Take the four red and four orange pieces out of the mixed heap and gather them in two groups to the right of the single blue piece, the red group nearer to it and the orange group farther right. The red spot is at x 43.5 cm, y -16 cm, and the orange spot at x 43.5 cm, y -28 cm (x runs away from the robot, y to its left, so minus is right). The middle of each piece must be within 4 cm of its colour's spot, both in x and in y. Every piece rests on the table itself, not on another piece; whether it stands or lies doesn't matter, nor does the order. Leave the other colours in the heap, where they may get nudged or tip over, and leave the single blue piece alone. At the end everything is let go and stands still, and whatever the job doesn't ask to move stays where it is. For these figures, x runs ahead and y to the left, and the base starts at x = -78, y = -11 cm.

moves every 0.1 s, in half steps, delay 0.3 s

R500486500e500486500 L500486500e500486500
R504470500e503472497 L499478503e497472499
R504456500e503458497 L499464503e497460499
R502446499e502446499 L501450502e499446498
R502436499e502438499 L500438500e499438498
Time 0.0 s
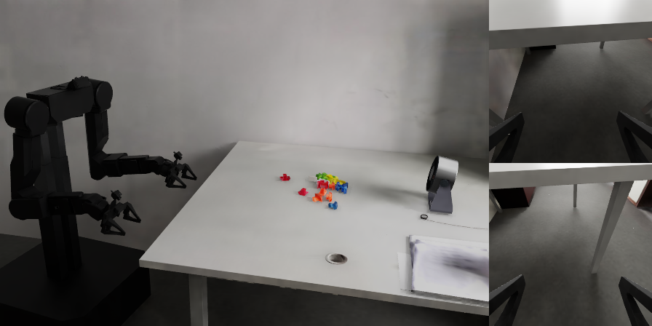C520 R398711662586539467464502407099e282705696 L441710766586537466463500407099e333705821

R502428499e502430499 L500432500e499430498
R502420499e501422497 L500424500e497422499
R503416501e500414500 L500416500e497414499
R504416498e500406500 L502412499e497406499
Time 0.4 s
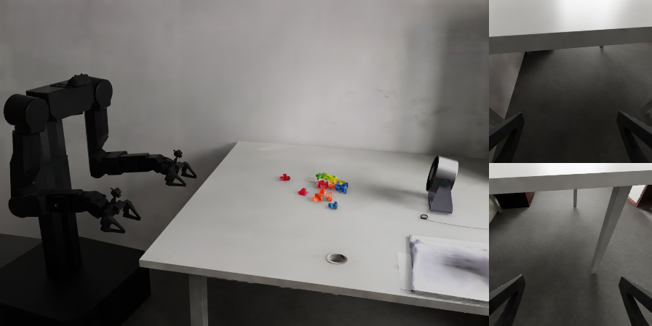C520 R398707662586540468464502407099e282703696 L441707766586538466463500407099e333703821

R506414498e500398500 L504412498e497398499
R506412498e500390500 L506410500e497390499
R506410498e498382501 L506408500e497382499
R506412500e497374503 L506406498e493374499
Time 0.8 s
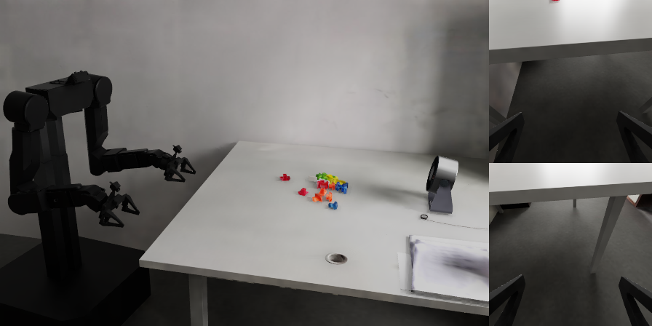C520 R397701662585541467463503407099e282700696 L440701767586539466463500407099e334700821

R509426501e496380506 L505422496e490380498
R509426501e495372509 L505422496e487372495
R507438501e493378509 L504434498e487378495
R507428501e493370509 L506426498e485370495
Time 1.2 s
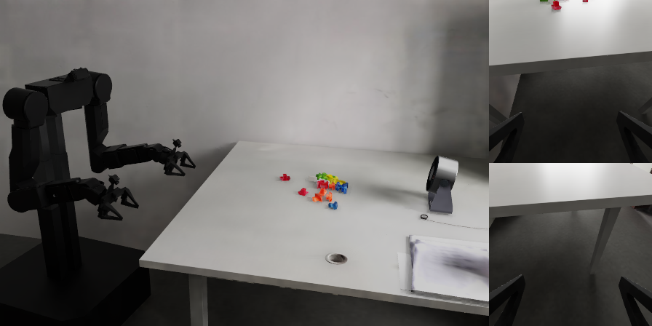C520 R397694662585540467463502407099e283697695 L440694767586538466464500407099e334697821

R507436501e493376509 L506434498e487376495
R507428501e493368509 L506424498e485368495
R507436501e493374509 L504432498e485374495
R507442501e491380510 L506438498e485380495
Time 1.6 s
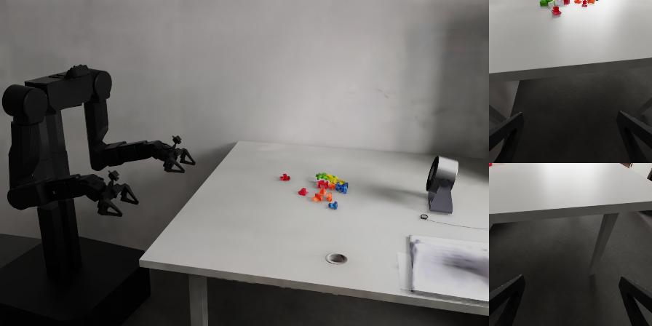C520 R397691662585540467463502407099e283694695 L440691767586539466463500407099e335694821

R507436501e494372511 L506434498e485372495
R507444501e493378509 L504442500e485378495
R507434501e492370512 L504432498e485370495
R507440501e492376512 L504440500e485376495
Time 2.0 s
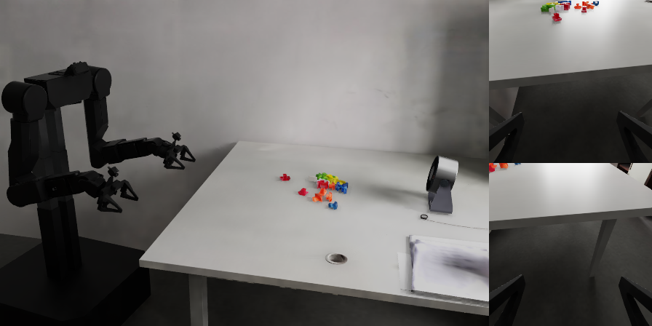C520 R397688662586539467463502407099e283691695 L440687767586538466463500407099e335691821

R506432500e492368512 L506430498e485368495
R506440500e492374512 L504436498e485374495
R506444500e492380512 L506440498e485380495
R506438500e491372510 L504434498e485372495
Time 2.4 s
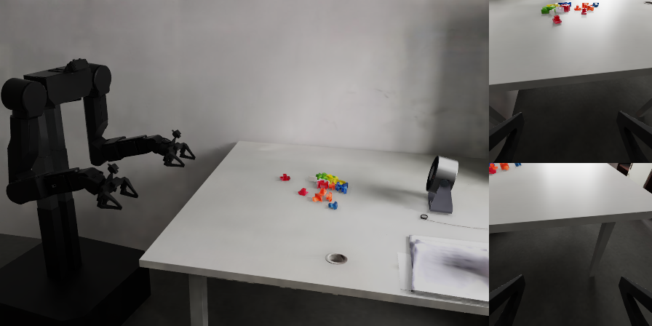C520 R397685662585540467463502407099e283688694 L440685767586539466463500407099e335688821

R504444500e491378510 L504442500e485378495
R504436500e492370512 L504434498e485370495
R505442502e491376510 L504440500e485376495
R506434500e491368510 L504430498e485368495
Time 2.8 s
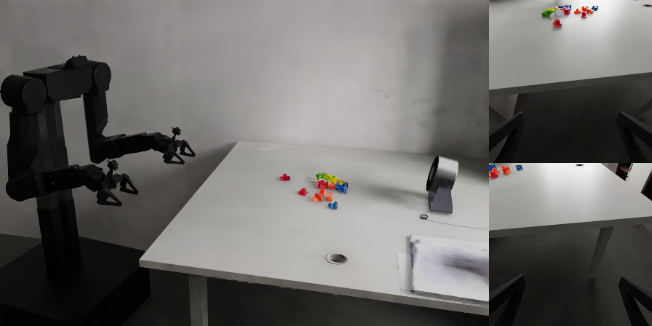C520 R397681662586539467463502407099e283685694 L440681767586538466464500407099e335685821

R506440500e491374510 L504438500e485374495
R506444500e492380512 L506442498e485380495
R506440500e492374512 L504436498e485374495
R504448500e492380512 L504444500e485380495
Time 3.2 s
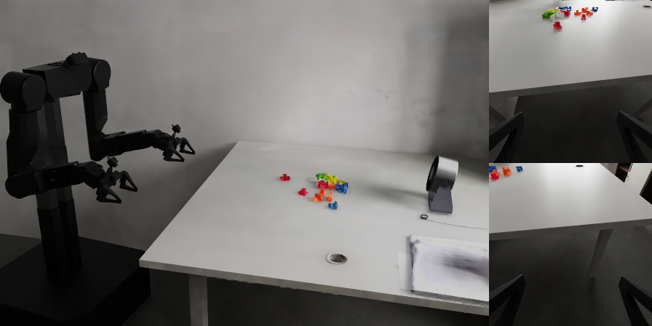C520 R397679662585540467463502407099e283682694 L440679767586538466464500407099e335682821

R504452500e492386512 L504450498e485386495
R504460500e492392512 L504456500e485392495
R503466501e492398512 L503464501e485398495
R502468499e493404509 L501470502e485404495
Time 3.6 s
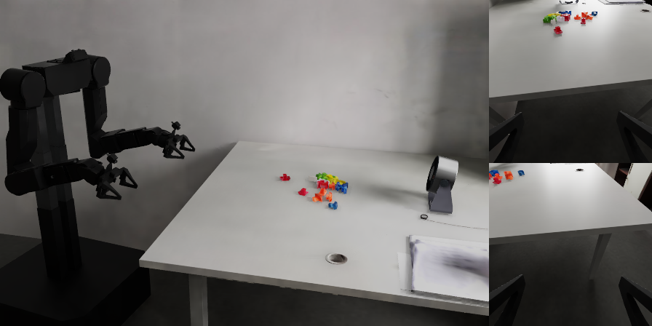C520 R397675662586538467463502407099e283679694 L441675766587537466464500407099e335679821

R502466499e495410509 L500474500e485410495
R503466501e495416509 L500470500e487416495
R503464501e495422509 L500468500e488422496
R500466500e495428509 L498466501e490428496
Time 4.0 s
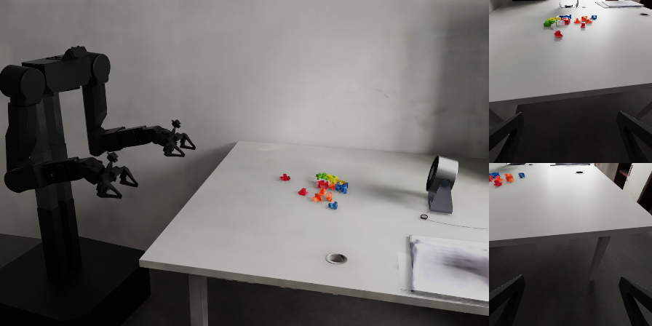C520 R398675661586539467463502407099e283676694 L441674766587536466464500407099e335676821

R499466503e495434509 L498468501e490434496
R498468501e494440507 L496470502e490440496
R496470502e494446507 L496472502e490446498
R498468501e496452506 L496470502e493452499
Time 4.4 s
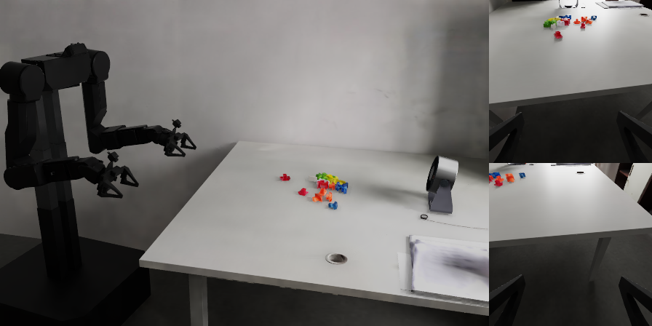C520 R398674661586538467464502407099e283673695 L442673766587536466463500407099e335673821

R498466501e498458505 L498466501e496458500
R501468502e500464504 L500466500e497464499
R500472500e499470503 L500472500e498470501
R500480500e499476503 L500478500e498476501
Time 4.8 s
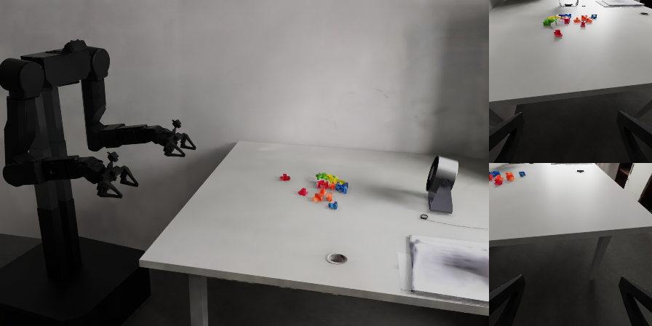C520 R398674662586539468464502407099e282670695 L441673766586537466463500407099e334670821

R500484500 L500484500
R500492500 L500490500
R500496500 L500496500
hold
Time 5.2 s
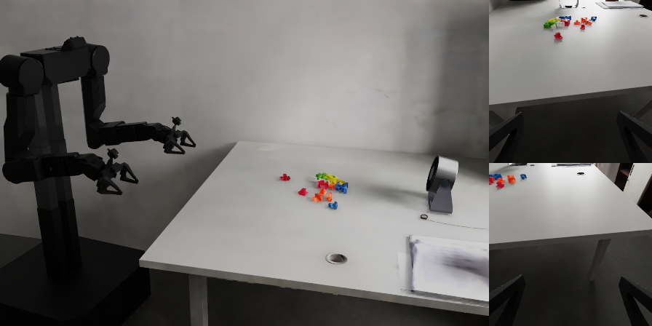C520 R398671662586539468464502407099e282667695 L441670766586537466463500407099e334667821

hold
B505500502
B510500504
B515501506
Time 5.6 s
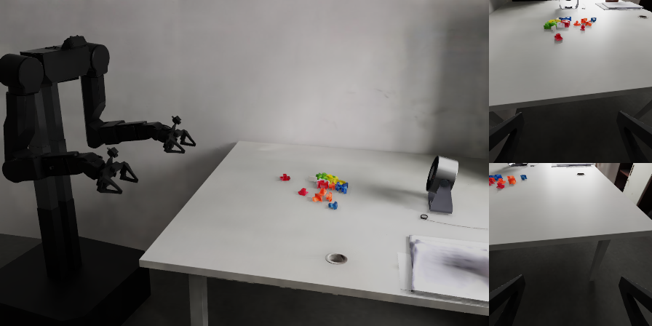C520 R398670662586539468464502407099e283667695 L441670766587537466463500407099e334667821

B518501507
R502496499 B520501508
R501496497 B520501508
R501496497 L502496499 B520501508
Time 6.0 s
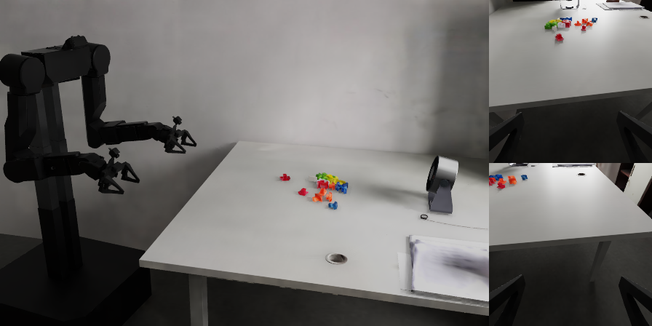C520 R401671662587539468465502406099e285667694 L443670767587537467464500407099e335667821

R501496497 L500496500 B520501508
R501494497 L500496500 B520501508
R501494497 L500496500 B520502508
R501496497 L500494500 B521502508
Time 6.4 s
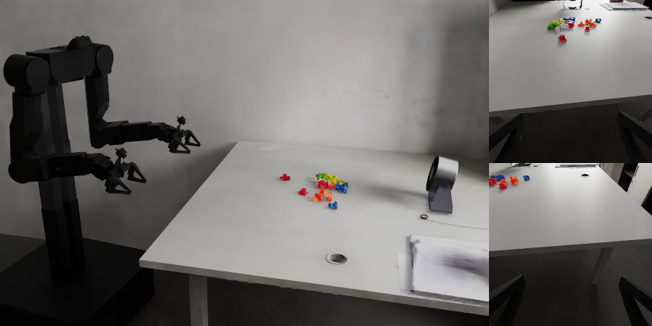C520 R407671662587539470466502406099e291667693 L448670767587537468466500406099e339667819

L500496500 B521502508
L502494499 B521502508
L502496499 B520501508
L500494500 B520501508
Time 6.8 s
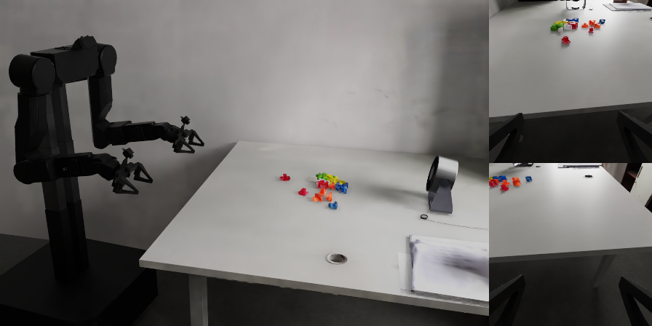C520 R413671662587539471468502405099e296667691 L452670768588537469467500406099e342667818

L500496500 B520501508
L502494499 B520502508
L500496500 B520502508
L502494499 B520502508
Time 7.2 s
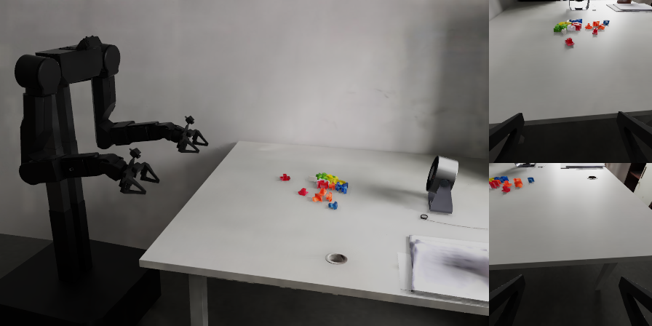C520 R419671662588539473469502405099e302667689 L457670769588537471469500405099e346667818

L500496500 B520502508
L500496500 B521502508
L500496500 B521502508
L500496500 B521501507
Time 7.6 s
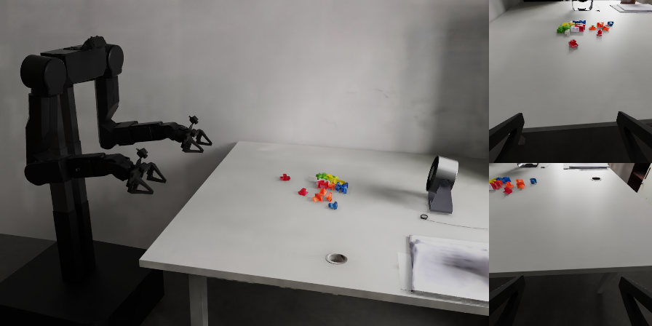C520 R426671663588539474471502404099e308667688 L461670770589537472470500404099e349667817

L502496499 B521501507
L500496500 B520501508
L500496500 B520502508
L500496500 B520502508
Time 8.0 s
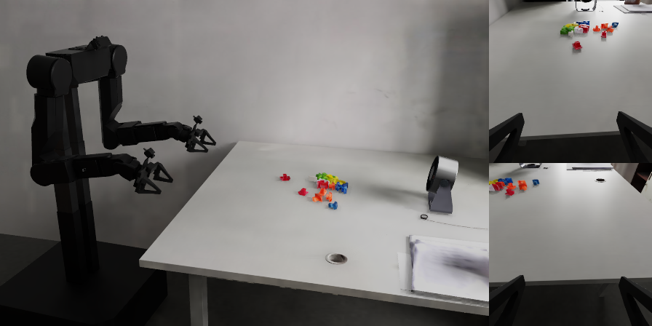C520 R432671663589539475472502404099e314667686 L466670771589537474472500404099e353667816

B520502508
B520502508
B520501508
B521501507
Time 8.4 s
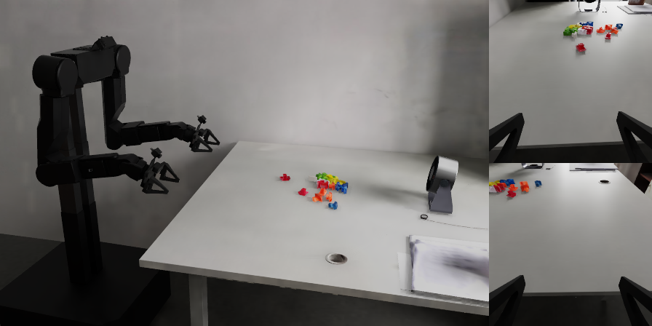C520 R438671664589539477474502403099e319667685 L470670772590537475474500404099e357667815

B521501508
B521502508
B521502508
B520502508
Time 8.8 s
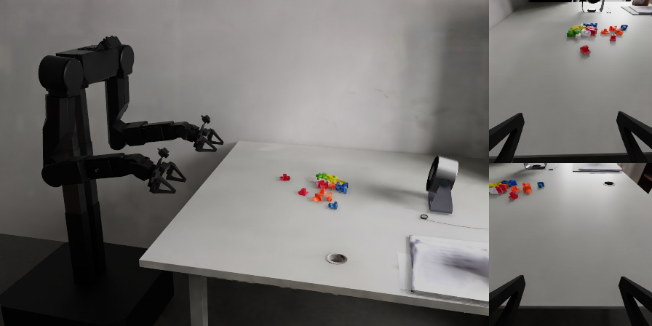C520 R444671665589539478476502403099e325667684 L474670773590537477475500403099e361667815

B520502508
B520501508
B520501508
B520501508
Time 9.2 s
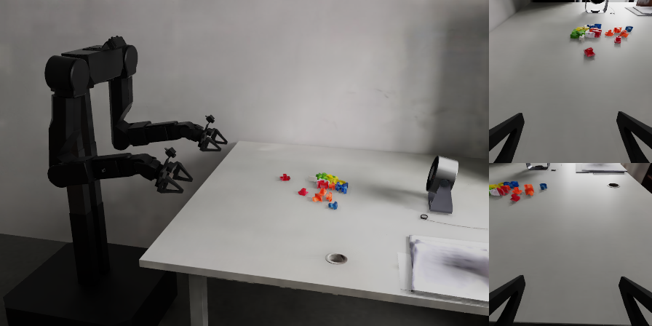C520 R450671666590539480477502403099e331667683 L479670775590537478477500403099e364667814

B521502508
B521502508
B521502507
B521502508
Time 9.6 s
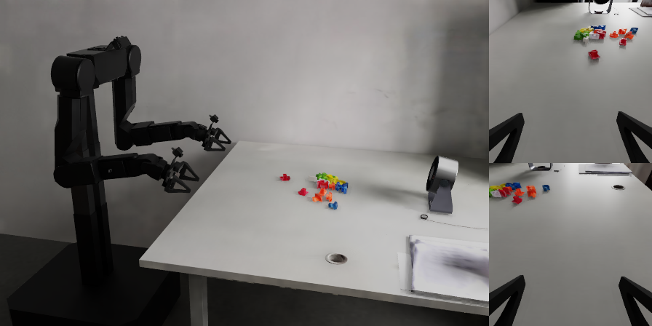C520 R456671666590539481479502402099e337667682 L483670776591537480478500402099e368667814

B520501508
B520501508
B520501508
B520501508
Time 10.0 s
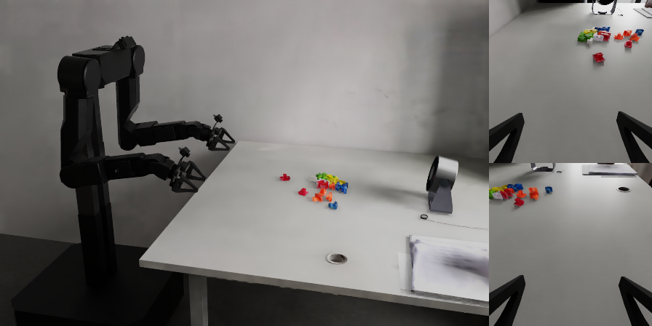C520 R462671667590539483480502402099e343667681 L487670778591537481480500402099e372667813

B521502507
B521502507
B521502508
B521502508
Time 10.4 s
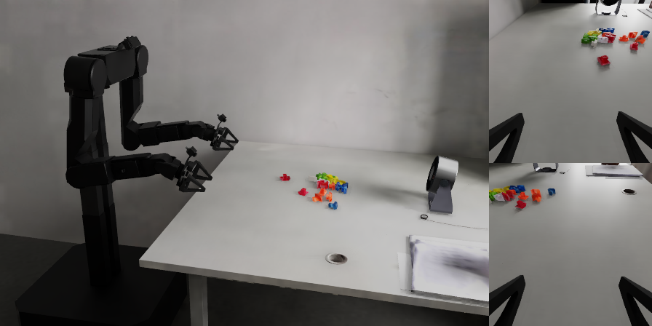C520 R468671668591539484482502402099e349667680 L492670779591537483481500402099e375667813

B520501508
B520501508
B520501508
B520501508
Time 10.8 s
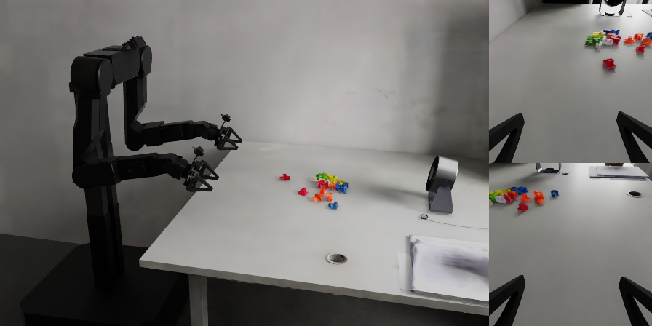C520 R475671670591539486483502401099e354667679 L496670781592537484483500401099e379667813

B521502508
B521502508
B521502508
B521502507
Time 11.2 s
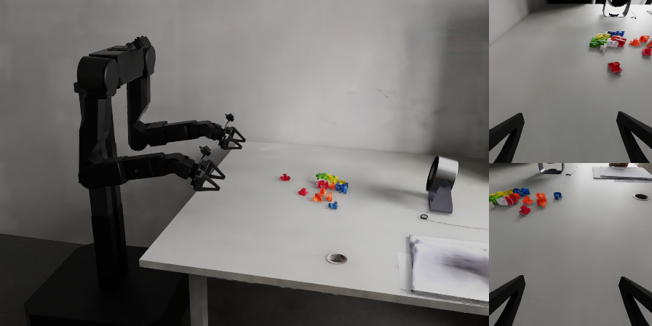C520 R481671671591539487485502401099e360667679 L500670782592537486485500401099e383667812

B520501507
B520501508
B520501508
B520501508
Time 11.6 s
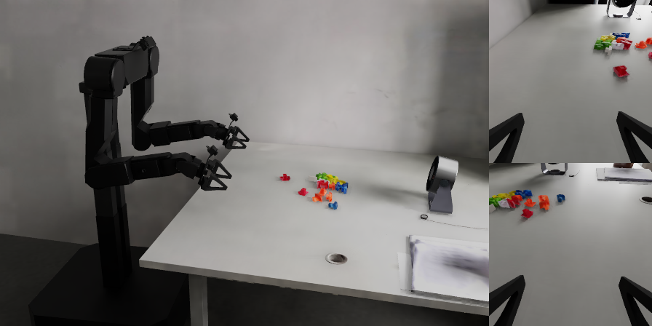C520 R487671672591539489487502401099e366667678 L504670784592537487486500401099e387667812

B521502508
B521502508
B521502508
B521501508
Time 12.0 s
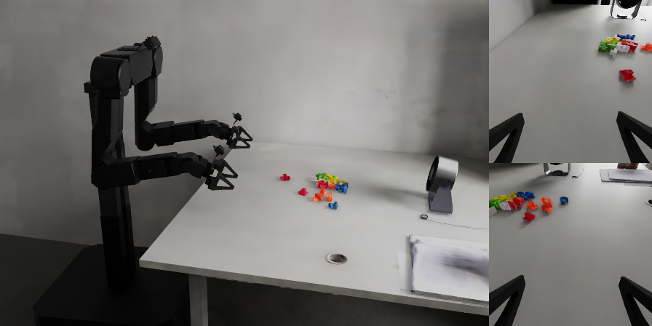C520 R493671674592539490488502401099e372667678 L508670786592537489488500401099e390667812

B521501508
B520501508
B520501507
B520501507
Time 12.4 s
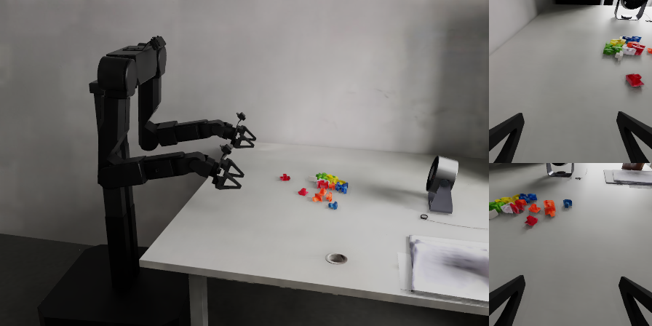C520 R499671676592539492490502401099e378667677 L513670788592537490489500401099e394667812

B520502508
B521502508
B521502508
B521501508
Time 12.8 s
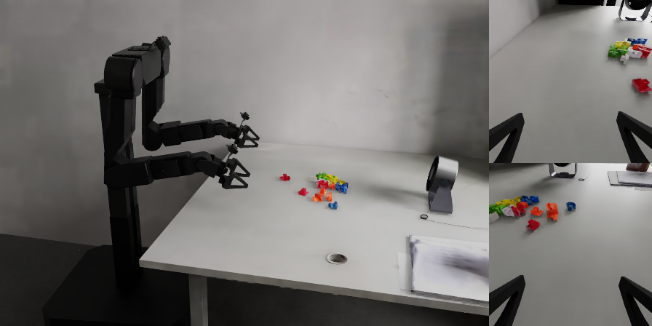C520 R504671677592539493491502400099e384667677 L517670789593537491491500400099e398667812

B521501508
B521501508
B520501508
B520501508
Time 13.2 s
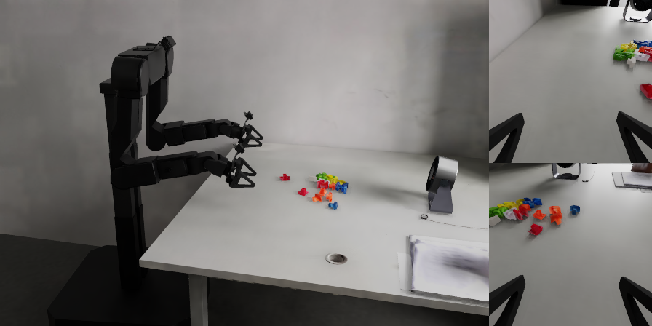C520 R511671679592539495493502400099e390667677 L521670792593537493493500400099e402667812

B520501507
B521501507
B521502508
B521502508
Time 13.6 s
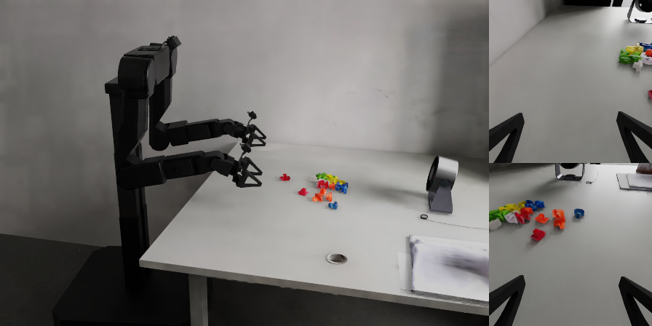C520 R516671681592539496495502400099e396667677 L525670794593537495494500400099e405667812

B521502508
B521501508
B520501508
B520501508
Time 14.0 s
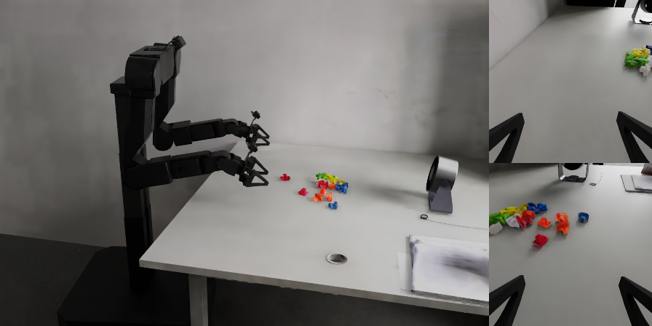C520 R522671683592539498496502400099e402667677 L529670796593537496496500400099e409667812

B520501508
B521501508
B521501508
B521501508
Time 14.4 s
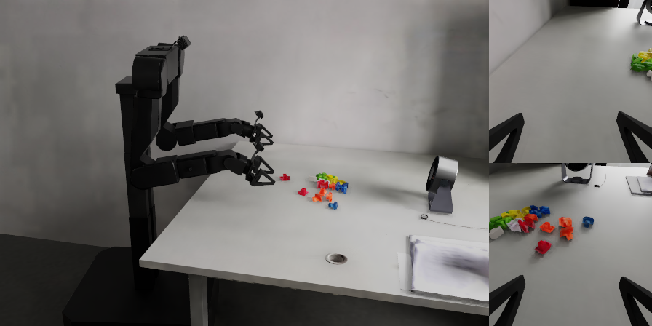C520 R528671685592539499498502400099e408667677 L533670798593537498498500400099e413667812

B521502508
B521502508
B520502507
B520501507
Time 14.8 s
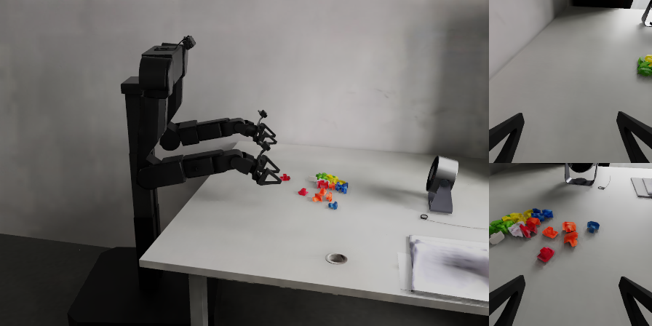C520 R534671687592539501500502400099e414667677 L537670800593537499499500400099e417667813

B520501508
B520501508
B521501508
B521501508
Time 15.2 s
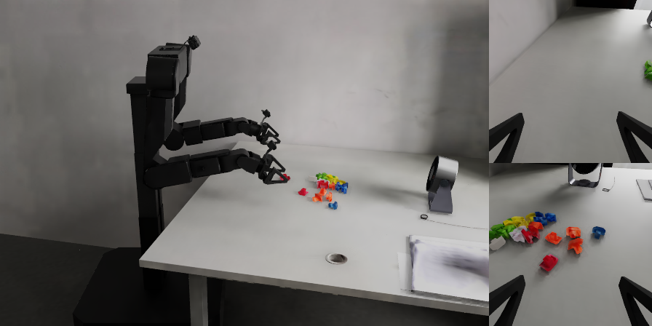C520 R540671689592539502501502400099e420667677 L541670802593537501501500400099e420667813

B521501508
B521501508
B521501508
B521501508
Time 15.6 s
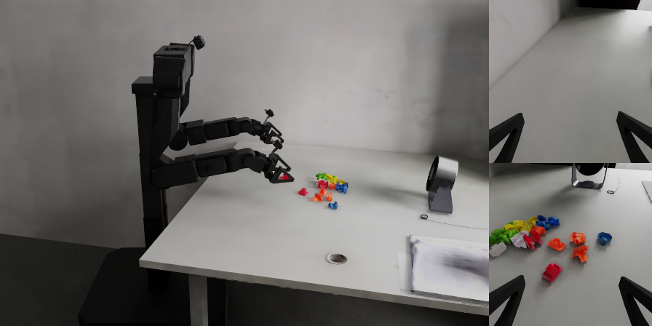C520 R545671692592539504503502400099e426667678 L545670805593537502502500400099e424667813

B521501508
B521501508
B520501508
B520501508
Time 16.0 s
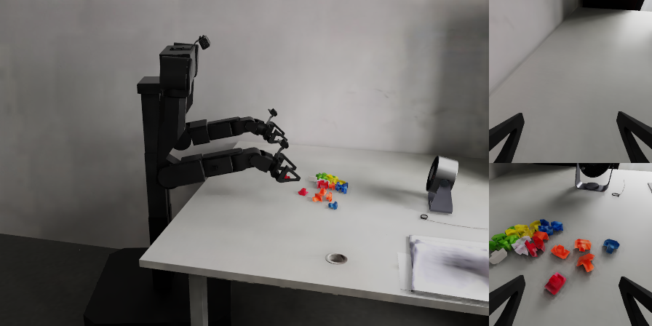C520 R551671694592539505505502400099e432667678 L549670807593537504504500400099e428667814

B520502508
B521502508
B521502507
B521501507
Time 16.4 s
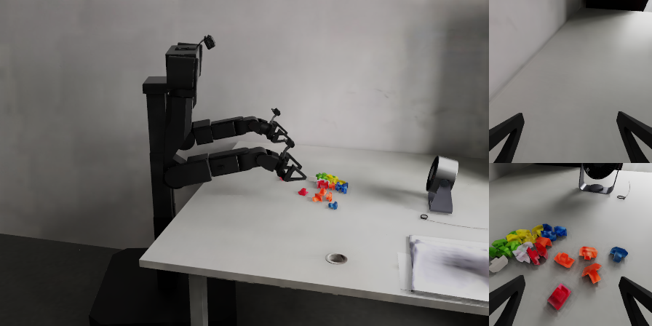C520 R557671697592539507506502400099e438667679 L552670810593537505506500400099e432667814

B521501507
B521501508
B521501508
B521501508
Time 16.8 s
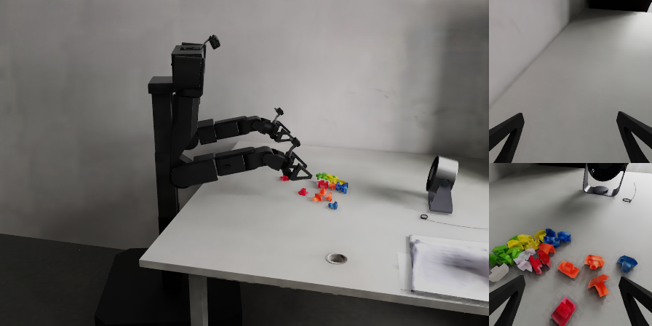C520 R562671699592539508508502400099e443667680 L556670812593537507507500400099e435667815

B521501508
B520501508
B520501508
B520501508
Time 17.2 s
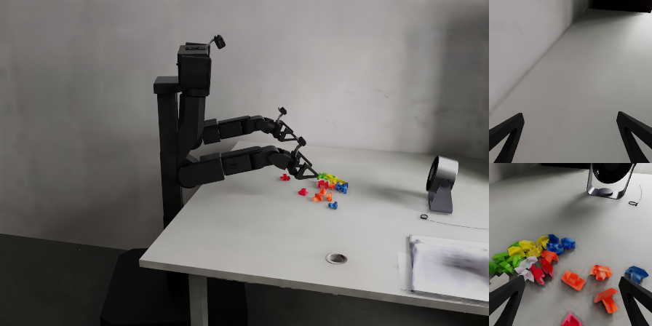C520 R568671702592539509509502400099e449667681 L560670815593537508509500400099e439667816

B516501506
B511501503
B506501501
hold
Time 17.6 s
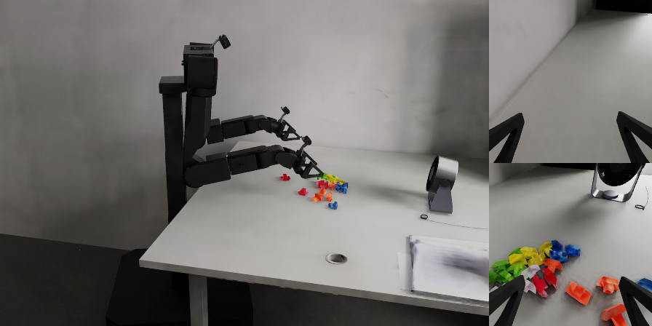C520 R573671705591539511511502401099e454667681 L564670818593537510510500401099e442667816

hold
hold
R498496504499502506500
R495494506501504514500
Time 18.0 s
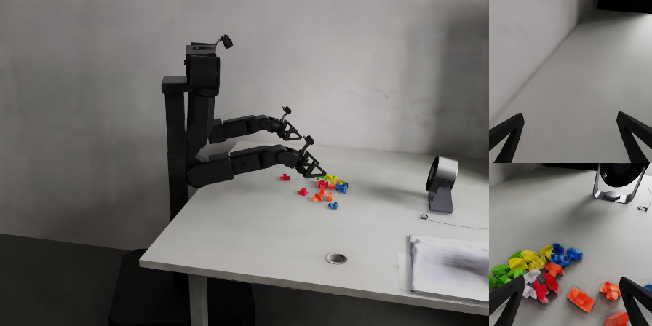C520 R574671705591539511511502401099e457667682 L564670818592537510511500401099e444667817

R495484516503508532500
R495468528504512547500
R503452536506514549500
R502456544505512553500
R498472544505512557500
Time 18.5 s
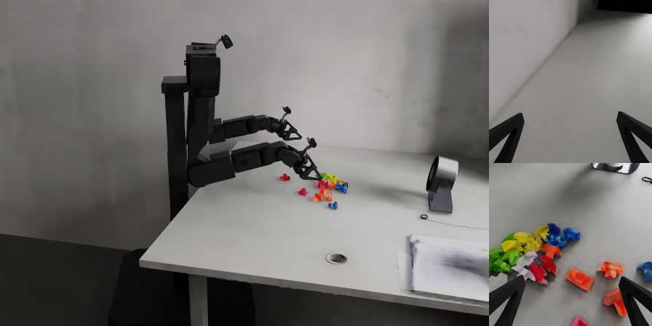C520 R571675705576564504503504400099e462667686 L565670818592537510511500401099e444667817

R507502535506514551500e564474684
R503524530503508534500e521472667
R488524547522508520500
R491500507505502507500e494478479 Le496474498
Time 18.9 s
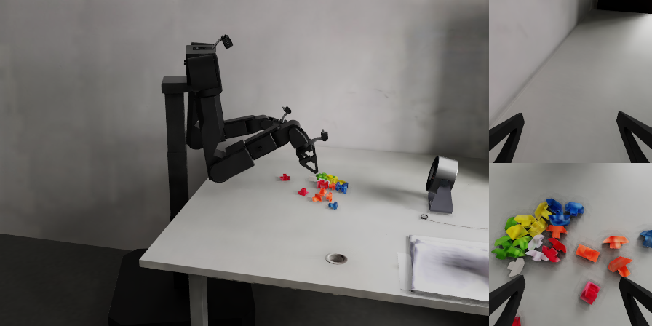C520 R571670707547588493493496400099e477667701 L565670818592537510511500401099e444667817

R500492480e497486444 Le496474498
R495490487492496503500e495482463 Le496474498
R495484508e498478502 L496492498e496478498
R497484512 L496494498
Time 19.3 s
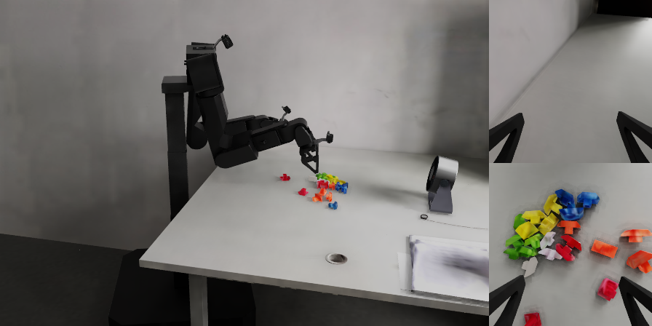C520 R570674712540592501488506401099e480664720 L565670819593535510511500401099e444666817

R497490510e498490496
R500492498e500496478
R503492494e500496474
R502492496e500496474
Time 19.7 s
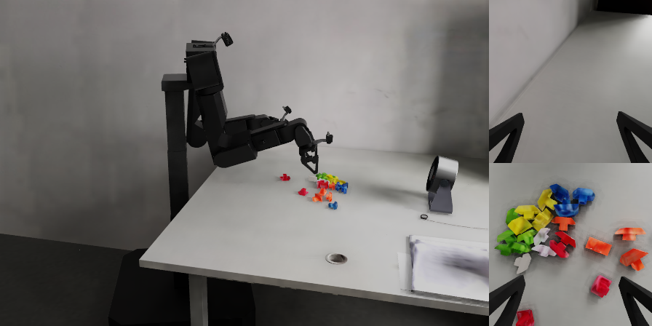C520 R569673714538592501490506401099e479663719 L565670818593536510511500401099e444664817

R502492496e500496474
R502492498e500496474
R502492500e500496474
R502494500e500496476
R502494500e500496474
Re498496476
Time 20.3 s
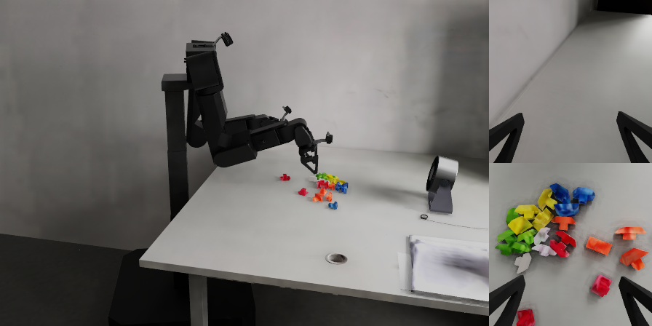C520 R569673713538592501489505401099e479663719 L565670818593536510511500401099e444664817

R502496500e498496476
Re498498474
Re498496476
Re496496476
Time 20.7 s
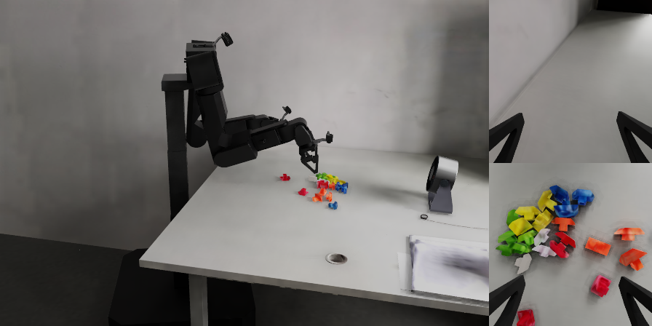C520 R569672713539592501489505401099e479663719 L565670818593537510511500401099e444664817

R500500498500494496460
R502500496501488494460
R504504478499470494460e497512401
R509506467499452494477e505510356
R508516436486438505493
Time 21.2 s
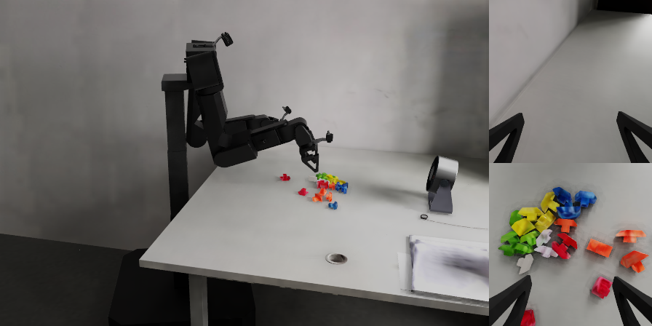C520 R570672714541591503493507400065e480663712 L565670818593537510511500401099e443664817

R507520448488432517500
R507528428466420523500e593384233
R521516430470428521500e600374326
R522508458478428520500
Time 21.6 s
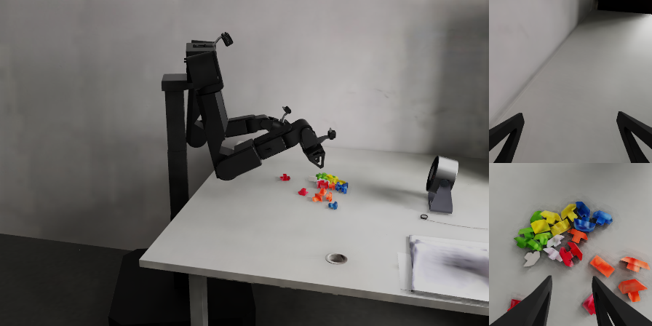C520 R572672711536590524536511407042e487658681 L565670818593537510511500401099e443664817

R518516455474430520500
R519516447472436518500e583394451
R522512436471438513500
R517512445473446510500
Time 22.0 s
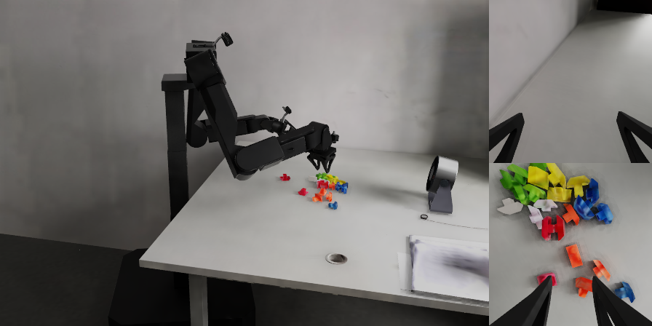C520 R575672702512597521580503440042e504638648 L565670818593537510511500401099e444664817

R514512457477458510500
R506512472483472507500e541440494
R506508478488484503500e531446491
R500516474490492503500
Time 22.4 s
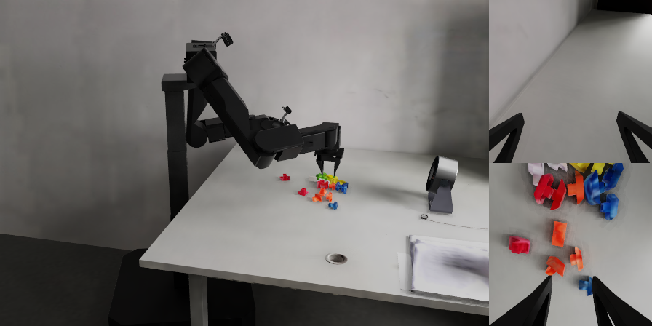C520 R579673693502600506598499479042e517622644 L565670818593537510511500401099e443664817

R497528484494498503500
R497540492
R494544497e512484503
R491548505e516482505
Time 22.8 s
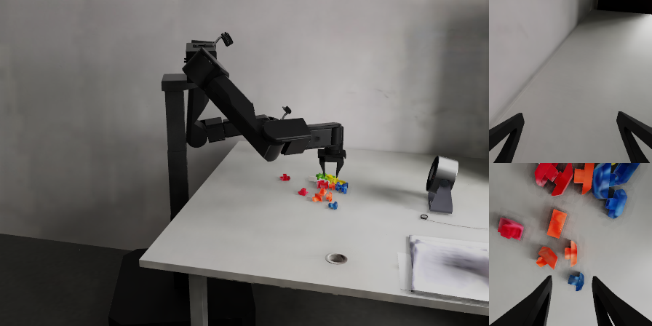C520 R580675690501600501599499487042e522616644 L565670818593537510511500401099e443664817

R493544491494498503500
R501530488
R499528494
R496522500
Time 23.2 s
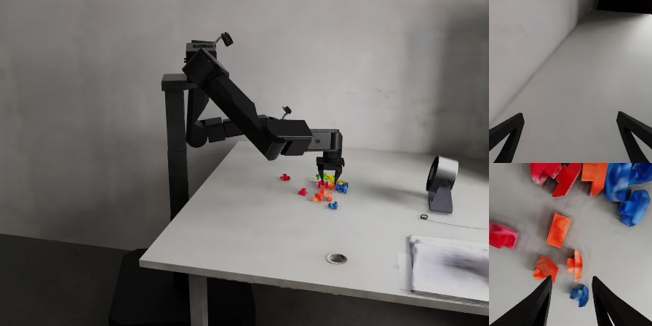C520 R580683691500600501599500488042e523615645 L565670818593537510511500401099e443664817

R493518505
R494514503
R494512503e504492500
R494510501e504492500
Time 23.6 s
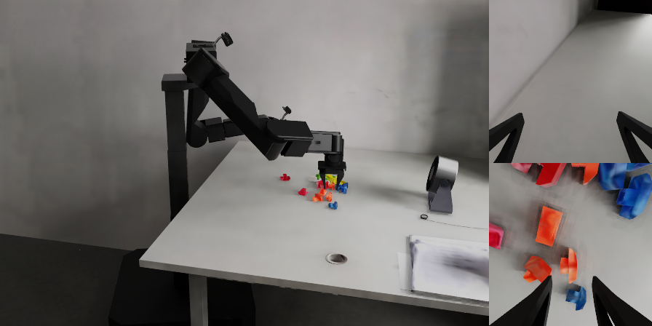C520 R581685690501600500599499486042e524615645 L565670818593537510511500401099e443664817

R494504497
hold
hold
hold
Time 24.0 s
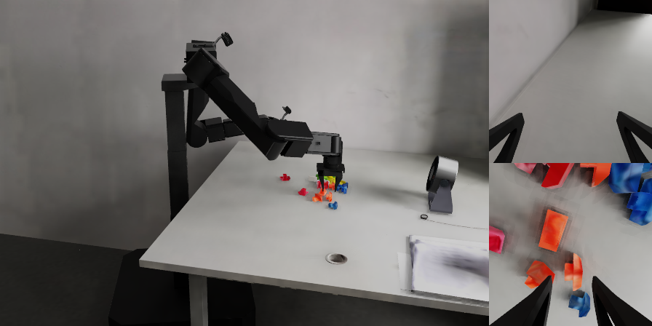C520 R579687690500600500599500487042e524615646 L565670818593537510511500401099e443664817

R500506498
R500514498502500500500
R498524496
R496530498
R494530503
R493528505
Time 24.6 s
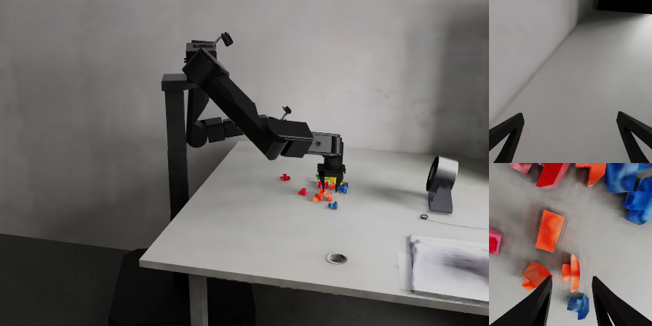C520 R581689689501600502599499486042e524615646 L565670818593537510511500401099e443664817

R492524503500500504495
R488522501498500504495
R488516503498500502494
R488514505500498502494
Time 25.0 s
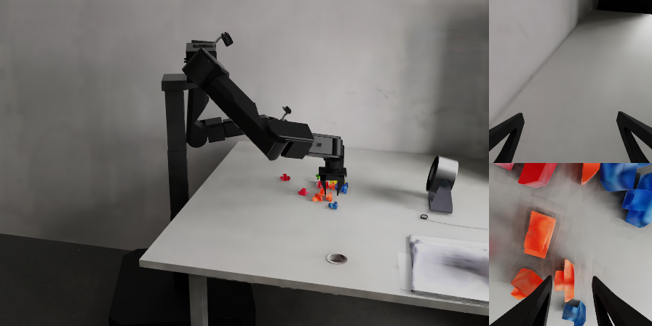C520 R582692689501600502599499486040e525616647 L565670818593537510511500401099e443664817

R488512505500496502494
R490510503498498502494
R489510505498498502494
R489508505500498502494
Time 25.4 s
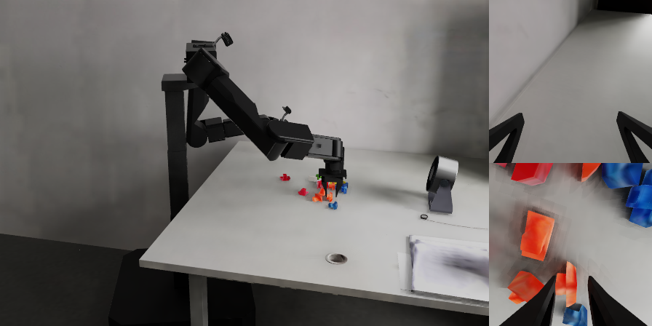C520 R582693689501600502599499486031e525616648 L565670818593537510511500401099e443664817

R491506505500498502494
R494502501500498502494
R498500502500500500494
R500500502500500500494
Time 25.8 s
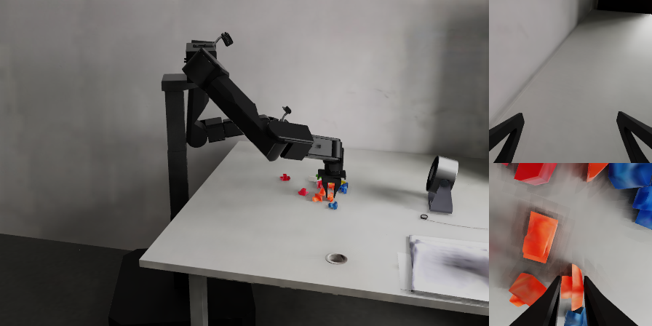C520 R581694689500600502599500486022e525617648 L565670818593537510511500401099e443664817

R498500502500500500495
R498500500500500500495
R506488499500500500507
R512476495
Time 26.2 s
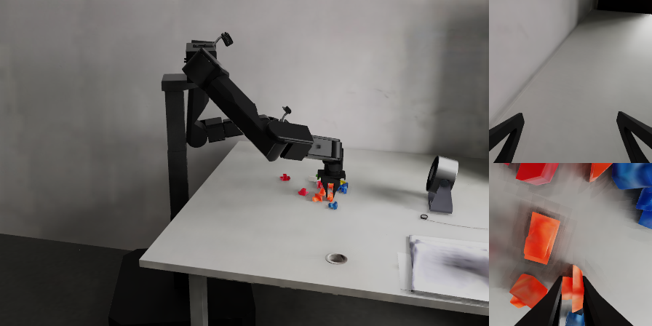C520 R580694690500600501599500486020e525617648 L565670818593537510511500401099e443664817

R518454498
R518436496
R512426479502498496500
R495430461503494494500
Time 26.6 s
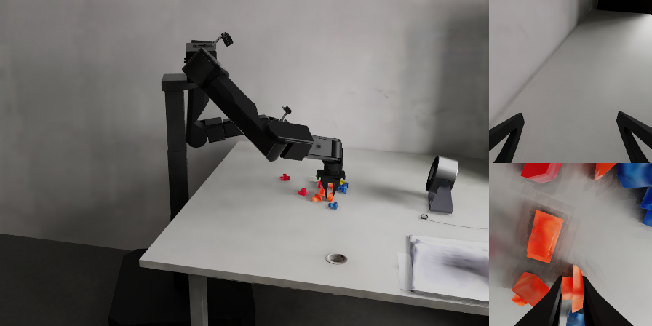C520 R579693689498600500599502487020e525616647 L565670818593537510511500401099e443664817

R474452411498490496500
R460468384500484496500
R457478359498484496500
R447486357498484498500
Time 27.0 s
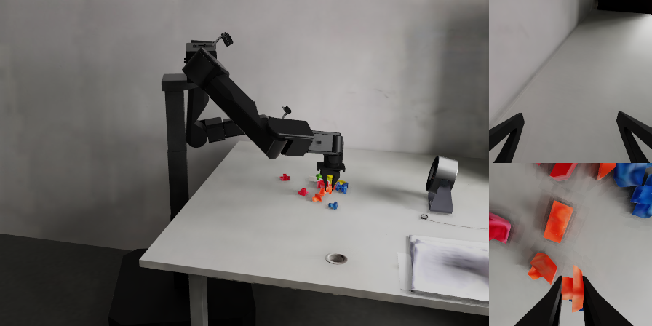C520 R577684685497600502600503494020e521612641 L565670818592537510511500401099e443664817

R453484361500484496500
R456480365502484496500
R456478367502484498500
R454478365500482498500e454414452
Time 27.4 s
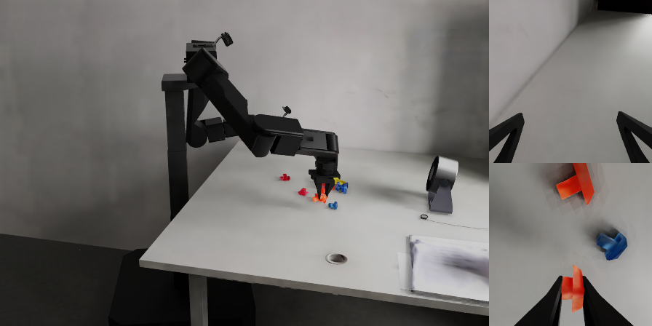C520 R566684658498600500599502510020e510604628 L565670818593537510511500401099e443664817

R451482373496482498500e461412460
R455478375494482497500
R468480407496486498500
R475484427498492500500
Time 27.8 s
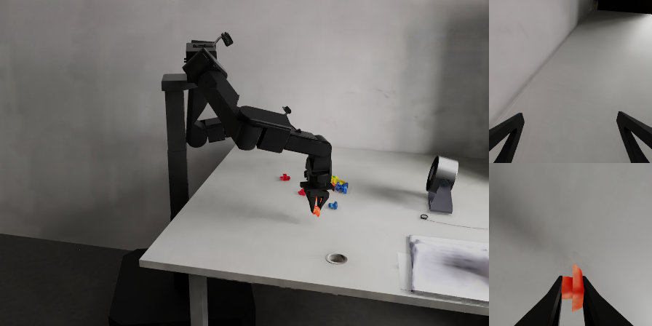C520 R556684632498600502597501523020e501595619 L565670818593537510511500401099e443664817

R492498455
R499510470
R500524480
R499534486
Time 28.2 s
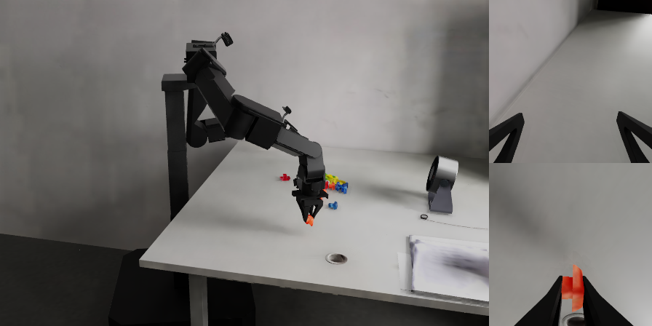C520 R550684619499600502595501532020e497587616 L565670818593537510511500401099e443664817

R498540496
R500536498
R501520492
R499508488
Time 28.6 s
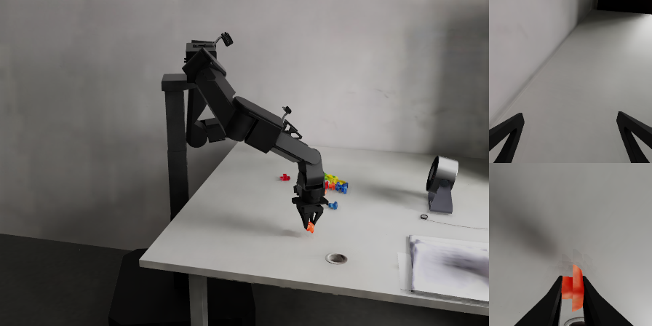C520 R551691617500600502595500531020e498590617 L565670818593537510511500401099e444664817

R503498490
R503498492
R503498494
R503498494
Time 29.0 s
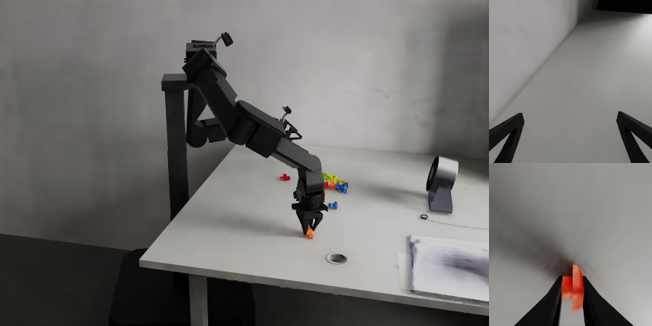C520 R551694617499600502595500531020e499592618 L565670818593537510511500401099e443664817

R501498494498500500515
R501498494498500500515
R500496498500500500510
R502494498
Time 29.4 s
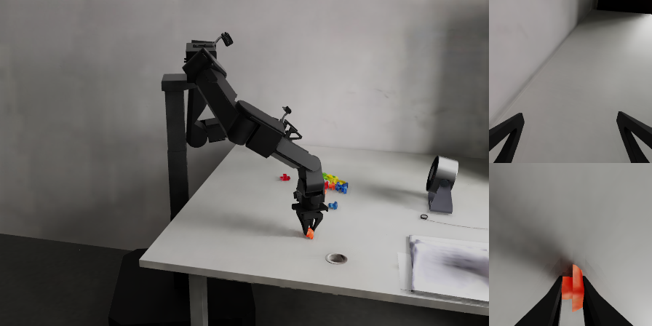C520 R551694616500600501595500531024e499592618 L565670818593537510511500401099e443664817

R502494498
R502494498
R502494498
R502494498
R502496498
R500496498
R500496498
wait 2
R509480495
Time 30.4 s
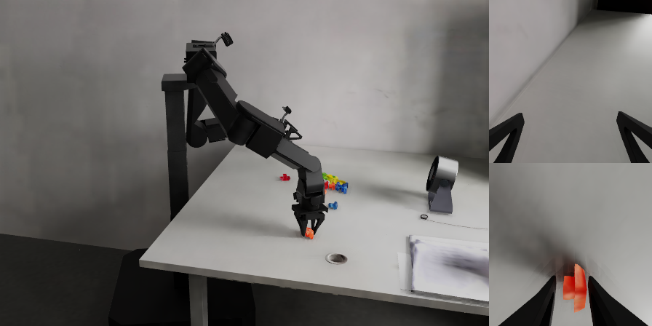C520 R550694616499600501595500531033e500592618 L565670818593537510511500401099e443664817

R519460490
R525430492498500498524
R517408493498502496524
R505406516500498496514
R504416543502496496500
R521446598505492494500
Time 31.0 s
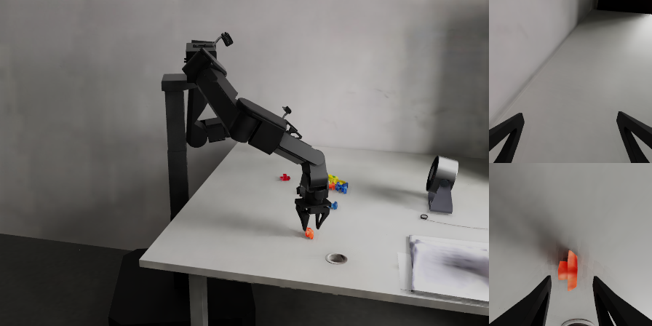C520 R552685615497600500595503531056e499588617 L565670818593537510511500401099e443664817

R534468630505488492500
R540488656509484495500
R541496666508484497500
R536500660506486497500
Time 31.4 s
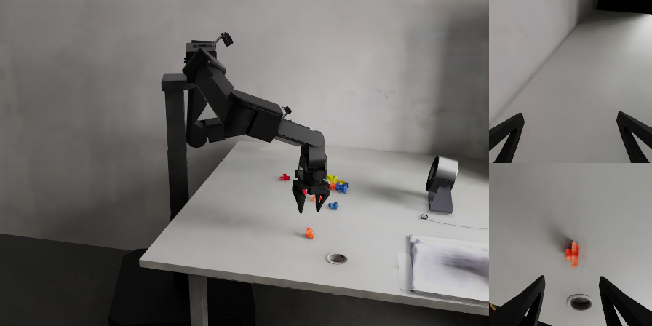C520 R552674624498600496595503531057e497586616 L565670818593537510511500401099e443664817

R537496652508488497500
R537494646508488499500e562546548
R539494644506490499500e571528555
R540492618500492498500
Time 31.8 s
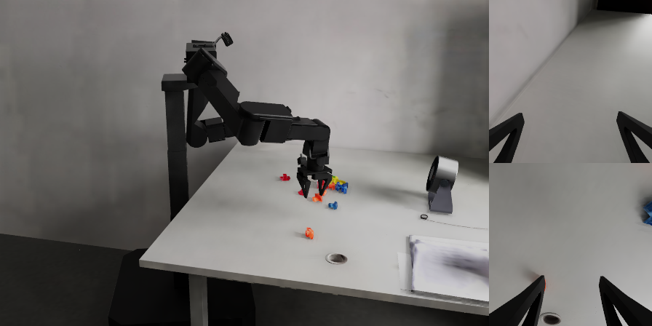C520 R559674654499600498592502539057e506595623 L565670818593537510511500401099e444664817

R535494606502494498500
R519500576
R515500554500496500500e541478530
R510510525e529476517
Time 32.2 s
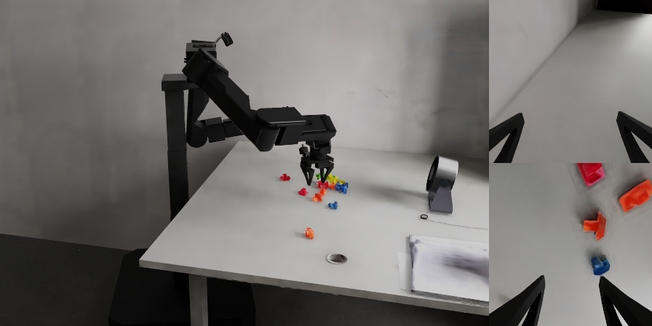C520 R565674679499600500590501544057e517601632 L565670818593537510511500401099e443664817

R507514509
R502528502
R499534508
R493542509e509506513
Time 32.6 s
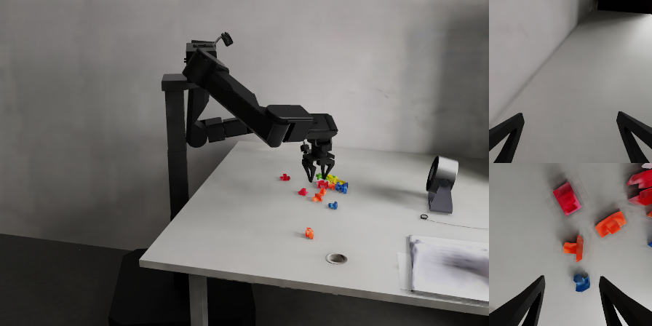C520 R568676686500600500589500546057e524601637 L565670818593537510511500401099e443664817

R495538508e511500513
R496528500
R508516505
R503512508
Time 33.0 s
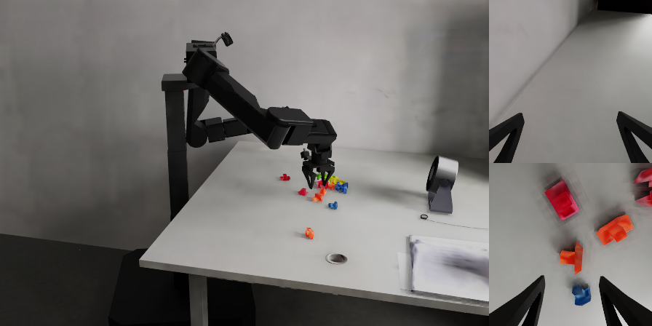C520 R566685686499600500589501546057e525602639 L565670818593537510511500401099e443664817

R499508508
R499502506
R498502504e508490503
R497502506e506490503
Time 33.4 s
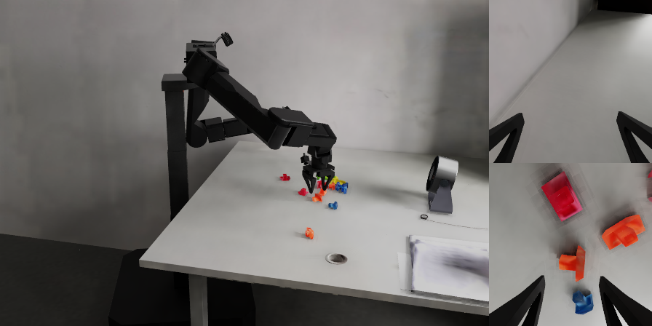C520 R568686686500600500589500545057e525603640 L565670818593537510511500401099e443664817

hold
R507490507
R505492507
R504494504
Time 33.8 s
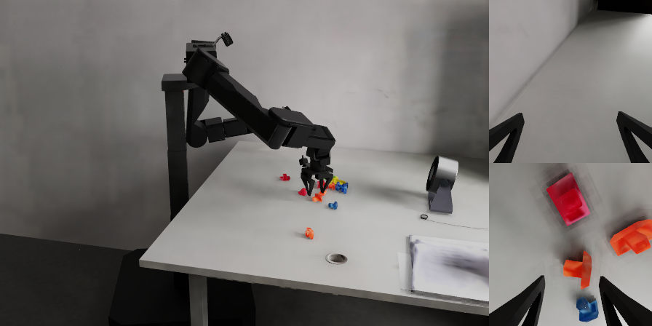C520 R566688686499600499589502546057e526603640 L565670818593537510511500401099e443664817

R502496504
hold
R502496502
hold
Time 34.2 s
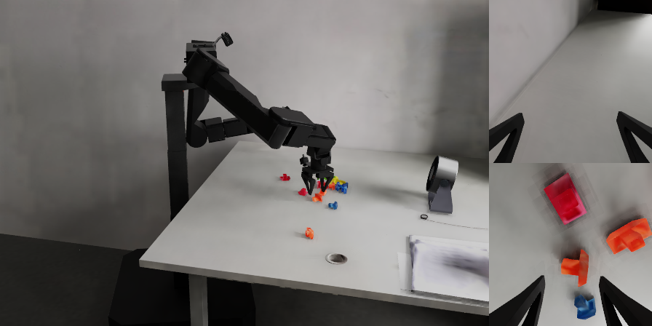C520 R567688686499600500589501546057e526602640 L565670818593537510511500401099e443664817

hold
hold
hold
R500506500
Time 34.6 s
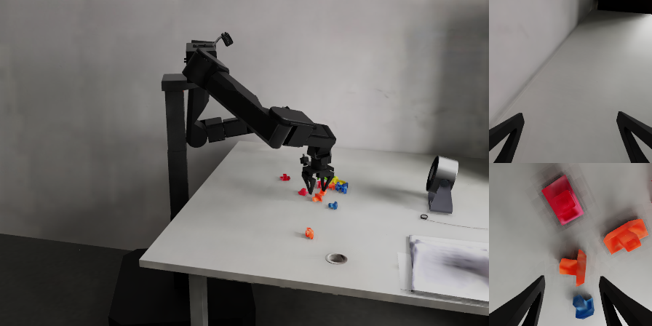C520 R567687687499600500589501546057e526602640 L565670818593537510511500401099e443664817

R500514500
R500522498
R494530497
R494530495
R488532495
R486526495498498502495
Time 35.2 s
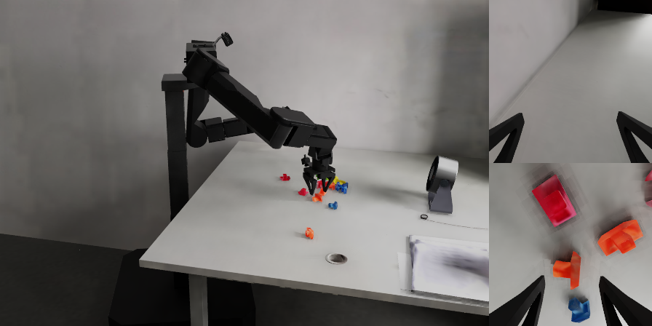C520 R569689688501600501589499545057e527603641 L565670818593537510511500401099e443664817

R486520495498498502495
R488512495498498502494
R488510495498498504494
R488510495498500504494
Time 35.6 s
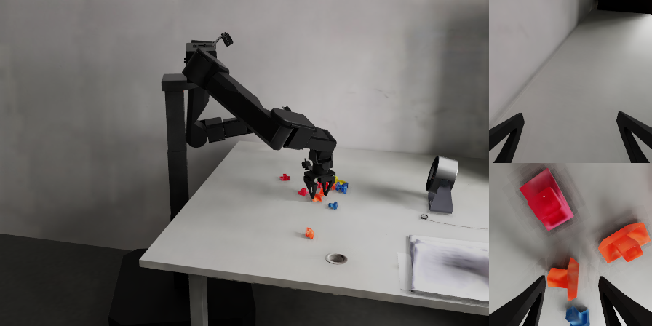C520 R569693688501600502589498546052e527604643 L565670818593537510511500401099e443664817

R492508495498500502494
R490506495498500502494
R490506495498500502494
R494504497500500500494
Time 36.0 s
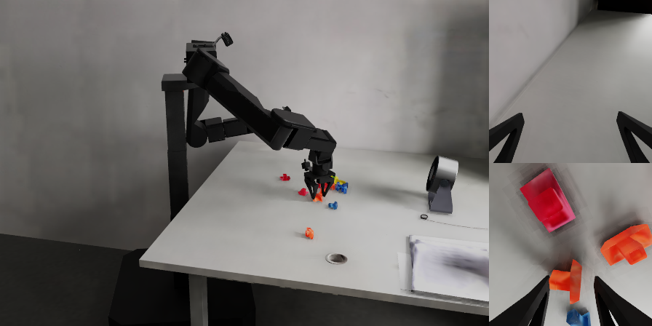C520 R569693688500600501589499546044e527605643 L565670818593537510511500401099e443664817

R496500500500500500494
R498498498498498500494
R498496498500500500494
R500496500500500500494
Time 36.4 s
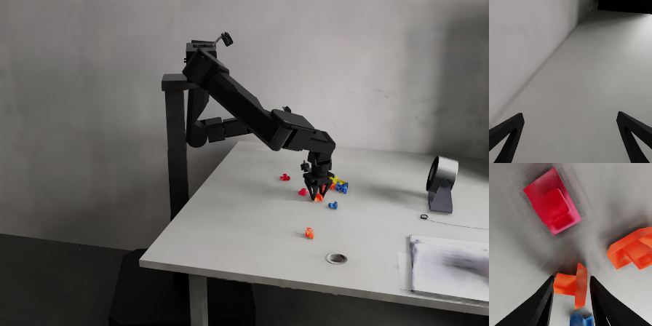C520 R568694687500600501589500546035e527605643 L565670818593537510511500401099e443664817

R500496500500500500495
R500496500500500500495
R500496498500500500507
hold
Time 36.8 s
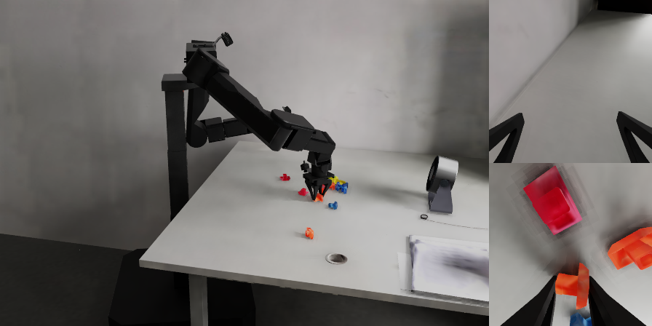C520 R568694687500600501589500546032e527605643 L565670818593537510511500401099e443664817

hold
hold
hold
hold
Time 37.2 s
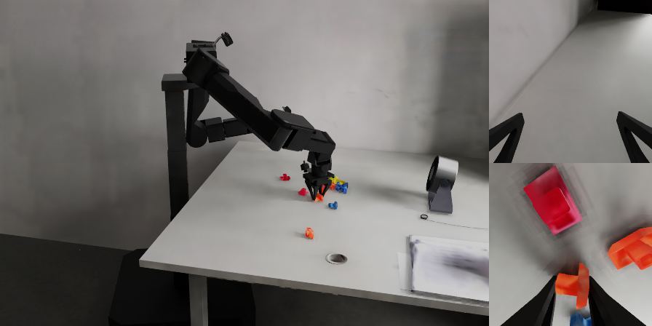C520 R568694687500600501589500546032e527605643 L565670818593537510511500401099e443664817

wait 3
R508486499
R514476497
R516458495
R522438496
R510436479502508496500
R498440460502514496500
R484462416500526496500
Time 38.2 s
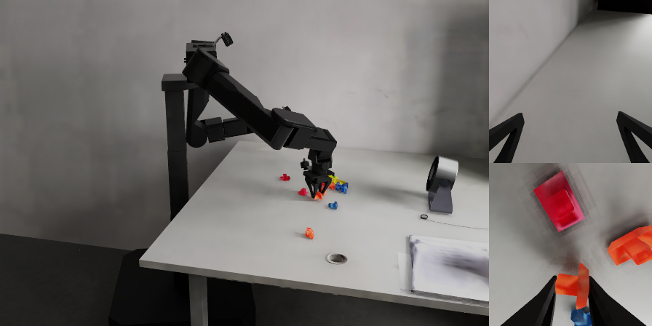C520 R568690687497600499588503547032e527603641 L565670818593537510511500401099e443664817

R480478390500536496500e438460432
R474488369498542498500e432462433
R464498364498540502500
R464504370500540502500
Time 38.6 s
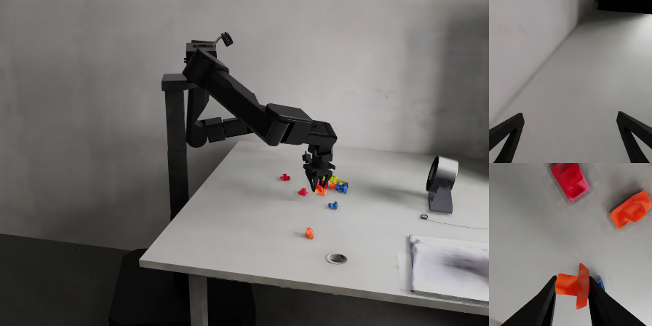C520 R567681675500600502595499533032e520597633 L565670818592537510511500401099e443664817

R474498367500544500500
R482494366498544500500
R480494366498544500500
R486496392498536500500
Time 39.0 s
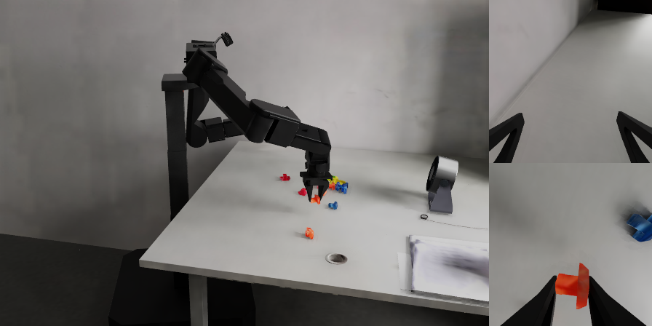C520 R560682651499600501600501507032e508591623 L565670818593537510511500401099e443664817

R486498410498528500500
R497510449500518498500
R499522468498510498500
R499534484
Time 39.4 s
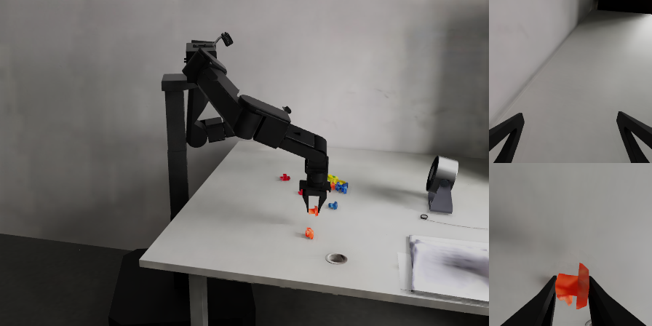C520 R556682630499600501599501485032e502588618 L565670818593537510511500401099e443664817

R501542490
R502544500
R500542502
R496530496e503524508
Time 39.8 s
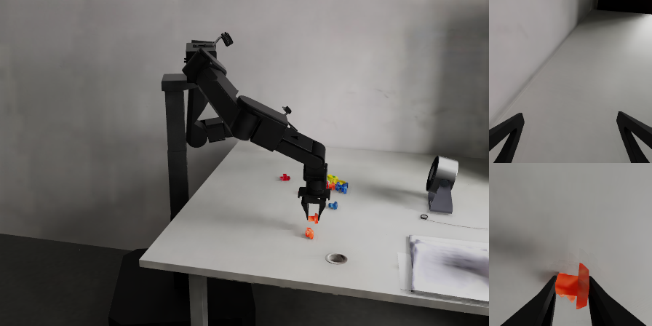C520 R556687626501600501598499480032e501589619 L565670818593537510511500401099e443664817

R495518493
R502506496
R508498497
R508498497
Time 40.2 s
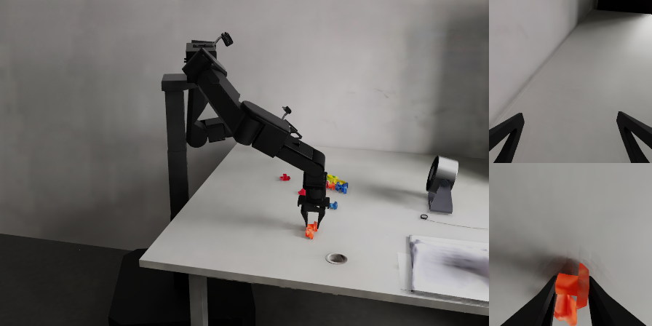C520 R554694626499600500598501481032e503593620 L565670818593537510511500401099e443664817

R506498499
R508498499500502498516
R504498500500502500516
R502500500500502500510
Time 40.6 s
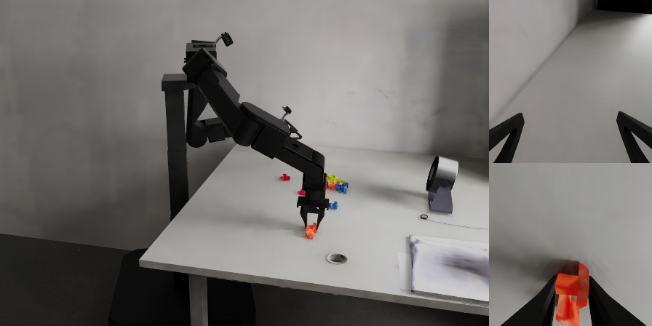C520 R555694626500600500598501480032e503594620 L565670818593537510511500401099e443664817

hold
hold
hold
hold
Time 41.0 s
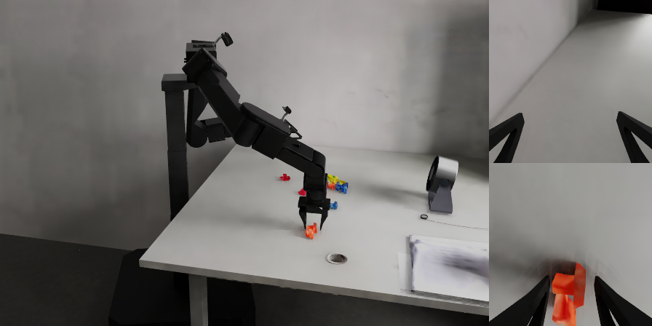C520 R556694626500600501598500479047e503594620 L565670818593537510511500401099e443664817

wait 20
R509478495
R519460490
R521428490500500498495
R523398490499502494495
R507398511499502494494
R497410530498504496500
R494448586500506496500
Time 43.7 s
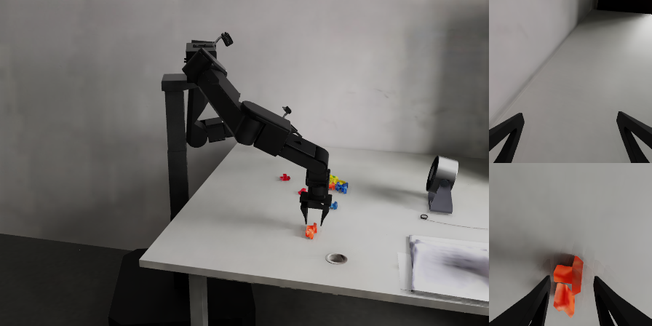C520 R557685627497600501598503479042e502591619 L565670818593537510511500401099e443664817

R499470622500510496500
R489488646502506500500
R486500655502506500500
R483506663504506502500
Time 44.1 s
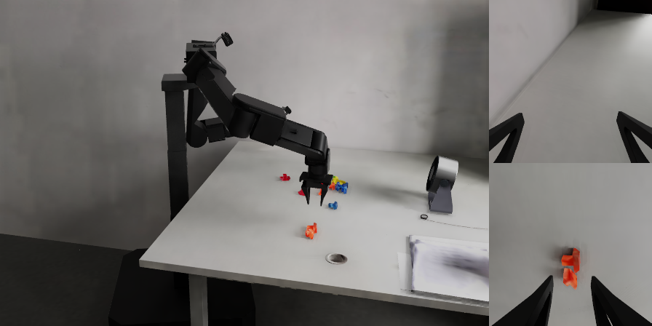C520 R558673638501600499594499467039e499587617 L565670818593537510511500401099e443664817

R483502665506504503500e536558529
R486500657504506502500e541562538
R492496660506510501500
R497490646504508498500
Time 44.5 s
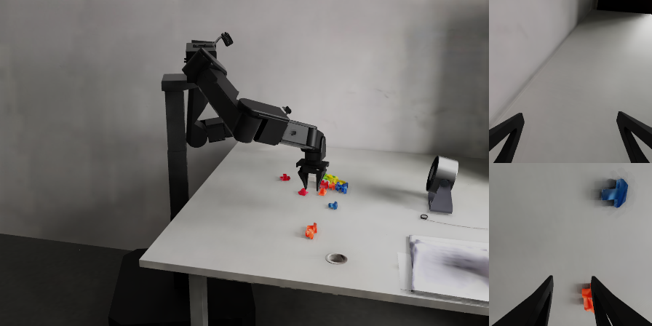C520 R557673666500600498590499456039e504594621 L565670818593537510511500401099e444664817

R496490632506506499500
R498492594504504498500
R498496564502500498500e541496532
R501506528e531480517
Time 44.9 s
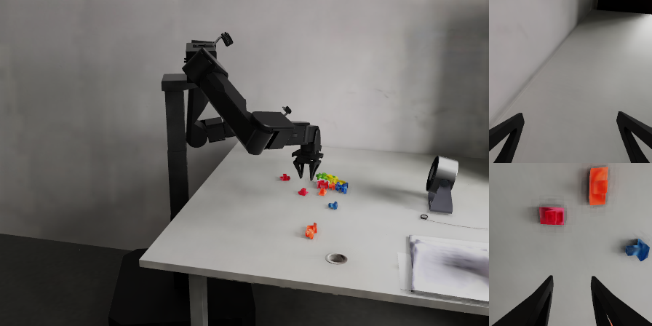C520 R557674693499600500584501446039e513604630 L565670818593537510511500401099e443664817

R501512508
R500526500
R498538498
R500540496e515494511
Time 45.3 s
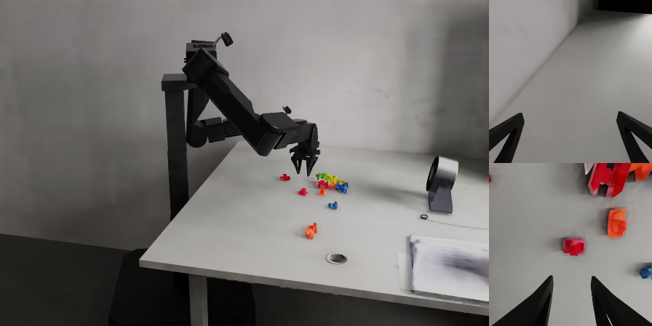C520 R556675702499600502584502446039e519607635 L565670818593537510511500401099e443664817

R494544495e515494511
R497532492
R508518497
R506512497
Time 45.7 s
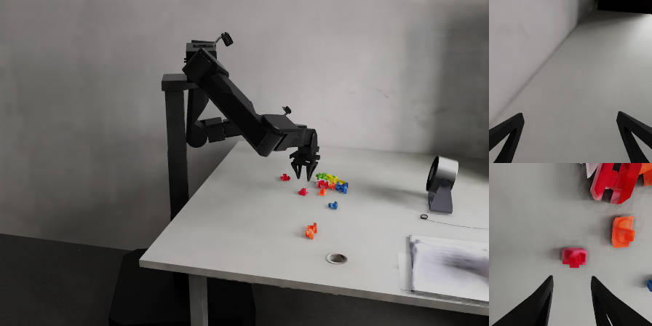C520 R555684702498600501584503446039e520608637 L565670818593537510511500401099e443664817

R502508496
R502502496
Re510486503
Re510486503
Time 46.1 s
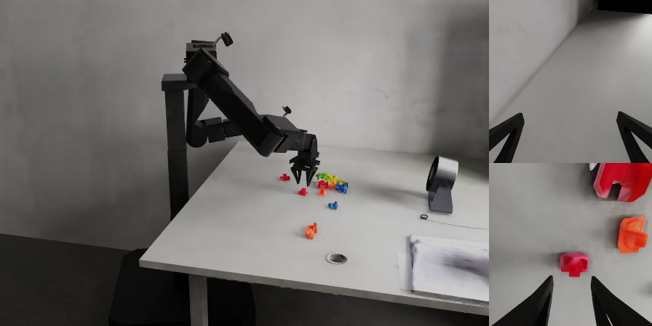C520 R556686703499600502584502445039e521609638 L565670818593537510511500401099e443664817

R503496494
R506492499
R504494496
R502496498
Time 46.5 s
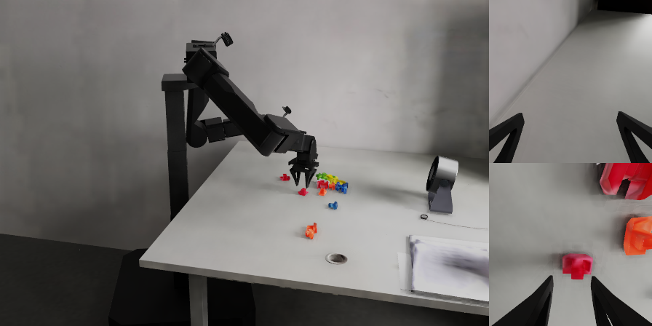C520 R556687702498600501584502446039e521608638 L565670818593537510511500401099e443664817

hold
hold
hold
hold
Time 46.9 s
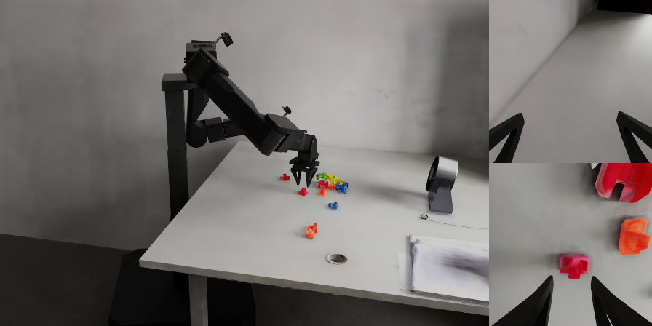C520 R556687702499600501584501446039e522608638 L565670818593537510511500401099e443664817

hold
R500504498
R502508498500502498500
R502516496
R500522496
R498524498
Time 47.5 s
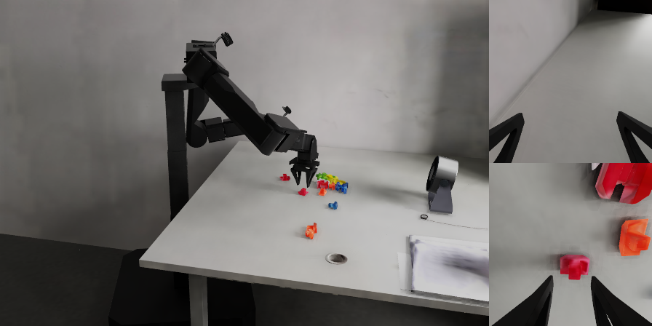C520 R557687703500600502584501446039e522608639 L565670818593537510511500401099e443664817

R494524501
R490520503498498504495
R490518501498498504495
R492512503500500502494
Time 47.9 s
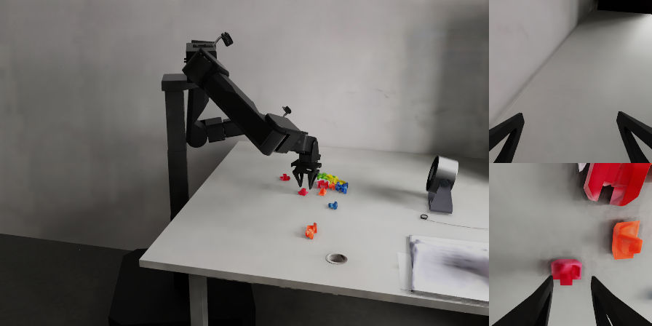C520 R559689702502600501583499445039e522608639 L565670818593537510511500401099e443664817

R492510501500500502494
R490508501500498502494e504496504
R492508499498500502494e504496502
R492506497498500502494
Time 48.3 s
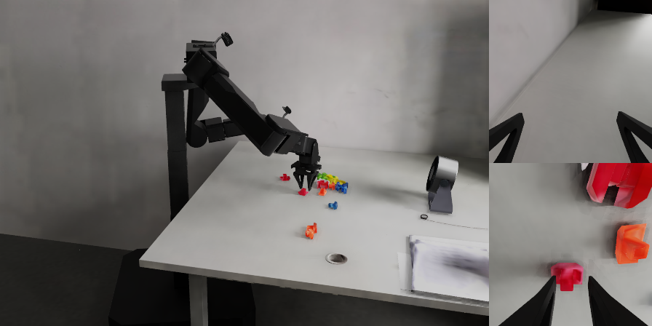C520 R558691702501600501584500445030e523609640 L565670818593537510511500401099e443664817

R502496502500500500494
R500498502500500500494
R500498502500500500494
R498498504500500500494
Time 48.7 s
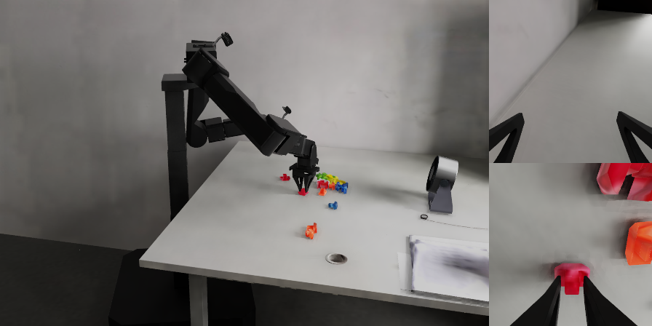C520 R557693702500600500584500446022e523609640 L565670818593537510511500401099e443664817

R500498502500500500494
R498498502500500500494
R500498502500500500495
R498498502502500500495
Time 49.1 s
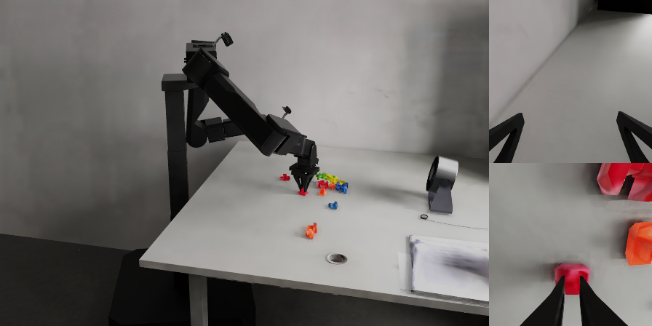C520 R557693702500600500584500446013e523609640 L565670818593537510511500401099e443664817

R506486501500500500495
R514476497500500500507
R518456498
R520438496
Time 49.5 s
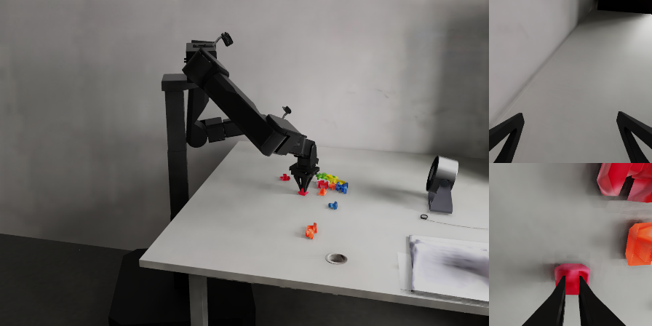C520 R557693702500600500584500446013e523609640 L565670818593537510511500401099e443664817

R510434483
R502440460502498498500
R498462415500498500500
R504476388498496498500
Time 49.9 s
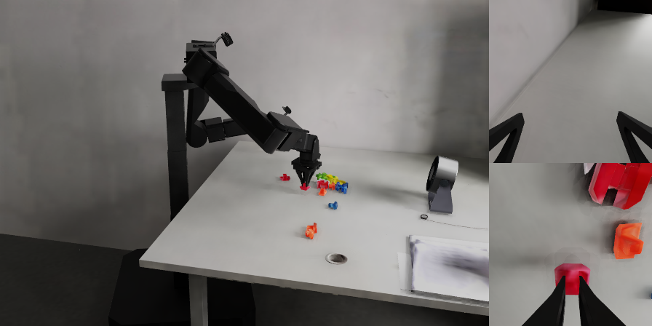C520 R559685702499600501585501447013e522605638 L565670818593537510511500401099e443664817

R508486366498500498500
R515490359496502498500
R520492353496502498500
R522494353496500498500
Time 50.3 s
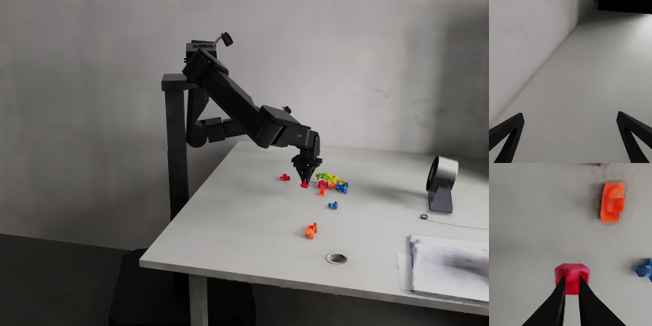C520 R557680686498600502588502453013e516597630 L565670818593537510511500401099e443664817

R521494353494502497500
R519494359494502497500
R515496385494502499500
R511496403494506499500
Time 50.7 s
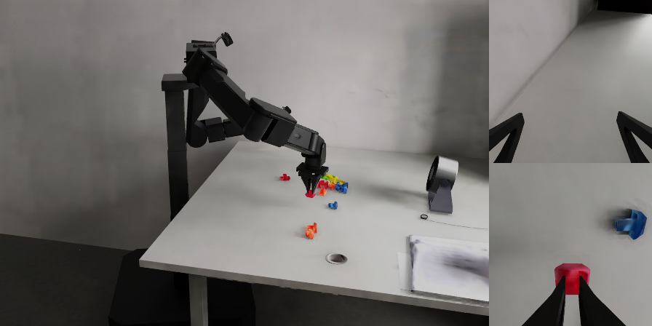C520 R560680662499600504590503457013e509590623 L565670818593537510511500401099e443664817

R505510440496504500500
R500522458494504499500
R496536478
R495544489
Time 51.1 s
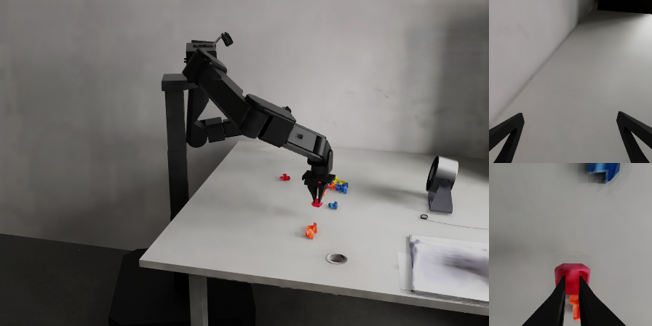C520 R563681647500600503590501457013e507588621 L565670818593537510511500401099e443664817

R490550497e507532511
R488544495e503530508
R495526493
R501510492
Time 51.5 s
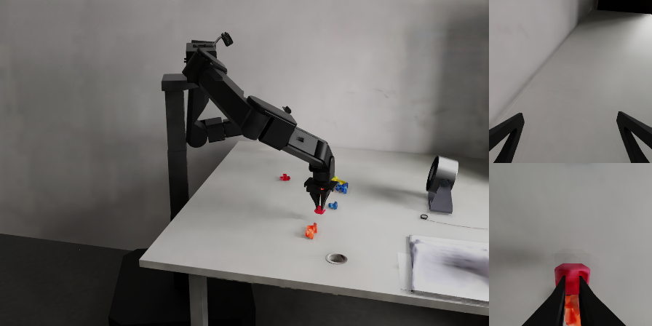C520 R563688644500600500591500457013e508590622 L565670818593537510511500401099e443664817

R501502492
R499502494
R498502496
hold
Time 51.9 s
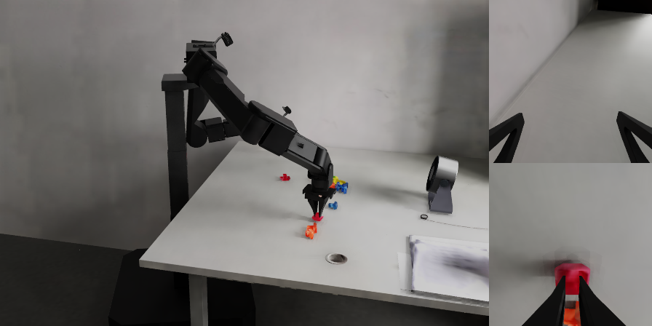C520 R562691644500600500590501457013e509594623 L565670818593537510511500401099e443664817

R498500496500500500515
R500498496500500500515
R500498496500500500510
hold
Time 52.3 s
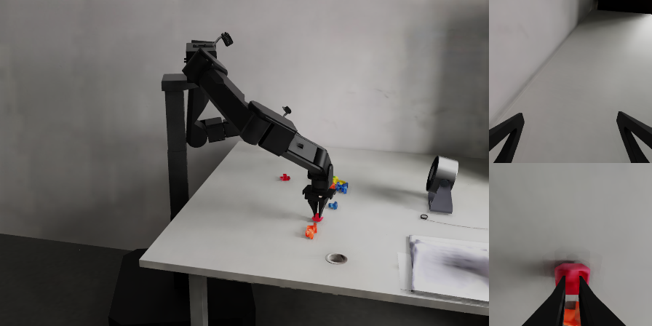C520 R562692644500600500590501457017e509594623 L565670818593537510511500401099e443664817

hold
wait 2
R510480497500500500513
R521464492500500500513
R521436494500502498508
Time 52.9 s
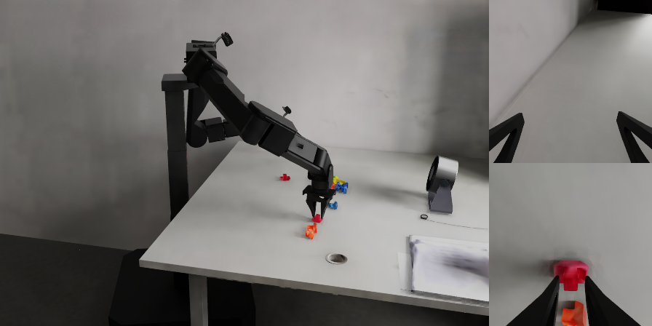C520 R562692643500600500590500457027e509594623 L565670818593537510511500401099e443664817

R522410498503504494500
R512408521503500494500
R504418539
R510448591
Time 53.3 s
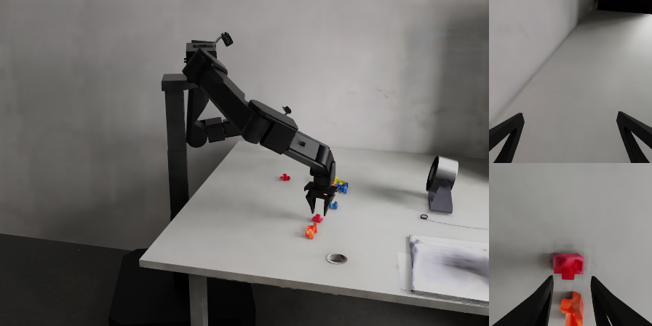C520 R564684643498600500590502457039e508591623 L565670818593537510511500401099e443664817

R519470624504496496500
R525484649506494499500
R528486659506492499500
R531484649506494497500e554540549
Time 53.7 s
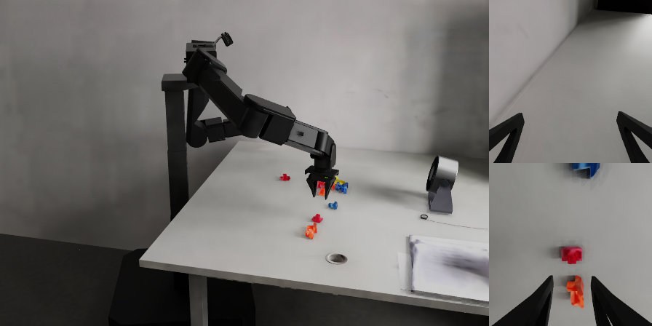C520 R565675653498600497588500453039e509589623 L565670818593537510511500401099e443664817

R530484641506496497500e554538553
R528486631506498499500
R517494624504496502500
R516494596
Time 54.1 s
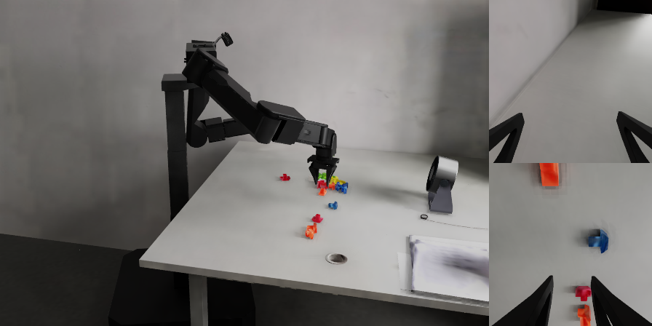C520 R572673680501600499589498454039e519596631 L565670818593537510511500401099e444664817

R512494569
R511502529e526486524
R509512507e519482514
R503526490
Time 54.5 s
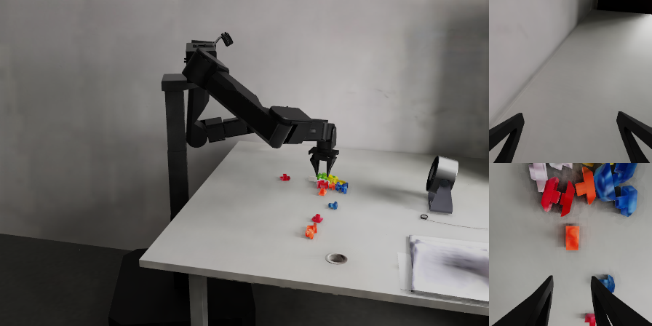C520 R574675702500600501590501456039e527602641 L565670818593537510511500401099e443664817

R500536496
R498538498
R492542497
R490538495
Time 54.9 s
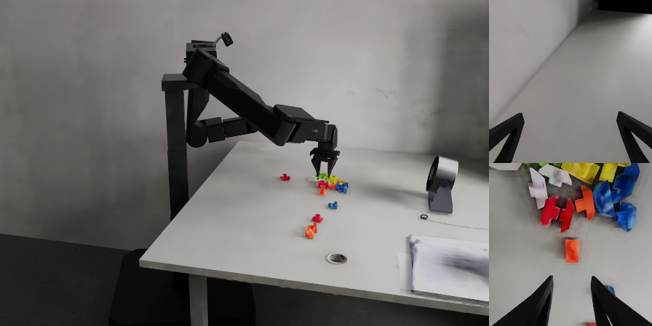C520 R577678702501600502589500455039e530602644 L565670818593537510511500401099e443664817

R494530495
R496518496
R494514495
R494508495e506490503
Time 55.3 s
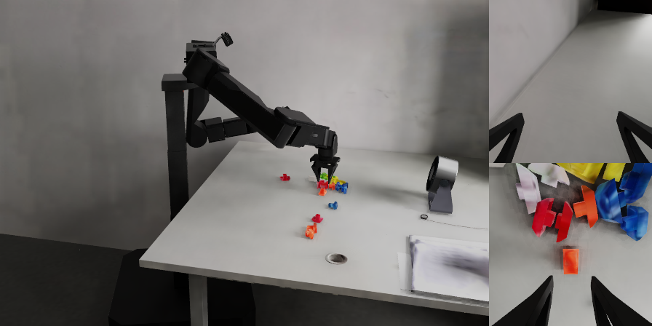C520 R576685703501600502589500455039e530604646 L565670818593537510511500401099e443664817

R492506497e506488503
R494500497
R502490502
R502490502
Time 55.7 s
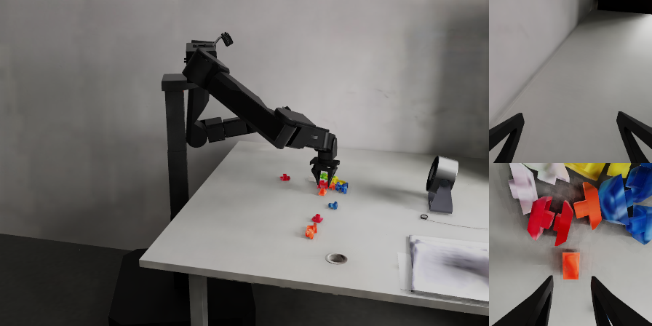C520 R575688702500600501589501455039e531605647 L565670818593537510511500401099e443664817

R502490502
R502494500
hold
hold
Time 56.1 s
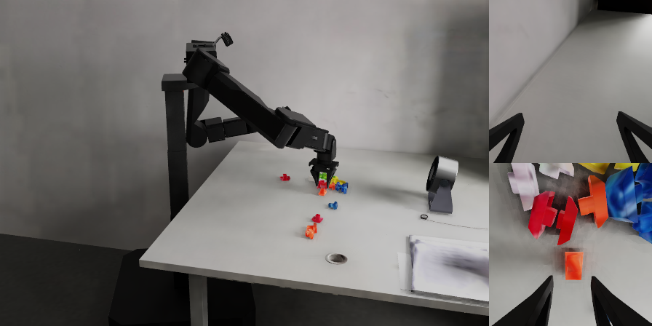C520 R575688702500600501589500455039e531604647 L565670818593537510511500401099e443664817

R500496500
R500496500
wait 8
R500502500
R502508498
R502514498
R502520496
R500522498
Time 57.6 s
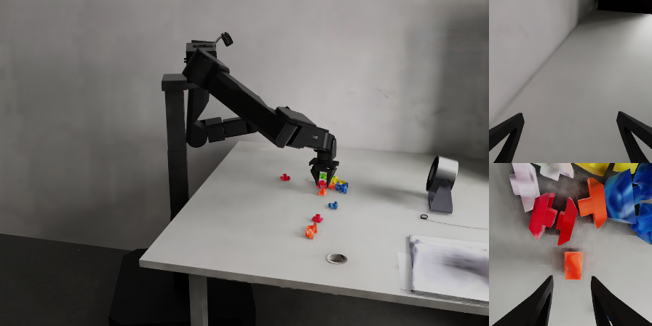C520 R575688702500600501589501455039e531604647 L565670818593537510511500401099e443664817

R500522498
R498518496496500500495
R494518495496500502495
R492516497498500502494
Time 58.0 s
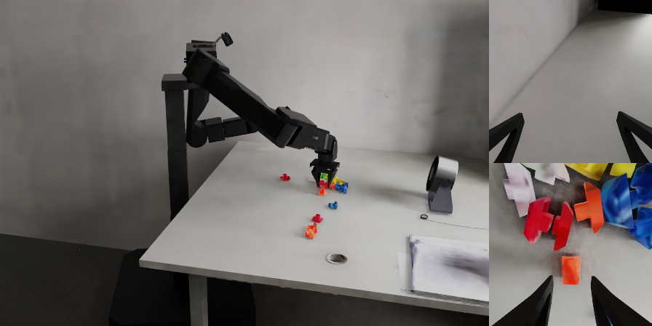C520 R577689702501600502589500455039e532604648 L565670818593537510511500401099e443664817

R494514497498500502494
R494512497498500502494
R494510497498500502494
R494510497498500502494
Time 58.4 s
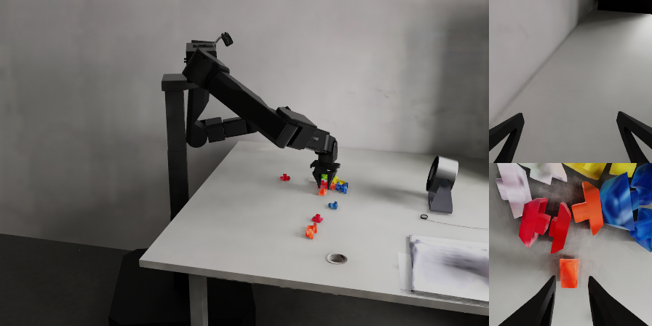C520 R577690702501600502589500455031e532605649 L565670818593537510511500401099e443664817

R496508500498500500494
R498502500500500500494
R498500500500500502494
R500498500500500500494
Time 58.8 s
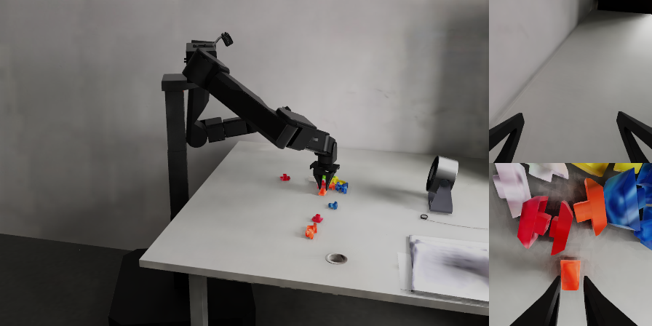C520 R576691702500600501589500455022e532606649 L565670818593537510511500401099e443664817

R502498500500500500494
R500496500500500500494
R500496502500500500495
R500496502500500500495
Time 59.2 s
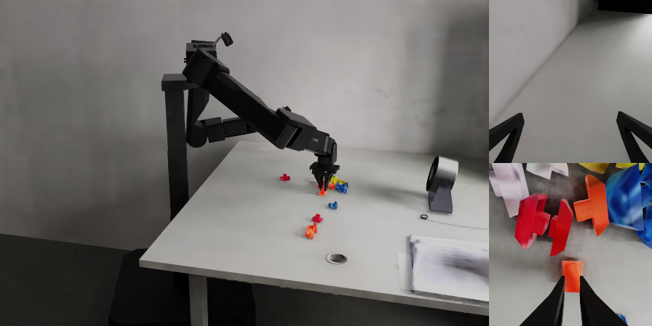C520 R576692702500600500589500455014e532606649 L565670818593537510511500401099e443664817

R500496502502500500495
R500496502502500500507
hold
hold
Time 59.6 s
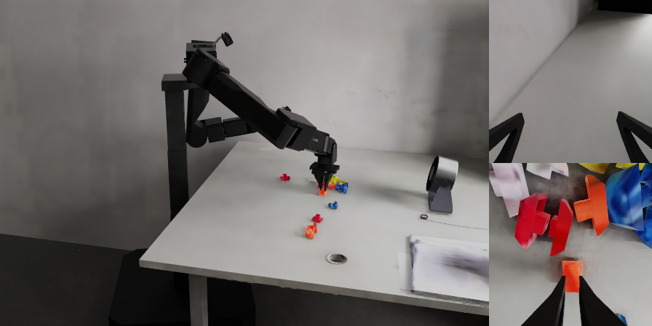C520 R576692702500600500589500455014e532606649 L565670818593537510511500401099e443664817

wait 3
R508486499
R516474495
R521454494
R523436492
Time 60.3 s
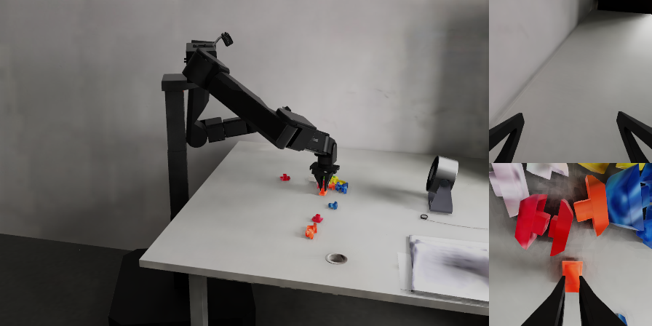C520 R576692702500600501589501455014e532605649 L565670818593537510511500401099e443664817

R516428483
R499434466501498494500
R485458418498496496500
R480474390500496498500
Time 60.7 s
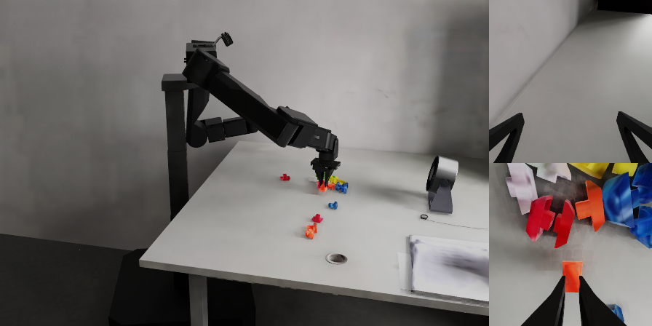C520 R577685702498600501590502456014e531602646 L565670818593537510511500401099e443664817

R483484356498498498500
R482488342496498498500
R483492336496498498500
R485494332494498497500
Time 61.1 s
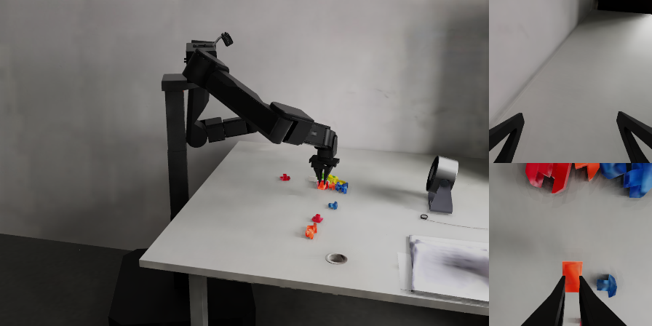C520 R572680685498600503592503461014e524596636 L565670818592537510511500401099e443664817

R484494330492502499500
R483494332494500499500e449478463
R483494332e457484470
R485492334498506498500
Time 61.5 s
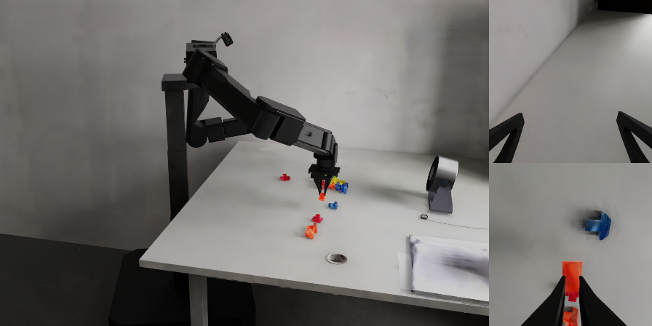C520 R567680656499600503594502466014e513590626 L565670818593537510511500401099e443664817

R482492346494502499500
R489488362494504497500
R493488399
R499486422498504498500
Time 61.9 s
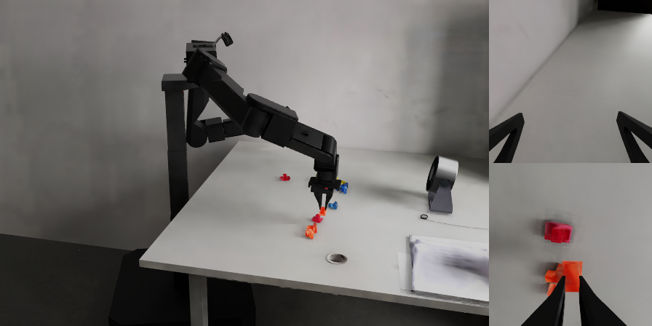C520 R563681627498600502596502471014e508587621 L565670818593537510511500401099e443664817

R501498448
R501516468496504500500
R501532490
R502544498
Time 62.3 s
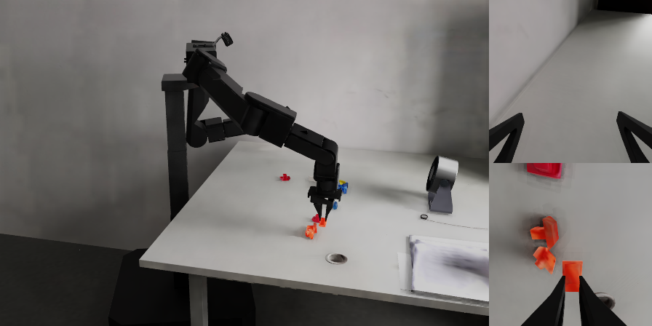C520 R561680612500600502596501470014e507586621 L565670818593537510511500401099e443664817

R494546495
R491540491
R495524490
R493514489
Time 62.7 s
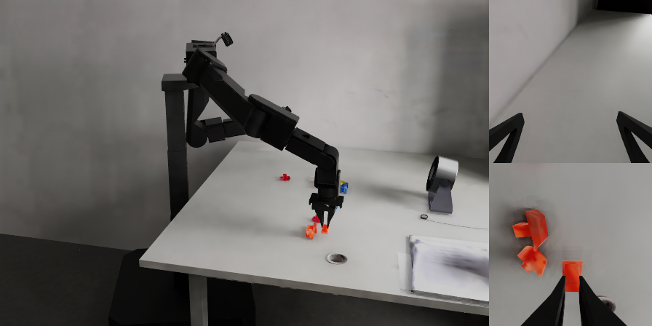C520 R563687612501600503596500471014e510589623 L565670818593537510511500401099e443664817

R495506491
R495504491
R497502494
R497502494
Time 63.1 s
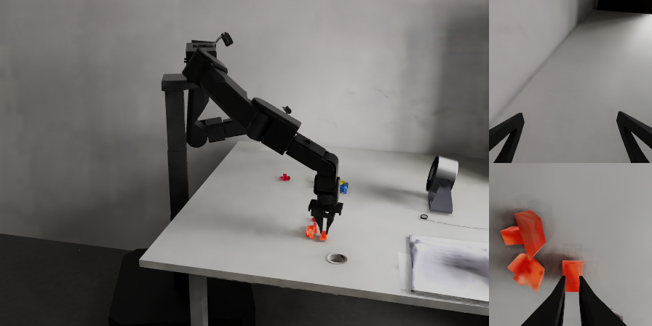C520 R563691611501600502595500470014e512591625 L565670818593537510511500401099e443664817

R496500496496500502515
R496500496496500502515
R498500500500500500510
hold
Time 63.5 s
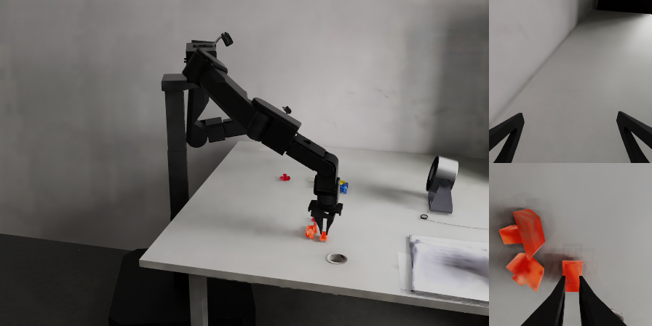C520 R562691610500600501595500470018e512591625 L565670818593537510511500401099e443664817

hold
hold
R509482495500500500510
R519464490500500500510
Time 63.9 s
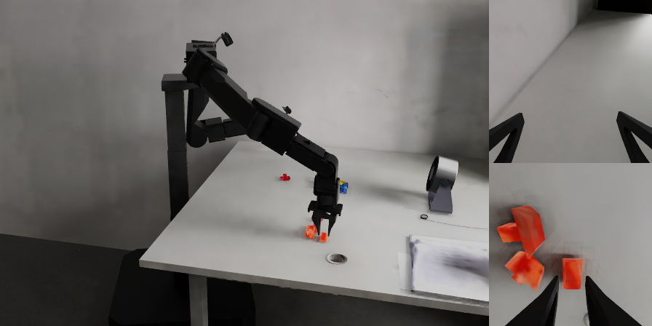C520 R562691610500600501595500470028e512591625 L565670818593537510511500401099e443664817

R521438488498500498506
R525412494
R509414515503500494500
R498418522503500494500
R492446564503494494500
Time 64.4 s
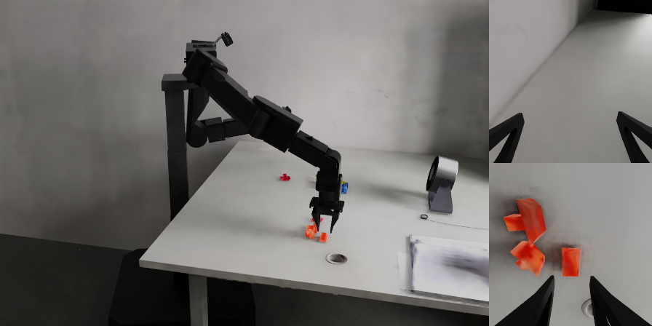C520 R563684610497600500596503471037e511588624 L565670818593537510511500401099e443664817

R493468598503490492500
R481484641506482497500
R467494660504480500500
R470490672504478498500
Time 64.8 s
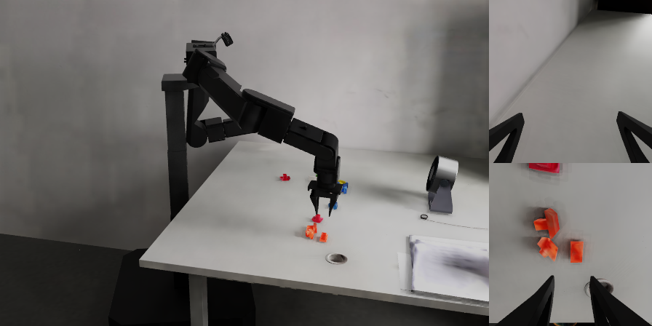C520 R562674619500600499596500470037e504583619 L565670818593537510511500401099e443664817

R470490676506480501500
R468494676504480500500e519538514
R467498684504476500500e534552525
R471494694510478499500
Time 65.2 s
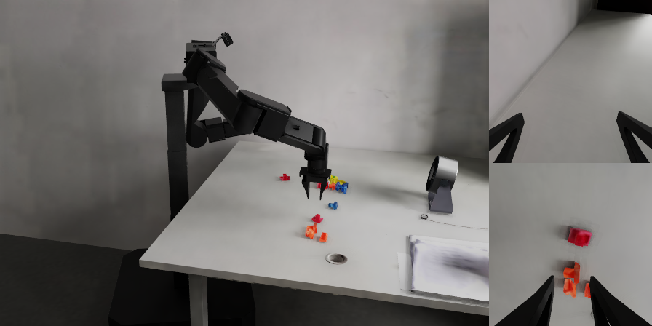C520 R557673648500600498597499478037e503585619 L565670818593537510511500401099e443664817

R477486685508480497500
R476484681508480499500
R472488678506480501500
R470492674506480501500
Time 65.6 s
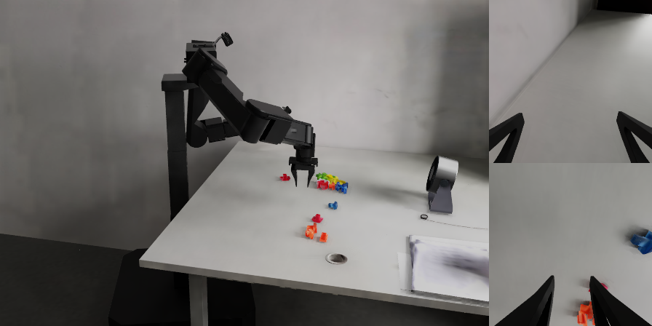C520 R551674681500600497599500488037e511595626 L565670818593537510511500401099e443664817

R469492670506480501500
R473492648504484500500
R476492634504486500500e571512599
R483492603502490500500e563490584
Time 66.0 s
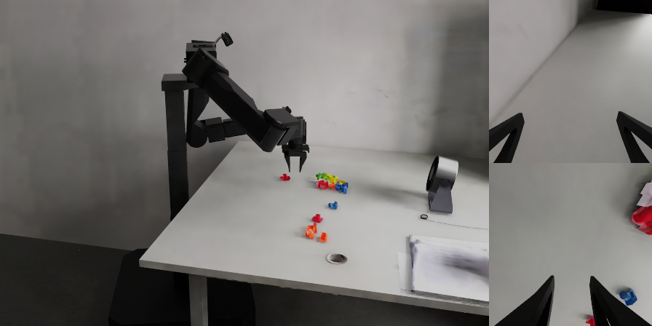C520 R547674714501600499600499499037e524606641 L565670818593537510511500401099e443664817

R495486580500488498500
R501488552500494498500
R499498532e531474539
R505510512e526464524
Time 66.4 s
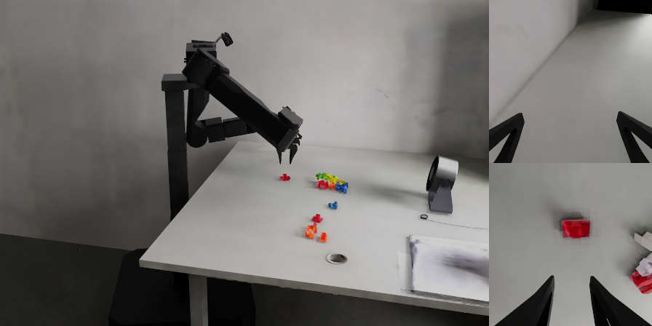C520 R541674736499600501600501507037e535610657 L565670818593537510511500401099e443664817

R516514501
R512526499
R508532499e511488515
R504536498e512488517
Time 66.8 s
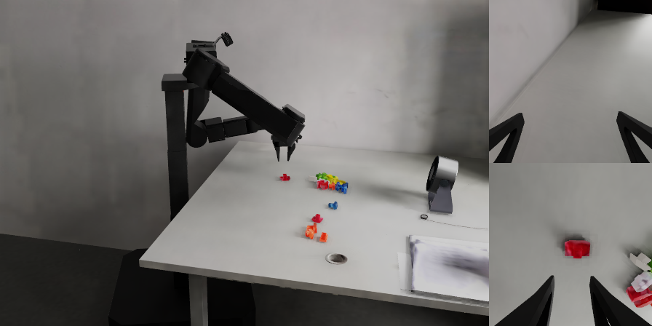C520 R540676741498600501600502508037e540608664 L565670818593537510511500401099e443664817

R507534495
R518520502
R514518501
R508512501
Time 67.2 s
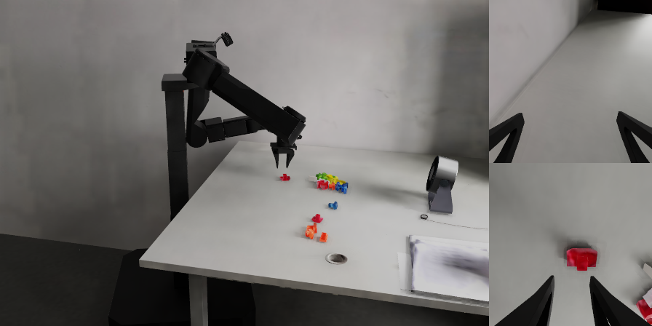C520 R539684741497600501600502508037e541608666 L565670818593537510511500401099e443664817

R506508499e509484509
R502504500e509484509
R506496499
R516486503
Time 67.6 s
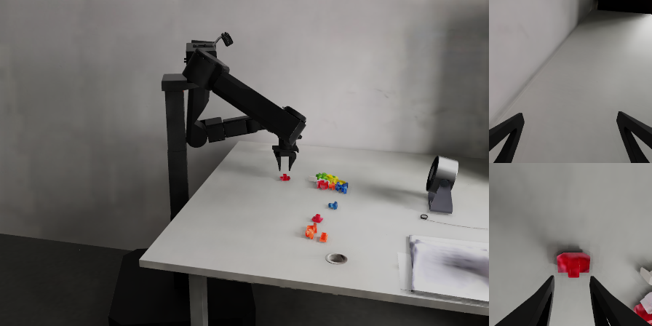C520 R540687741498600501600501507037e541608668 L565670818593537510511500401099e443664817

R514488503
R512490503
R508492503
R504494502
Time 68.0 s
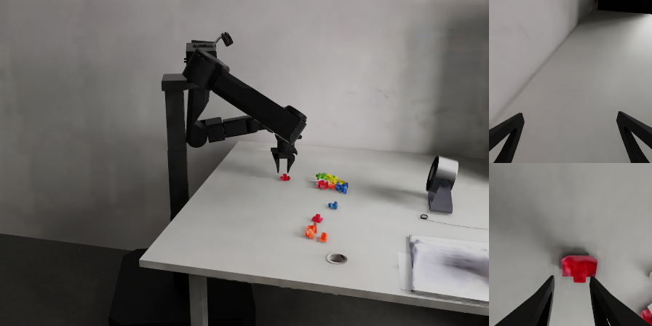C520 R540688741498600500600502508037e542608668 L565670818593537510511500401099e443664817

R502496500
R502496500
R502496500
R502496500
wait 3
R502502500
R504508500
R504514498
R500520498
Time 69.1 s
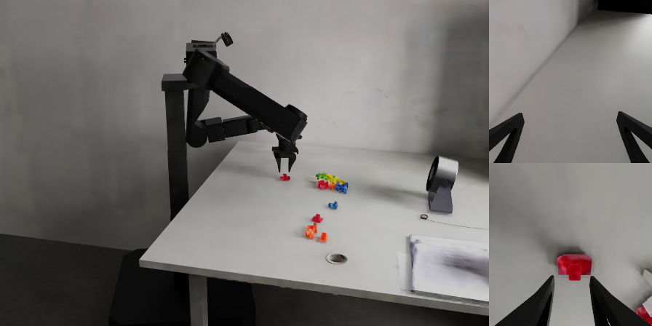C520 R541687741499600500600501508037e542607669 L565670818593537510511500401099e443664817

R496522498
R496522496
R490520495500498500495
R488518495498498502495
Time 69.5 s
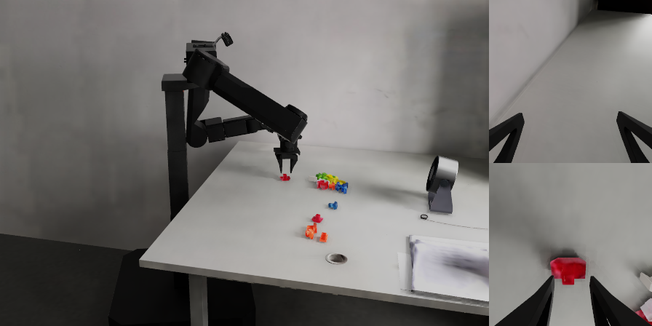C520 R544689741500600501600500507037e542608669 L565670818593537510511500401099e443664817

R487512493498498502494e502500504
R490510495498498502494
R490506495498498502494
R494502499500500500494
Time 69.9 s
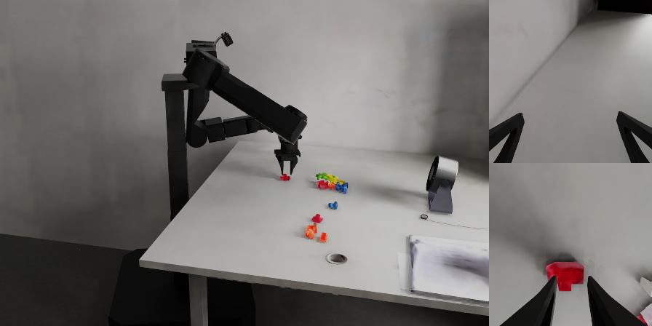C520 R543691741500600502600500507031e542608670 L565670818593537510511500401099e443664817

R494502499500500500494
R494500499500498500494
R496500498500498500494
R496500498500500500494
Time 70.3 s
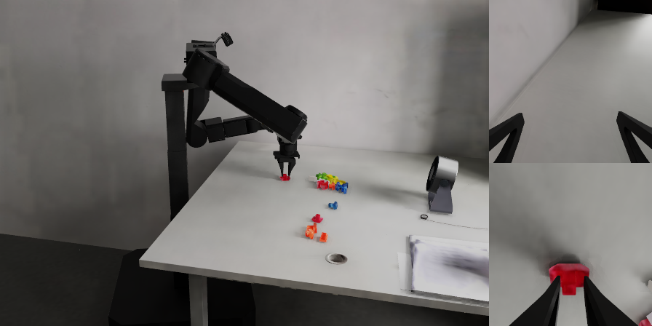C520 R543692741500600501600500507021e542608670 L565670818593537510511500401099e443664817

R498498498498500500494
R498496500498500500494
R498498500500500500495
R498498502500498500495
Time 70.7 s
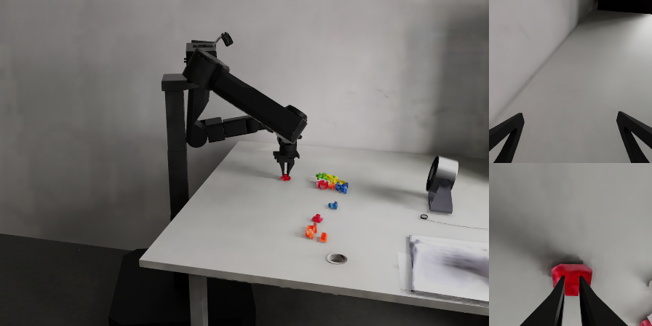C520 R542692741500600501600500507013e542608670 L565670818593537510511500401099e443664817

R498498500500498500495
R500498500500500500507
R500498500
hold
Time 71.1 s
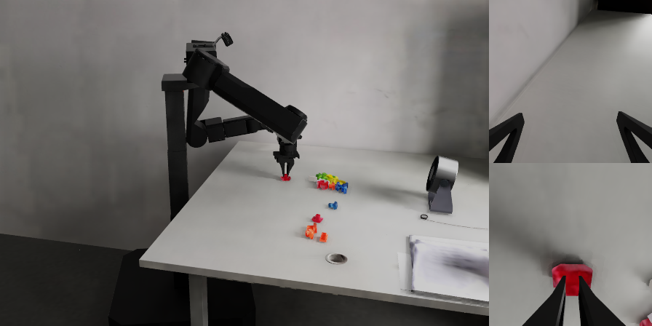C520 R542692741500600501600500507013e542608670 L565670818593537510511500401099e443664817

R508486503
R516474505
R515454507
R519436510
R512434495
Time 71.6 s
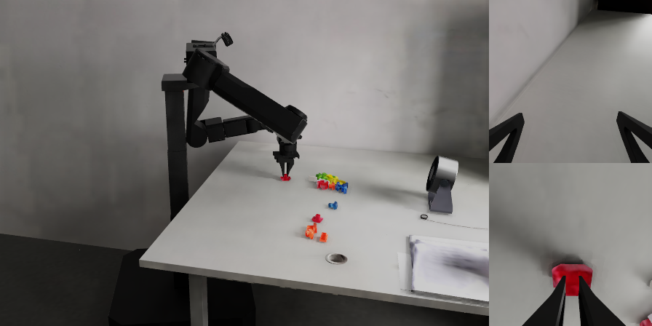C520 R542692740499600500600501508013e543607670 L565670818593537510511500401099e443664817

R508440475504506498500
R515460423502514500500
R526476390502518500500
R541486361500522498500
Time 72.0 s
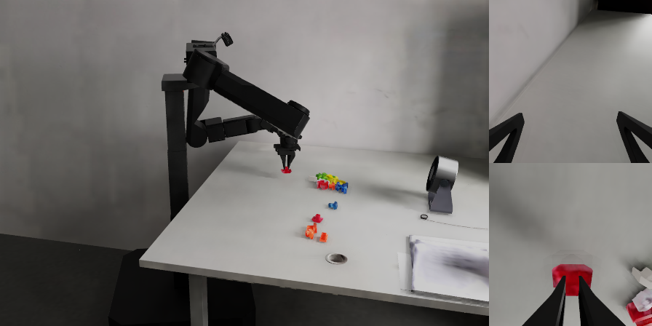C520 R543682740499600500600501509013e542602666 L565670818592537510511500401099e443664817

R545486356500524498500
R549486356500524498500
R554488352500526496500
R560490347498528496500
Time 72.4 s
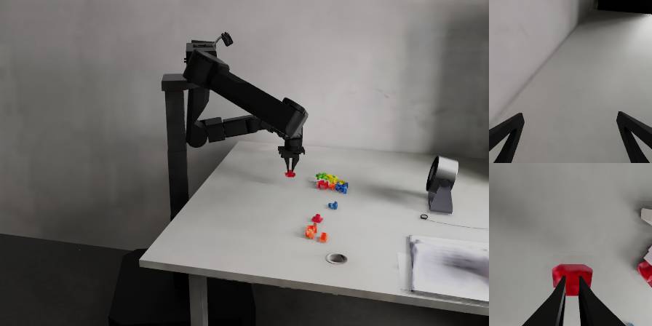C520 R546681716497600500600503499013e535596649 L565670818592537510511500401099e443664817

R561490343496526496500
R564488347497526494500e441474442
R562488347497528494500e444480451
R553492360498528496500
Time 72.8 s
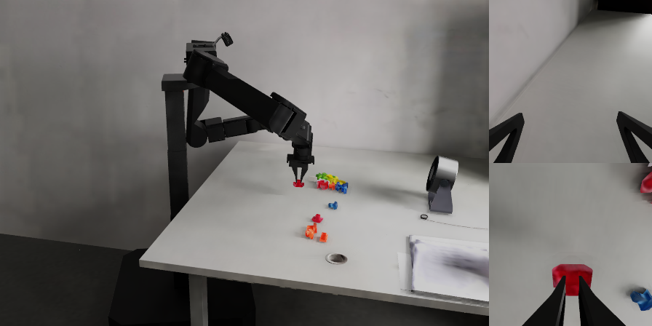C520 R553681690496600502599504486013e524588634 L565670818593537510511500401099e443664817

R538500367496524500500
R533498399496518498500
R531494421496516496500
R520504454498510496500
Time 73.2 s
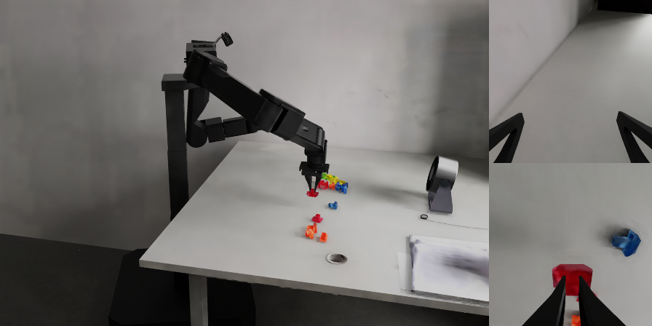C520 R562680666498600502597503474013e517585627 L565670818593537510511500401099e443664817

R515516467498508496500
R508530483500506498500
R501542488
R502542498
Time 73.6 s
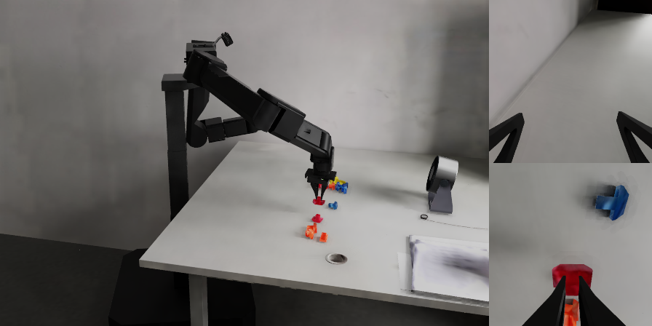C520 R565682656500600501595501469013e516585627 L565670818593537510511500401099e443664817

R504536498
R503522492
R501514490
R501506492
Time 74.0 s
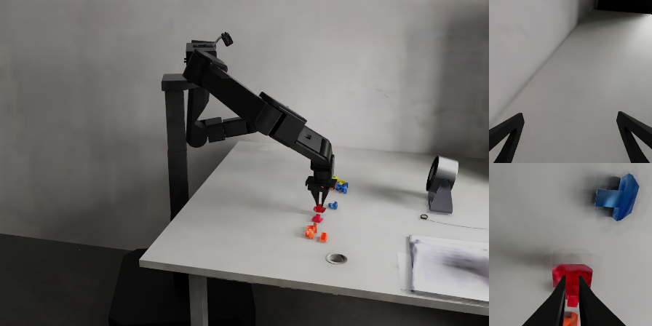C520 R566689656500600501595500468013e518588628 L565670818593537510511500401099e443664817

R501506494e494510497
R499504494
R502500496
R508494497500502498515
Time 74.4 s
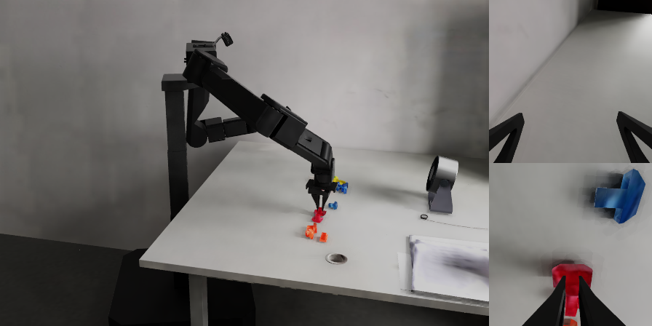C520 R566692655500600500595500468013e518590629 L565670818593537510511500401099e443664817

R506494497500502498515
R506494497500502498510
R502496498
R498498496
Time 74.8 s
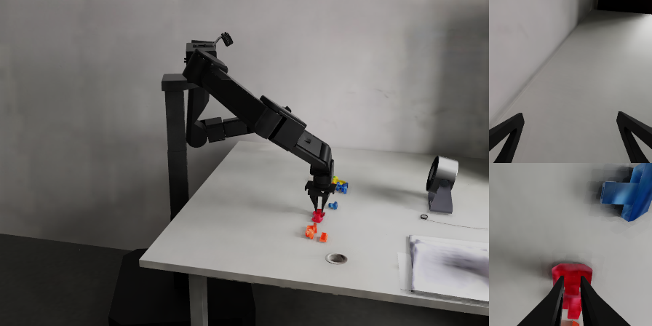C520 R566692655500600501595500468026e518591629 L565670818593537510511500401099e443664817

hold
hold
hold
hold
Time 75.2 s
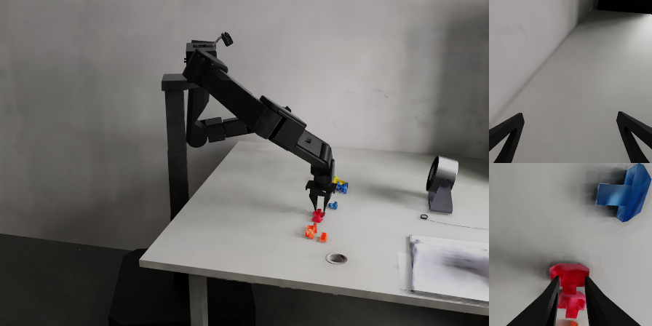C520 R566692655500600501595500468027e518591629 L565670818593537510511500401099e443664817

R511480495
R521464492
R523436494
R522410498
R510408523502506496500
R499422552504510498500
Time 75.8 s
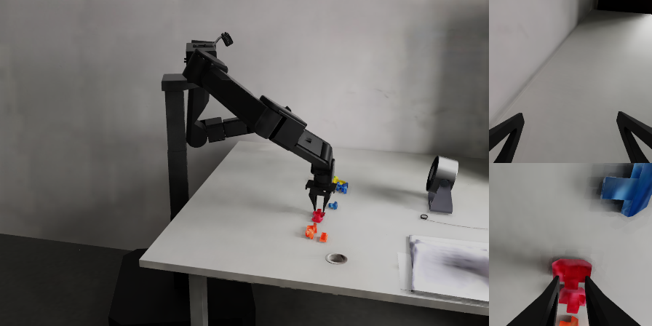C520 R566688654498600499595502468027e517589628 L565670818593537510511500401099e443664817

R500454604506514497500
R504474635504520496500
R502488659506518501500
R503492673508514501500e550550549
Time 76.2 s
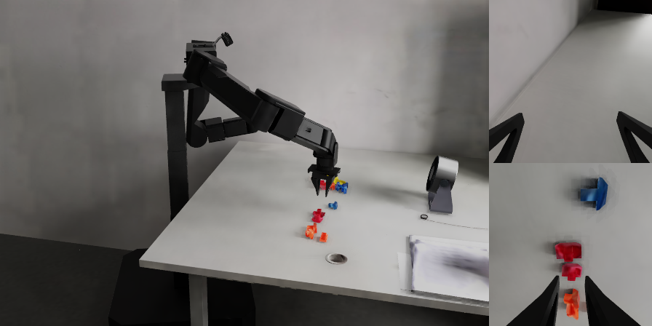C520 R568675659499600498590500456027e516585627 L565670818593537510511500401099e443664817

R500498663508516501500e551554557
R500500655508520501500
R503492643504520502500
R503492641506518503500
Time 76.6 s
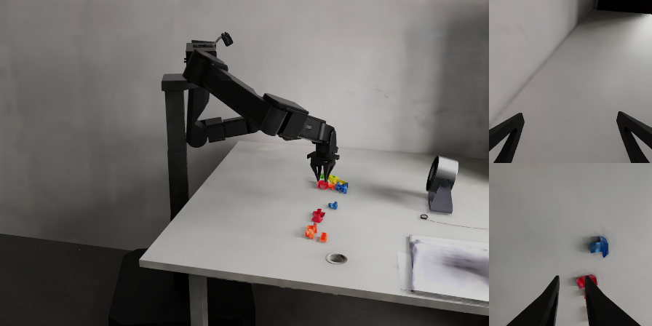C520 R571674687501600498580498440027e524591635 L565670818593537510511500401099e444664817

R498498610506512503500
R497500582504508502500
R496510542502506502500
R498520520e514494521
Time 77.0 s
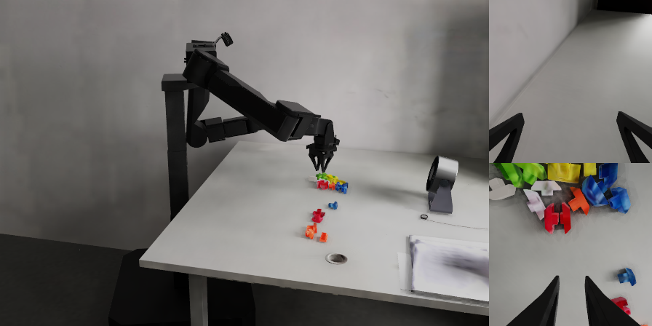C520 R573673711501600500570499428027e533599647 L565670818593537510511500401099e443664817

R498534504e511494515
R496540498
R502534502
R498538504
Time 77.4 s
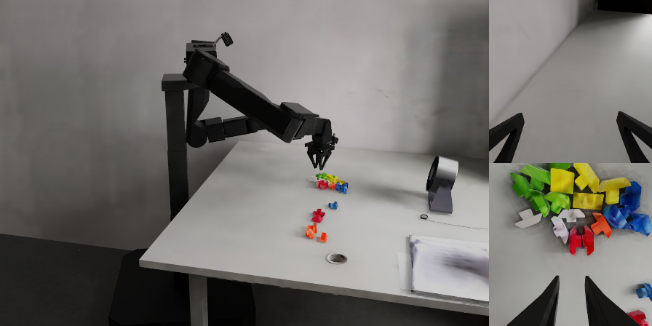C520 R572678716500600501568501426027e536601653 L565670818592537510511500401099e443664817

R492538501
R492534499
R496520500
R496512500
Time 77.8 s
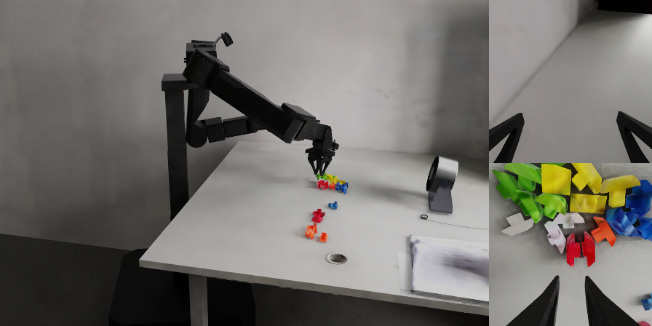C520 R573684717500600501567501426027e537603655 L565670818593537510511500401099e443664817

R494508501
R494506503
R494506503
R494504503
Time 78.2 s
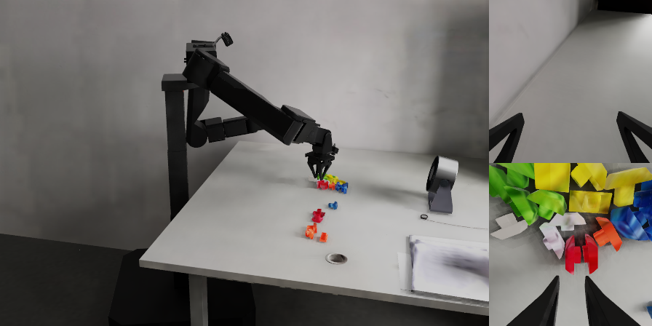C520 R573686717500600501567501426027e537604655 L565670818593537510511500401099e443664817

R494504501
R496502502
hold
hold
hold
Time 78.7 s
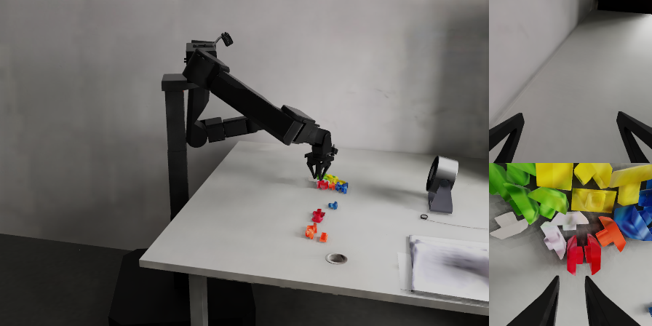C520 R573686717500600501567501426027e537605656 L565670818593537510511500401099e443664817

hold
R498504500
R498510500
R496510500
R496510500
R498510498
R500508498
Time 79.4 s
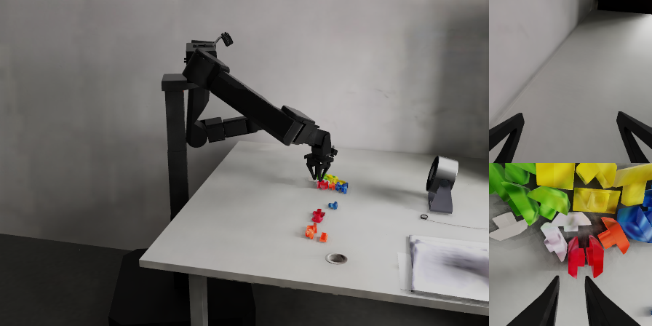C520 R572688717500600501568501426027e537605656 L565670818593537510511500401099e443664817

R500508500
R500510500
R500508500
R498510498
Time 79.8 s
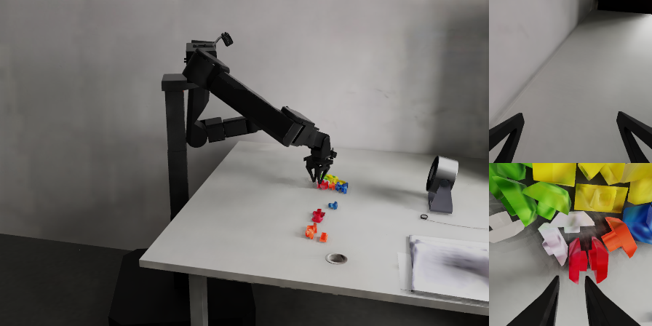C520 R572690717500600501568501426027e537607657 L565670818593537510511500401099e443664817

R500510498
R500508500500500500495
R498504500500500500495
R500498500500500500494
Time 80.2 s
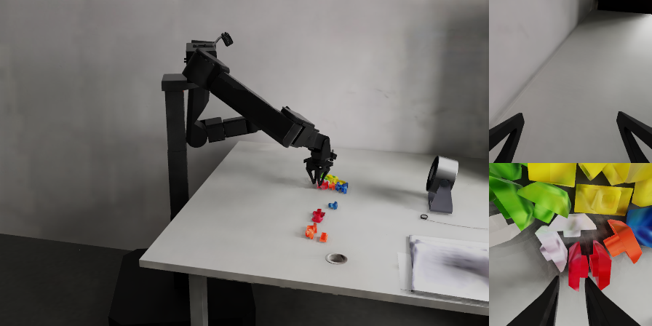C520 R572693717500600501568501426027e537607657 L565670818593537510511500401099e443664817

R500498500500500500494
R500498498500500500494
R500496500500500500494
R500496500500500500494
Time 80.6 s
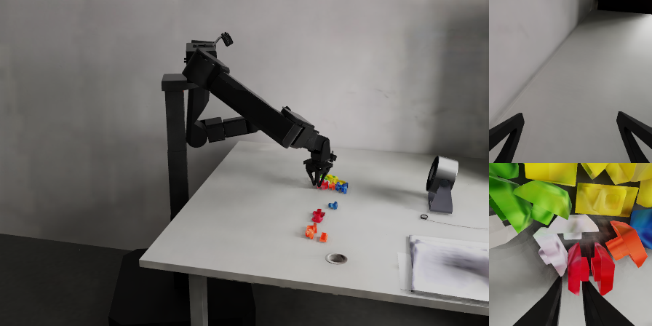C520 R572693717500600501568501426018e537608658 L565670818593537510511500401099e443664817

R500498500500500500495
R500498500500500500495
R500498500500500500495
R500496500500500500495
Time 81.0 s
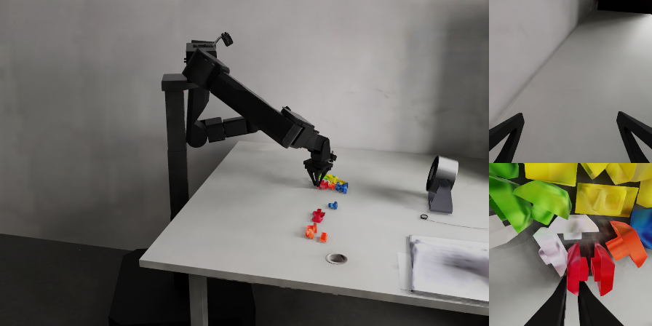C520 R572693717500600501568501426010e537608658 L565670818593537510511500401099e443664817

R500496500500500500495
R500496500500500500495
R508486499500500500507
R516474499
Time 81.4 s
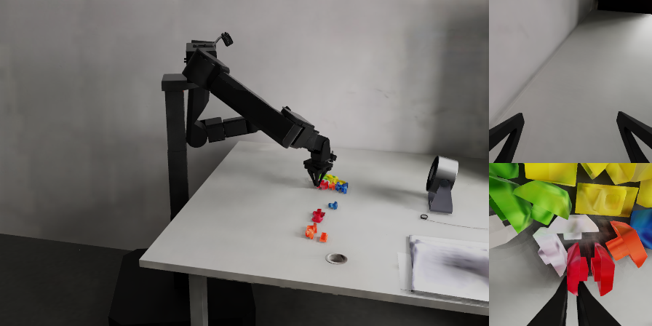C520 R572693717500600501568501426009e537608658 L565670818593537510511500401099e443664817

R520452500
R522434498
R512428483
R501434462504500496500
R494456409502498498500
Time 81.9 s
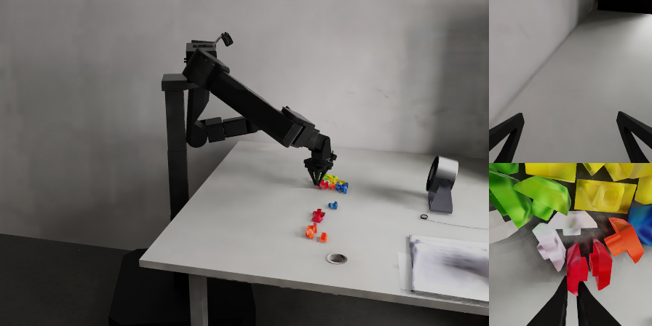C520 R572690717498600499569500427009e536606656 L565670818593537510511500401099e443664817

R493472379502494498500
R500480351500498498500
R502482346500498498500
R506484346500498498500
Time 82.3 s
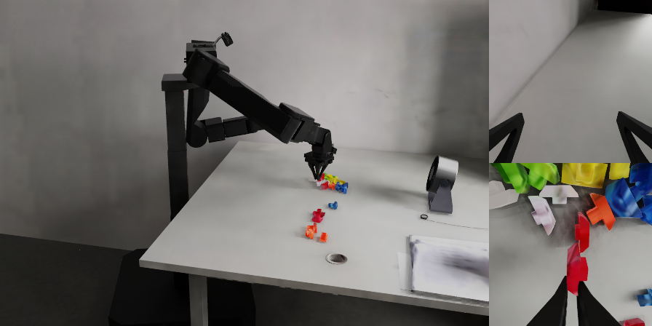C520 R570683704498600500572501431009e532599646 L565670818592537510511500401099e443664817

R509486338498498498500
R511488332494498497500e443470447
R512488330494500495500e446476455
R514488347501504494500
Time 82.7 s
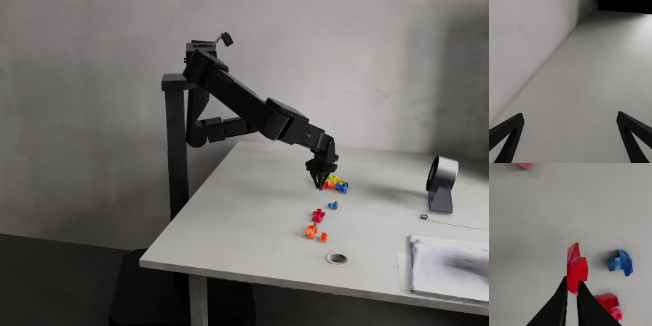C520 R569682677498600503577504437009e521592632 L565670818593537510511500401099e443664817

R504494350496504500500
R505492378496504500500
R509490404
R507500440498504496500
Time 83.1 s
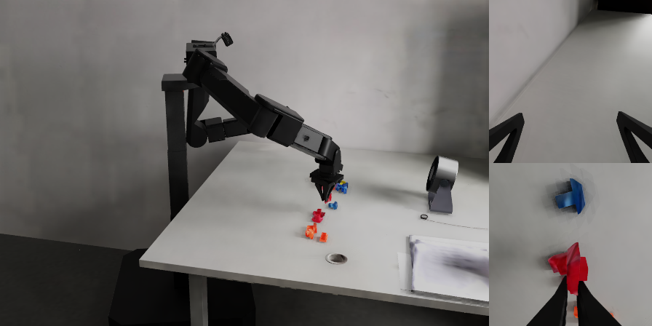C520 R569682649498600502581503441009e513588625 L565670818593537510511500401099e443664817

R508512461496504496500
R502526482
R499540490
R496546502
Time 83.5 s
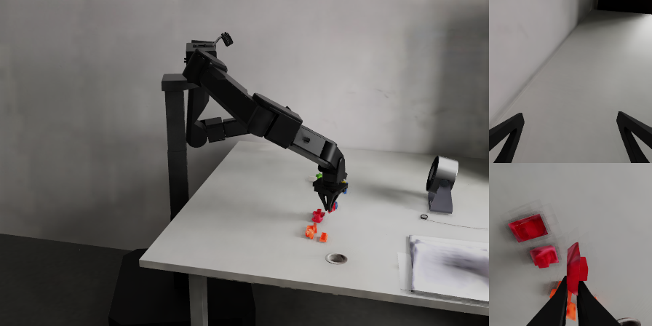C520 R571683636501600501580500440009e513588625 L565670818593537510511500401099e443664817

R498540502
R500522496
R501512492
R501504494e496508500
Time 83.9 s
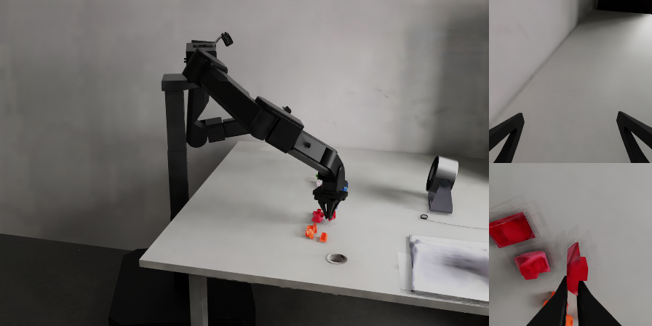C520 R570691636500600501580500440009e514591627 L565670818593537510511500401099e443664817

Re496508500
R504498504
R502498502
R502496504502500500515
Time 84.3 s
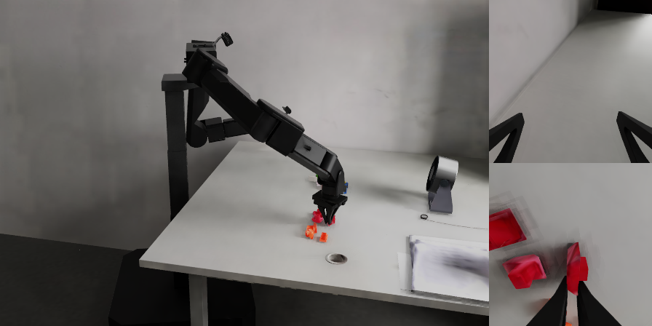C520 R570693635500600500580500440009e515593628 L565670818593537510511500401099e443664817

R502496504502500500514
R504496502500502500510
R506494501
R504494500
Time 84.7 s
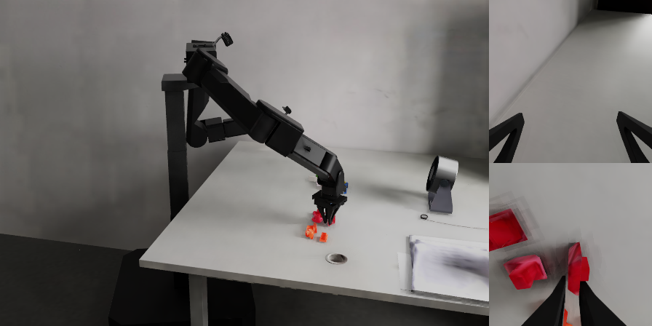C520 R569694635499600501580501440022e515594627 L565670818593537510511500401099e443664817

R502496500
R502496500
R502496500
R502496500
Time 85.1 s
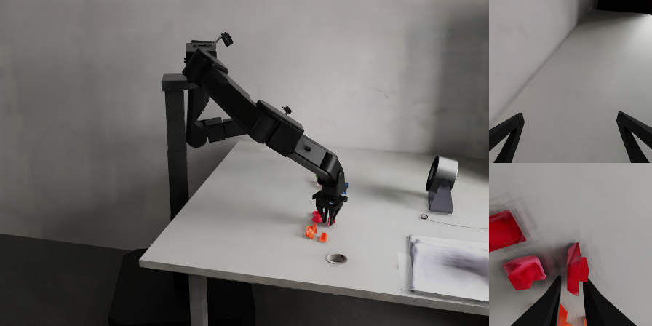C520 R570694635499600500580501439023e515594628 L565670818593537510511500401099e443664817

R502496502
R502496502
R502496502
R502496502
R500496502
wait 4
R510478495
R521460490
R523428490500500496511
R517406487500502496511
R501410512500500496507
R495424534
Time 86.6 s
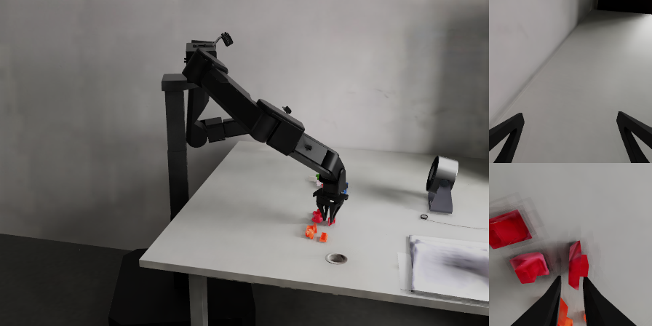C520 R572688635498600500580502440027e514591626 L565670818593537510511500401099e443664817

R495458596502498498500
R506478633
R508492659504494498500
R511496674506492499500e539542536
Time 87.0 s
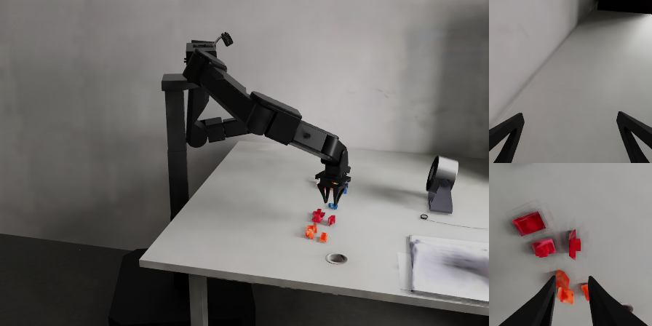C520 R572675640499600498577500436033e512587624 L565670818593537510511500401099e443664817

R511496672506492501500e546548544
R508504663504496500500
R508504655
R510500656504496500500
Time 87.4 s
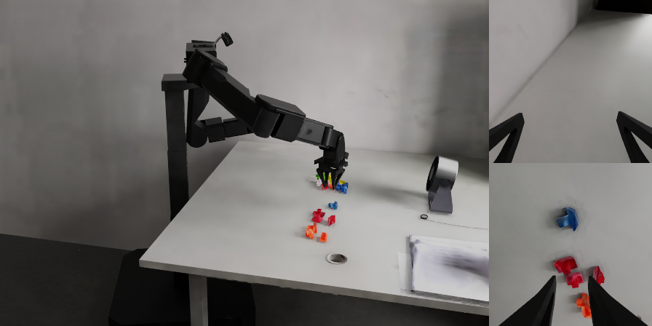C520 R575672670501600499577499436033e518591629 L565670818593537510511500401099e444664817

R511498642
R513496628502498500500
R510498591
R510498565e536492549
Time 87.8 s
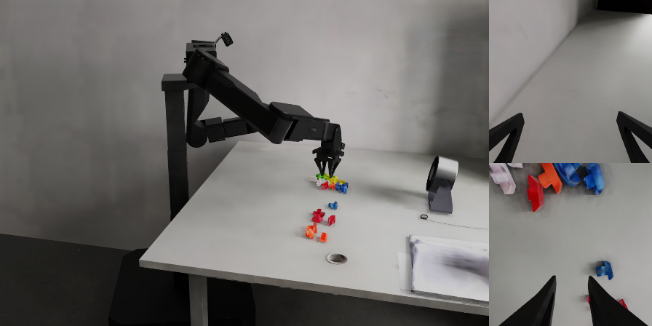C520 R577674699499600501576501436033e528599642 L565670818593537510511500401099e443664817

R514508525e525482530
R510518501494502497500
R503538490494504499500
R499544494
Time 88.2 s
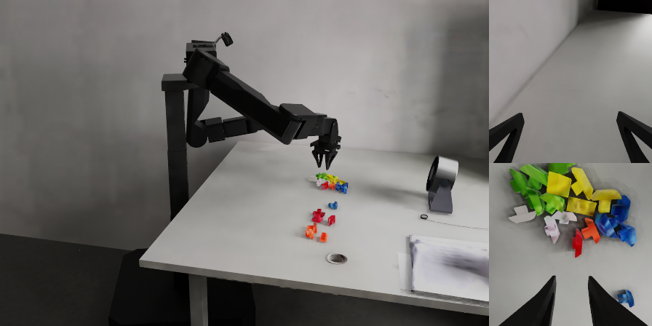C520 R578673716500600503577502437033e535602652 L565670818593537510511500401099e443664817

R497552494
R493556491e507508517
R495548489e508502517
R495536489
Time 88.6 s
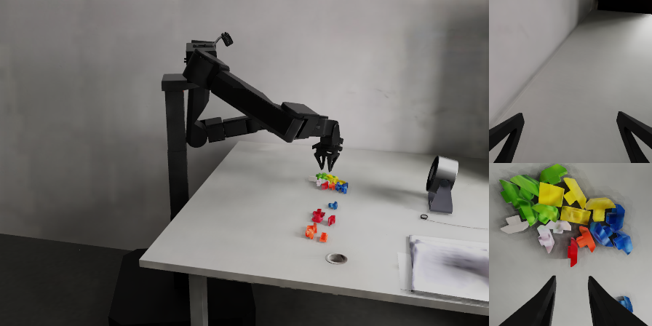C520 R580679716501600503576501435033e537602654 L565670818593537510511500401099e443664817

R501522492
R501516494
R499512494
R497510494
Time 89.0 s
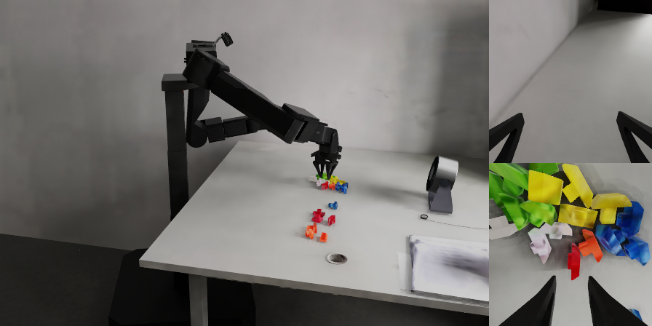C520 R580685715501600502576501435033e538603656 L565670818593537510511500401099e443664817

R494510495
R494510495
R496506496
R496504498
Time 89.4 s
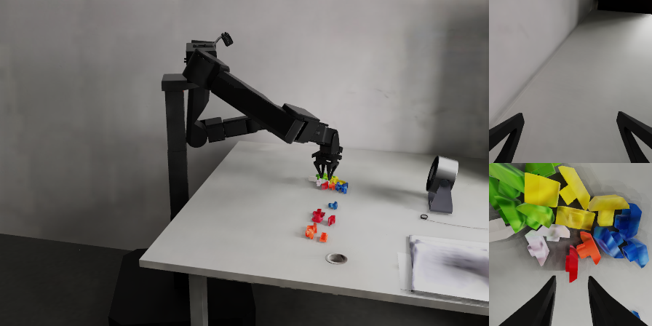C520 R580685715501600502576500435033e538604657 L565670818593537510511500401099e443664817

hold
hold
hold
hold
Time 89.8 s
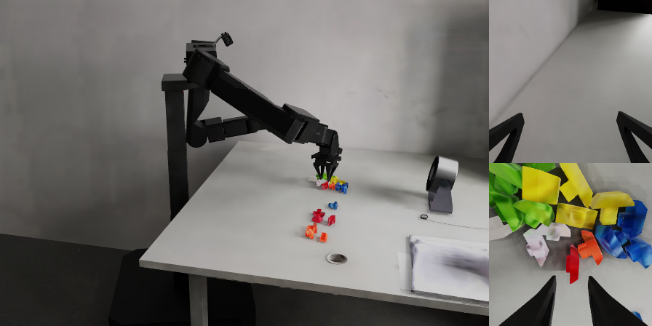C520 R579686715500600501576501435033e538604657 L565670818593537510511500401099e443664817

hold
R500506500
R500512498
R498522498
R498526498
R500524498
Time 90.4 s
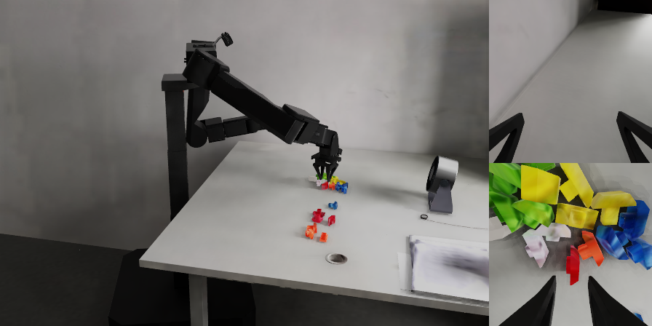C520 R579688715500600501576501435033e538605658 L565670818593537510511500401099e443664817

R500522498
R502514496500500500495
R500508498500500500495
R500502498498500500494
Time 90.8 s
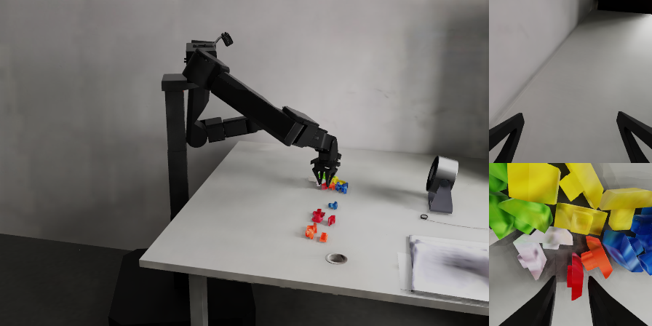C520 R579693715500600501576501435033e538607659 L565670818593537510511500401099e443664817

R502498500498500500494
R502498502500500500494
R502496498500500500494
R500496498500500500494
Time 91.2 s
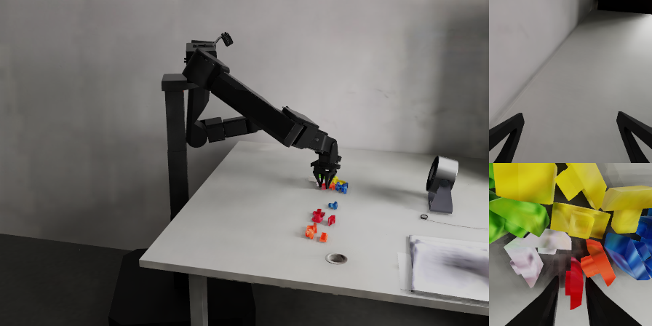C520 R579694715500600501576501435025e538608660 L565670818593537510511500401099e443664817

R502496498500500500494
R500496498500500500494
R502496498500500500494
R502496498500500500495
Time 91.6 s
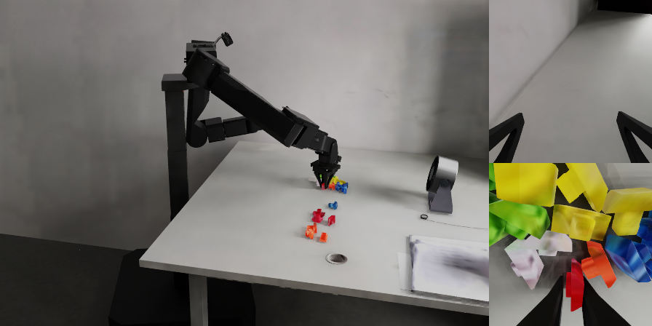C520 R579695715500600501576501435016e538608660 L565670818593537510511500401099e443664817

R502496498500500500495
R502496498500500500495
R502496498500502500507
R502496498
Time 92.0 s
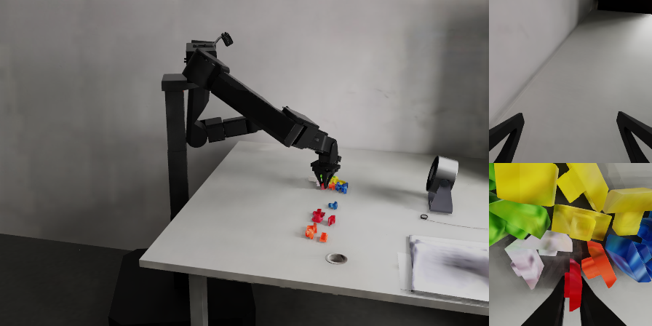C520 R579695715500600501576501435013e538608660 L565670818593537510511500401099e443664817

R500496498
hold
R500496502
hold
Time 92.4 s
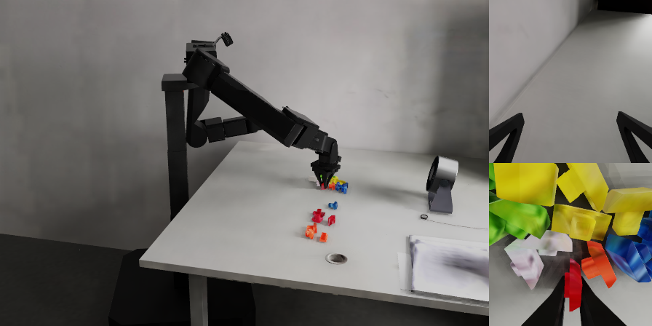C520 R579695715500600501576501435014e538607660 L565670818593537510511500401099e443664817

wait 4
R508486501
R516474499
R516454499
R522436500
R512430483
R498438460
R488464411
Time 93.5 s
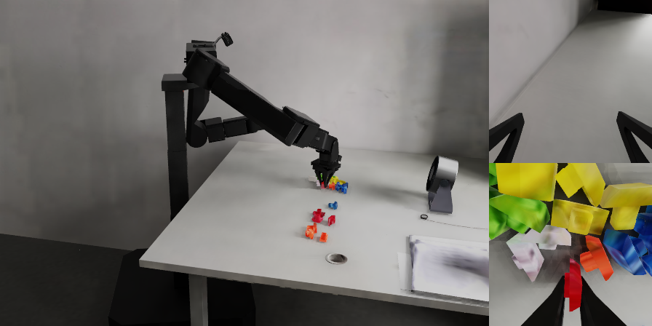C520 R580690715498600499576501435014e538605658 L565670818593537510511500401099e443664817

R491478385
R494486365
R495488363
R499492363
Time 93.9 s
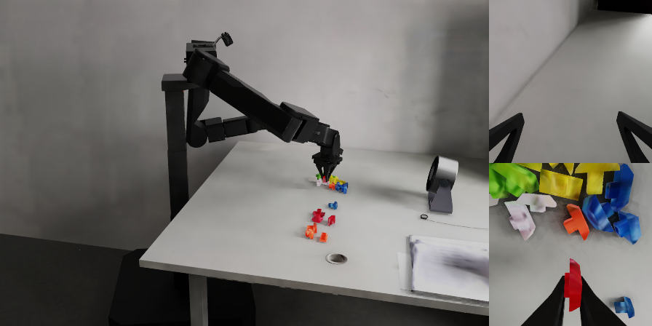C520 R578683701498600500577501436014e533599648 L565670818592537510511500401099e443664817

R501494357
R503496356496506498500e450484451
R505494356496506498500e455486460
R502498386500508498500
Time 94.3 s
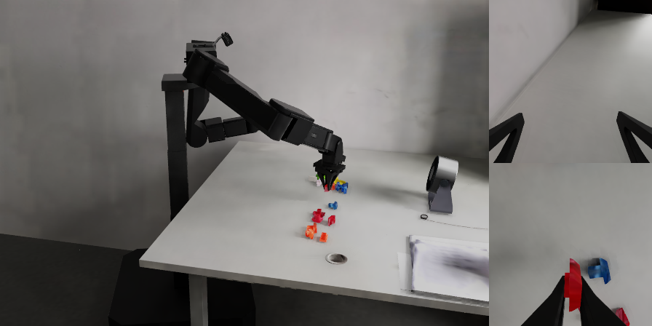C520 R576682676498600503578503437014e524594635 L565670818593537510511500401099e443664817

R501502402496506500500
R499512442
R503522464
R497538484
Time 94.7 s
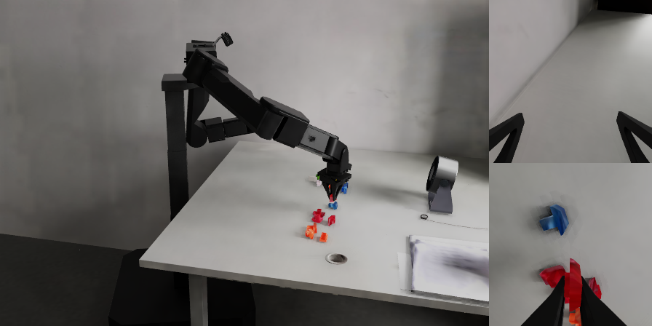C520 R576682654499600502577502437014e518592629 L565670818593537510511500401099e443664817

R497548492
R496550504
R493546505
R494532499
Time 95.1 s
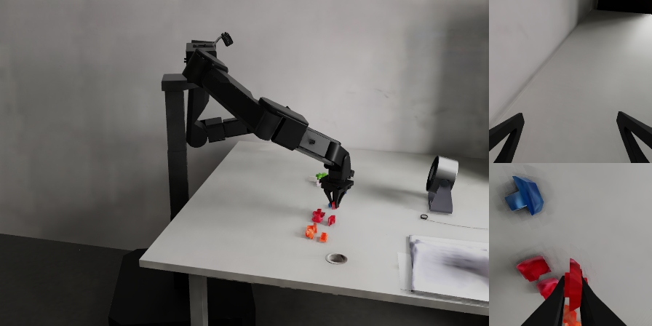C520 R577687648501600501576500435014e518593630 L565670818593537510511500401099e443664817

R494520495
R496512498
R496508500
R496508502
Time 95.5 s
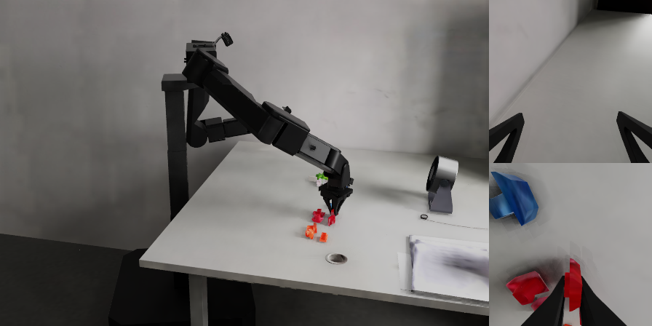C520 R577693649501600501576500435014e520596632 L565670818593537510511500401099e443664817

R496508504
R494506501500500502515
R496504502500500500515
R498500502500500500510
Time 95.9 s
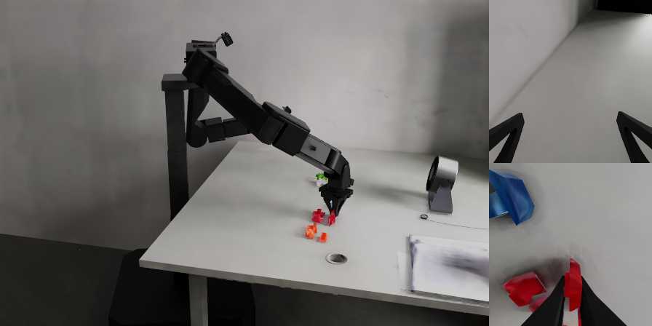C520 R577693649501600501576500435014e520596632 L565670818593537510511500401099e443664817

hold
hold
hold
hold
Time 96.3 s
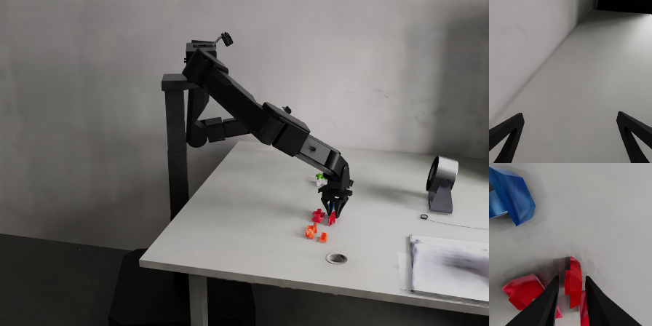C520 R577694649500600501576501435028e520596632 L565670818593537510511500401099e443664817

R510480495
R519462492
R521430492
R523400494503504494500
R513396515503508494500
R507404533503516494500
R508436589505526494500
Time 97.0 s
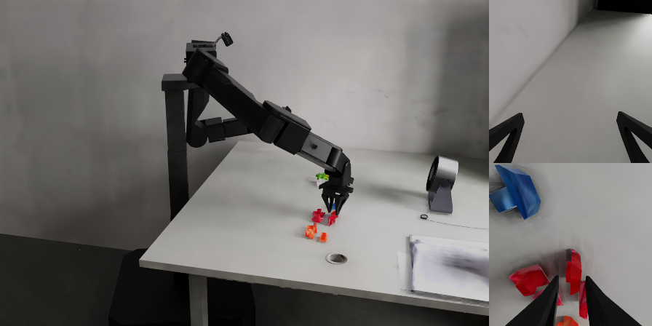C520 R577686649497600500577502436028e519594631 L565670818593537510511500401099e443664817

R511460625507538493500
R509478651509542495500e522536526
R509488667508542499500e540548546
R507494669510542499500
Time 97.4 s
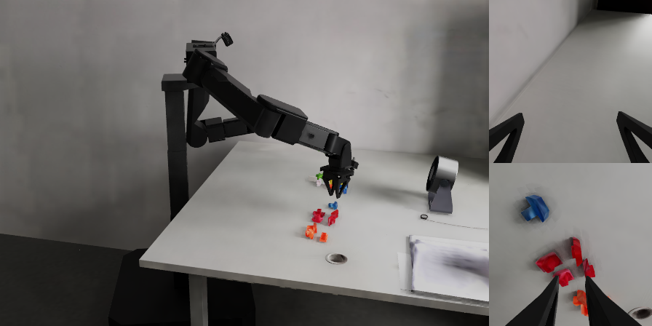C520 R578675657500600497556498417028e518591629 L565670818593537510511500401099e443664817

R512486658508544497500
R513486648506546499500
R513490648506546501500
R512490636506540499500
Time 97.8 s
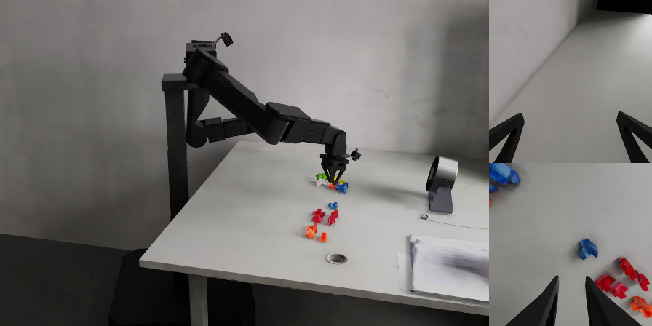C520 R581674685500600497522497402028e526599640 L565670818593537510511500401099e444664817

R514490616506538499500
R516494572504530498500e534502563
R516498546502520498500e526494547
R513504515498510500500
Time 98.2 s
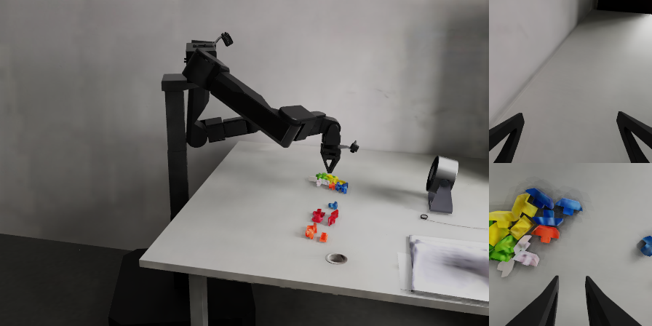C520 R581674711499600499490499400028e536606656 L565670818593537510511500401099e443664817

R520510500498504496500
R512522497
R506530499
R500538500
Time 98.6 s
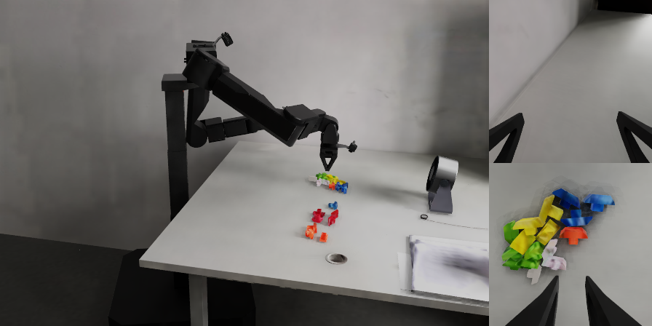C520 R583677717500600500482500402028e539609664 L565670818592537510511500401099e443664817

R502532500
R510520501
R510516499
R508508499
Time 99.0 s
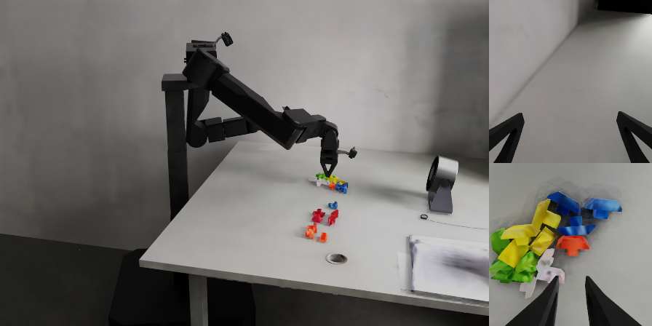C520 R582684717499600500483500401028e539612665 L565670818592537510511500401099e443664817

R506502499
R508496501
R508494503
R506494503
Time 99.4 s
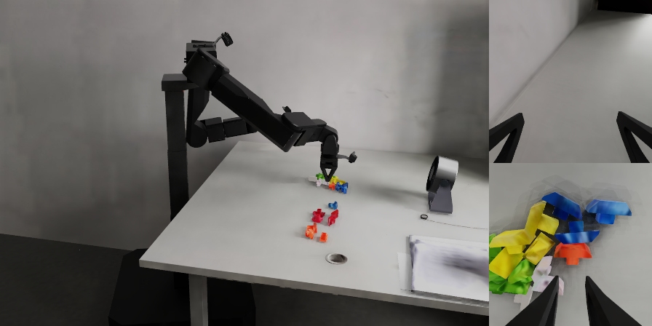C520 R582687717499600500482499402028e538614666 L565670818592537510511500401099e443664817

R506494501
R504494500
R504496500
R502496500
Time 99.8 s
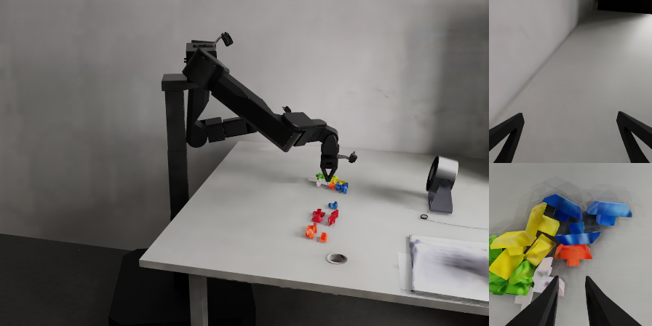C520 R583687717500600500482500402028e538615667 L565670818592537510511500401099e443664817

hold
hold
hold
hold
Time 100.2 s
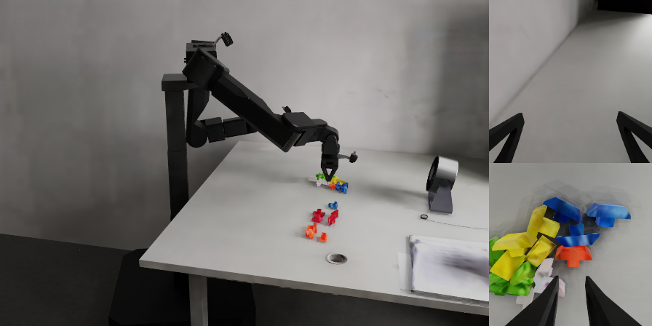C520 R583687717500600500481500402028e538615667 L565670818592537510511500401099e443664817

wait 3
R500504500
R500510498
R498512498
R496516498
R500514500
R498512500
R498514498
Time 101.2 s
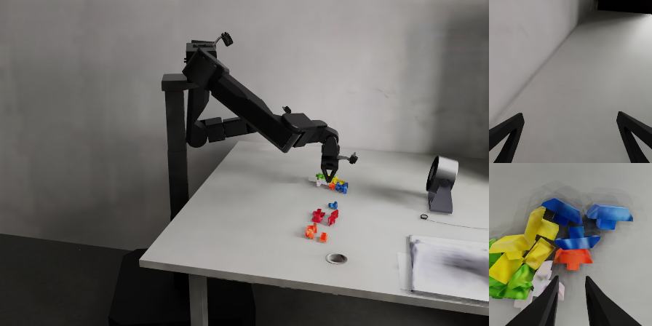C520 R584689717501600500482500402028e537616667 L565670818593537510511500401099e443664817

R498516498
R498514500
R498514500
R500514500
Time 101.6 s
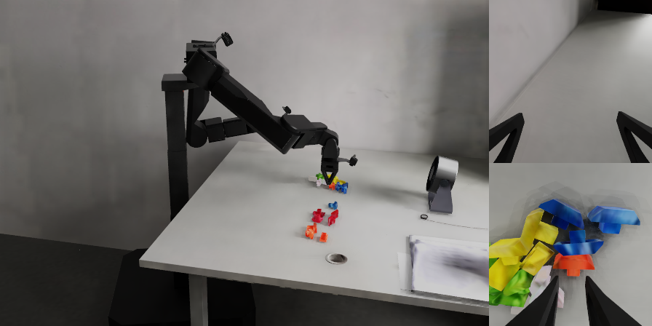C520 R584691717501600500482501402028e537617667 L565670818592537510511500401099e443664817

R498512498
R496508498500502502495
R498504500500502502495
R500502502500500502494
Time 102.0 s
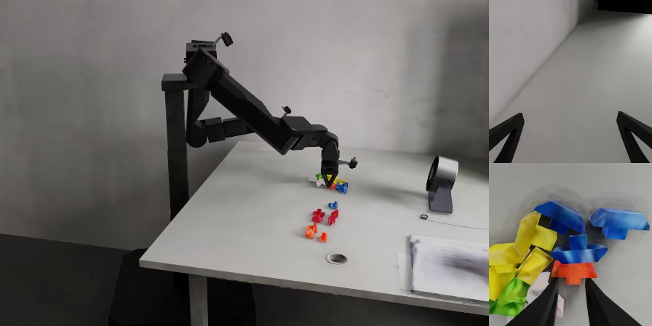C520 R584694717500600500482500402028e537618668 L565670818592537510511500401099e443664817

R498502502500500502494
R498500500500500500494
R498500500500500500494
R498500500500500502494
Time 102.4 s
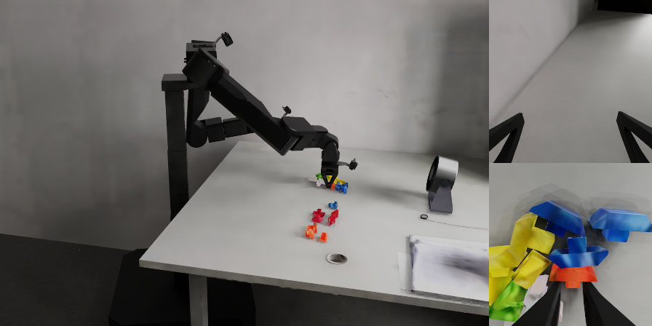C520 R584694717500600500481500402019e537619668 L565670818592537510511500401099e443664817

R498500500500500502494
R498498498500500500495
R498498500500500500495
R498486500500500500495
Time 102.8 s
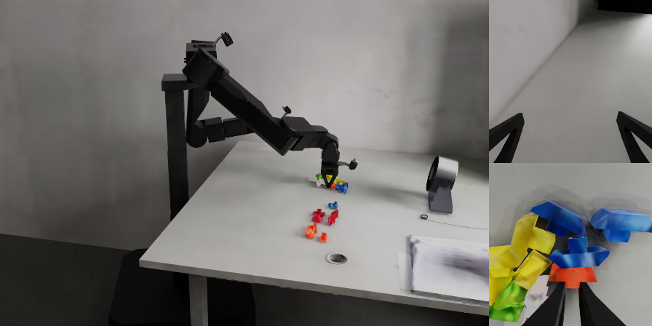C520 R584694717500600500481500402013e537619669 L565670818593537510511500401099e443664817

R498474500500500500507
R502452500
R504436498
R510430475
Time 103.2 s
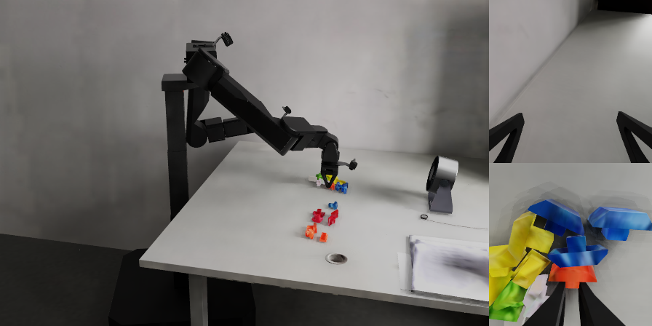C520 R583694718499600500481500402013e537618668 L565670818593537510511500401099e443664817

R506436460
R488464415
R481480384
R472488349
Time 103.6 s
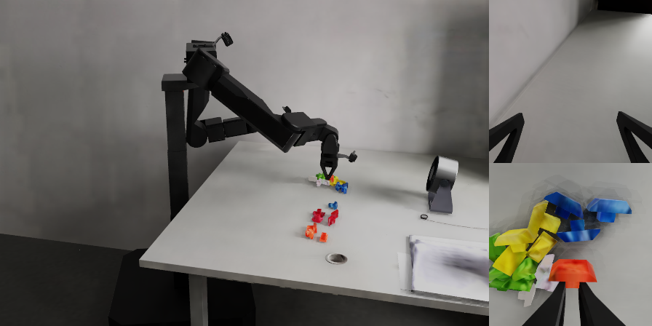C520 R582684715499600501481501402013e536613662 L565670818593537510511500401099e443664817

R464496342
R462496344
R466490348
R466488348
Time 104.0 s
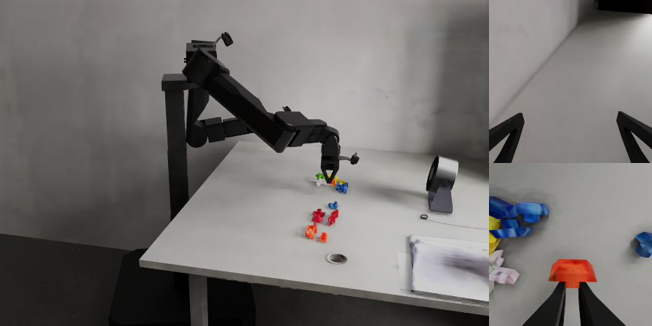C520 R578682690500600500482500402013e527607645 L565670818592537510511500401099e443664817

R466490344
R466492342e421468439
R469494336498506500500e426470449
R472494347496508500500
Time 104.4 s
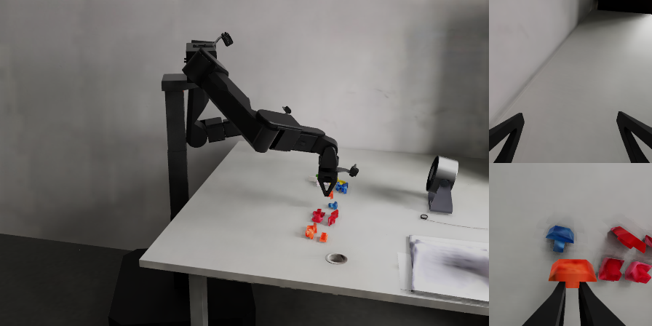C520 R571682662500600502485502401013e512601628 L565670818593537510511500401099e443664817

R477490357496510500500
R484490394498506500500
R485494418496506500500
R492506453
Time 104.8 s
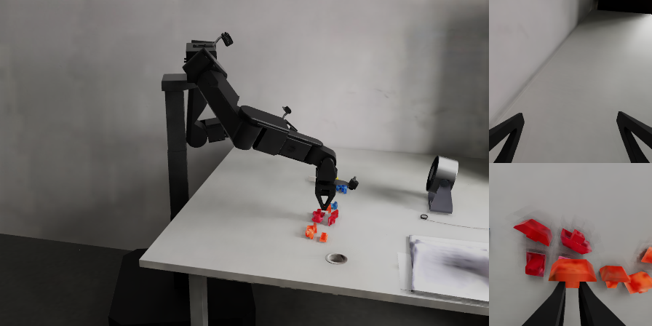C520 R566682635500600502484502401013e501596620 L565670818593537510511500401099e443664817

R495516471
R495530486
R499540494
R500544504
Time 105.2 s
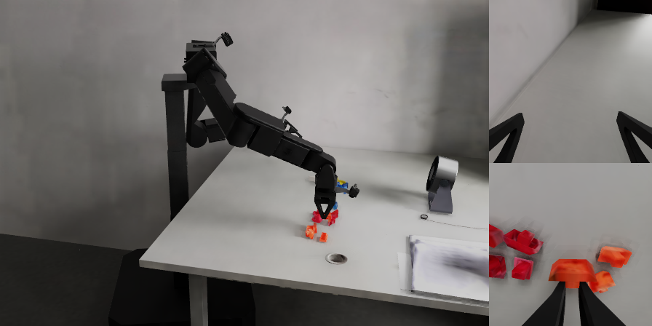C520 R564684623500600500482500402013e498595618 L565670818593537510511500401099e443664817

R499540506
R498524498
R497514494
R496506498
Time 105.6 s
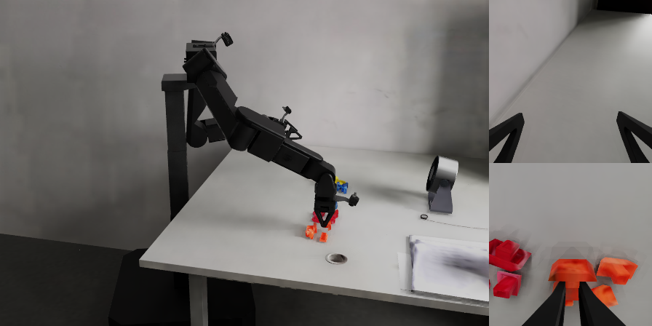C520 R564692623501600500482501402013e500598620 L565670818593537510511500401099e444664817

R496504500
R496504502
R498502502
R496502502500500502515
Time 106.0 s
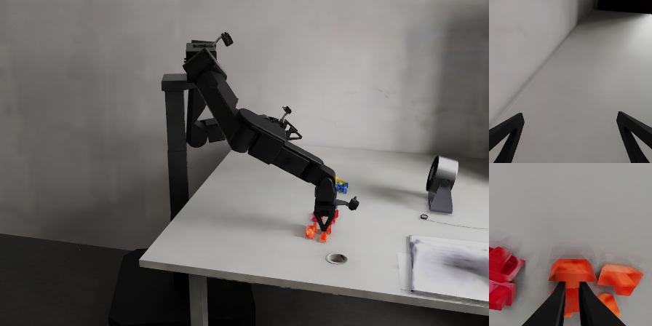C520 R564693622501600500481500402013e500599620 L565670818593537510511500401099e443664817

R498502504500500502515
R498500502500498500510
hold
hold
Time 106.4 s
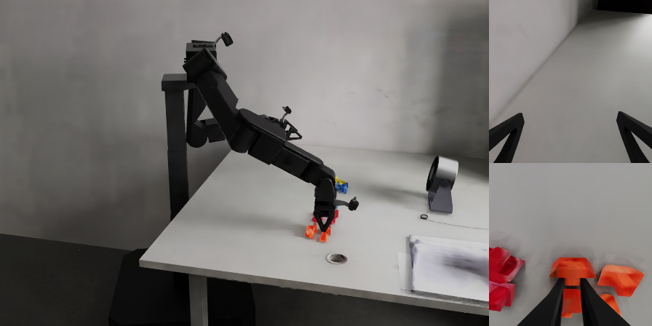C520 R564694623501600500481500402026e501599621 L565670818593537510511500401099e443664817

R498498498
hold
hold
R500496498
R500496498
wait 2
R510468495500500500540
R521438492500500500540
R523386492500500498540
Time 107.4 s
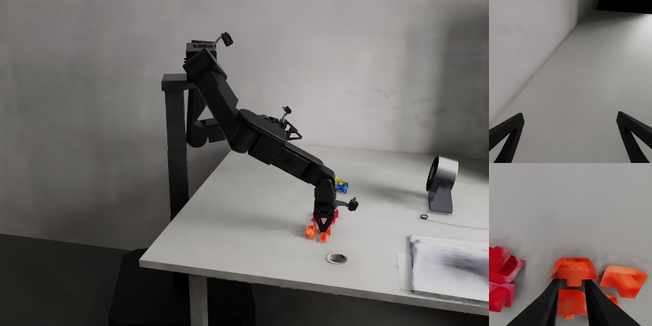C520 R564694623500600500481500402027e500599620 L565670818593537510511500401099e443664817

R525344492499500494520
R515354513499498492508
R514376541501498490500
R508430563503494494500
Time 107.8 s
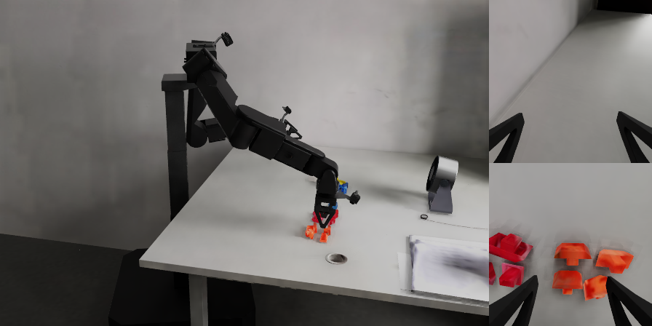C520 R563679622495600500481499402079e499593618 L565670818593537510511500401099e443664817

R512464567505492492500
R510482547502496496500
R509486535
R512486523
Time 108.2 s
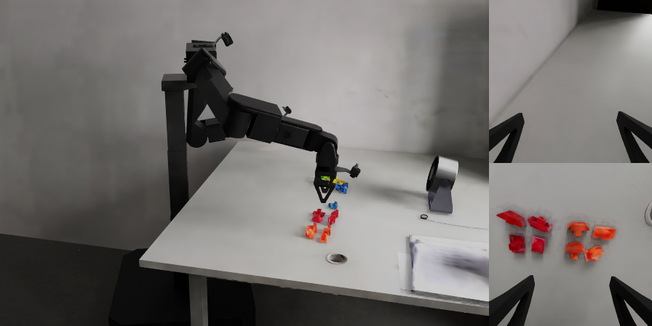C520 R563665628498600500480499402079e494586615 L565670818593537510511500401099e444664817

R513486515
R513486509
R513486507
R513486507
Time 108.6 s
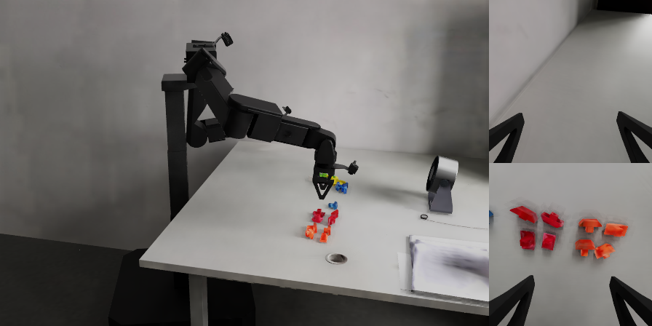C520 R563665632497600500481500402079e495586615 L565670818593537510511500401099e444664817

R513486507
R511488507
R508490505
R504494502
R504494502
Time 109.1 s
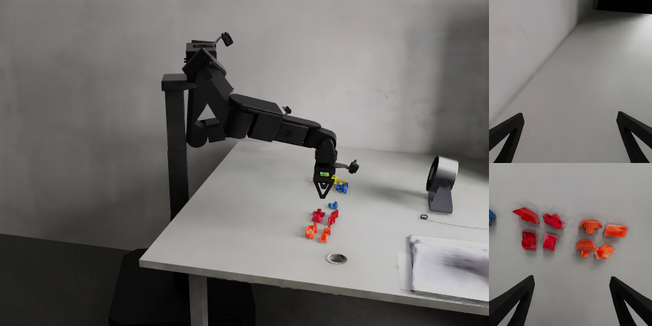C520 R564664632498600500481500402079e495586615 L565670818593537510511500401099e444664817

R502496502
hold
hold
hold
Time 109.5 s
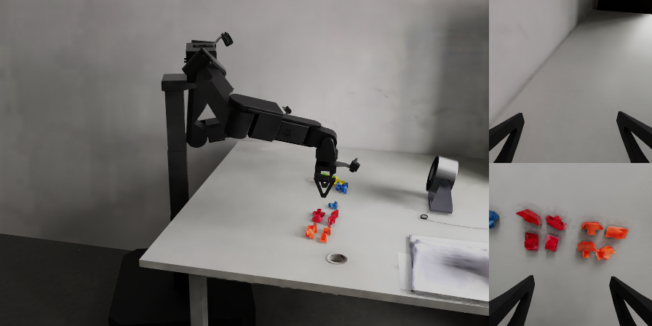C520 R564664633499600500481500402079e495586615 L565670818593537510511500401099e444664817

hold
hold
hold
hold
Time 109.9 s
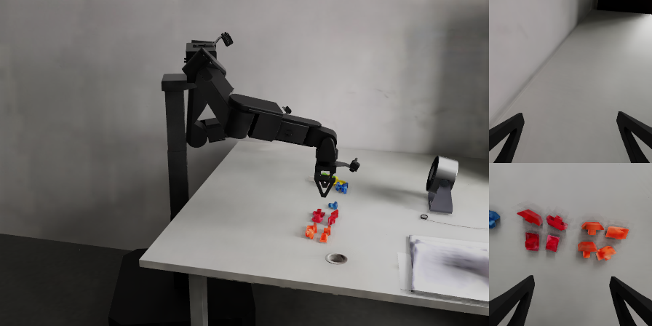C520 R564664633499600500481500402079e495586615 L565670818593537510511500401099e444664817

hold
hold
hold
hold
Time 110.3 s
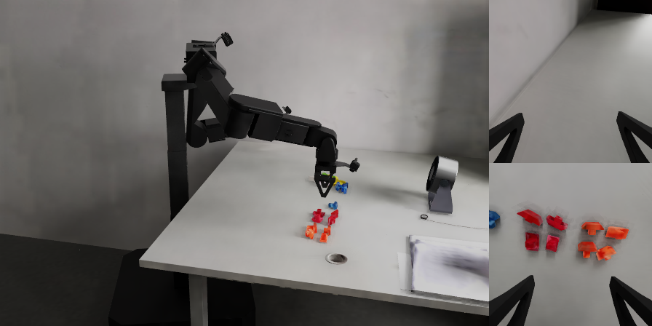C520 R564664633499600500481500402079e495586615 L565670818593537510511500401099e444664817

hold
hold
hold
hold
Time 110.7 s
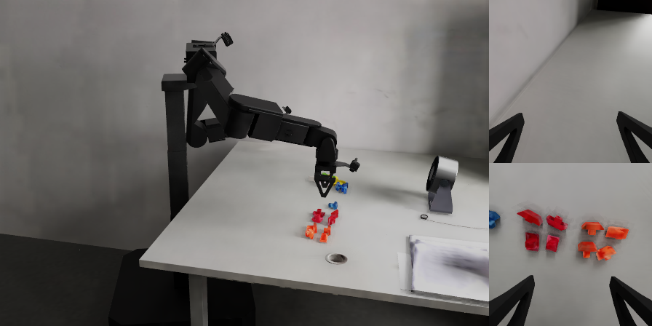C520 R564664633499600500481500402079e495586615 L565670818593537510511500401099e444664817

done
